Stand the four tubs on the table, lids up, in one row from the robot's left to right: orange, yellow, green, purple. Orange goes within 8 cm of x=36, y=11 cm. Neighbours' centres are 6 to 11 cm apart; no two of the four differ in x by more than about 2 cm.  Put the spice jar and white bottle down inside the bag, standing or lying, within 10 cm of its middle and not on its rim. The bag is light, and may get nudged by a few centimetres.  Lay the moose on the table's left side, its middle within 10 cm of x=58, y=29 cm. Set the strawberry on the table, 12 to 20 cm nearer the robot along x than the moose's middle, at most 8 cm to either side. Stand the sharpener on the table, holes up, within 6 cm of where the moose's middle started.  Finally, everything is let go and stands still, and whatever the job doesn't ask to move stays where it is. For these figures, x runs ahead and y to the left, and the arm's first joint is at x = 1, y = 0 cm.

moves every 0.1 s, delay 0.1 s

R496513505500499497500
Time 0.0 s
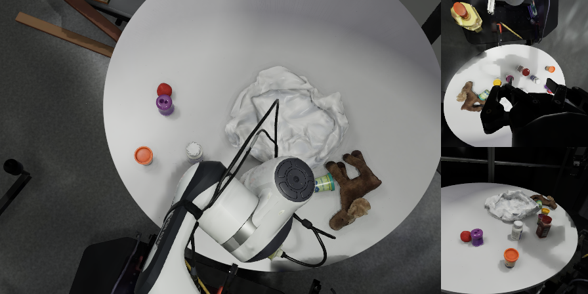C575 R503764287474596506415474545089e461653191

R491526510499498495500
R486539515498498492500
R482546516497498491500
R482548516497498490500
R483547516497498490500
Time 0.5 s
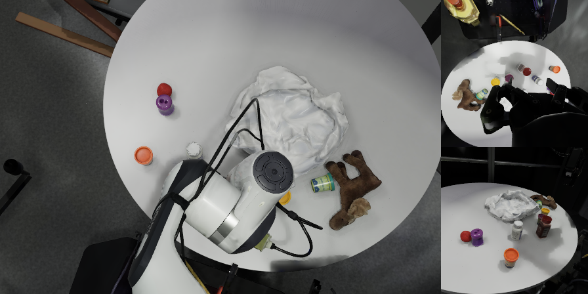C575 R499775292482598504412482543089e462651198

R485546515498498490500
R490533510498498493500
R492530509498499493500
R493527509498499493500
R493526509499499493500
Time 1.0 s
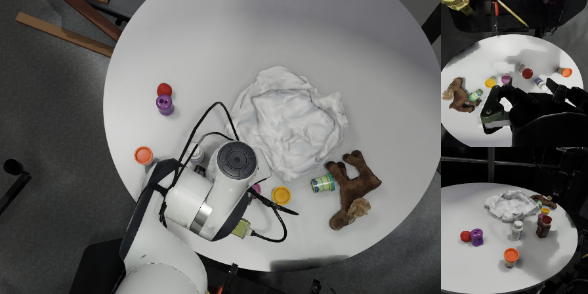C575 R495788297491600502409491541089e465651210

R493520506499499495500
R494519504499499496500
R496516502499500496500
R497515502500500496500
R497513502500500496500
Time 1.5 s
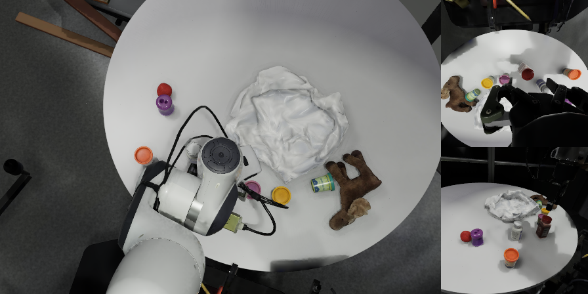C575 R493795300496600501408496540089e467651217

R497512501500500497500
R497512500499500497500
R497511500499500497500
R497511500500500497500
R498508500
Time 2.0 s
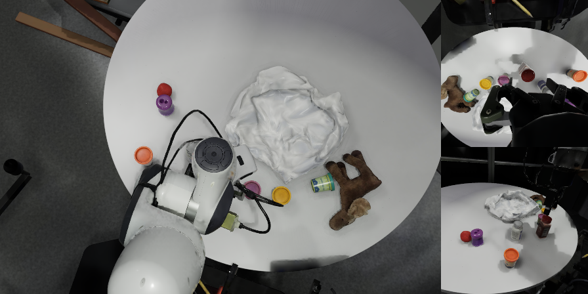C575 R493799300498600500408498540089e468652221

R499505500
R499503499
hold
hold
hold
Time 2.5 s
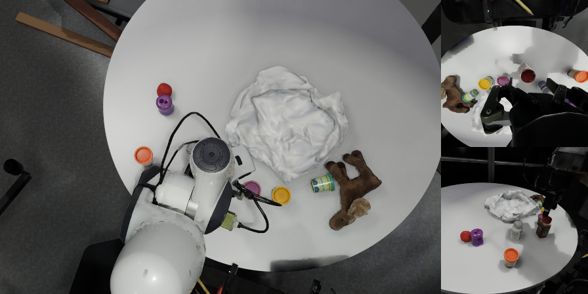C575 R493800301499600500408499540089e468652223

R499500498
R499500498
R500500498
hold
hold
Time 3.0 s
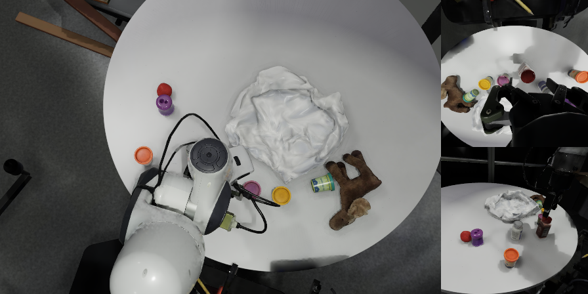C575 R492801300500600500408500540089e468652223

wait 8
R500505499
R500511499
R500515500
R500517500
R500518501
R501518502
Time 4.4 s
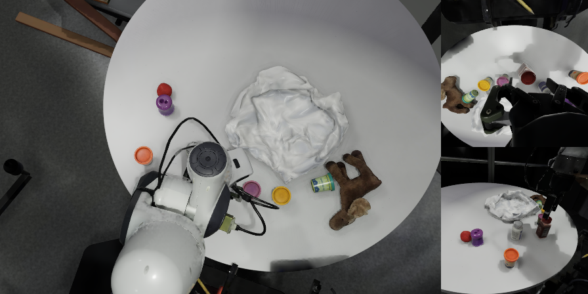C575 R492803300500600501408500540089e469652224

R501517503
R501517503
R501515503
R501512503
R501509503
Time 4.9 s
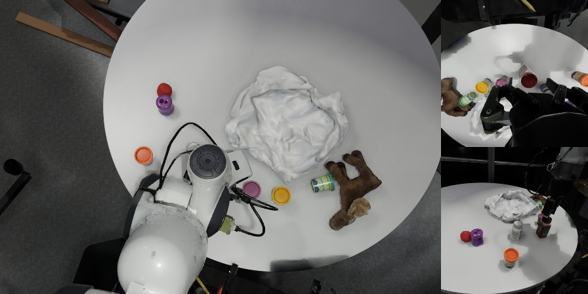C575 R492807300500600501408500540089e470653228

R502507504
R502506504
R502505504499500500460
R502504504499500500460
R502503503499500500460
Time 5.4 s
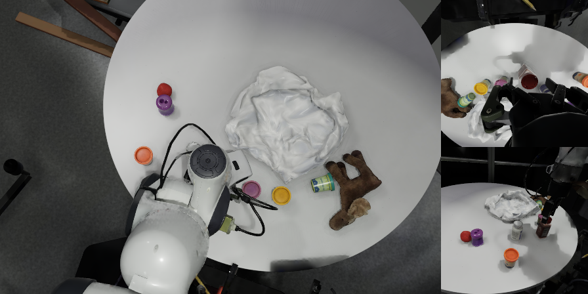C575 R492808300500600500408500540075e471654230

R501501501499500500460
R501500500500500500460
R500499499500500500460
R500499498500500500460
R499499498500500500460
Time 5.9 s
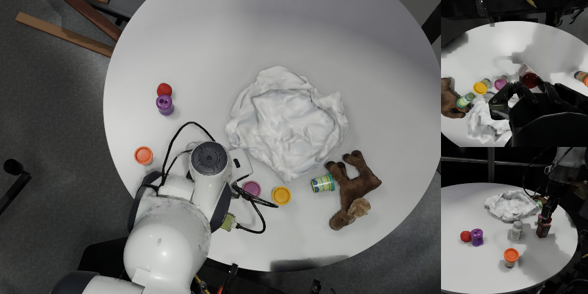C575 R492809301500600500408500540043e471654232

R499499498500500500460
R499499498500500500460
R499499498
R499499498
R499499498
R499499498
R499499498
R499499498
R499499498
R499499498
R500499499
R500499499
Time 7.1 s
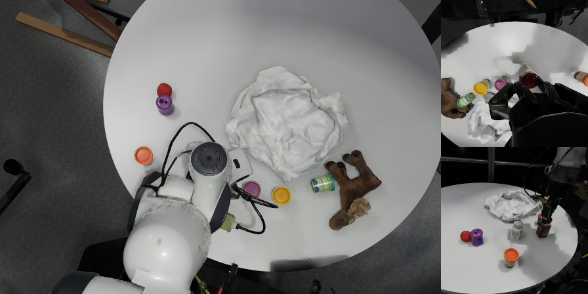C575 R492809300500600500408500540043e471654231

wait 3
R500499502
R500499502
R500499502
hold
R501485502
R502470503
R506458507
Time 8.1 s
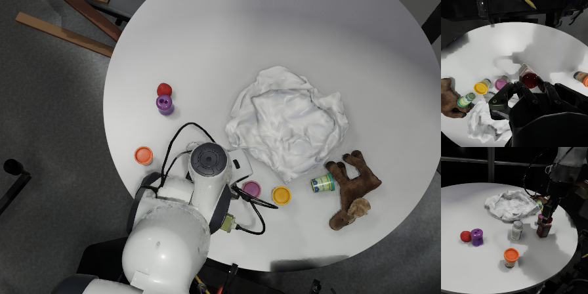C575 R492807300500600500408500540043e470653228

R510450511
R516452517
R520456521
R526466525
R529474529
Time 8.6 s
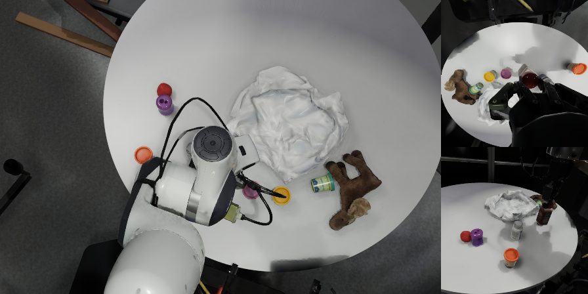C575 R497790306501600501409501541043e467651219

R533483533498498502490
R534489536498498502490
R535497540498498502490
R536503542498498502490
R536507543497498502490
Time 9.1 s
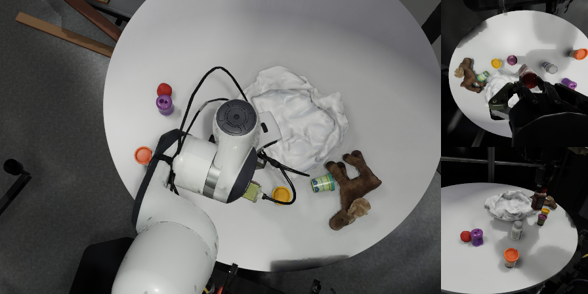C575 R509781317502600502409501541043e470652223

R536509544497498502490
R537510545497497503490
R537510545498497503490
R536510545498498503490
R535510545498498503490
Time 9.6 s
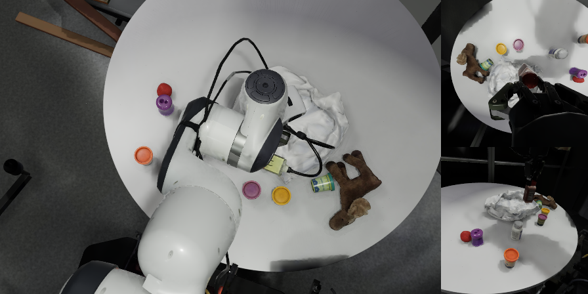C575 R523780329503600501409502541043e476656235

R534511545498498503490
R534512546498498503490
R534515546499498504490
R534519546499498504490
R533527545499498504490
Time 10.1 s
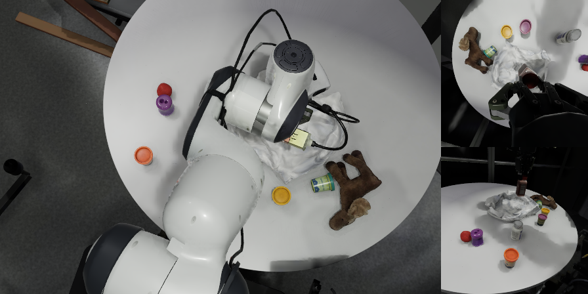C575 R535780342503600501409502541043e482663247

R532533544498498503490
R528542540498498503490
R524548537499498503490
R518552531499497504490
R513551525499497504490
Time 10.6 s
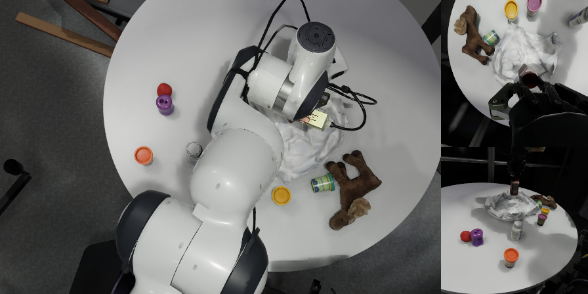C575 R546789353503600500409503541043e489673258

R509547521500498503490
R505536517500498503490
R503531514501498503490
R501528512501498502490
R500528511502498502490
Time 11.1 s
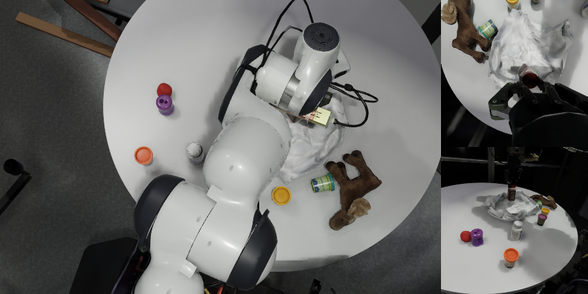C575 R549798356502600498409502541043e492680264

R500528510502498502490
R499527509502498502490
R499527508501498503490
R499526508501498503490
R499526509501498503490
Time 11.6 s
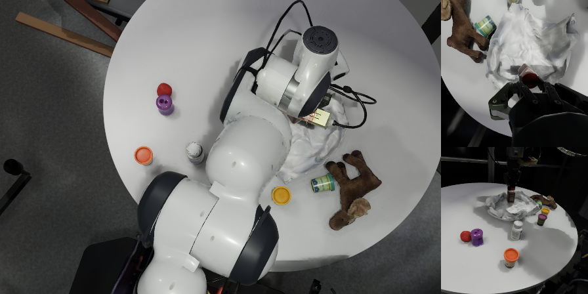C575 R549802356502600498409502541043e493682266

R499523509502498502490
R499520508502498502490
R498518508502498502490
R498516507501498503490
R498516507501498503490
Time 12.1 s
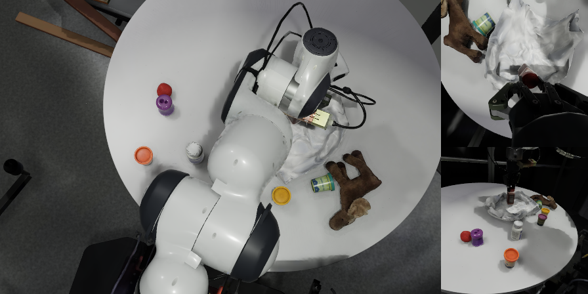C575 R549804357502600499409502541043e494684267

R498516506501498503490
R498515505501498502490
R499511504501498501540
R500506503501499500540
R500501502500500500540
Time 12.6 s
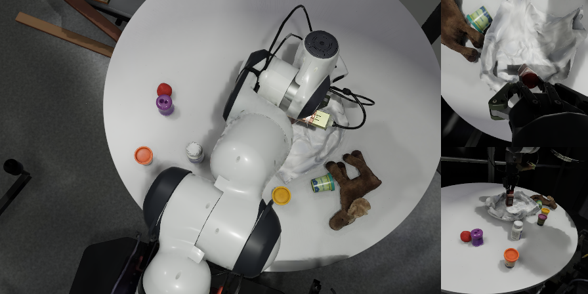C575 R549808358500600500408500540047e494686268

R499498501500500500537
R499497500500500500528
R498499498500500501518
R498499497499500501508
R498500497
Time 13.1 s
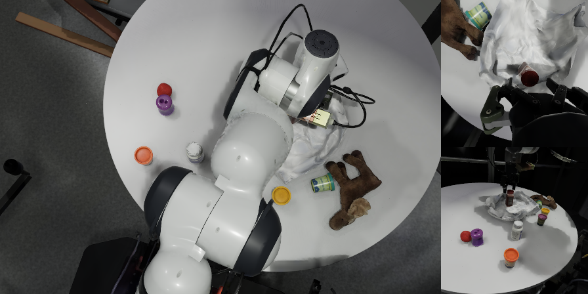C575 R549808359500600501408500539089e495687269

R498500497
R498500497
R498499497
R499499498
R500499498
hold
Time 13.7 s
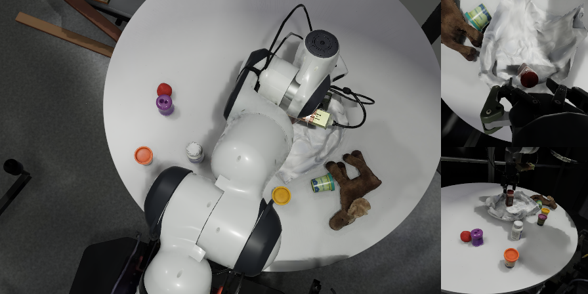C575 R549808358500600500408500539089e495686268

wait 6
R498484500
R497470500
R488462502500497499500
R479460504500495499500
R466473504500494499500
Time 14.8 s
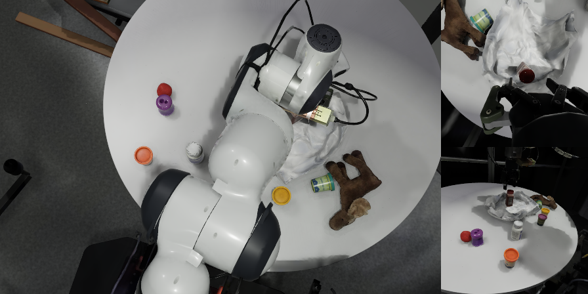C575 R548801359499600500408499538089e493684267

R458487503499493499500
R453501502499493498500
R452508501499492498500
R454511501499493497500
R456510503500493496500
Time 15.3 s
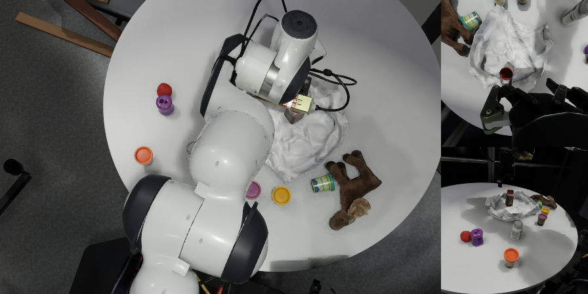C575 R529796363496600499404497528089e488679265

R457509504501494496500
R458508505501495496500
R458507505501495496500
R458507506501495496500
R458507506502495496500
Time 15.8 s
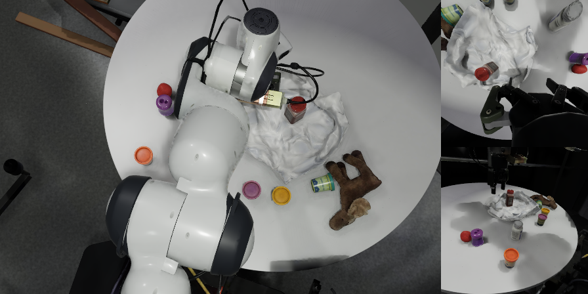C575 R512799366497600498402497518089e482678266

R458508506502495496500
R458508506502495496500
R458508506502495496500
R458508507502495496500
R458508508502495497500
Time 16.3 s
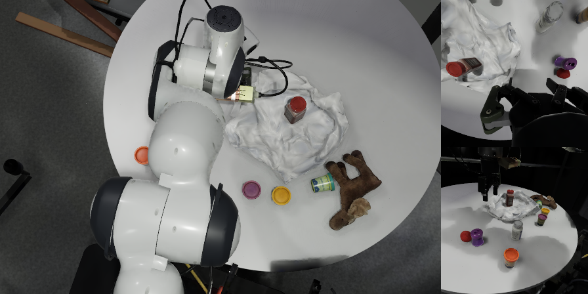C575 R496801369497600499401497510089e477677267

R458509508502495497500
R459510509502495497500
R459512510502495496500
R459514511502495496500
R458515512502495497500
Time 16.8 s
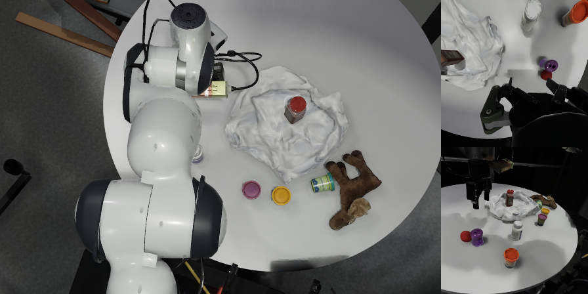C575 R477802371497600498400497500089e472678269

R458515514502495497500
R472513513502497497500
R476515515502498497500
R479516515502498497500
R480517515502498497500
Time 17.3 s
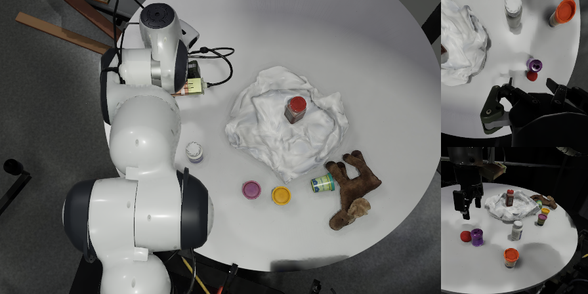C575 R463805372498600498400497493089e468679271

R485515514503499497500
R489518513503500497500
R493519513503500497500
R495520512502500497500
R495519512502500498500
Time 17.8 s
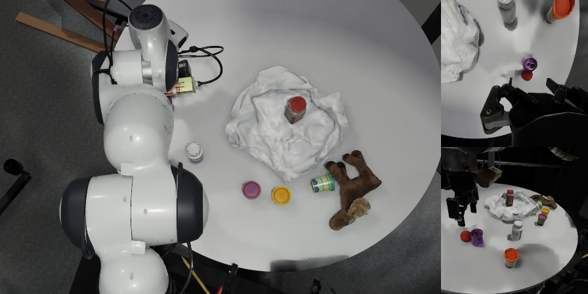C575 R458808373498600498401498489089e466681273

R495518512502500498500
R495517512503500498500
R495517511503500497500
R495516511503499497500
R497514510503500497500
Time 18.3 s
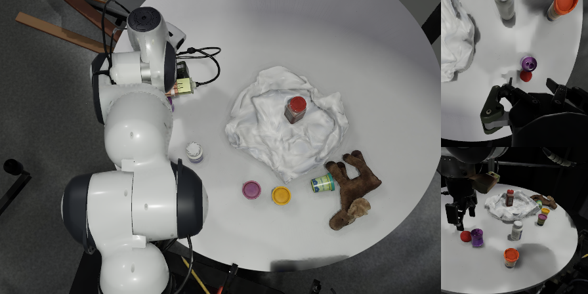C575 R457812374498600498401498488089e466684274

R498511510503500498500
R500509510502501498500
R501508510502501498500
R501508509502501498500
R501509508502501498500
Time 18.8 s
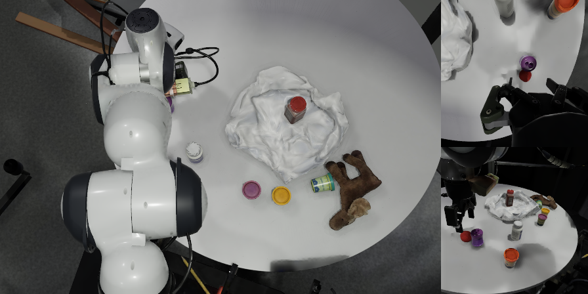C575 R456812375498600498401498488089e465685275

R500508507502501498500
R500507505
R500503504
R501500502
R502498501
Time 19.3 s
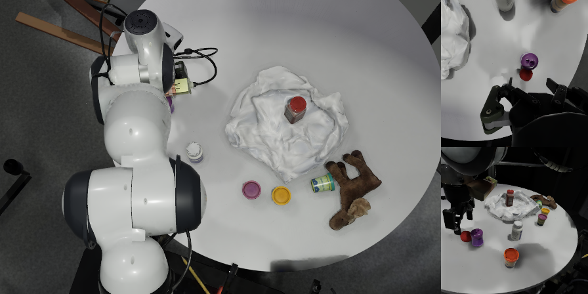C575 R456815376499600500401499488089e465686276

R502498500
R501498499
R501499498
R500499498
R500499498
R500499498
R500499498
R500499498
R500499498
R500499498
R500499498
R500499498
R500499498
R500499498
R499510498
R499518499
R499525500
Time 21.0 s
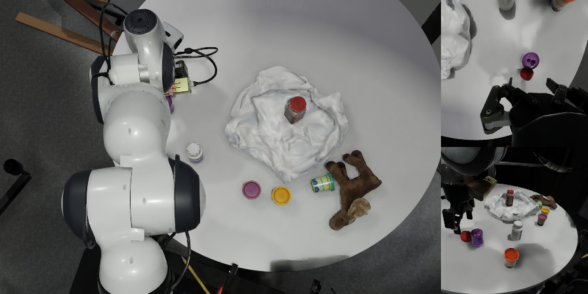C575 R456815377500600500401500488089e464687276

R499523502
R499523504
R500521506
R500519506
R500518507
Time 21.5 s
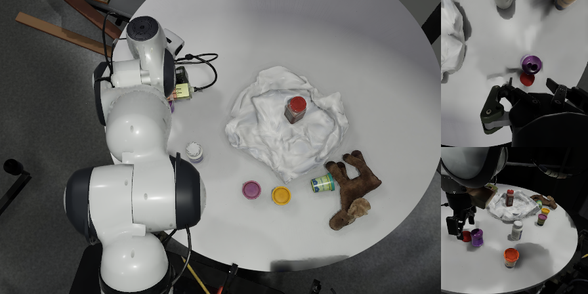C575 R456821375499600499401499488089e465689278

R500517508
R499517508
R499517509
R499515509
R500512510
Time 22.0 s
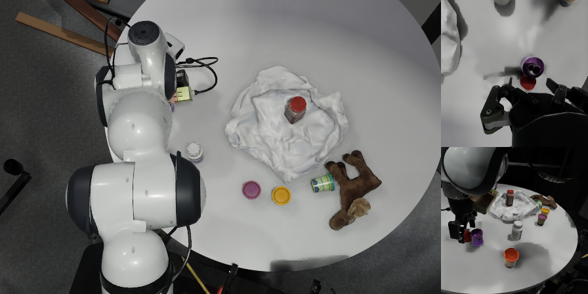C575 R456825374499600499401499488089e464691279

R500510510
R500508510
R500507510
R500507510501500499460
R500507510501500499460
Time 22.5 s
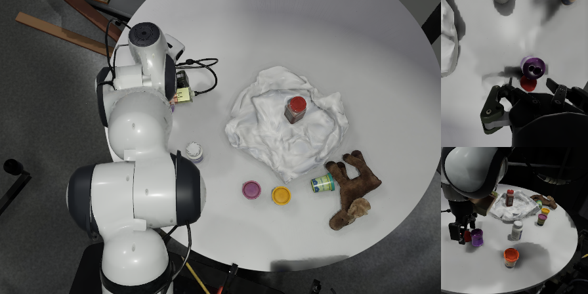C575 R456826375499600499401499488086e464692280

R500507509501500499460
R499505506501500500460
R500503503501500500460
R500500501500501500460
R501498500500501500460
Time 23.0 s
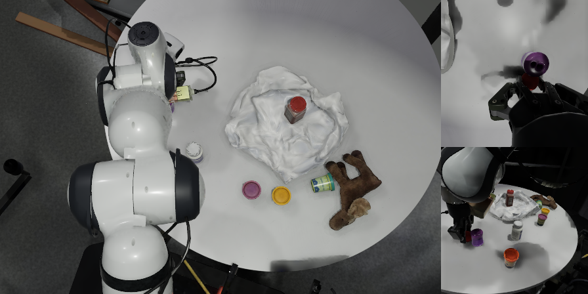C575 R456828377500600500401500488037e464694281

R500498499500500500464
R500498498499500500464
R500499497499500500464
R500499497
R500499497
R500499497
R500499497
R500499497
R500499498
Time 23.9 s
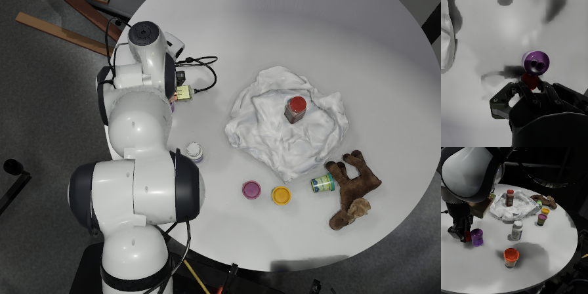C575 R456828377500600500401500488037e464694281

R500499498
hold
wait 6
R500484500
R500470500
R499450498500498500490
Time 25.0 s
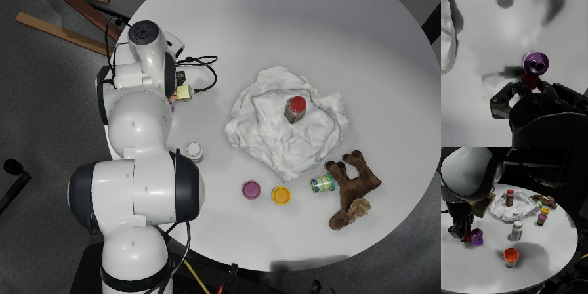C575 R456826377500600499401500488037e464692279

R497435494500496501490
R493438483500495501490
R489447472500494501490
R486465460500494501490
R484478452500494501490
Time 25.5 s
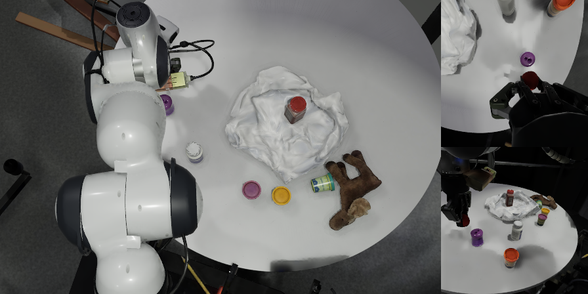C575 R454805375501600500401501486037e463681272

R483487448500494501490
R482491448501494502490
R482494449502494502490
R482495450502494502490
R484507456503494501490
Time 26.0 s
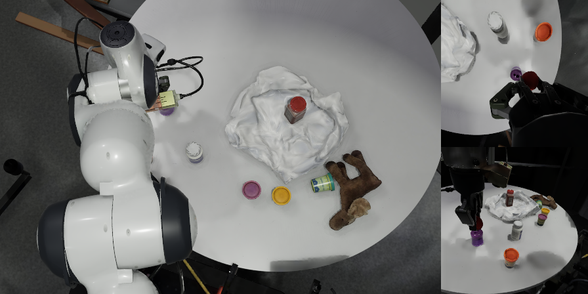C575 R448802359501600497402501481037e462671263

R486518462503494501490
R490532475503495501490
R494541486503495501490
R497544497503495501490
R499543504503495501490
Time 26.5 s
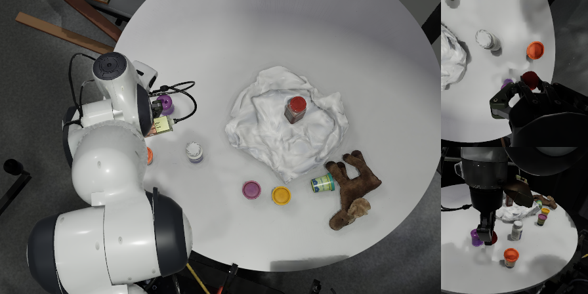C575 R444811345501600497403500475037e461669260

R499539508503496501490
R499528509503496501490
R499523510503497501490
R499519511503497501490
R499518512503497501490
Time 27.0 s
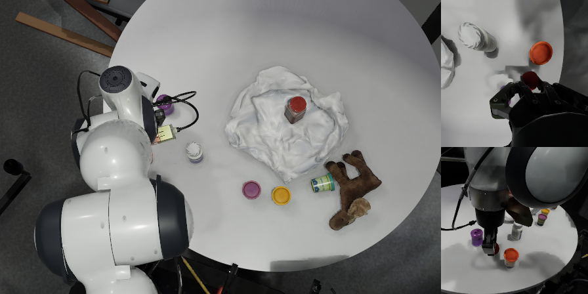C575 R444821344500600497403500474037e461673265

R499517512503497501490
R498517513503497501490
R498517513503497500490
R498516513503497500490
R498516513503497500490
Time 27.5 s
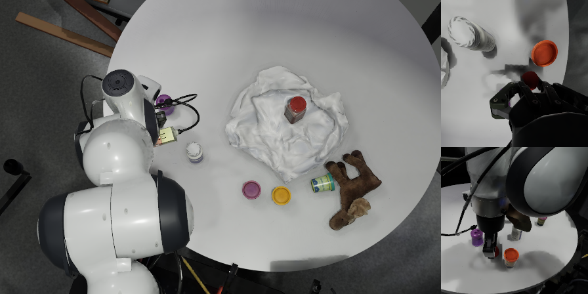C575 R444825344501600498404500473037e461675267

R498513512503498501490
R499510512503498501490
R499508512503498501490
R499506512502498501490
R499506512502498501490
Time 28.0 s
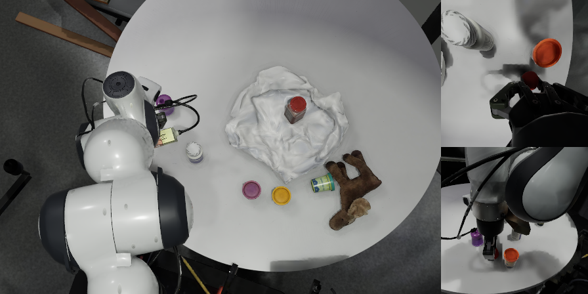C575 R444826344501600498404500473037e460677268

R499506511502498501490
R499506509502498501540
R499505506502499500540
R500503503501499500540
R500501501500500500540
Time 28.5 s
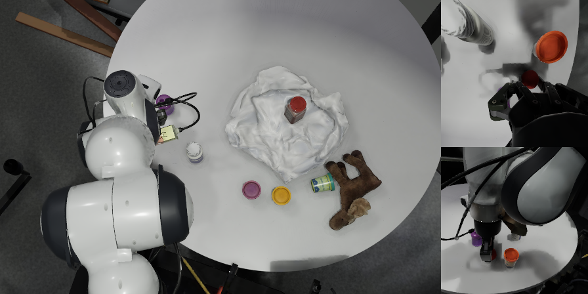C575 R444828347500600500404500471056e460678270

R500499500500500500533
R500498500500500500523
R500498499500500500513
R500498499
R500499498
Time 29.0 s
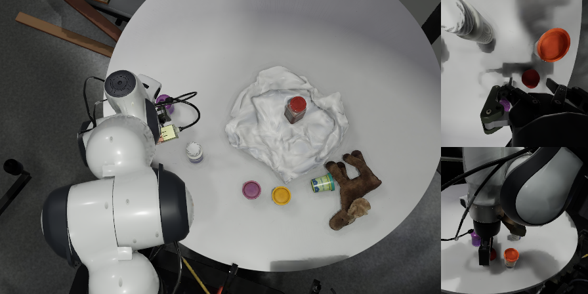C575 R444828348500600500404500471089e460678270

R500499498
R500499498
R500499498
R500499498
R500499498
R500499498
R500499498
R500499498
R500499498
R500499498
R500498499
R500498499
R500498499
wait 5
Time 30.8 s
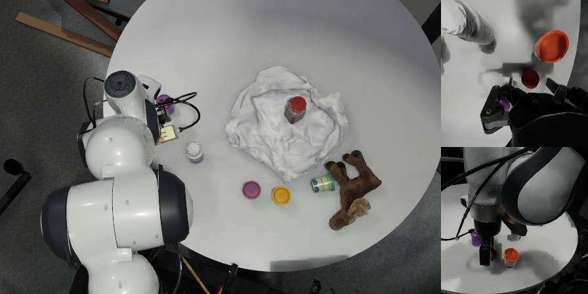C575 R444828347500600500404500471089e460677269

hold
R500487498
R500474495
R500463479495500498500
R500456461491500497500
R500461456490501497500
R499469459491501498500
R499479466493502499500
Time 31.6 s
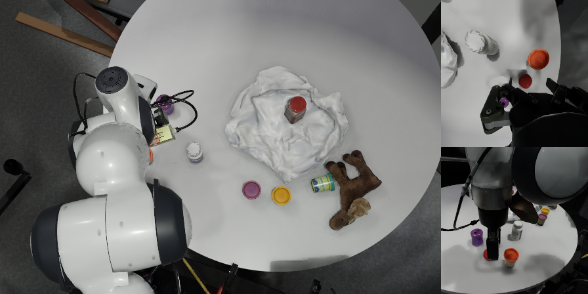C575 R444815338504600493405501469089e460670261

R498487475494502500500
R497494480495502500500
R496498484495502500500
R496500486496502500500
R496500487496502500500
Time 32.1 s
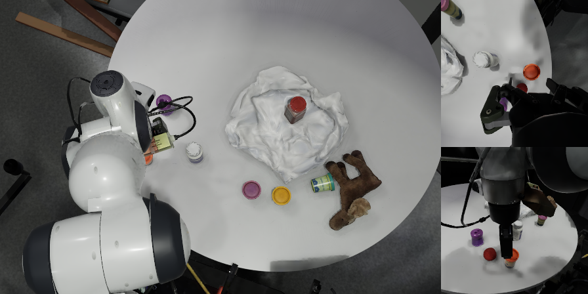C575 R445813331505599487405501469089e460666256

R495500488496503500500
R495499489496503500500
R495498491497503500500
R495498494498503500500
R495497496
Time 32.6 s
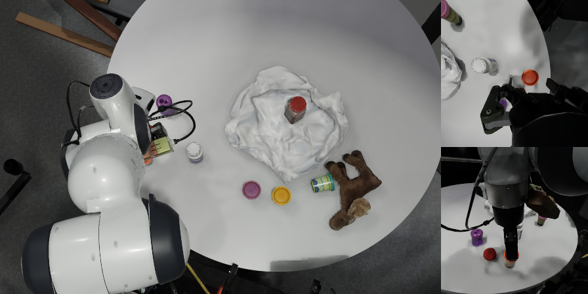C575 R445814327506599484405501469089e460666256

R495497498
R495497499
R495497499
R495497499
R496497499
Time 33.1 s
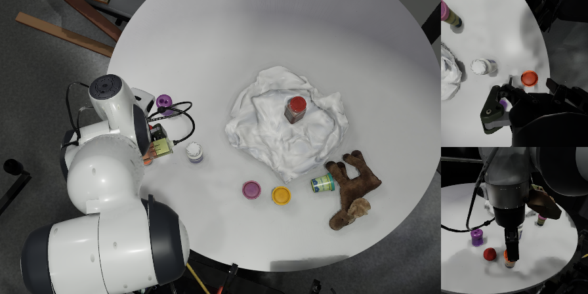C575 R445813326506599484404501470089e460665255

R497498500
R498499501
hold
hold
hold
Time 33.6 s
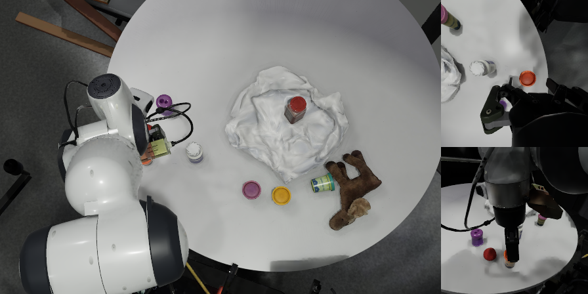C575 R444813326505598483404500472089e460665255

R500501502
R500501502
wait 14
R500507500
R500512500
R500517501
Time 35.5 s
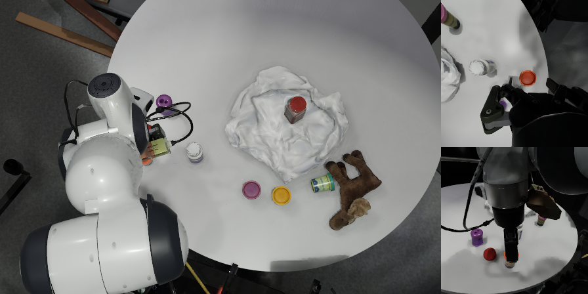C575 R444814326505598483404500472089e460666256

R500518502
R500517504
R500515505
R501513505
R502512505
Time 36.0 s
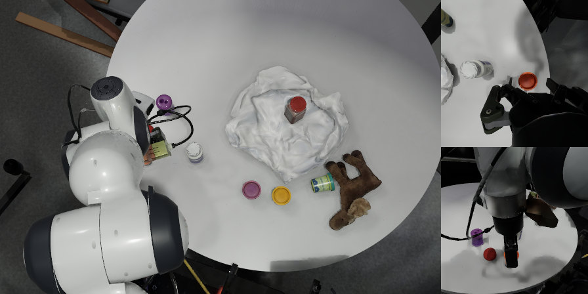C575 R443819325504598481404499472089e459668259

R502511505
R503508505
R503505505
R503503505
R503502505
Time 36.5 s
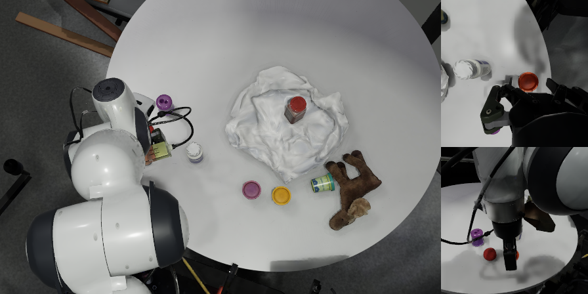C575 R443821326504598481404499472089e459670261

R503502503502499499460
R502502501501499499460
R501501500501499500460
R500500499500500500460
R500500499500500500460
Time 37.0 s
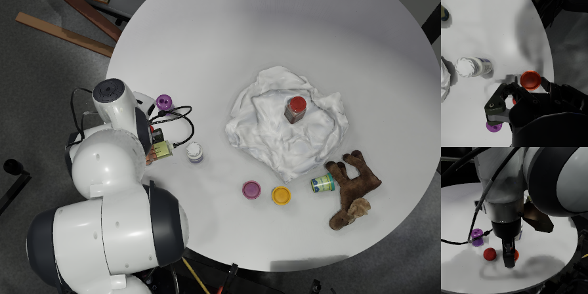C575 R444822327505598483404500471060e459670261

R500500498500500500460
R500500498500500500460
R500500498500500500460
R500500498500500500460
hold
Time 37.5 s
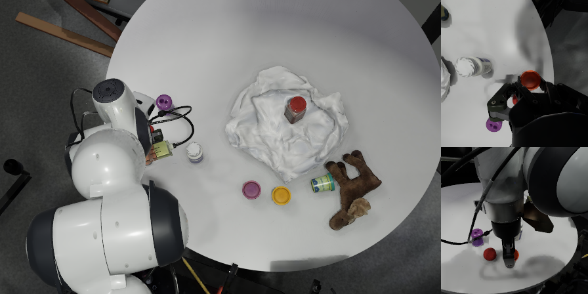C575 R444822327505599484404500471051e459670261

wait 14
R504486498
R506472497
R516463492500502500490
R525456488500504500490
R534456483499505501490
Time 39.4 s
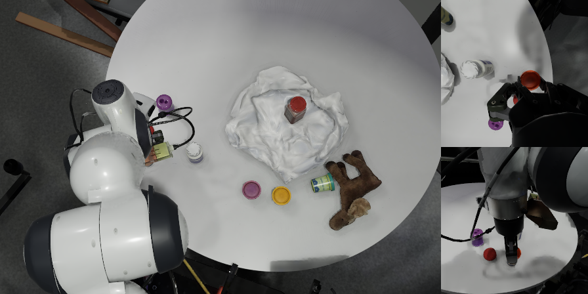C575 R446817325506599484404501472051e460667257

R538458479499506501490
R540462478499505502490
R539464478499505502490
R538466477500504503490
R537468478500504503490
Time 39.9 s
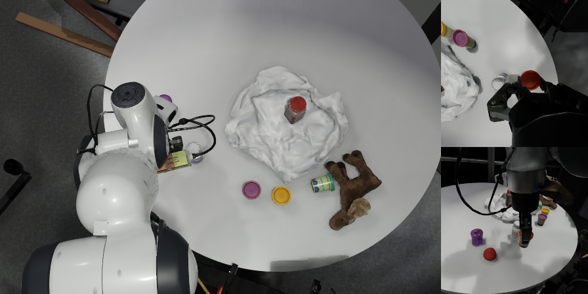C575 R461807318506598483402502480051e464660246

R529487482500504503490
R521506486500504503490
R510521493500504503490
R504529500500503503490
R500530506500503502490
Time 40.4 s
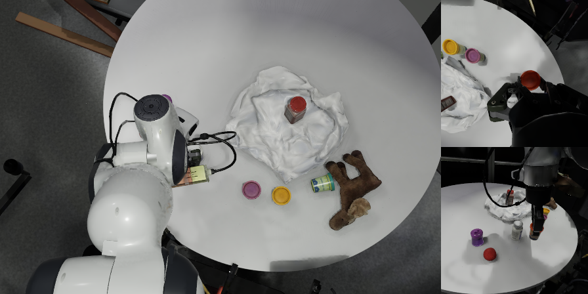C575 R469809310504598482401502485051e466658242

R500521510501503502490
R500518512501503502490
R501514513
R502512513
R502510514
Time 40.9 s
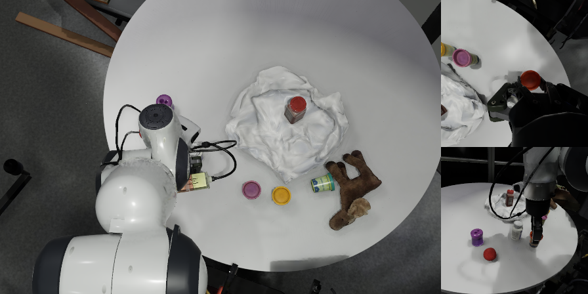C575 R468817309503598482401501487051e466661248

R502509514
R502509515
R502509515
R502509515
R502506515
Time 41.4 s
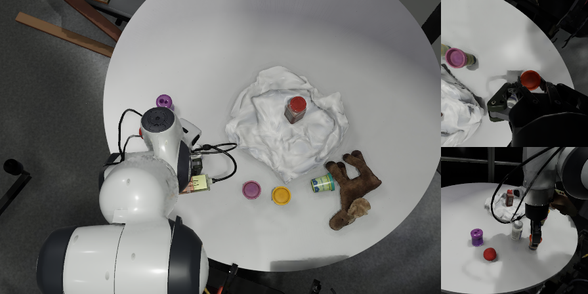C575 R468821309503598482401500487051e466662251

R502504515
R502501515
R502499515
R502499514
R502499514
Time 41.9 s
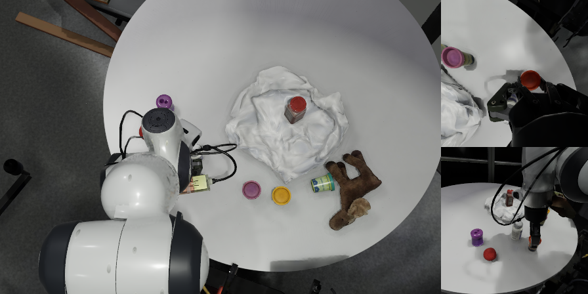C575 R468822310503598482401500488051e467664253

R502499512
R502500508500501501538
R501501503499500501538
R499500499499500501538
R498500497499500501530
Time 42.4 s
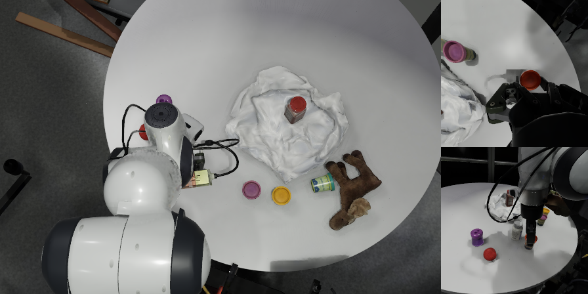C575 R470822313502599484401501489064e467664254

R497499497499499501520
R498499497499499500510
R499499498
R500499498
R501498499
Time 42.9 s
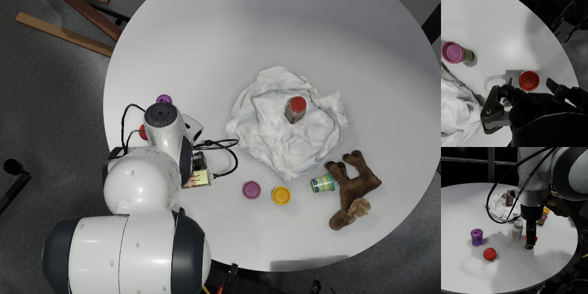C575 R469822313502598482401500489089e467664254

hold
hold
hold
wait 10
R501487500
R501473502
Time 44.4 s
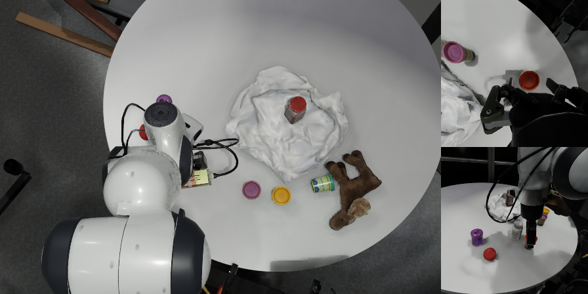C575 R469821313502598482401500489089e467663252

R502460506503503500500
R502452509506505501500
R505453515508508501500
R508457517509509501500
R513472520508509501500
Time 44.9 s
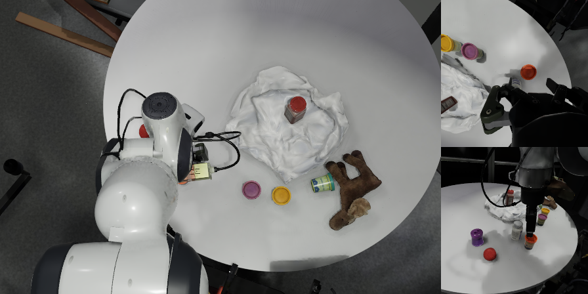C575 R471808317502599487400501491089e467659244

R514485521507509501500
R513496520505509502500
R508502519504507502500
R506507520504506502500
R504511520504506501500
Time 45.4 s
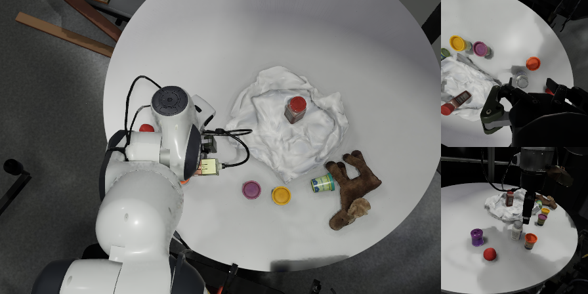C575 R476801322501600494400501498089e467657239

R504514520504505501500
R503516519504505501500
R503516518504505501500
R503515518504506501500
R504514518504506502500
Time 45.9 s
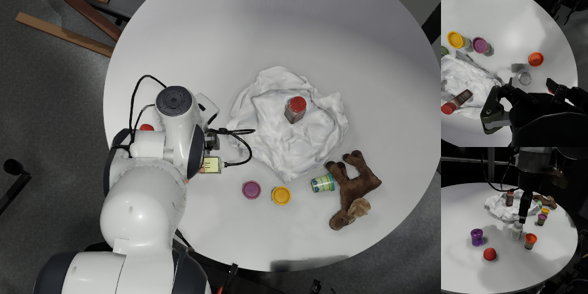C575 R478803325501600497400501501089e468658242

R503513517503505502500
R502511515502504501500
R501510513502503501500
R500508512502503501500
R500508511502503501500
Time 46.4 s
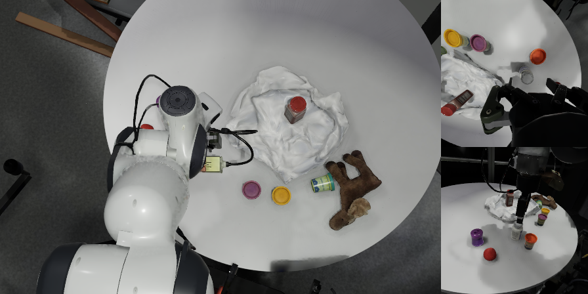C575 R478805327501600498400501503089e468659244

R499507510502503501500
R499508510502503501500
R499507509501503501500
R500506506
R499503504
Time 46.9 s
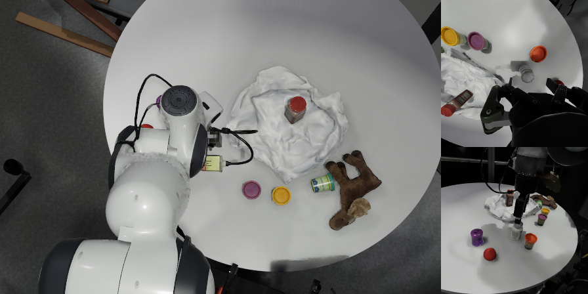C575 R479806329500600499400500505089e469660245

R499501502
R498499500
R498498499
R499498499
R500498498
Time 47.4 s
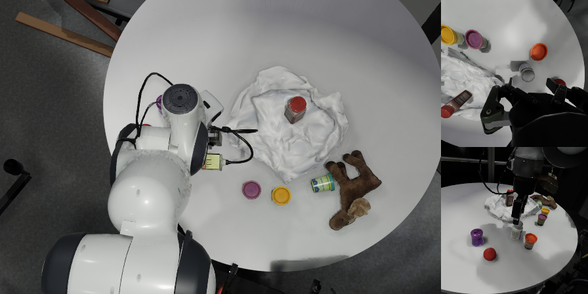C575 R478807330500600500400500506089e469660247

R500498498
R500498498
R500498498
R500498498
R500498498
R500498498
R500498498
R500499498
R500499498
R500500497
R500500497
R500500498
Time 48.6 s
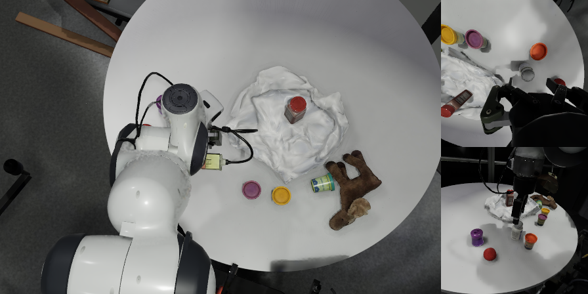C575 R478806330500600500400500506089e469660247

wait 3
R500506499
R499512499
R499515500
R499517502
R500519504
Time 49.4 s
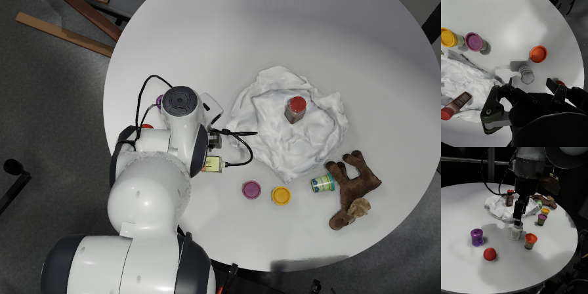C575 R478808328500600499400500506089e469660247

R500519505
R500519505
R500518506
R500516506
R500513506
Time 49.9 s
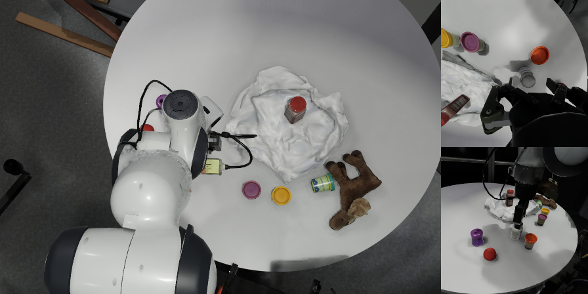C575 R478812328500600498400500506089e469662249

R500510507
R500508507
R500508507
R500507506501500500460
R500506505501500500460
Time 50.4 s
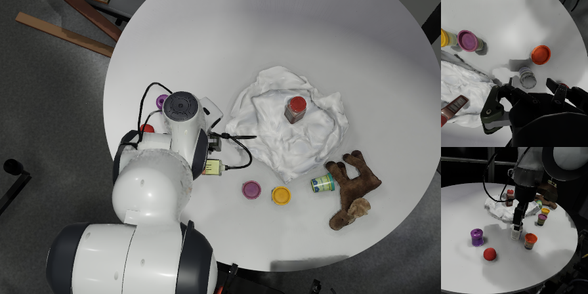C575 R478813328500600499400500506088e469663251

R500503504500500500460
R500501503500500500460
R500499502500500500460
R500499501500500500460
R500499499500500500460
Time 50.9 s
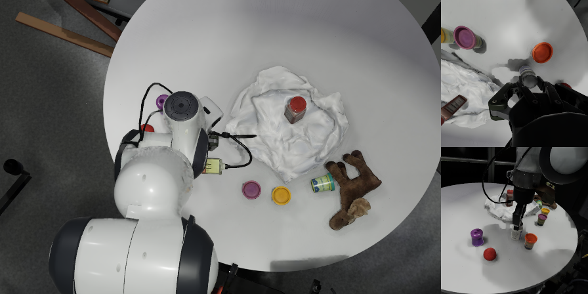C575 R478815330500600500400500506043e470664252

R499500497499500500460
R499500497500500500461
R499500497500500500461
R499500497
R499500497
R499500497
R499500497
R499500497
R499500497
R499500497
R500500497
R500500498
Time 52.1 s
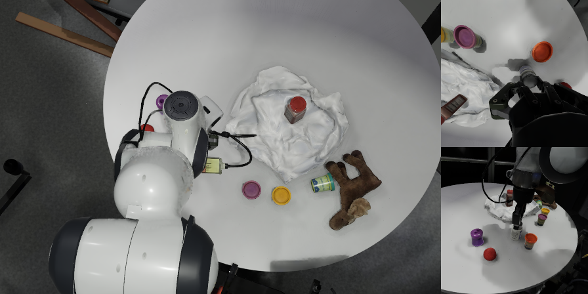C575 R478814330500600500400500506040e470663252

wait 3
R500485499
R501471500
R503456501500503500490
R506445503500505500490
R512440506500507500490
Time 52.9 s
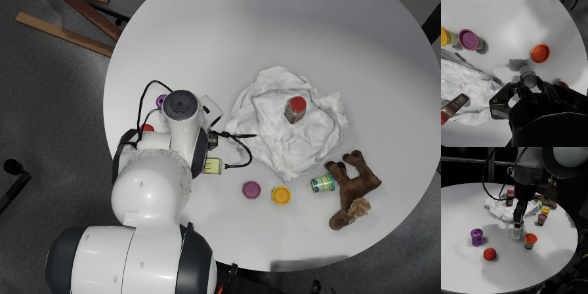C575 R478808329500600500400500507040e469661248

R518441507500508500490
R527448511500508500490
R534454514500508500490
R540463518500509500490
R544469521499509501490
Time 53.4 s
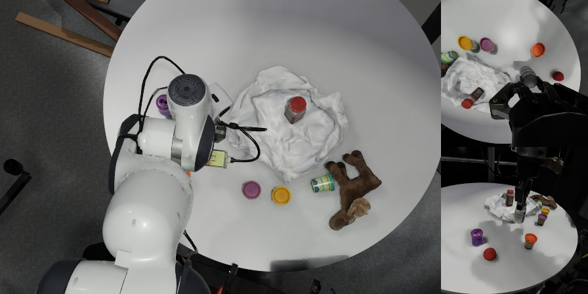C575 R486792331501600501401501516040e469656238

R546475522499509501490
R547478524499508501490
R547481526499507501490
R548484527499507501490
R548485528499507501490
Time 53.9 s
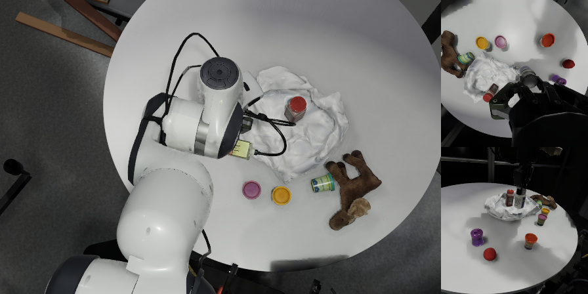C575 R502784336501600501404501528040e472657238

R549485528499506501490
R549485528499506501490
R550486528499506501490
R550491528499506501490
R551496528499506501490
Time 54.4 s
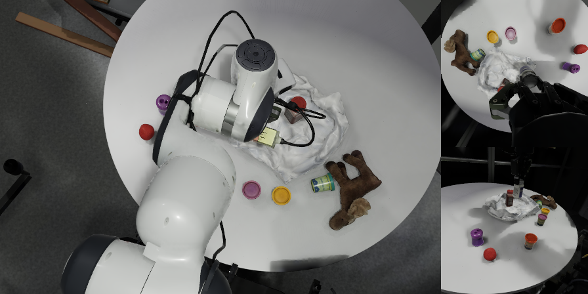C575 R517780341501600501407501537040e476659243

R547509526499505501490
R543521525499505502490
R532534521499505502490
R524542518499506501490
R516546516500506500490
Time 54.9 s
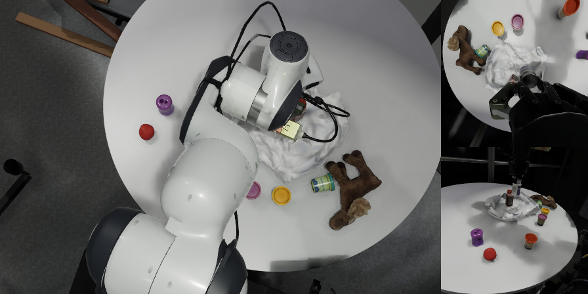C575 R530788346500600499411500546040e481666252

R512547515501507500490
R510543514501507500490
R509537513501507500490
R509530513502506499490
R509518513502504499490
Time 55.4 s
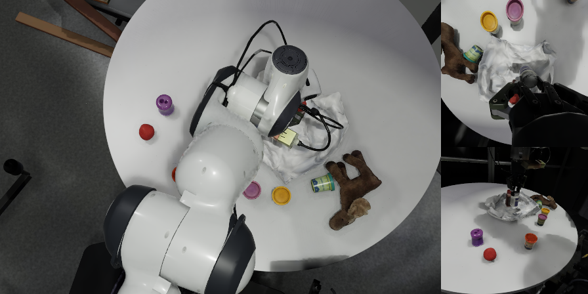C575 R531803346499600498415500552040e484672260

R509514513502502499490
R508511512
R508511512
R507511512
R507510512
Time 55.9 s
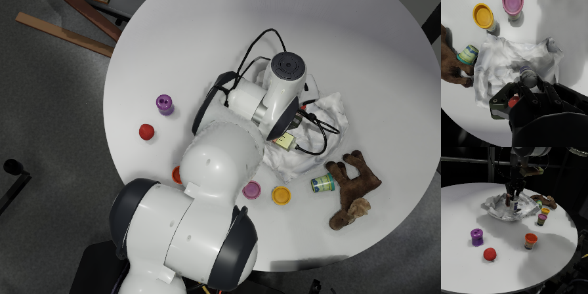C575 R532809346500600499416500554040e485675263

R507510512
R507509512501501500490
R506509512
R506506513
R507504513
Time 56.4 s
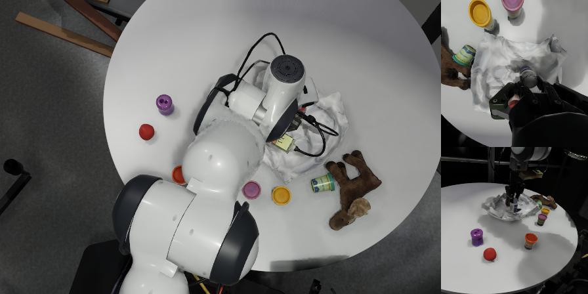C575 R532814346500600498416501554040e485677265

R506501513
R506500512
R506499512
R506500511
R505500510502501500540
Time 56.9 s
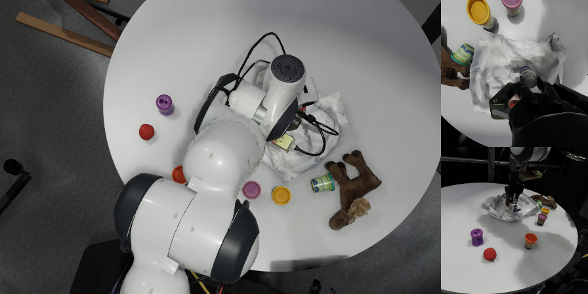C575 R532814348500600499416500554040e486678265

R504501506501501500540
R503501503500500500540
R502501500500500500540
R500501499500500500531
R499500498500500500521
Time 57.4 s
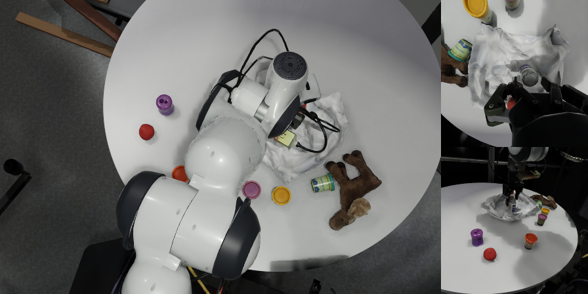C575 R534814350500600500417500555077e486679266

R499500498500500500512
R499499499
R499499499
R499499499
R499499498
R499499498
R499499498
R499499498
R499499498
R499499498
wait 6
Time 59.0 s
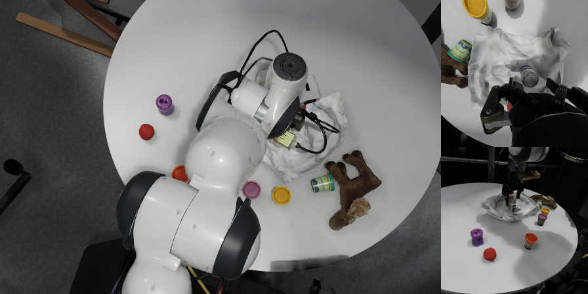C575 R533814349500600500417500555089e486679266

hold
hold
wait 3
R501487497
R501474493
R502471478498503501500
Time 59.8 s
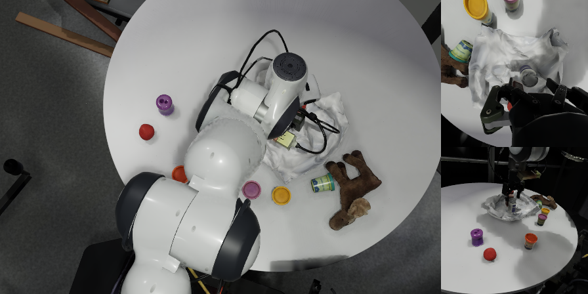C575 R533812350500600501417500555089e486677264

R502473463496506503500
R503479455495507503500
R503489450495508503500
R502496448495508504500
R500501448495509504500
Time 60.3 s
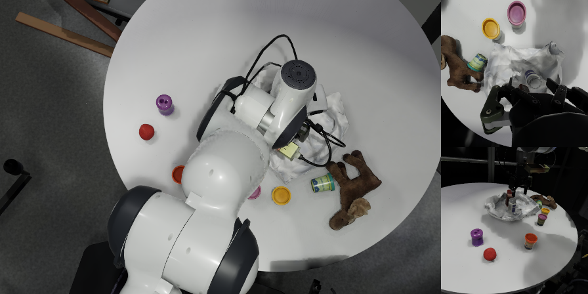C575 R535806337498600498421499562089e485671257

R500503448496509504500
R500502450496509504500
R500501451497509504500
R501501453497510504500
R502501454498510504500
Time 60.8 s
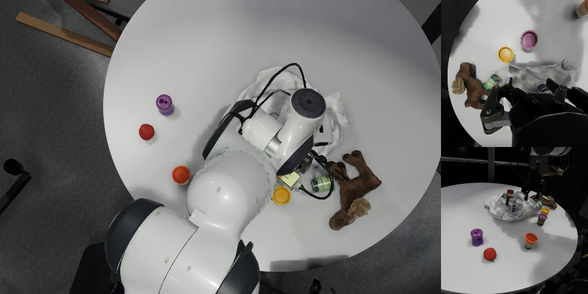C575 R535808318493599492428500570089e485666251

R502499468499507502500
R502499472499507502500
R502500476499506502500
R502500477499506502500
R503500483500505501500
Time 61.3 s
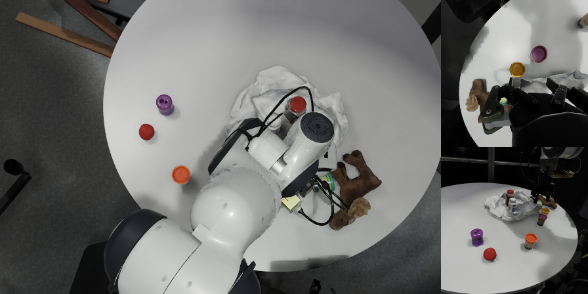C575 R535809306489599490434500575089e485664247

R503502487500504501500
R503503490501504501500
R503504492501504501500
R504504493500504501500
R505504494500503500500
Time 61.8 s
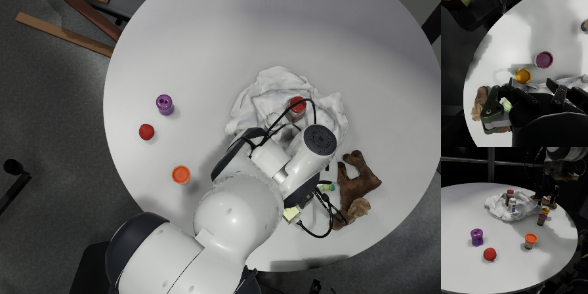C575 R534811300487599489438500578089e486663246

R506504495500503500500
R506505495500503500500
R506504496501503500500
R507503499
R507502501
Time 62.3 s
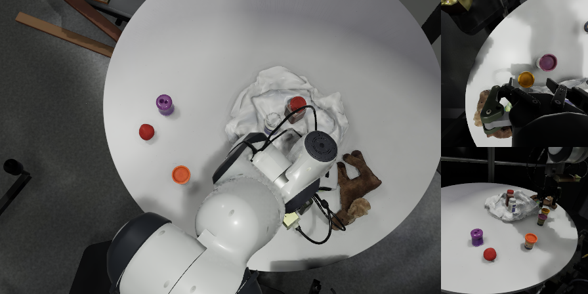C575 R534813297486598489439501580089e486663246

R506501503
R506500503
R506500503
R506500503
R505501503
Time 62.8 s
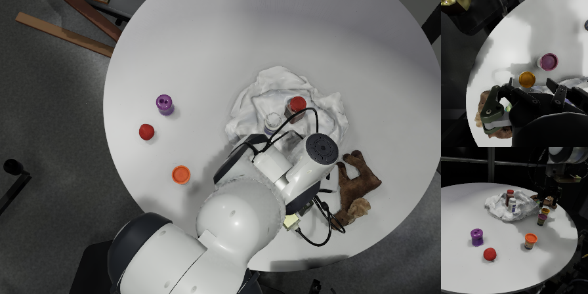C575 R535813297486599490441500581089e486663246

R503501503
R502501503
R501501503
R501502502
R500502501
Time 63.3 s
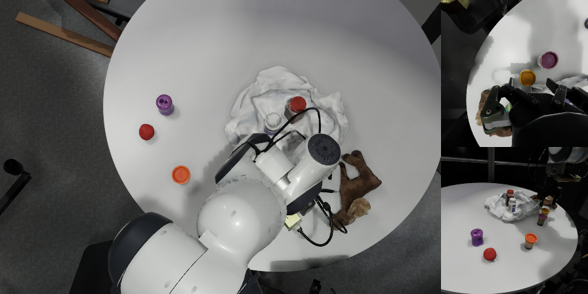C575 R536813298487599491440500580089e486663246

hold
hold
hold
hold
hold
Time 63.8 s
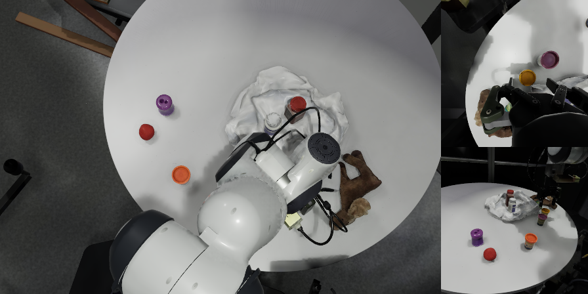C575 R536813298487599490440500580089e487664247

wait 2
R499506499
R499512499
R500516500
R501517500
R502517502
R502515503
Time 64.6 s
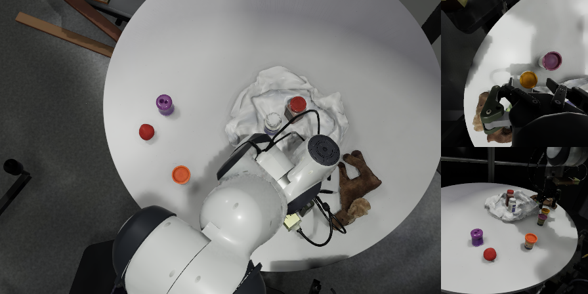C575 R536817297486598489440500580089e488665249

R501514504
R501513504
R501512504
R501509504
R501506504
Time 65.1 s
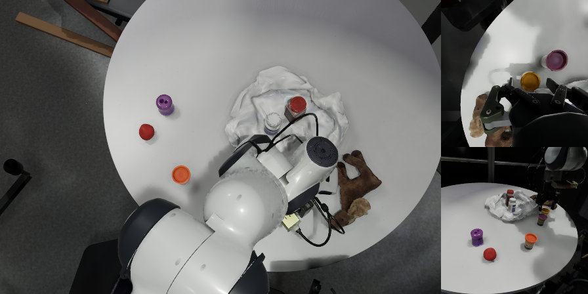C575 R536821297486598489440501580089e489667251

R501504504
R500503503
R500502502501500500460
R500502500500500500460
R501501499500500500460
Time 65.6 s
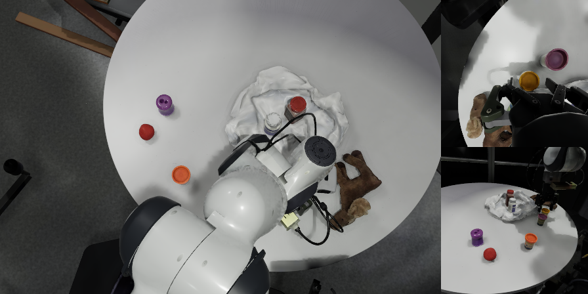C575 R536822298486598489440500580081e489668252

R502500499500500500460
R501500499500500500460
R501499500500500500460
R500500500500500500460
R500500500500500500460
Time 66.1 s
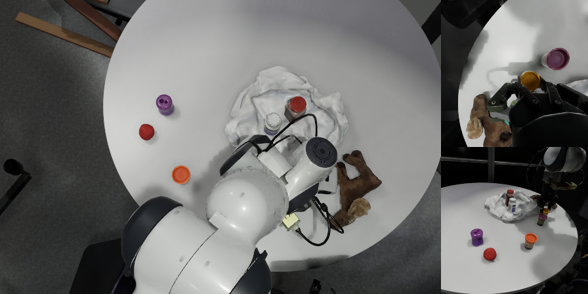C575 R536822298486599490440500580051e489668252

R500500500500500500460
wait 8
R500485500
R500470500
R499449499500502500490
R497430497499503501490
R487428496499505501490
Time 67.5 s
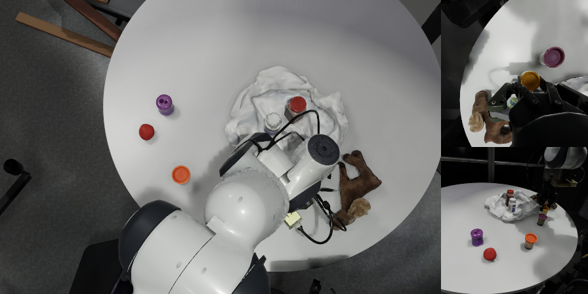C575 R537817299486599491440499580051e488666249

R477433496499505500490
R462454497498505500490
R450474496498505500490
R444491495498505500490
R442500495497505500490
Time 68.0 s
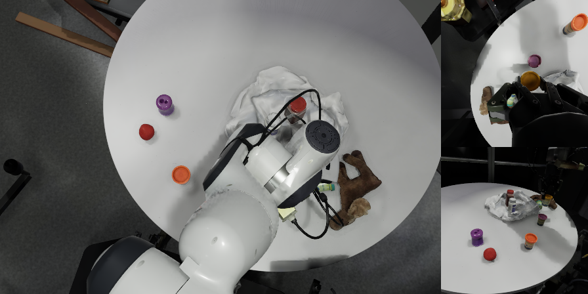C575 R528799302485599492444498583051e481658237

R444504496498505499490
R446504498499505499490
R448504499500505499490
R448503500500506499490
R448503501501506499490
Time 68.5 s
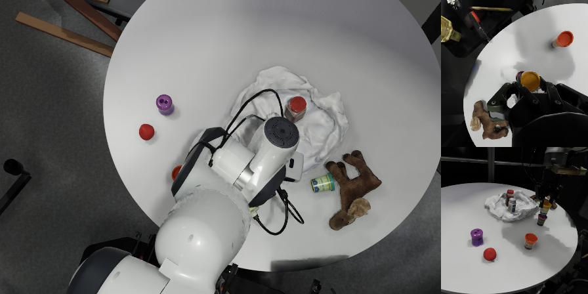C575 R510803303485598490447501585051e476656236

R447503501501506500490
R449508501501506500490
R452514500501507500490
R462522499501507500490
R473527498500506500490
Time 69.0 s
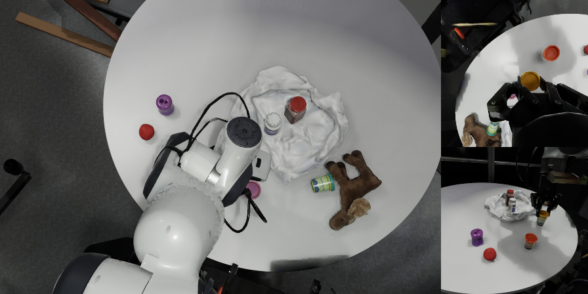C575 R493807306485598492451499587051e473657238

R482528497500505500490
R490521497499504499490
R494519498499504499490
R495515499500503500490
R495514500
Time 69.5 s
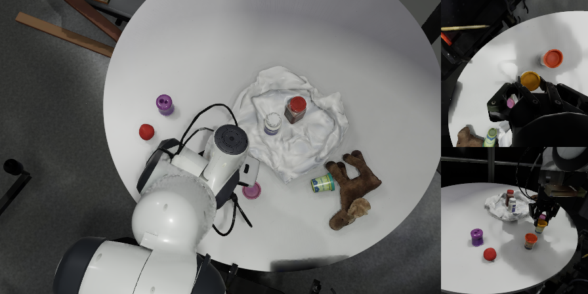C575 R489816305485599492454500589051e473659244

R495512500
R496511500
R497511500
R497510501
R498510501
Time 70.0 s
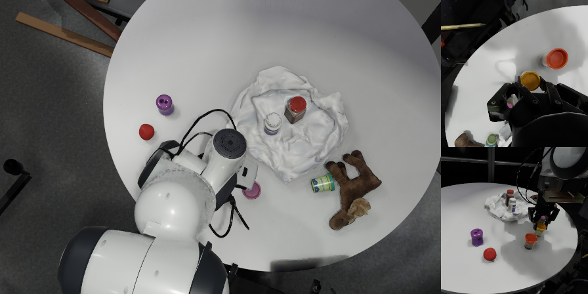C575 R489819304485599492455500589051e474661247

R498507502
R498504502
R499502502
hold
hold
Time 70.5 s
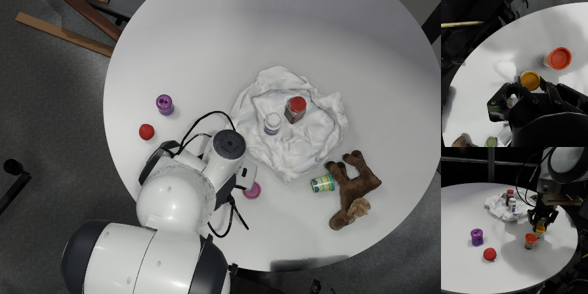C575 R489822305485599492455500589051e474662249

hold
R499500500500500500538
R499500499499500500538
R499500499499500500538
R499500499499500500529
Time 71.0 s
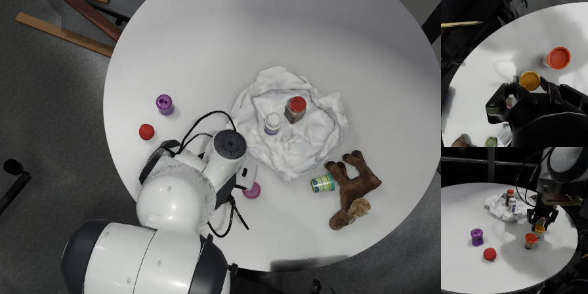C575 R489822305484598493455499589069e474662249

R499500499499500500520
R499500499499500500510
hold
hold
hold
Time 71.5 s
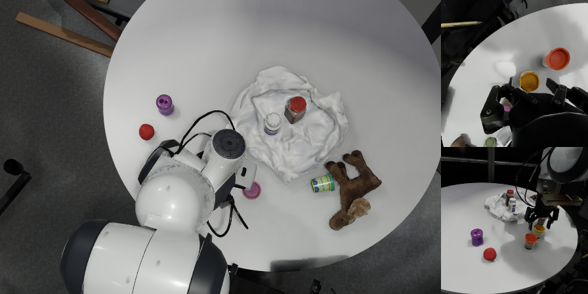C575 R488822305484599493454499589089e474662249

hold
hold
hold
hold
hold
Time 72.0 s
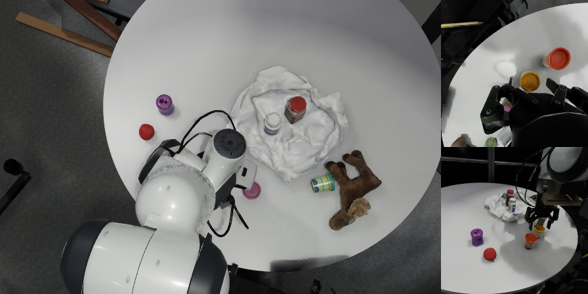C575 R488822305484598492455500589089e474662249

hold
hold
hold
R502486500
R504472500
R519460499501496500500
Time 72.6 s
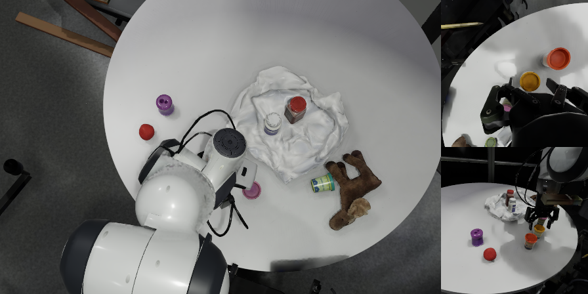C575 R488821305484598491455501589089e474662248

R533452497501493500500
R543461494502492500500
R546473492502492501500
R533486492502493501500
R530496493501493501500
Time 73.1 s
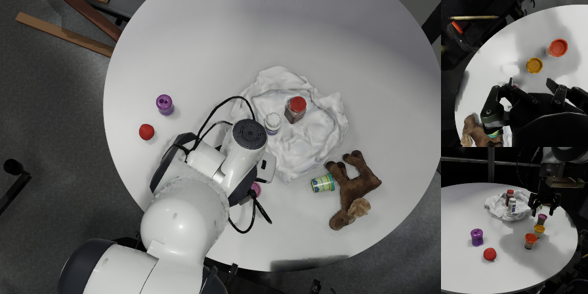C575 R502809304486599491449501586089e475658241

R526500495501493501500
R525501496501493501500
R521502497500494501500
R519505498500495500500
R516507499500495500500
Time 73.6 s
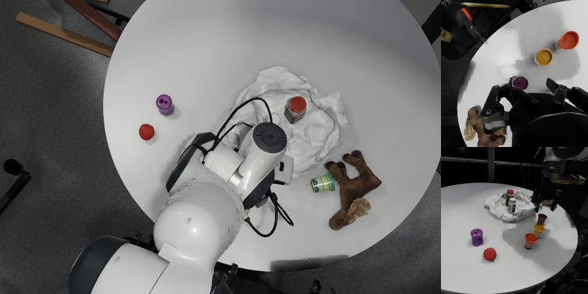C575 R510809302486598490445501584089e477658241

R514508499501495501500
R514508499501495501500
R514508499501496501500
R513508500501496500500
R512507500501496500500
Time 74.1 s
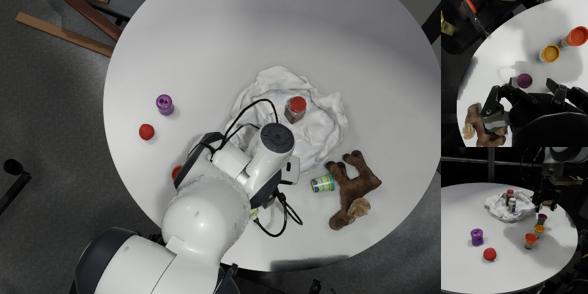C575 R514811302486598489443501582089e479660243

R511506501502496500500
R509505501502497500500
R508503501502497500500
R506502501502498500500
R505502502502498500500
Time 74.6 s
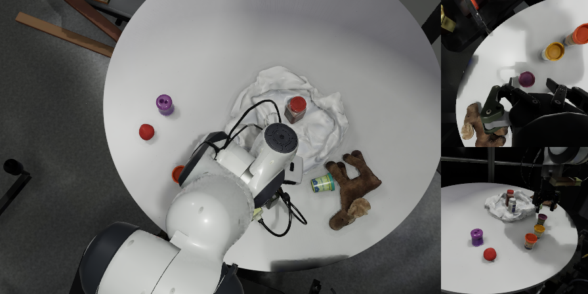C575 R515813301486598488442502581089e479661244

R505502501
R505502501
R504502501
R502501502
R500501502
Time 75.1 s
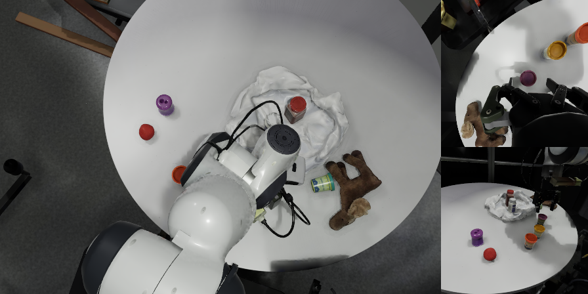C575 R517813301486598489440501580089e480661244

R498501503
R498500502
R498500501
hold
hold
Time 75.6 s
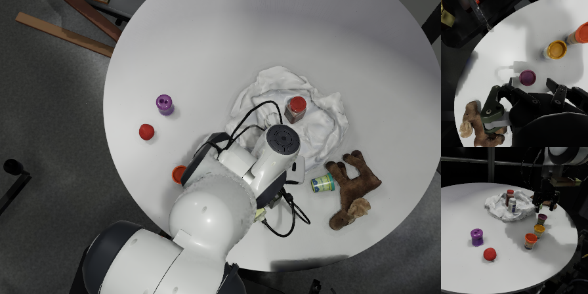C575 R516813302486599489440500580089e480661244

hold
hold
R500507500
R500512500
R500517500
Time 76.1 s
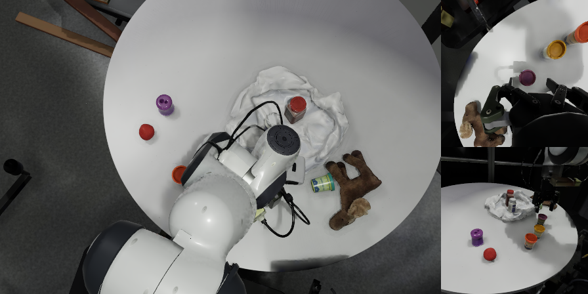C575 R516813302486599490441500580089e480661245

R500517499
R500516500
R501513501
R501511502
R501510502
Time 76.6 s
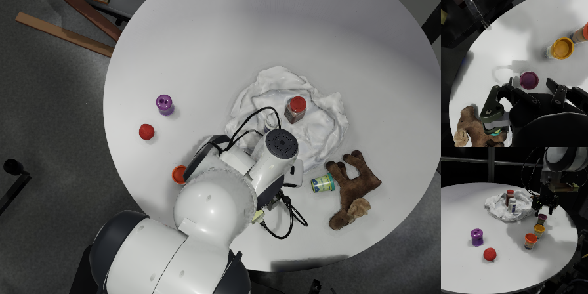C575 R516819301486598490441500580089e482664249

R501510502
R501507501
R501504501
R501502501
hold
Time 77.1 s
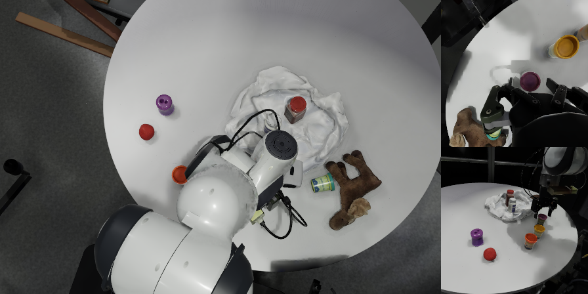C575 R516822301486598489441500580089e482665251

R501500501500500500460
R500500501500500500460
R500500500500500500460
R500501500500500500460
R500501500500500500460
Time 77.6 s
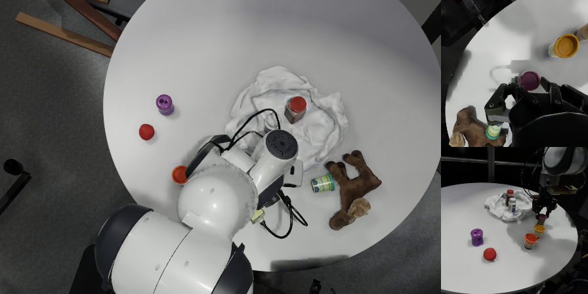C575 R516822302486599490441500580055e483665251

R500500500500500500460
R500500500500500500460
R500500500500500500460
R500500500500500500460
hold
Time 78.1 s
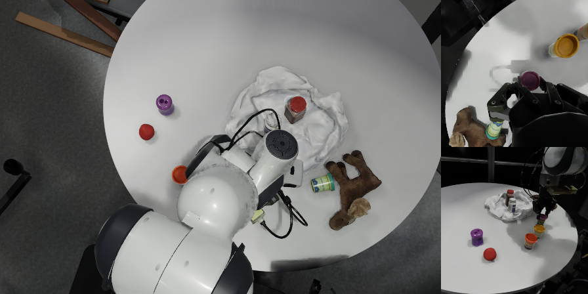C575 R516822302486599490441500580051e482664250

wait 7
R502487497
R505474494
R511465486
R516457477
R520459467
R522465460
R516485461
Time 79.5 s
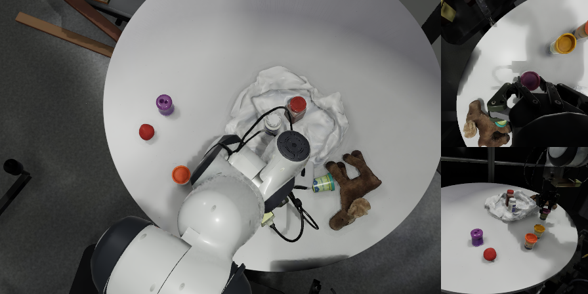C575 R524813298487599491441499581051e482662245

R510501467
R504511474
R501510484
R500512491
R500512495
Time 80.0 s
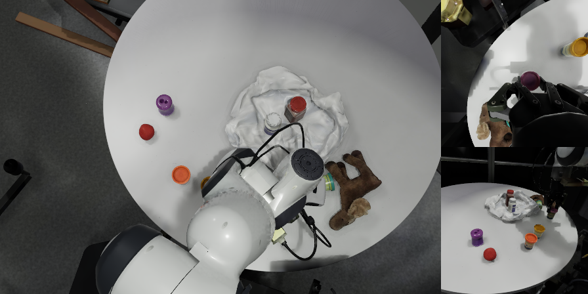C575 R527815290486598490441500581051e484661242

R499512496
R499511497
R499510498
R499509498
R500509498
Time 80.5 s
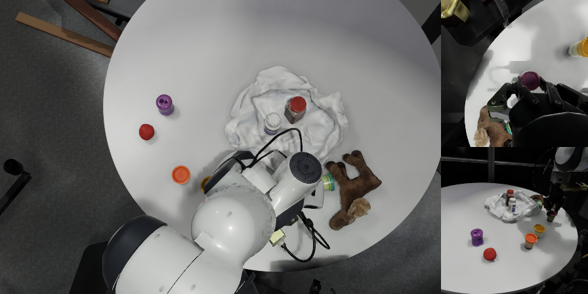C575 R527820289486598489441500580051e485663245

R500508499
R501505499
hold
hold
hold
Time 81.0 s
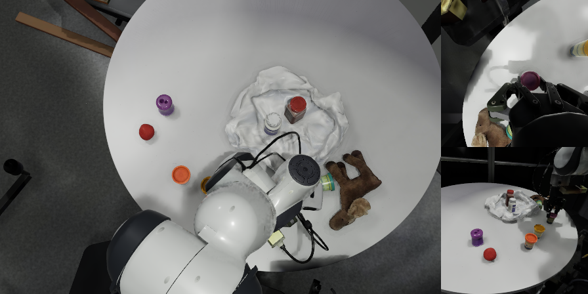C575 R527822288486598489440500580051e486664247

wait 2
R500499501500500500538
R500499500500500500538
R499499500500500500538
R499499500500500500529
R499499500500500500520
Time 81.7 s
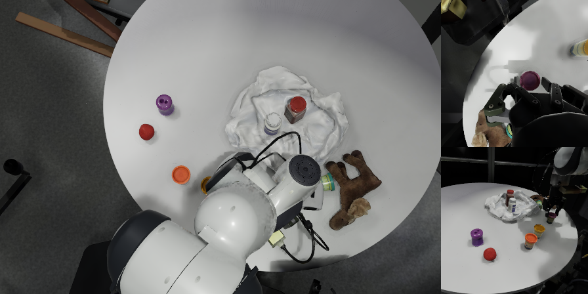C575 R527822288486599490441500580079e486664247

R499499500500500500510
hold
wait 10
R504485501
R508471502
R519464505501501499500
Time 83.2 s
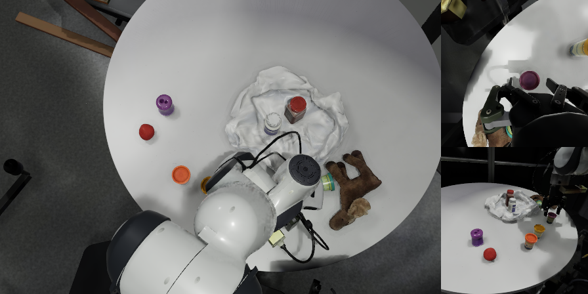C575 R528820289486599490440500580089e486663245

R529462505500502498500
R539471506500503498486
R544481506500503498486
R548490506499504498489
R550496506499503498500
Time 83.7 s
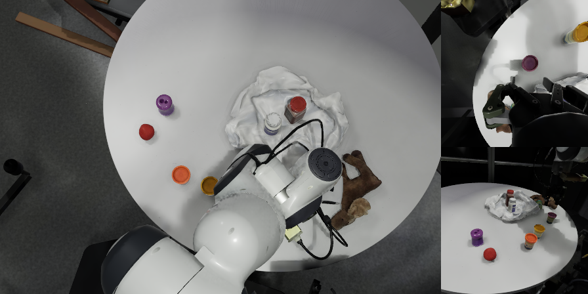C575 R538809293489599495443498582075e485660241

R552501507498502498500
R553504508498501498500
R554505509498501498500
R554506510499501498500
R553505511499502498500
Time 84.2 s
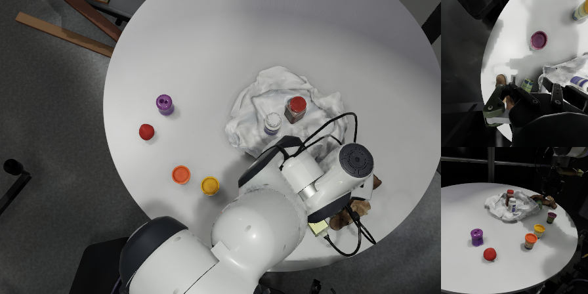C575 R558806297494600497447499585075e490664244

R553505511499502498500
R552505512499502499500
R552505512500502499500
R538507509
R535508508
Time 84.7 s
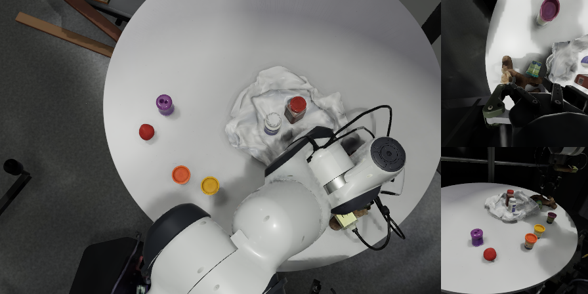C575 R576804300498600500450499587075e496669248

R531509507499500500500
R530508508
R524509506499500500500
R521511504
R517514503499501501500
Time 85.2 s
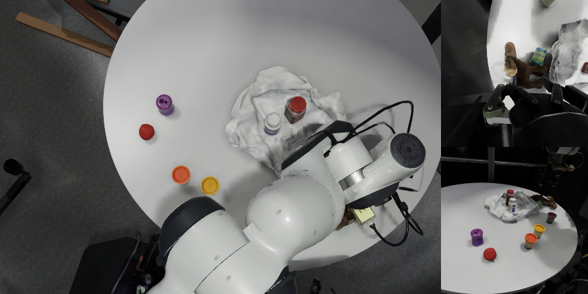C575 R585804303500600501451499587075e500673251

R515515503
R514515502
R513514502
R512513502499499501500
R511513503
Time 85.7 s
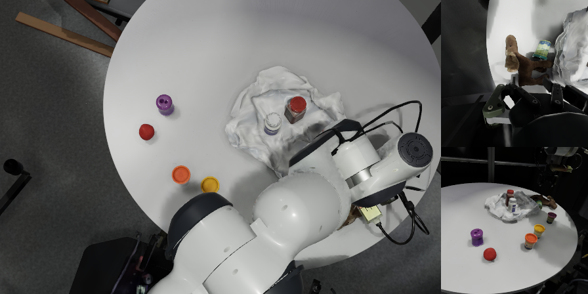C575 R589806303501600501452500588075e503676253

R510513503
R507512502
R505511501
R503510501
R501509501
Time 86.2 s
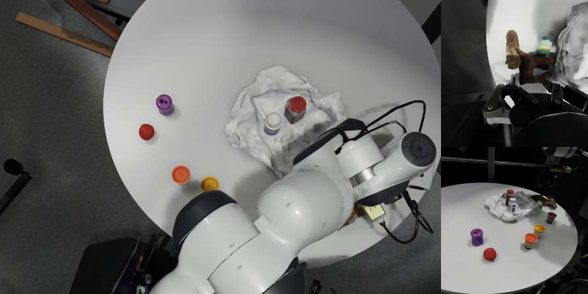C575 R591807304501600501452500588075e504678254

R501508500
R501508500
R501506500
R501503500
hold
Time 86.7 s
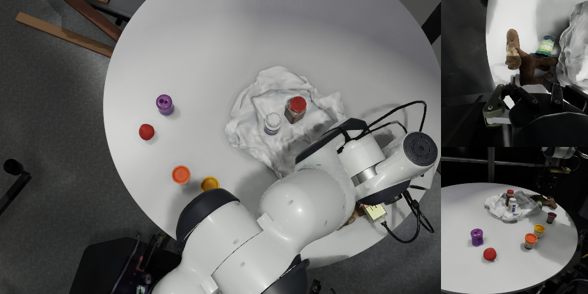C575 R592810304500600500451500587075e505679254

hold
R499498500
R499498500
R498499500
R498499500
R498499499
R499499499
R499499499
R499499499
R499499499
R499499499
R499499499
R499499499
R499499499
R499499499
R499499499
R499512500
R499524501500499500500
R499532502500498500500
R503535504500497499500
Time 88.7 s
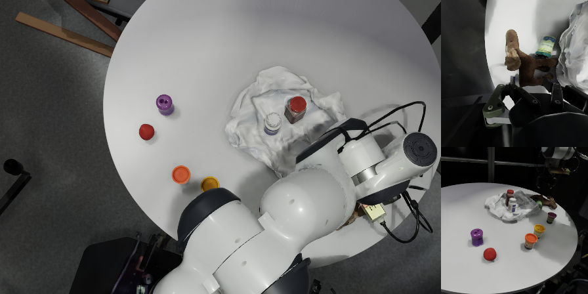C575 R590812304498600500451499587075e506681255

R506530504500497498500
R508526504500498497500
R509522505501498497500
R509520506501498498500
R509519506
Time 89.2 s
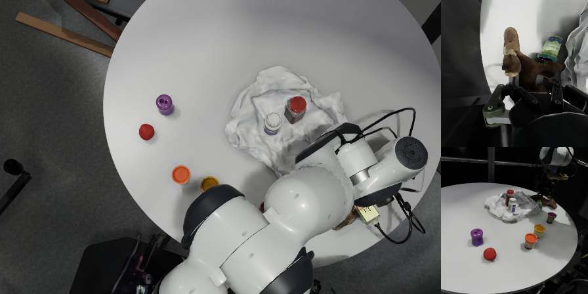C575 R589820304498600499450500586075e508684257

R509519506
R510519506
R510519506501499497500
R511518506501498497500
R510515506501498498500
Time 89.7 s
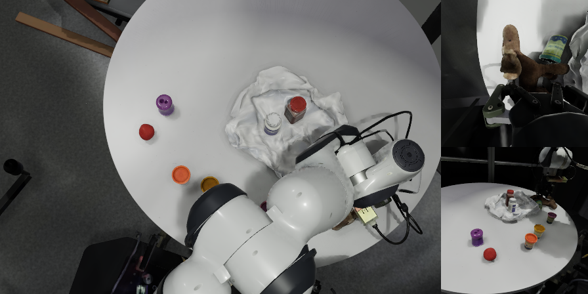C575 R589823304498600500449499586075e509686258

R510512506
R510509506
R510508506
R510508506500499498460
R509509506500499498460
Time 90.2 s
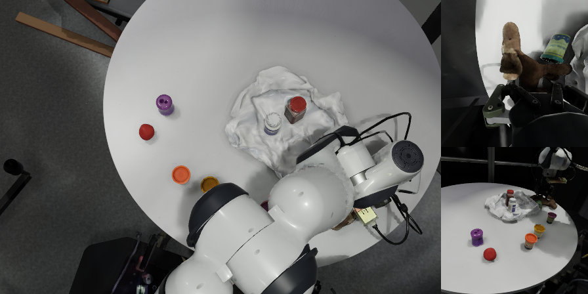C575 R590824304498600500449499586072e510687258

R508508505500499498460
R506507503500500498460
R504504502500500499460
R502504500500500499460
R501504500500500499460
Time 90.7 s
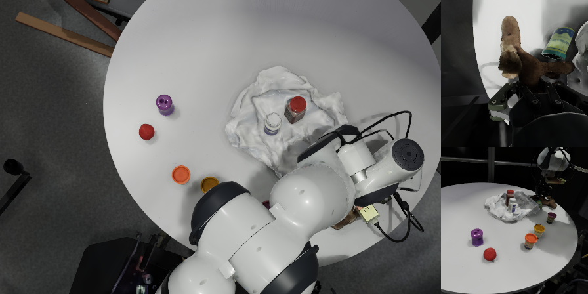C575 R591825305499600500448500586046e510688259

R501503499500500499460
R500503499
R500503499
R499503499
R499502499
R499502499
R499502499
R499502499
R499502499
R499502499
R499502499
R499502499
R499502499
R499488499
R499473499
R498451499500495500490
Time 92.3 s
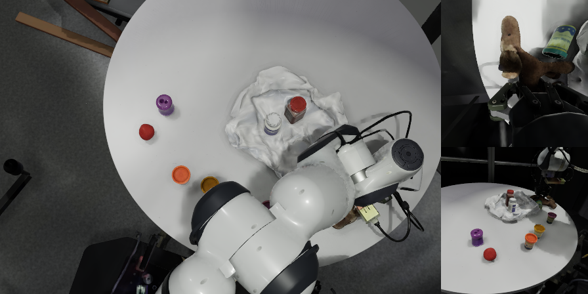C575 R592825306500600501448500585046e510687258

R496431497499490501490
R486417499498487501490
R483432497498490502490
R474433499498489502490
R463451502497489502490
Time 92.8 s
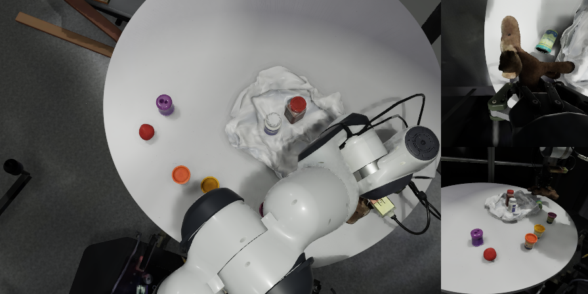C575 R593805310501600503439498579046e505680254

R454461505496488501490
R449469508496489501490
R446477510497489501490
R445483511497489501490
R446486510497490501490
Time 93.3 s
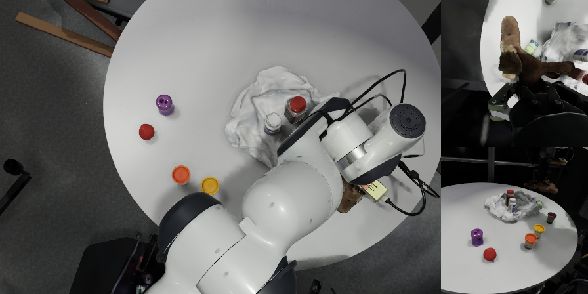C575 R580797318500600502428499570046e499673253

R447488511497490500490
R449488511498490500490
R451488512498490499490
R452488512498490499490
R452488513498490499490
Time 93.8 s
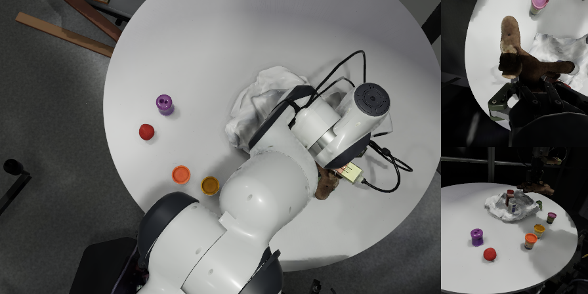C575 R564797328499600501419498559046e493671254

R453489513499491499490
R453489513499491498490
R453489512499491498490
R454489512498491498490
R454489512498491498490
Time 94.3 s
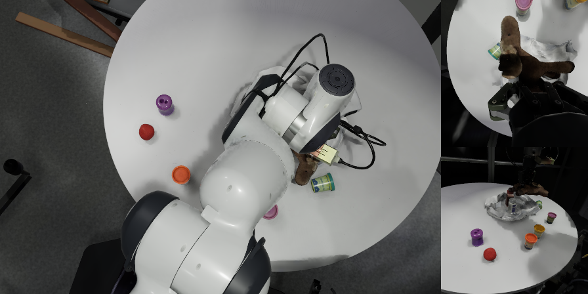C575 R548797338498600501412498547046e488670255

R455489513498491498490
R456489512499492498490
R457489513499492498490
R457489514499492498490
R458489514498492497490
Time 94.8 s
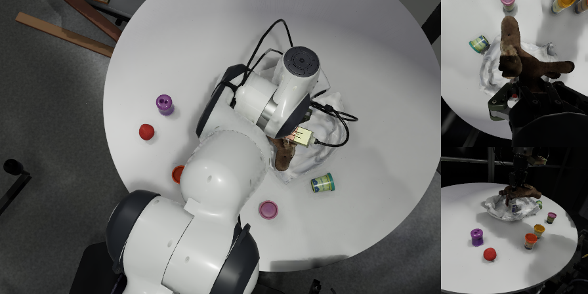C575 R531798347497600502407497535046e484670257

R459489515498492497490
R459489517498492497490
R461490518499492497490
R461491519498492498490
R462493520498492498490
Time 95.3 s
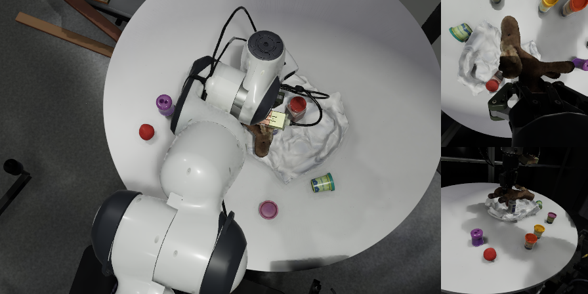C575 R515796356498600502403497523046e480671260

R463495520497491497490
R463496520497491497490
R463496520497491497490
R463495520497492497490
R463494520496491497490
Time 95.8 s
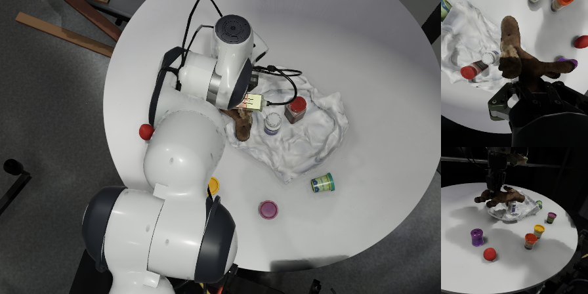C575 R499797366498600503401497510046e476673263

R463494520496491497490
R464494521496491497490
R464495521497491497490
R464495522497491497490
R464496521497491497490
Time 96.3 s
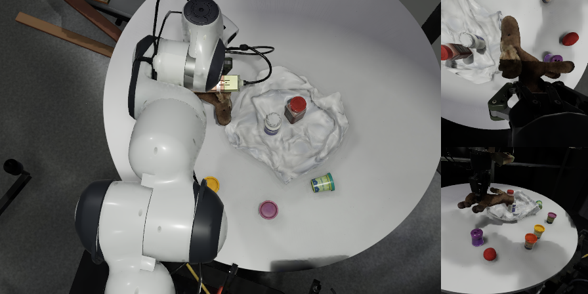C575 R484797376497600503400497498046e472677268

R464496522497490496490
R464496522497490496490
R465496523497490496490
R466502522497490496490
R467508522497489496490
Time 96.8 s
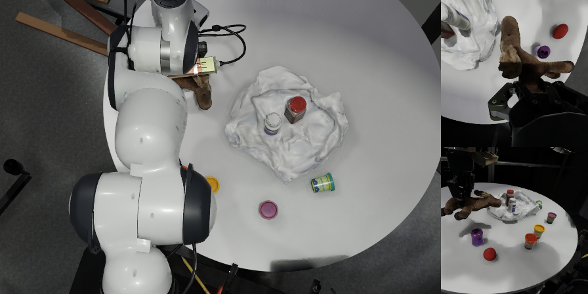C575 R468797385497600502401497486046e468684274

R469513521497489496490
R476523518498489496490
R483532514498489496490
R489536511498489496490
R495537508498490496490
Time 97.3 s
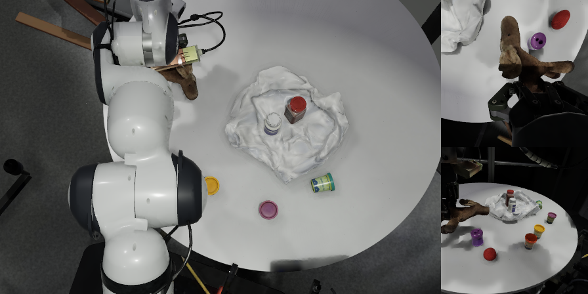C575 R458808391497600501404497474046e465694281

R499532507499491496490
R501526505500492496490
R502514504500494496490
R501509503500496496490
R501506502500497496490
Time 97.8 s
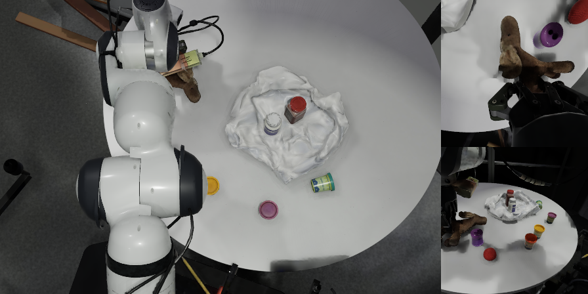C575 R457820393497600499406497466046e465703285

R501505502501497496490
R501505501501498496490
R501504500500498497490
R501504500500498497490
R502503500500498496490
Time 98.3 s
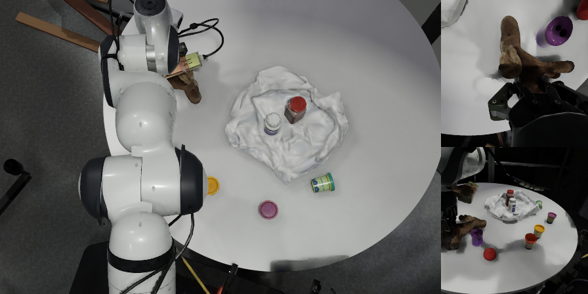C575 R457824393497600500406497465046e465705286

R502504500500498496490
R502503500500498496490
R502502500500498496490
R502502500500498496490
R502502500500498496490
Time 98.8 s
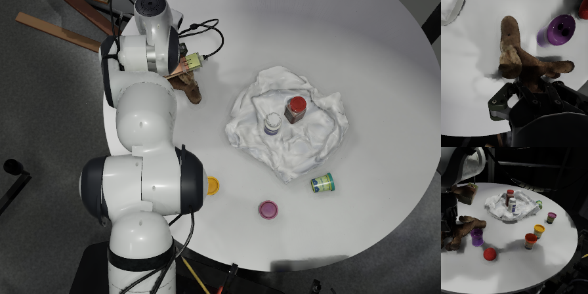C575 R457825393497600500406497465046e465706286

R501502500500499497490
R502502499
R502502499
R502502498499501499529
R502502498499501499529
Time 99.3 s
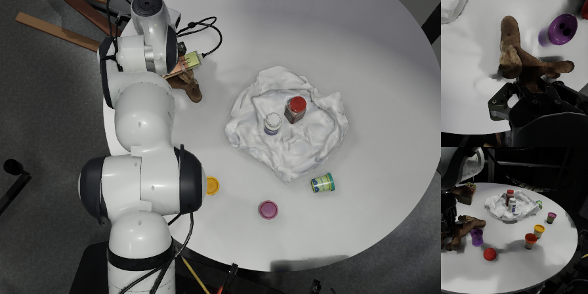C575 R457825393499600500407499463046e464707286

R502502498499501499529
R502500499500501499521
R501495501500501499511
R500492501
R499493501
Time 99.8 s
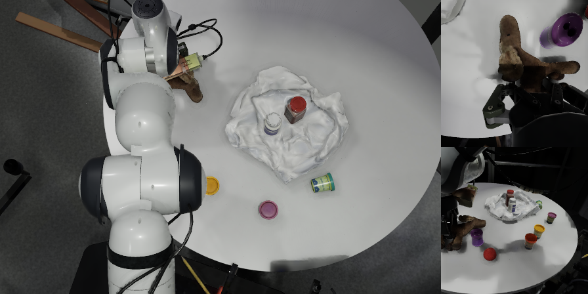C575 R457827393500600500407500463075e464708287

R500495498
R500496497
R501497496
R501497496
R501497496
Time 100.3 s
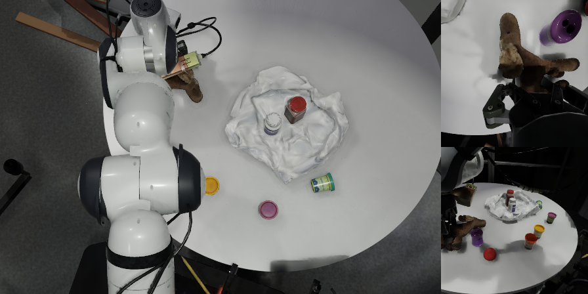C575 R457826394500600500407500464075e464707286

R500498496
R500499497
R500500497
R500500497
R500501498
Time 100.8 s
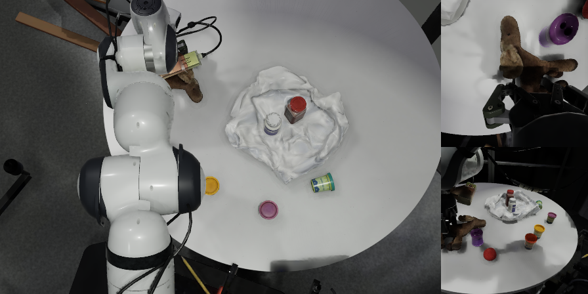C575 R457825394500600500407500464075e464707286

hold
hold
hold
hold
hold
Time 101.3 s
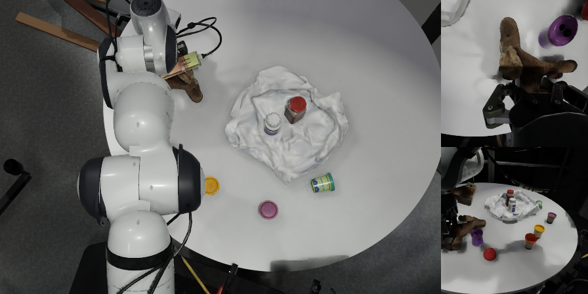C575 R457825393500600499407500464075e464706286

hold
R500485500
R500471499
R500459494500501500500
R500452488500502500500
R499456477499503501500
R499462466499503501500
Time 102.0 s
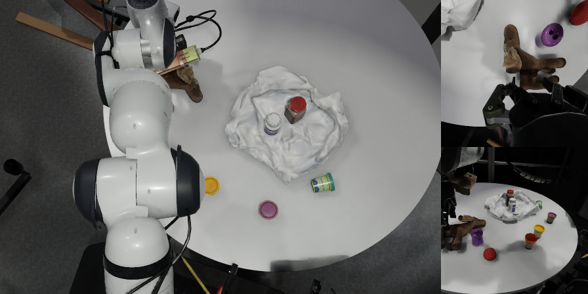C575 R458813393501600501406501465075e464698282

R499475456499504501495
R499485449499504501495
R499493461500503501500
R499499464
R499501469501502502500
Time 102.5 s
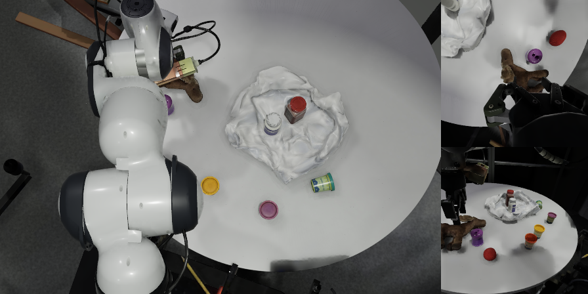C575 R457807379502600498405501468070e464685275

R498502473502502502500
R498501481502502502500
R498502486502502502500
R498503490502502502500
R498504493502502502500
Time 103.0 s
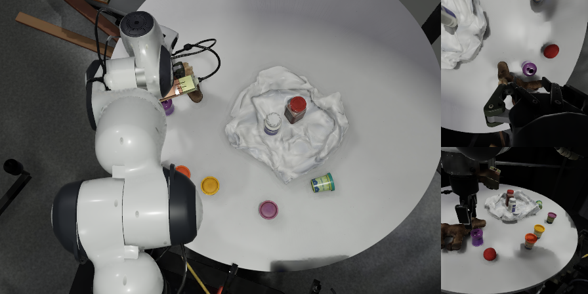C575 R458808369502600498405501469070e464679270

R497504495502502502500
R497504497503502502500
R497503498503501502500
R497503498503501502500
R497501499502501502500
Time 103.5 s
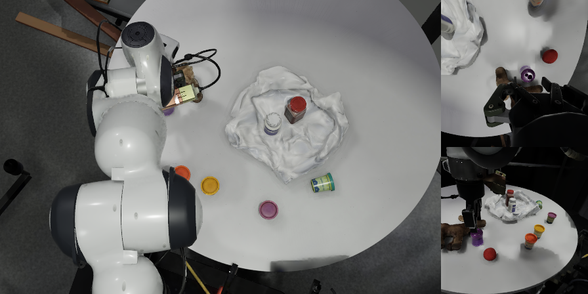C575 R458811365501600498405501470070e464677269

R497500502502501502500
R497498505502501502500
R497497508502501502500
R497497509503501502500
R497498509503501502500
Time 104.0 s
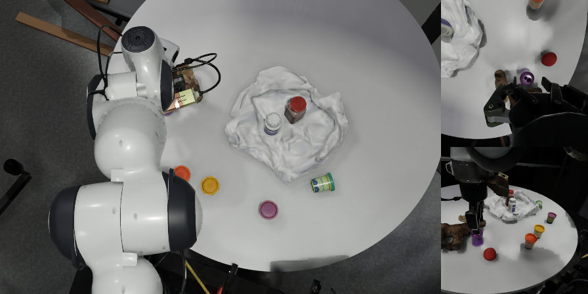C575 R458811363501600498405501470070e464677268

R497498508502501502500
R498499506
R499499505
R499499505
R500500504
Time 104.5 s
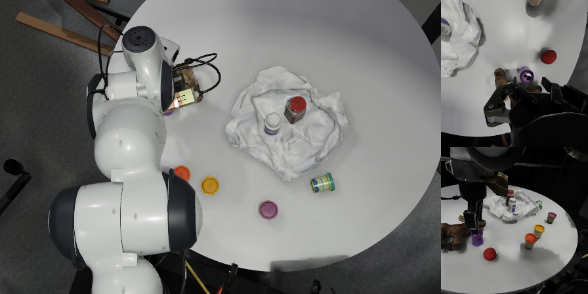C575 R457811364500600500404500472070e464677268

R499500503
R499500502
R499501502
hold
R499502501
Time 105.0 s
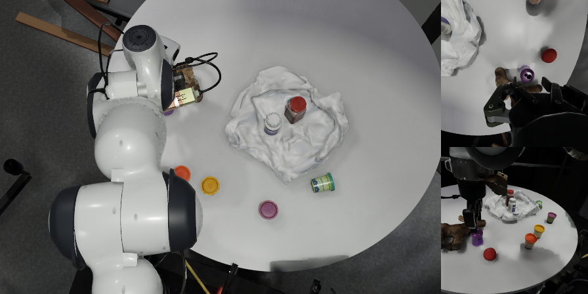C575 R457810365500600500404500472070e464677268

R499502500
R499502500
R500502500
R500502500
hold
hold
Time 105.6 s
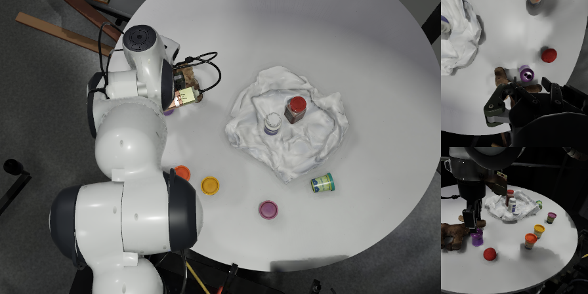C575 R457811365500600500404500471070e464677269

hold
hold
hold
hold
R500508500
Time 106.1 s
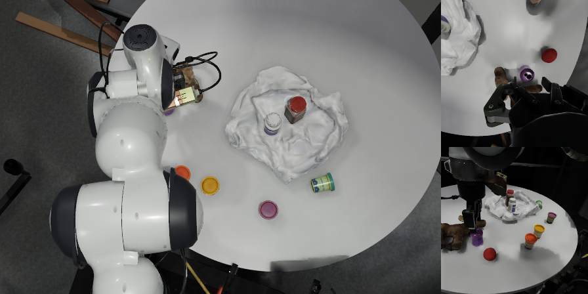C575 R457811365500600499404500471070e464678269

R500515500
R499520501
R499521502
R499519505
R500515506
R500513506
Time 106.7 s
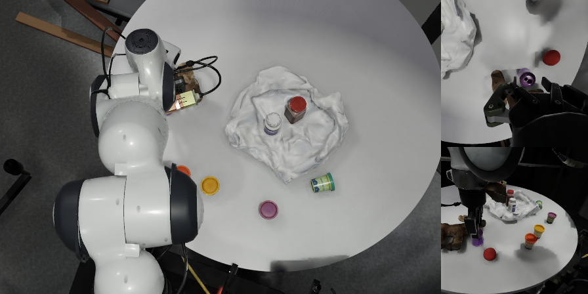C575 R457817364499600497404499471070e464680272

R500511506503500499500
R500511505503500499500
R500510505503500499500
R501507505
R501504505
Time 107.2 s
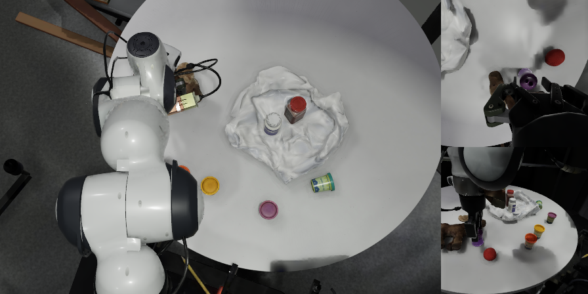C575 R456821364499600498404498471070e464682273

R501502505
R501501505
R501501504503500499460
R501501503502500499460
R501501501501500499460
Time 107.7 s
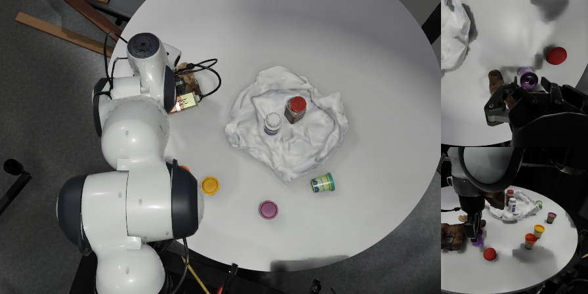C575 R456821366499600500404499471057e464683274

R502501499500500499460
R502501499500500499460
R502501499500500499460
R502501499500500499460
R501501498
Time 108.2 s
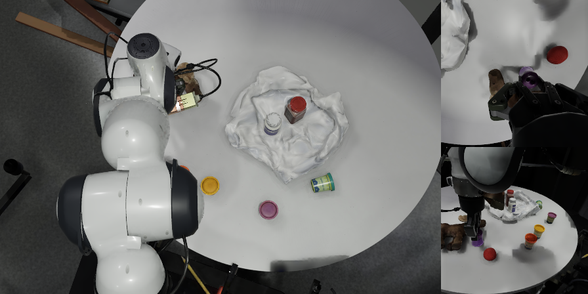C575 R456821366499600500404499471046e464683274

R501501498
R501501498
R501501498
R501501498
R501501498
R501501498
R501501498
R501501498
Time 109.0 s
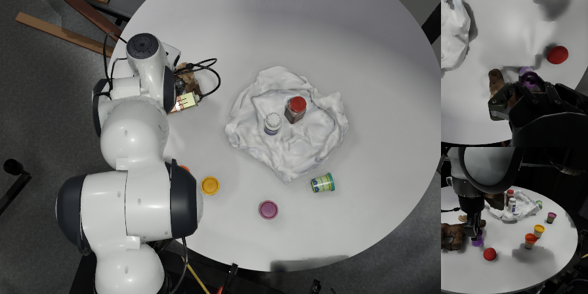C575 R456821366500600500404499471046e464683273

R501501498
R501501498
R501501498
R502486498
R504471497
R511451493500498500490
R516433488500495500490
R528428478499490500490
R539429470498486501490
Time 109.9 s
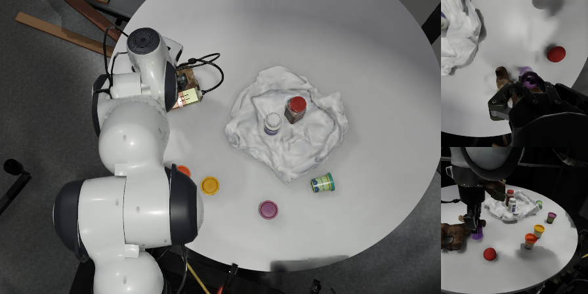C575 R461810367501600502405501469046e465677269

R545446465498485501490
R544461463498485502490
R539474464498486502490
R535482466498486502490
R533486469498486503490
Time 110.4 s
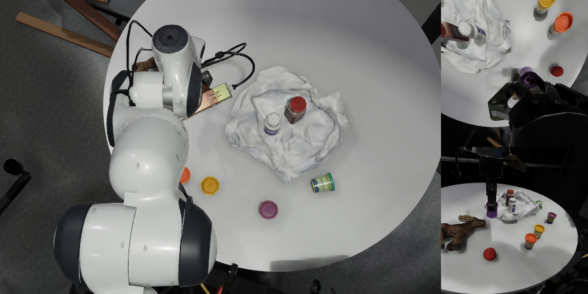C575 R480798357502600501411502455046e470667258

R534487471499486503490
R535487473500486503490
R536486474501487503490
R535486476501487503490
R535486476501487503490
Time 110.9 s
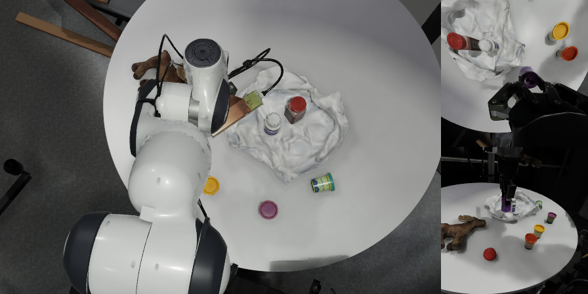C575 R496797347502600498419501442046e475664252

R535487477502487503490
R535487478502487503490
R535488478502487503490
R536487478502487503490
R535487479502487503490
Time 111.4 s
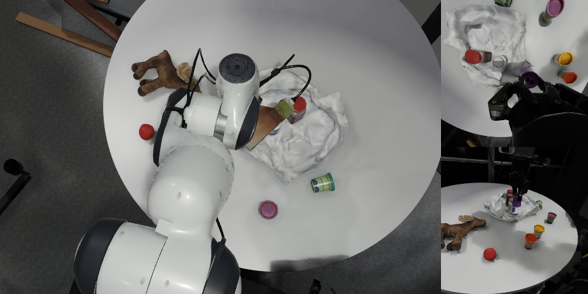C575 R512797338502600498428500431046e478662248

R536487479502487503490
R536487480503487503490
R536488481503487503490
R536488481503487503490
R536488481502487503490
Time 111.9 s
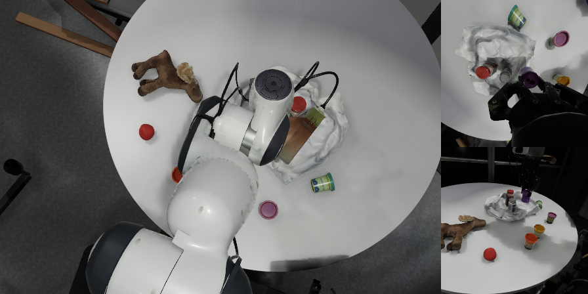C575 R528796329502600498438499421046e482662245

R536488481503488503490
R536488482503488503490
R537487482503487503490
R537487483503487502490
R538487485503487502490
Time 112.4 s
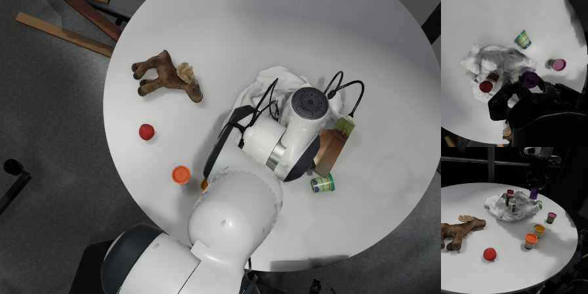C575 R544796319502600497450499413046e486661242

R538487486503487502490
R539487488503487503490
R540488488502487503490
R541490488502487503490
R541492488502487503490
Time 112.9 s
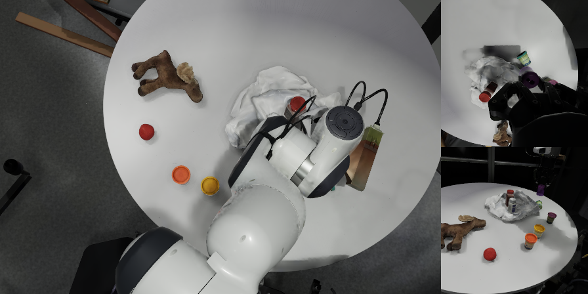C575 R558794311503600498461500408046e490662240

R541496488501487504490
R541498489501487504490
R541503490501487504490
R541507491502487504490
R538515492502487504490
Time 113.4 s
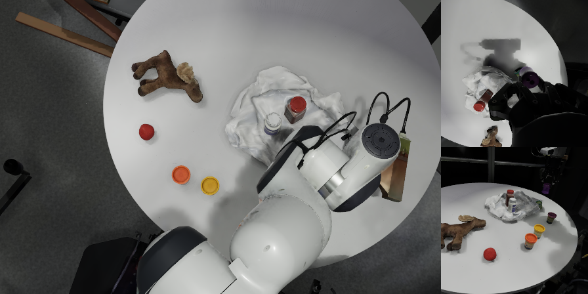C575 R575795301503600498476499403046e496665239

R536521493502488504490
R532528497502488504490
R529534500503487503490
R523537505503490503490
R517535509504492502490
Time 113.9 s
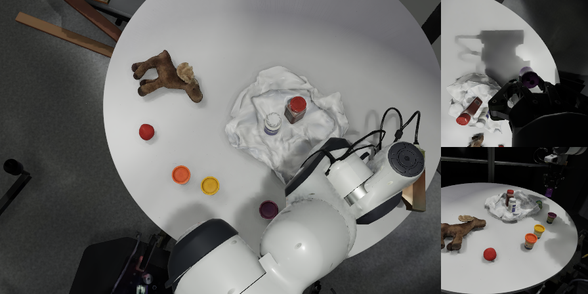C575 R585806294502600496489497401046e505671242

R512530512504494502490
R508518514504496502490
R506512514504497503490
R505509514505498502490
R504508514505498502490
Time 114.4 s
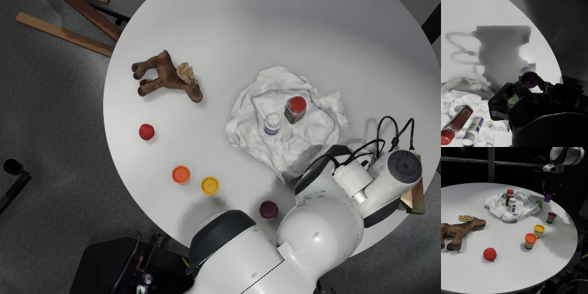C575 R588816293502600496493496400046e510677245

R503508513505499502490
R503507512504499503490
R503507512504499503490
R504506513504499502490
R504507513505499502490
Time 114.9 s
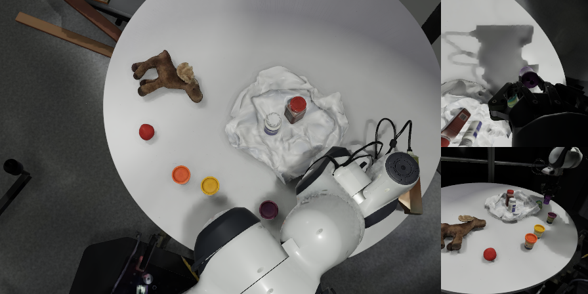C575 R588820293502600496493496400046e512679246

R503504513505499502490
R503501512505499502490
R503498512504499503490
R502498512504499503490
R502498512504499503490
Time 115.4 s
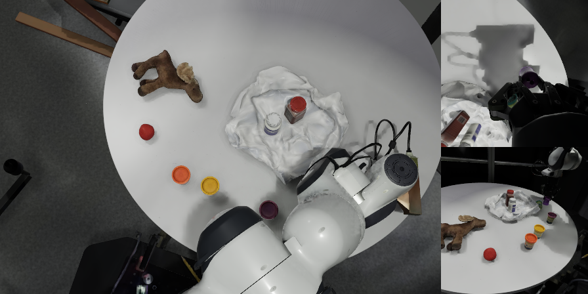C575 R588822294502600496493496400046e513680247

R501498512504499503490
R501498509503499502490
R501498506502499502540
R499498502501499502540
R499499500500500501540
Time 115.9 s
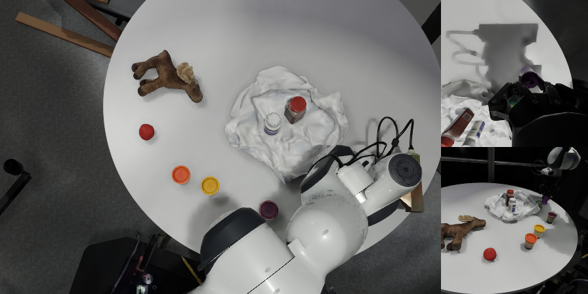C575 R589821297500600500494500400054e514681246

R498499499500500501535
R498500499499500500525
R498500499499500500515
R499500499500500500506
hold
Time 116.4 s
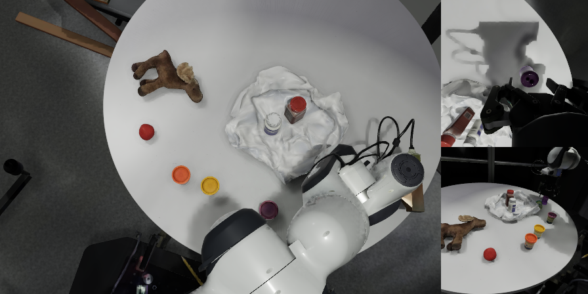C575 R589821297499600500494500400089e514680246

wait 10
R498486501500500501500
R496472502500499502500
R490463505499497510500
R485457508499494517500
R479463514499492522500
R477474518499491524500
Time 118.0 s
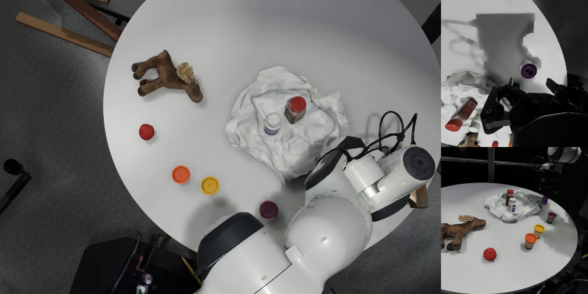C575 R584811298486599498499498400089e513678244

R484487515500493517500
R485499516500494516486e523522499
R486507516500494516486e526528500
R487510514499495516489
R496509510499496511500
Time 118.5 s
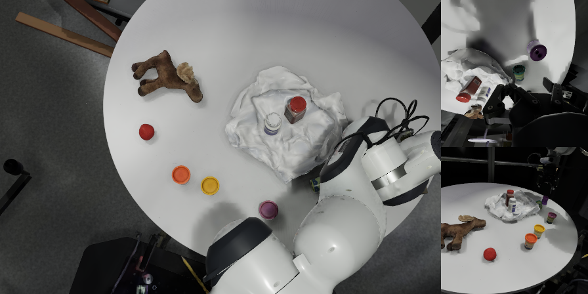C575 R574807303464593496508499400074e517681243

R500510508499496510500
R500510507499496509500
R500510507499496509500
R500510507499497508500e522528498
R500510507499497508500e522528496
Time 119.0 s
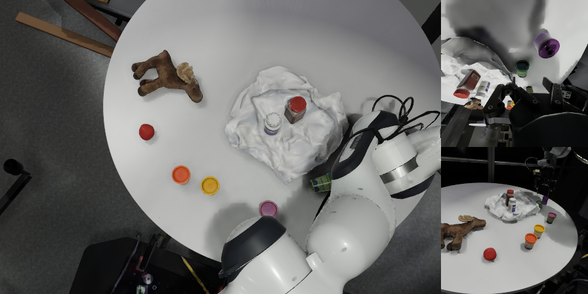C575 R571810305454589494513500401075e522689244

R501510505499498507500
R504509503498499506500
R505507502498500504500
R506506501497499502500
R506504500
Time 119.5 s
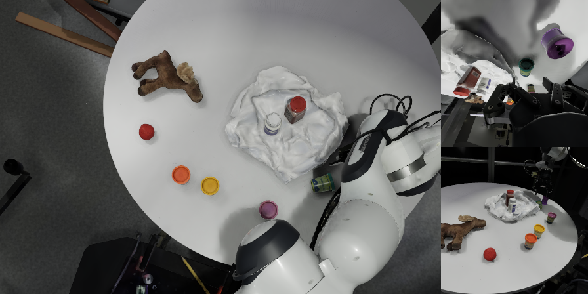C575 R570812307447585494515502401075e526694243

R506503499
R506502498
R505503498
R504503499
R503503500
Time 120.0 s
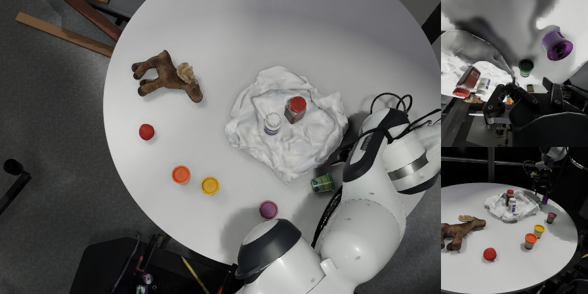C575 R571812307447585492516501401075e527696244

R501502500
hold
hold
hold
hold
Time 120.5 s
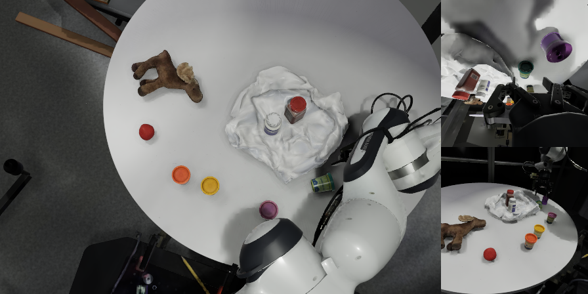C575 R571813307447584491516499401075e528698244

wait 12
R496510500501499500500
R494519500501497500500
R492526501501496500500
R495524503501497499500
R497526504501497499500e509514497
R499525505502497498500e510515496
R500523506502498499500
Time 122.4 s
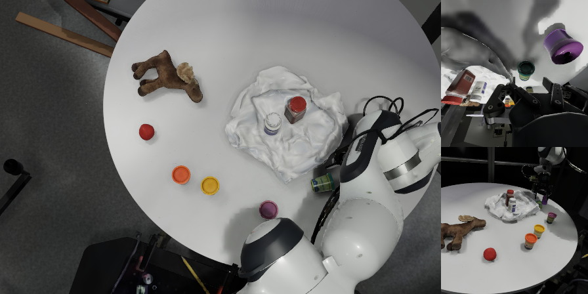C575 R568818306447584488519498402075e529699244

R501522505
R502520504
R503519505
R503518505e509514494
R503518506e510515493
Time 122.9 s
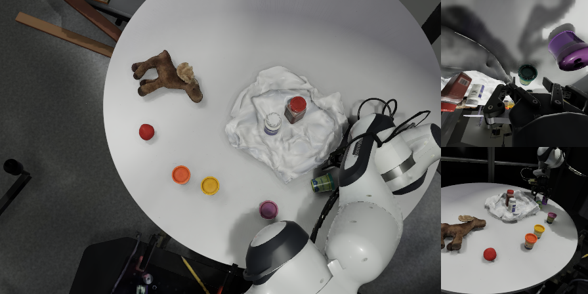C575 R567823306447584487521498402075e531702243

R503516506
R504514506
R504511506
R504510506
R504509506
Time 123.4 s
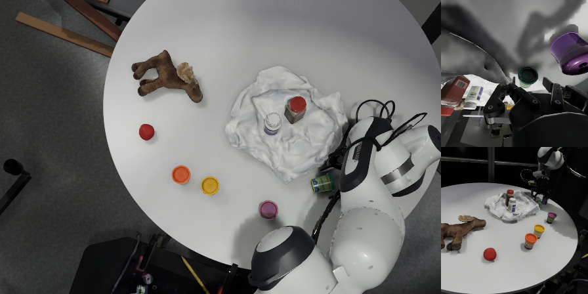C575 R567825306447584488521499402075e532704241

R504509506502501498460
R504508505501501499460
R502506503501500500460
R502503502500500500460
R502501501500500500460
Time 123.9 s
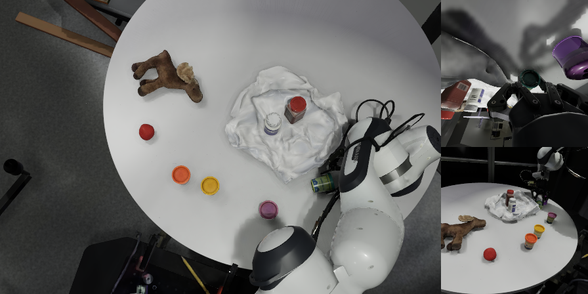C575 R568827307448585489520500402047e533705242

R502501501500500500460
R501501500500500500460
R500501500500500500460
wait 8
R498486499
R497471499
R490453498498503494490
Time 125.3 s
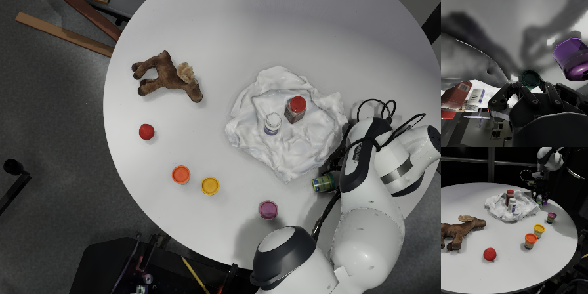C575 R568826308448585490520500402047e531702241

R484436495497506488490
R476434490495508482490
R468438484494510477490
R461449478492511475490
R457459473492512473490
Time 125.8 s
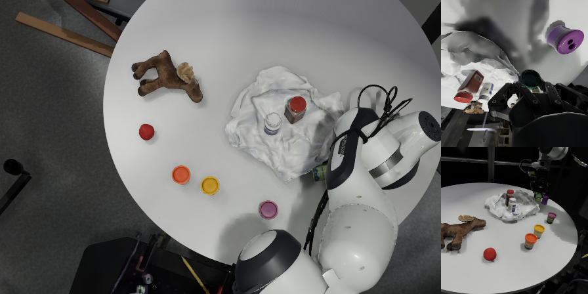C575 R565810312464593492509495401047e522686239

R455468471491512473490
R455473470492513472490
R456476470492513472490
R458478471493513472490
R459480472494513472490
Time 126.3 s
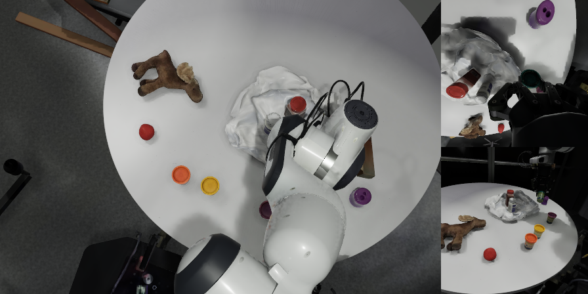C575 R549804308492599485491484402047e504668238

R460481474495514472490
R461483475495514472490
R463483477496514472490
R464485479496514472490
R465486480496514472490
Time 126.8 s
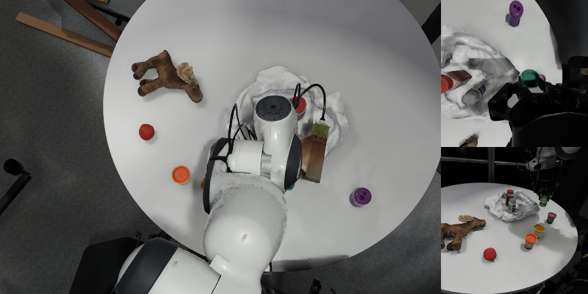C575 R535803304518595476472482406047e490661238

R466488479495514472490
R467490480495514472490
R468494482495514472490
R469499484495513472490
R473508486495513472490
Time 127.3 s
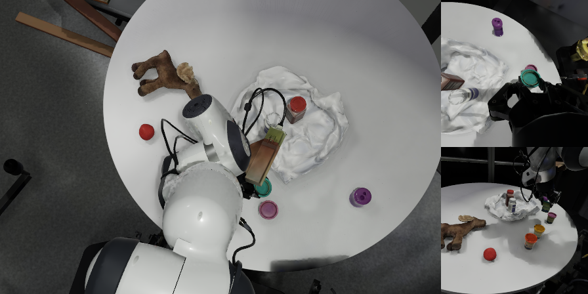C575 R519803299545581464451489414047e482662244

R476515489495513473490
R482523493496511478490
R487525497497508484490
R493524499498506489490
R500519500499505493490
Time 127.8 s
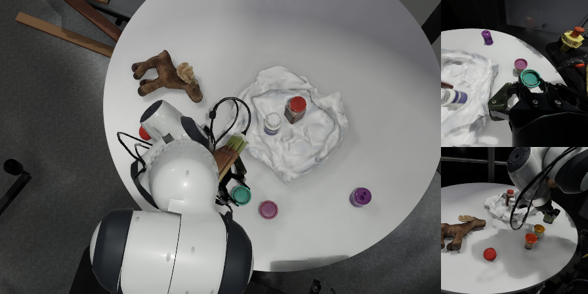C575 R510811296558568455441497419047e482668256

R505513500499503495490
R507507500500502495490
R507503500500501495490
R505501500500501496490
R504501500500501496490
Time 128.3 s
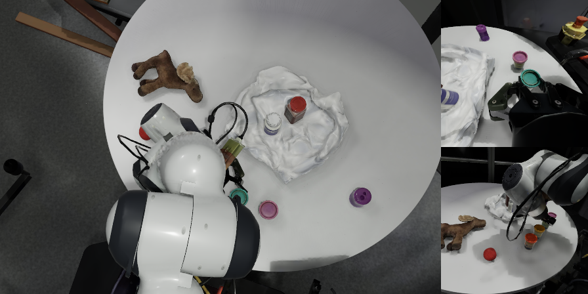C575 R509819296558566453438498421047e485675263

R504501499500500496490
R504501499500500496490
R505499499500500496490
R505496500500500497490
R505496500
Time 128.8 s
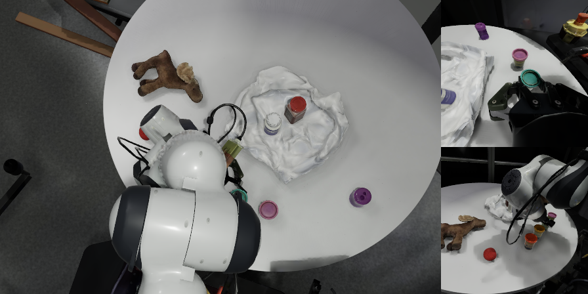C575 R509821296559566453438499421047e486677264

R505496499
R505496499
R504496499
R504496499
R503496499500500498540
R502496500500500498540
R501496500500500499540
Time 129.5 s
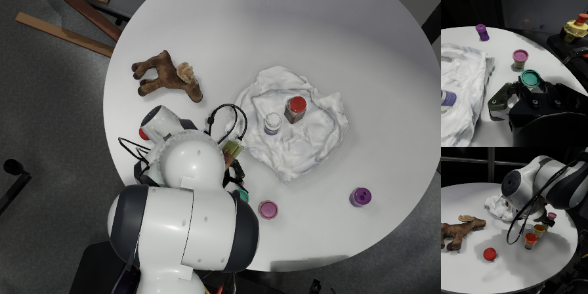C575 R510821296560565453438500421055e485677264

R500496500500500499533
R500497499500500500524
R500497499500500500514
R500497499500500500505
R500497499
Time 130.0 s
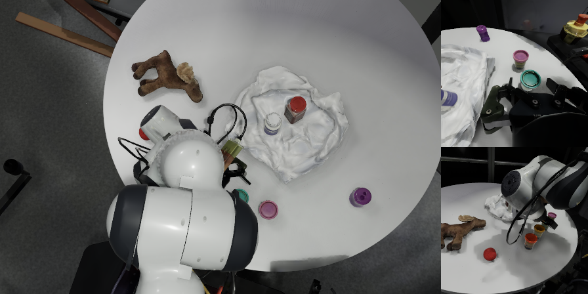C575 R510821296560564453438500421089e485677265

R500498499
R499498499
R499499499
R499499498
R499500498
R499500498
R499500498
R499500498
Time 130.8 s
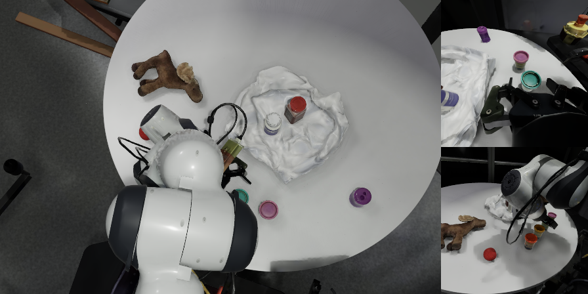C575 R510820296560564453438500421089e485676264

hold
hold
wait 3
R496487503
R493473505
R491461507
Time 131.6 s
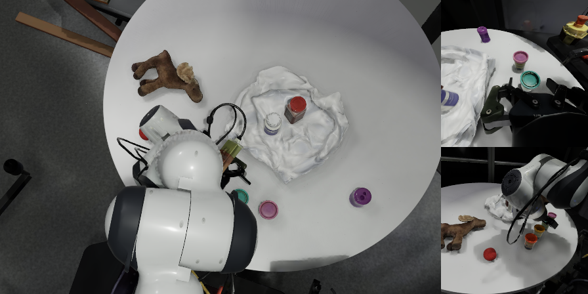C575 R509819296560564453438501421089e483675263

R490452507
R491450506
R491450504
R494465501
R498480499
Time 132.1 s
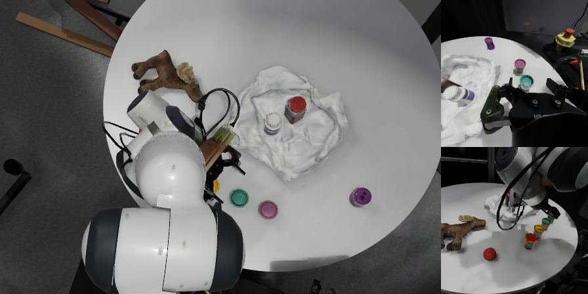C575 R505802300561564454438502421089e479668256

R500493497
R501500496
R501503497498501502500
R501502498
R501502500
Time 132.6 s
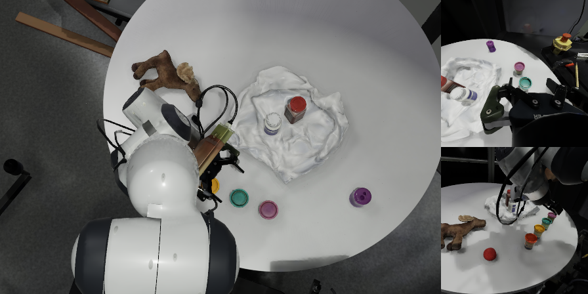C575 R505800299561564453439501421089e477665253

hold
R499502502
R499501503
R499501503
R499501503
R499501502
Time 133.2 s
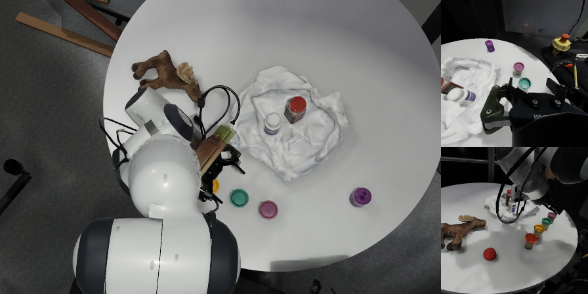C575 R505800299560565453438500421089e477665253

R499502502
hold
hold
hold
hold
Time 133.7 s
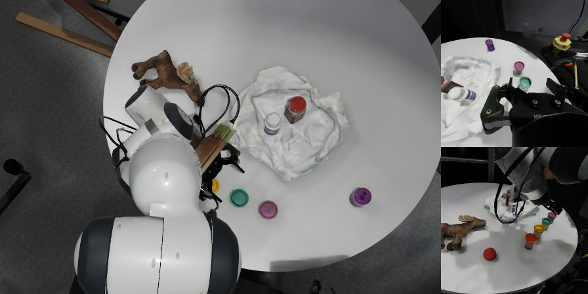C575 R505800299560565453438500421089e478666254

hold
hold
hold
hold
hold
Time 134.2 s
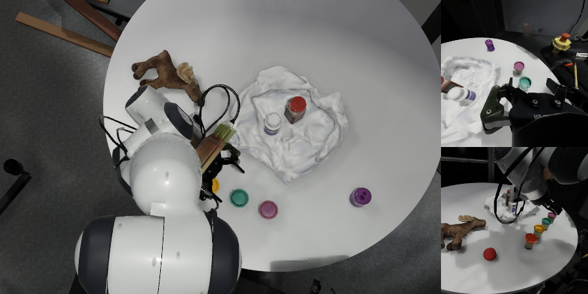C575 R505800299560565452438499422089e478666254

hold
hold
hold
hold
hold
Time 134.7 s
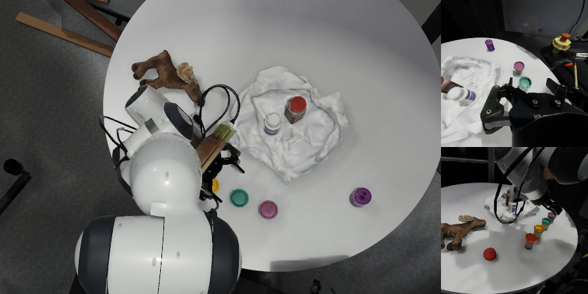C575 R505800299560565452438499422089e478666254

hold
hold
hold
hold
hold
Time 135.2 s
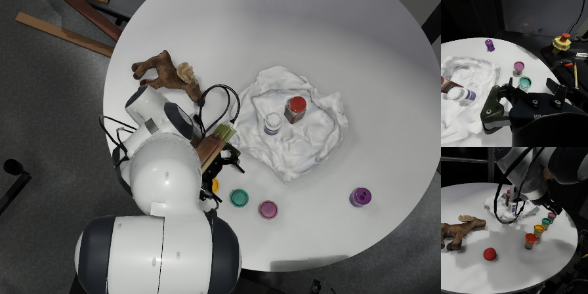C575 R505800299560565452438499421089e478666254

done
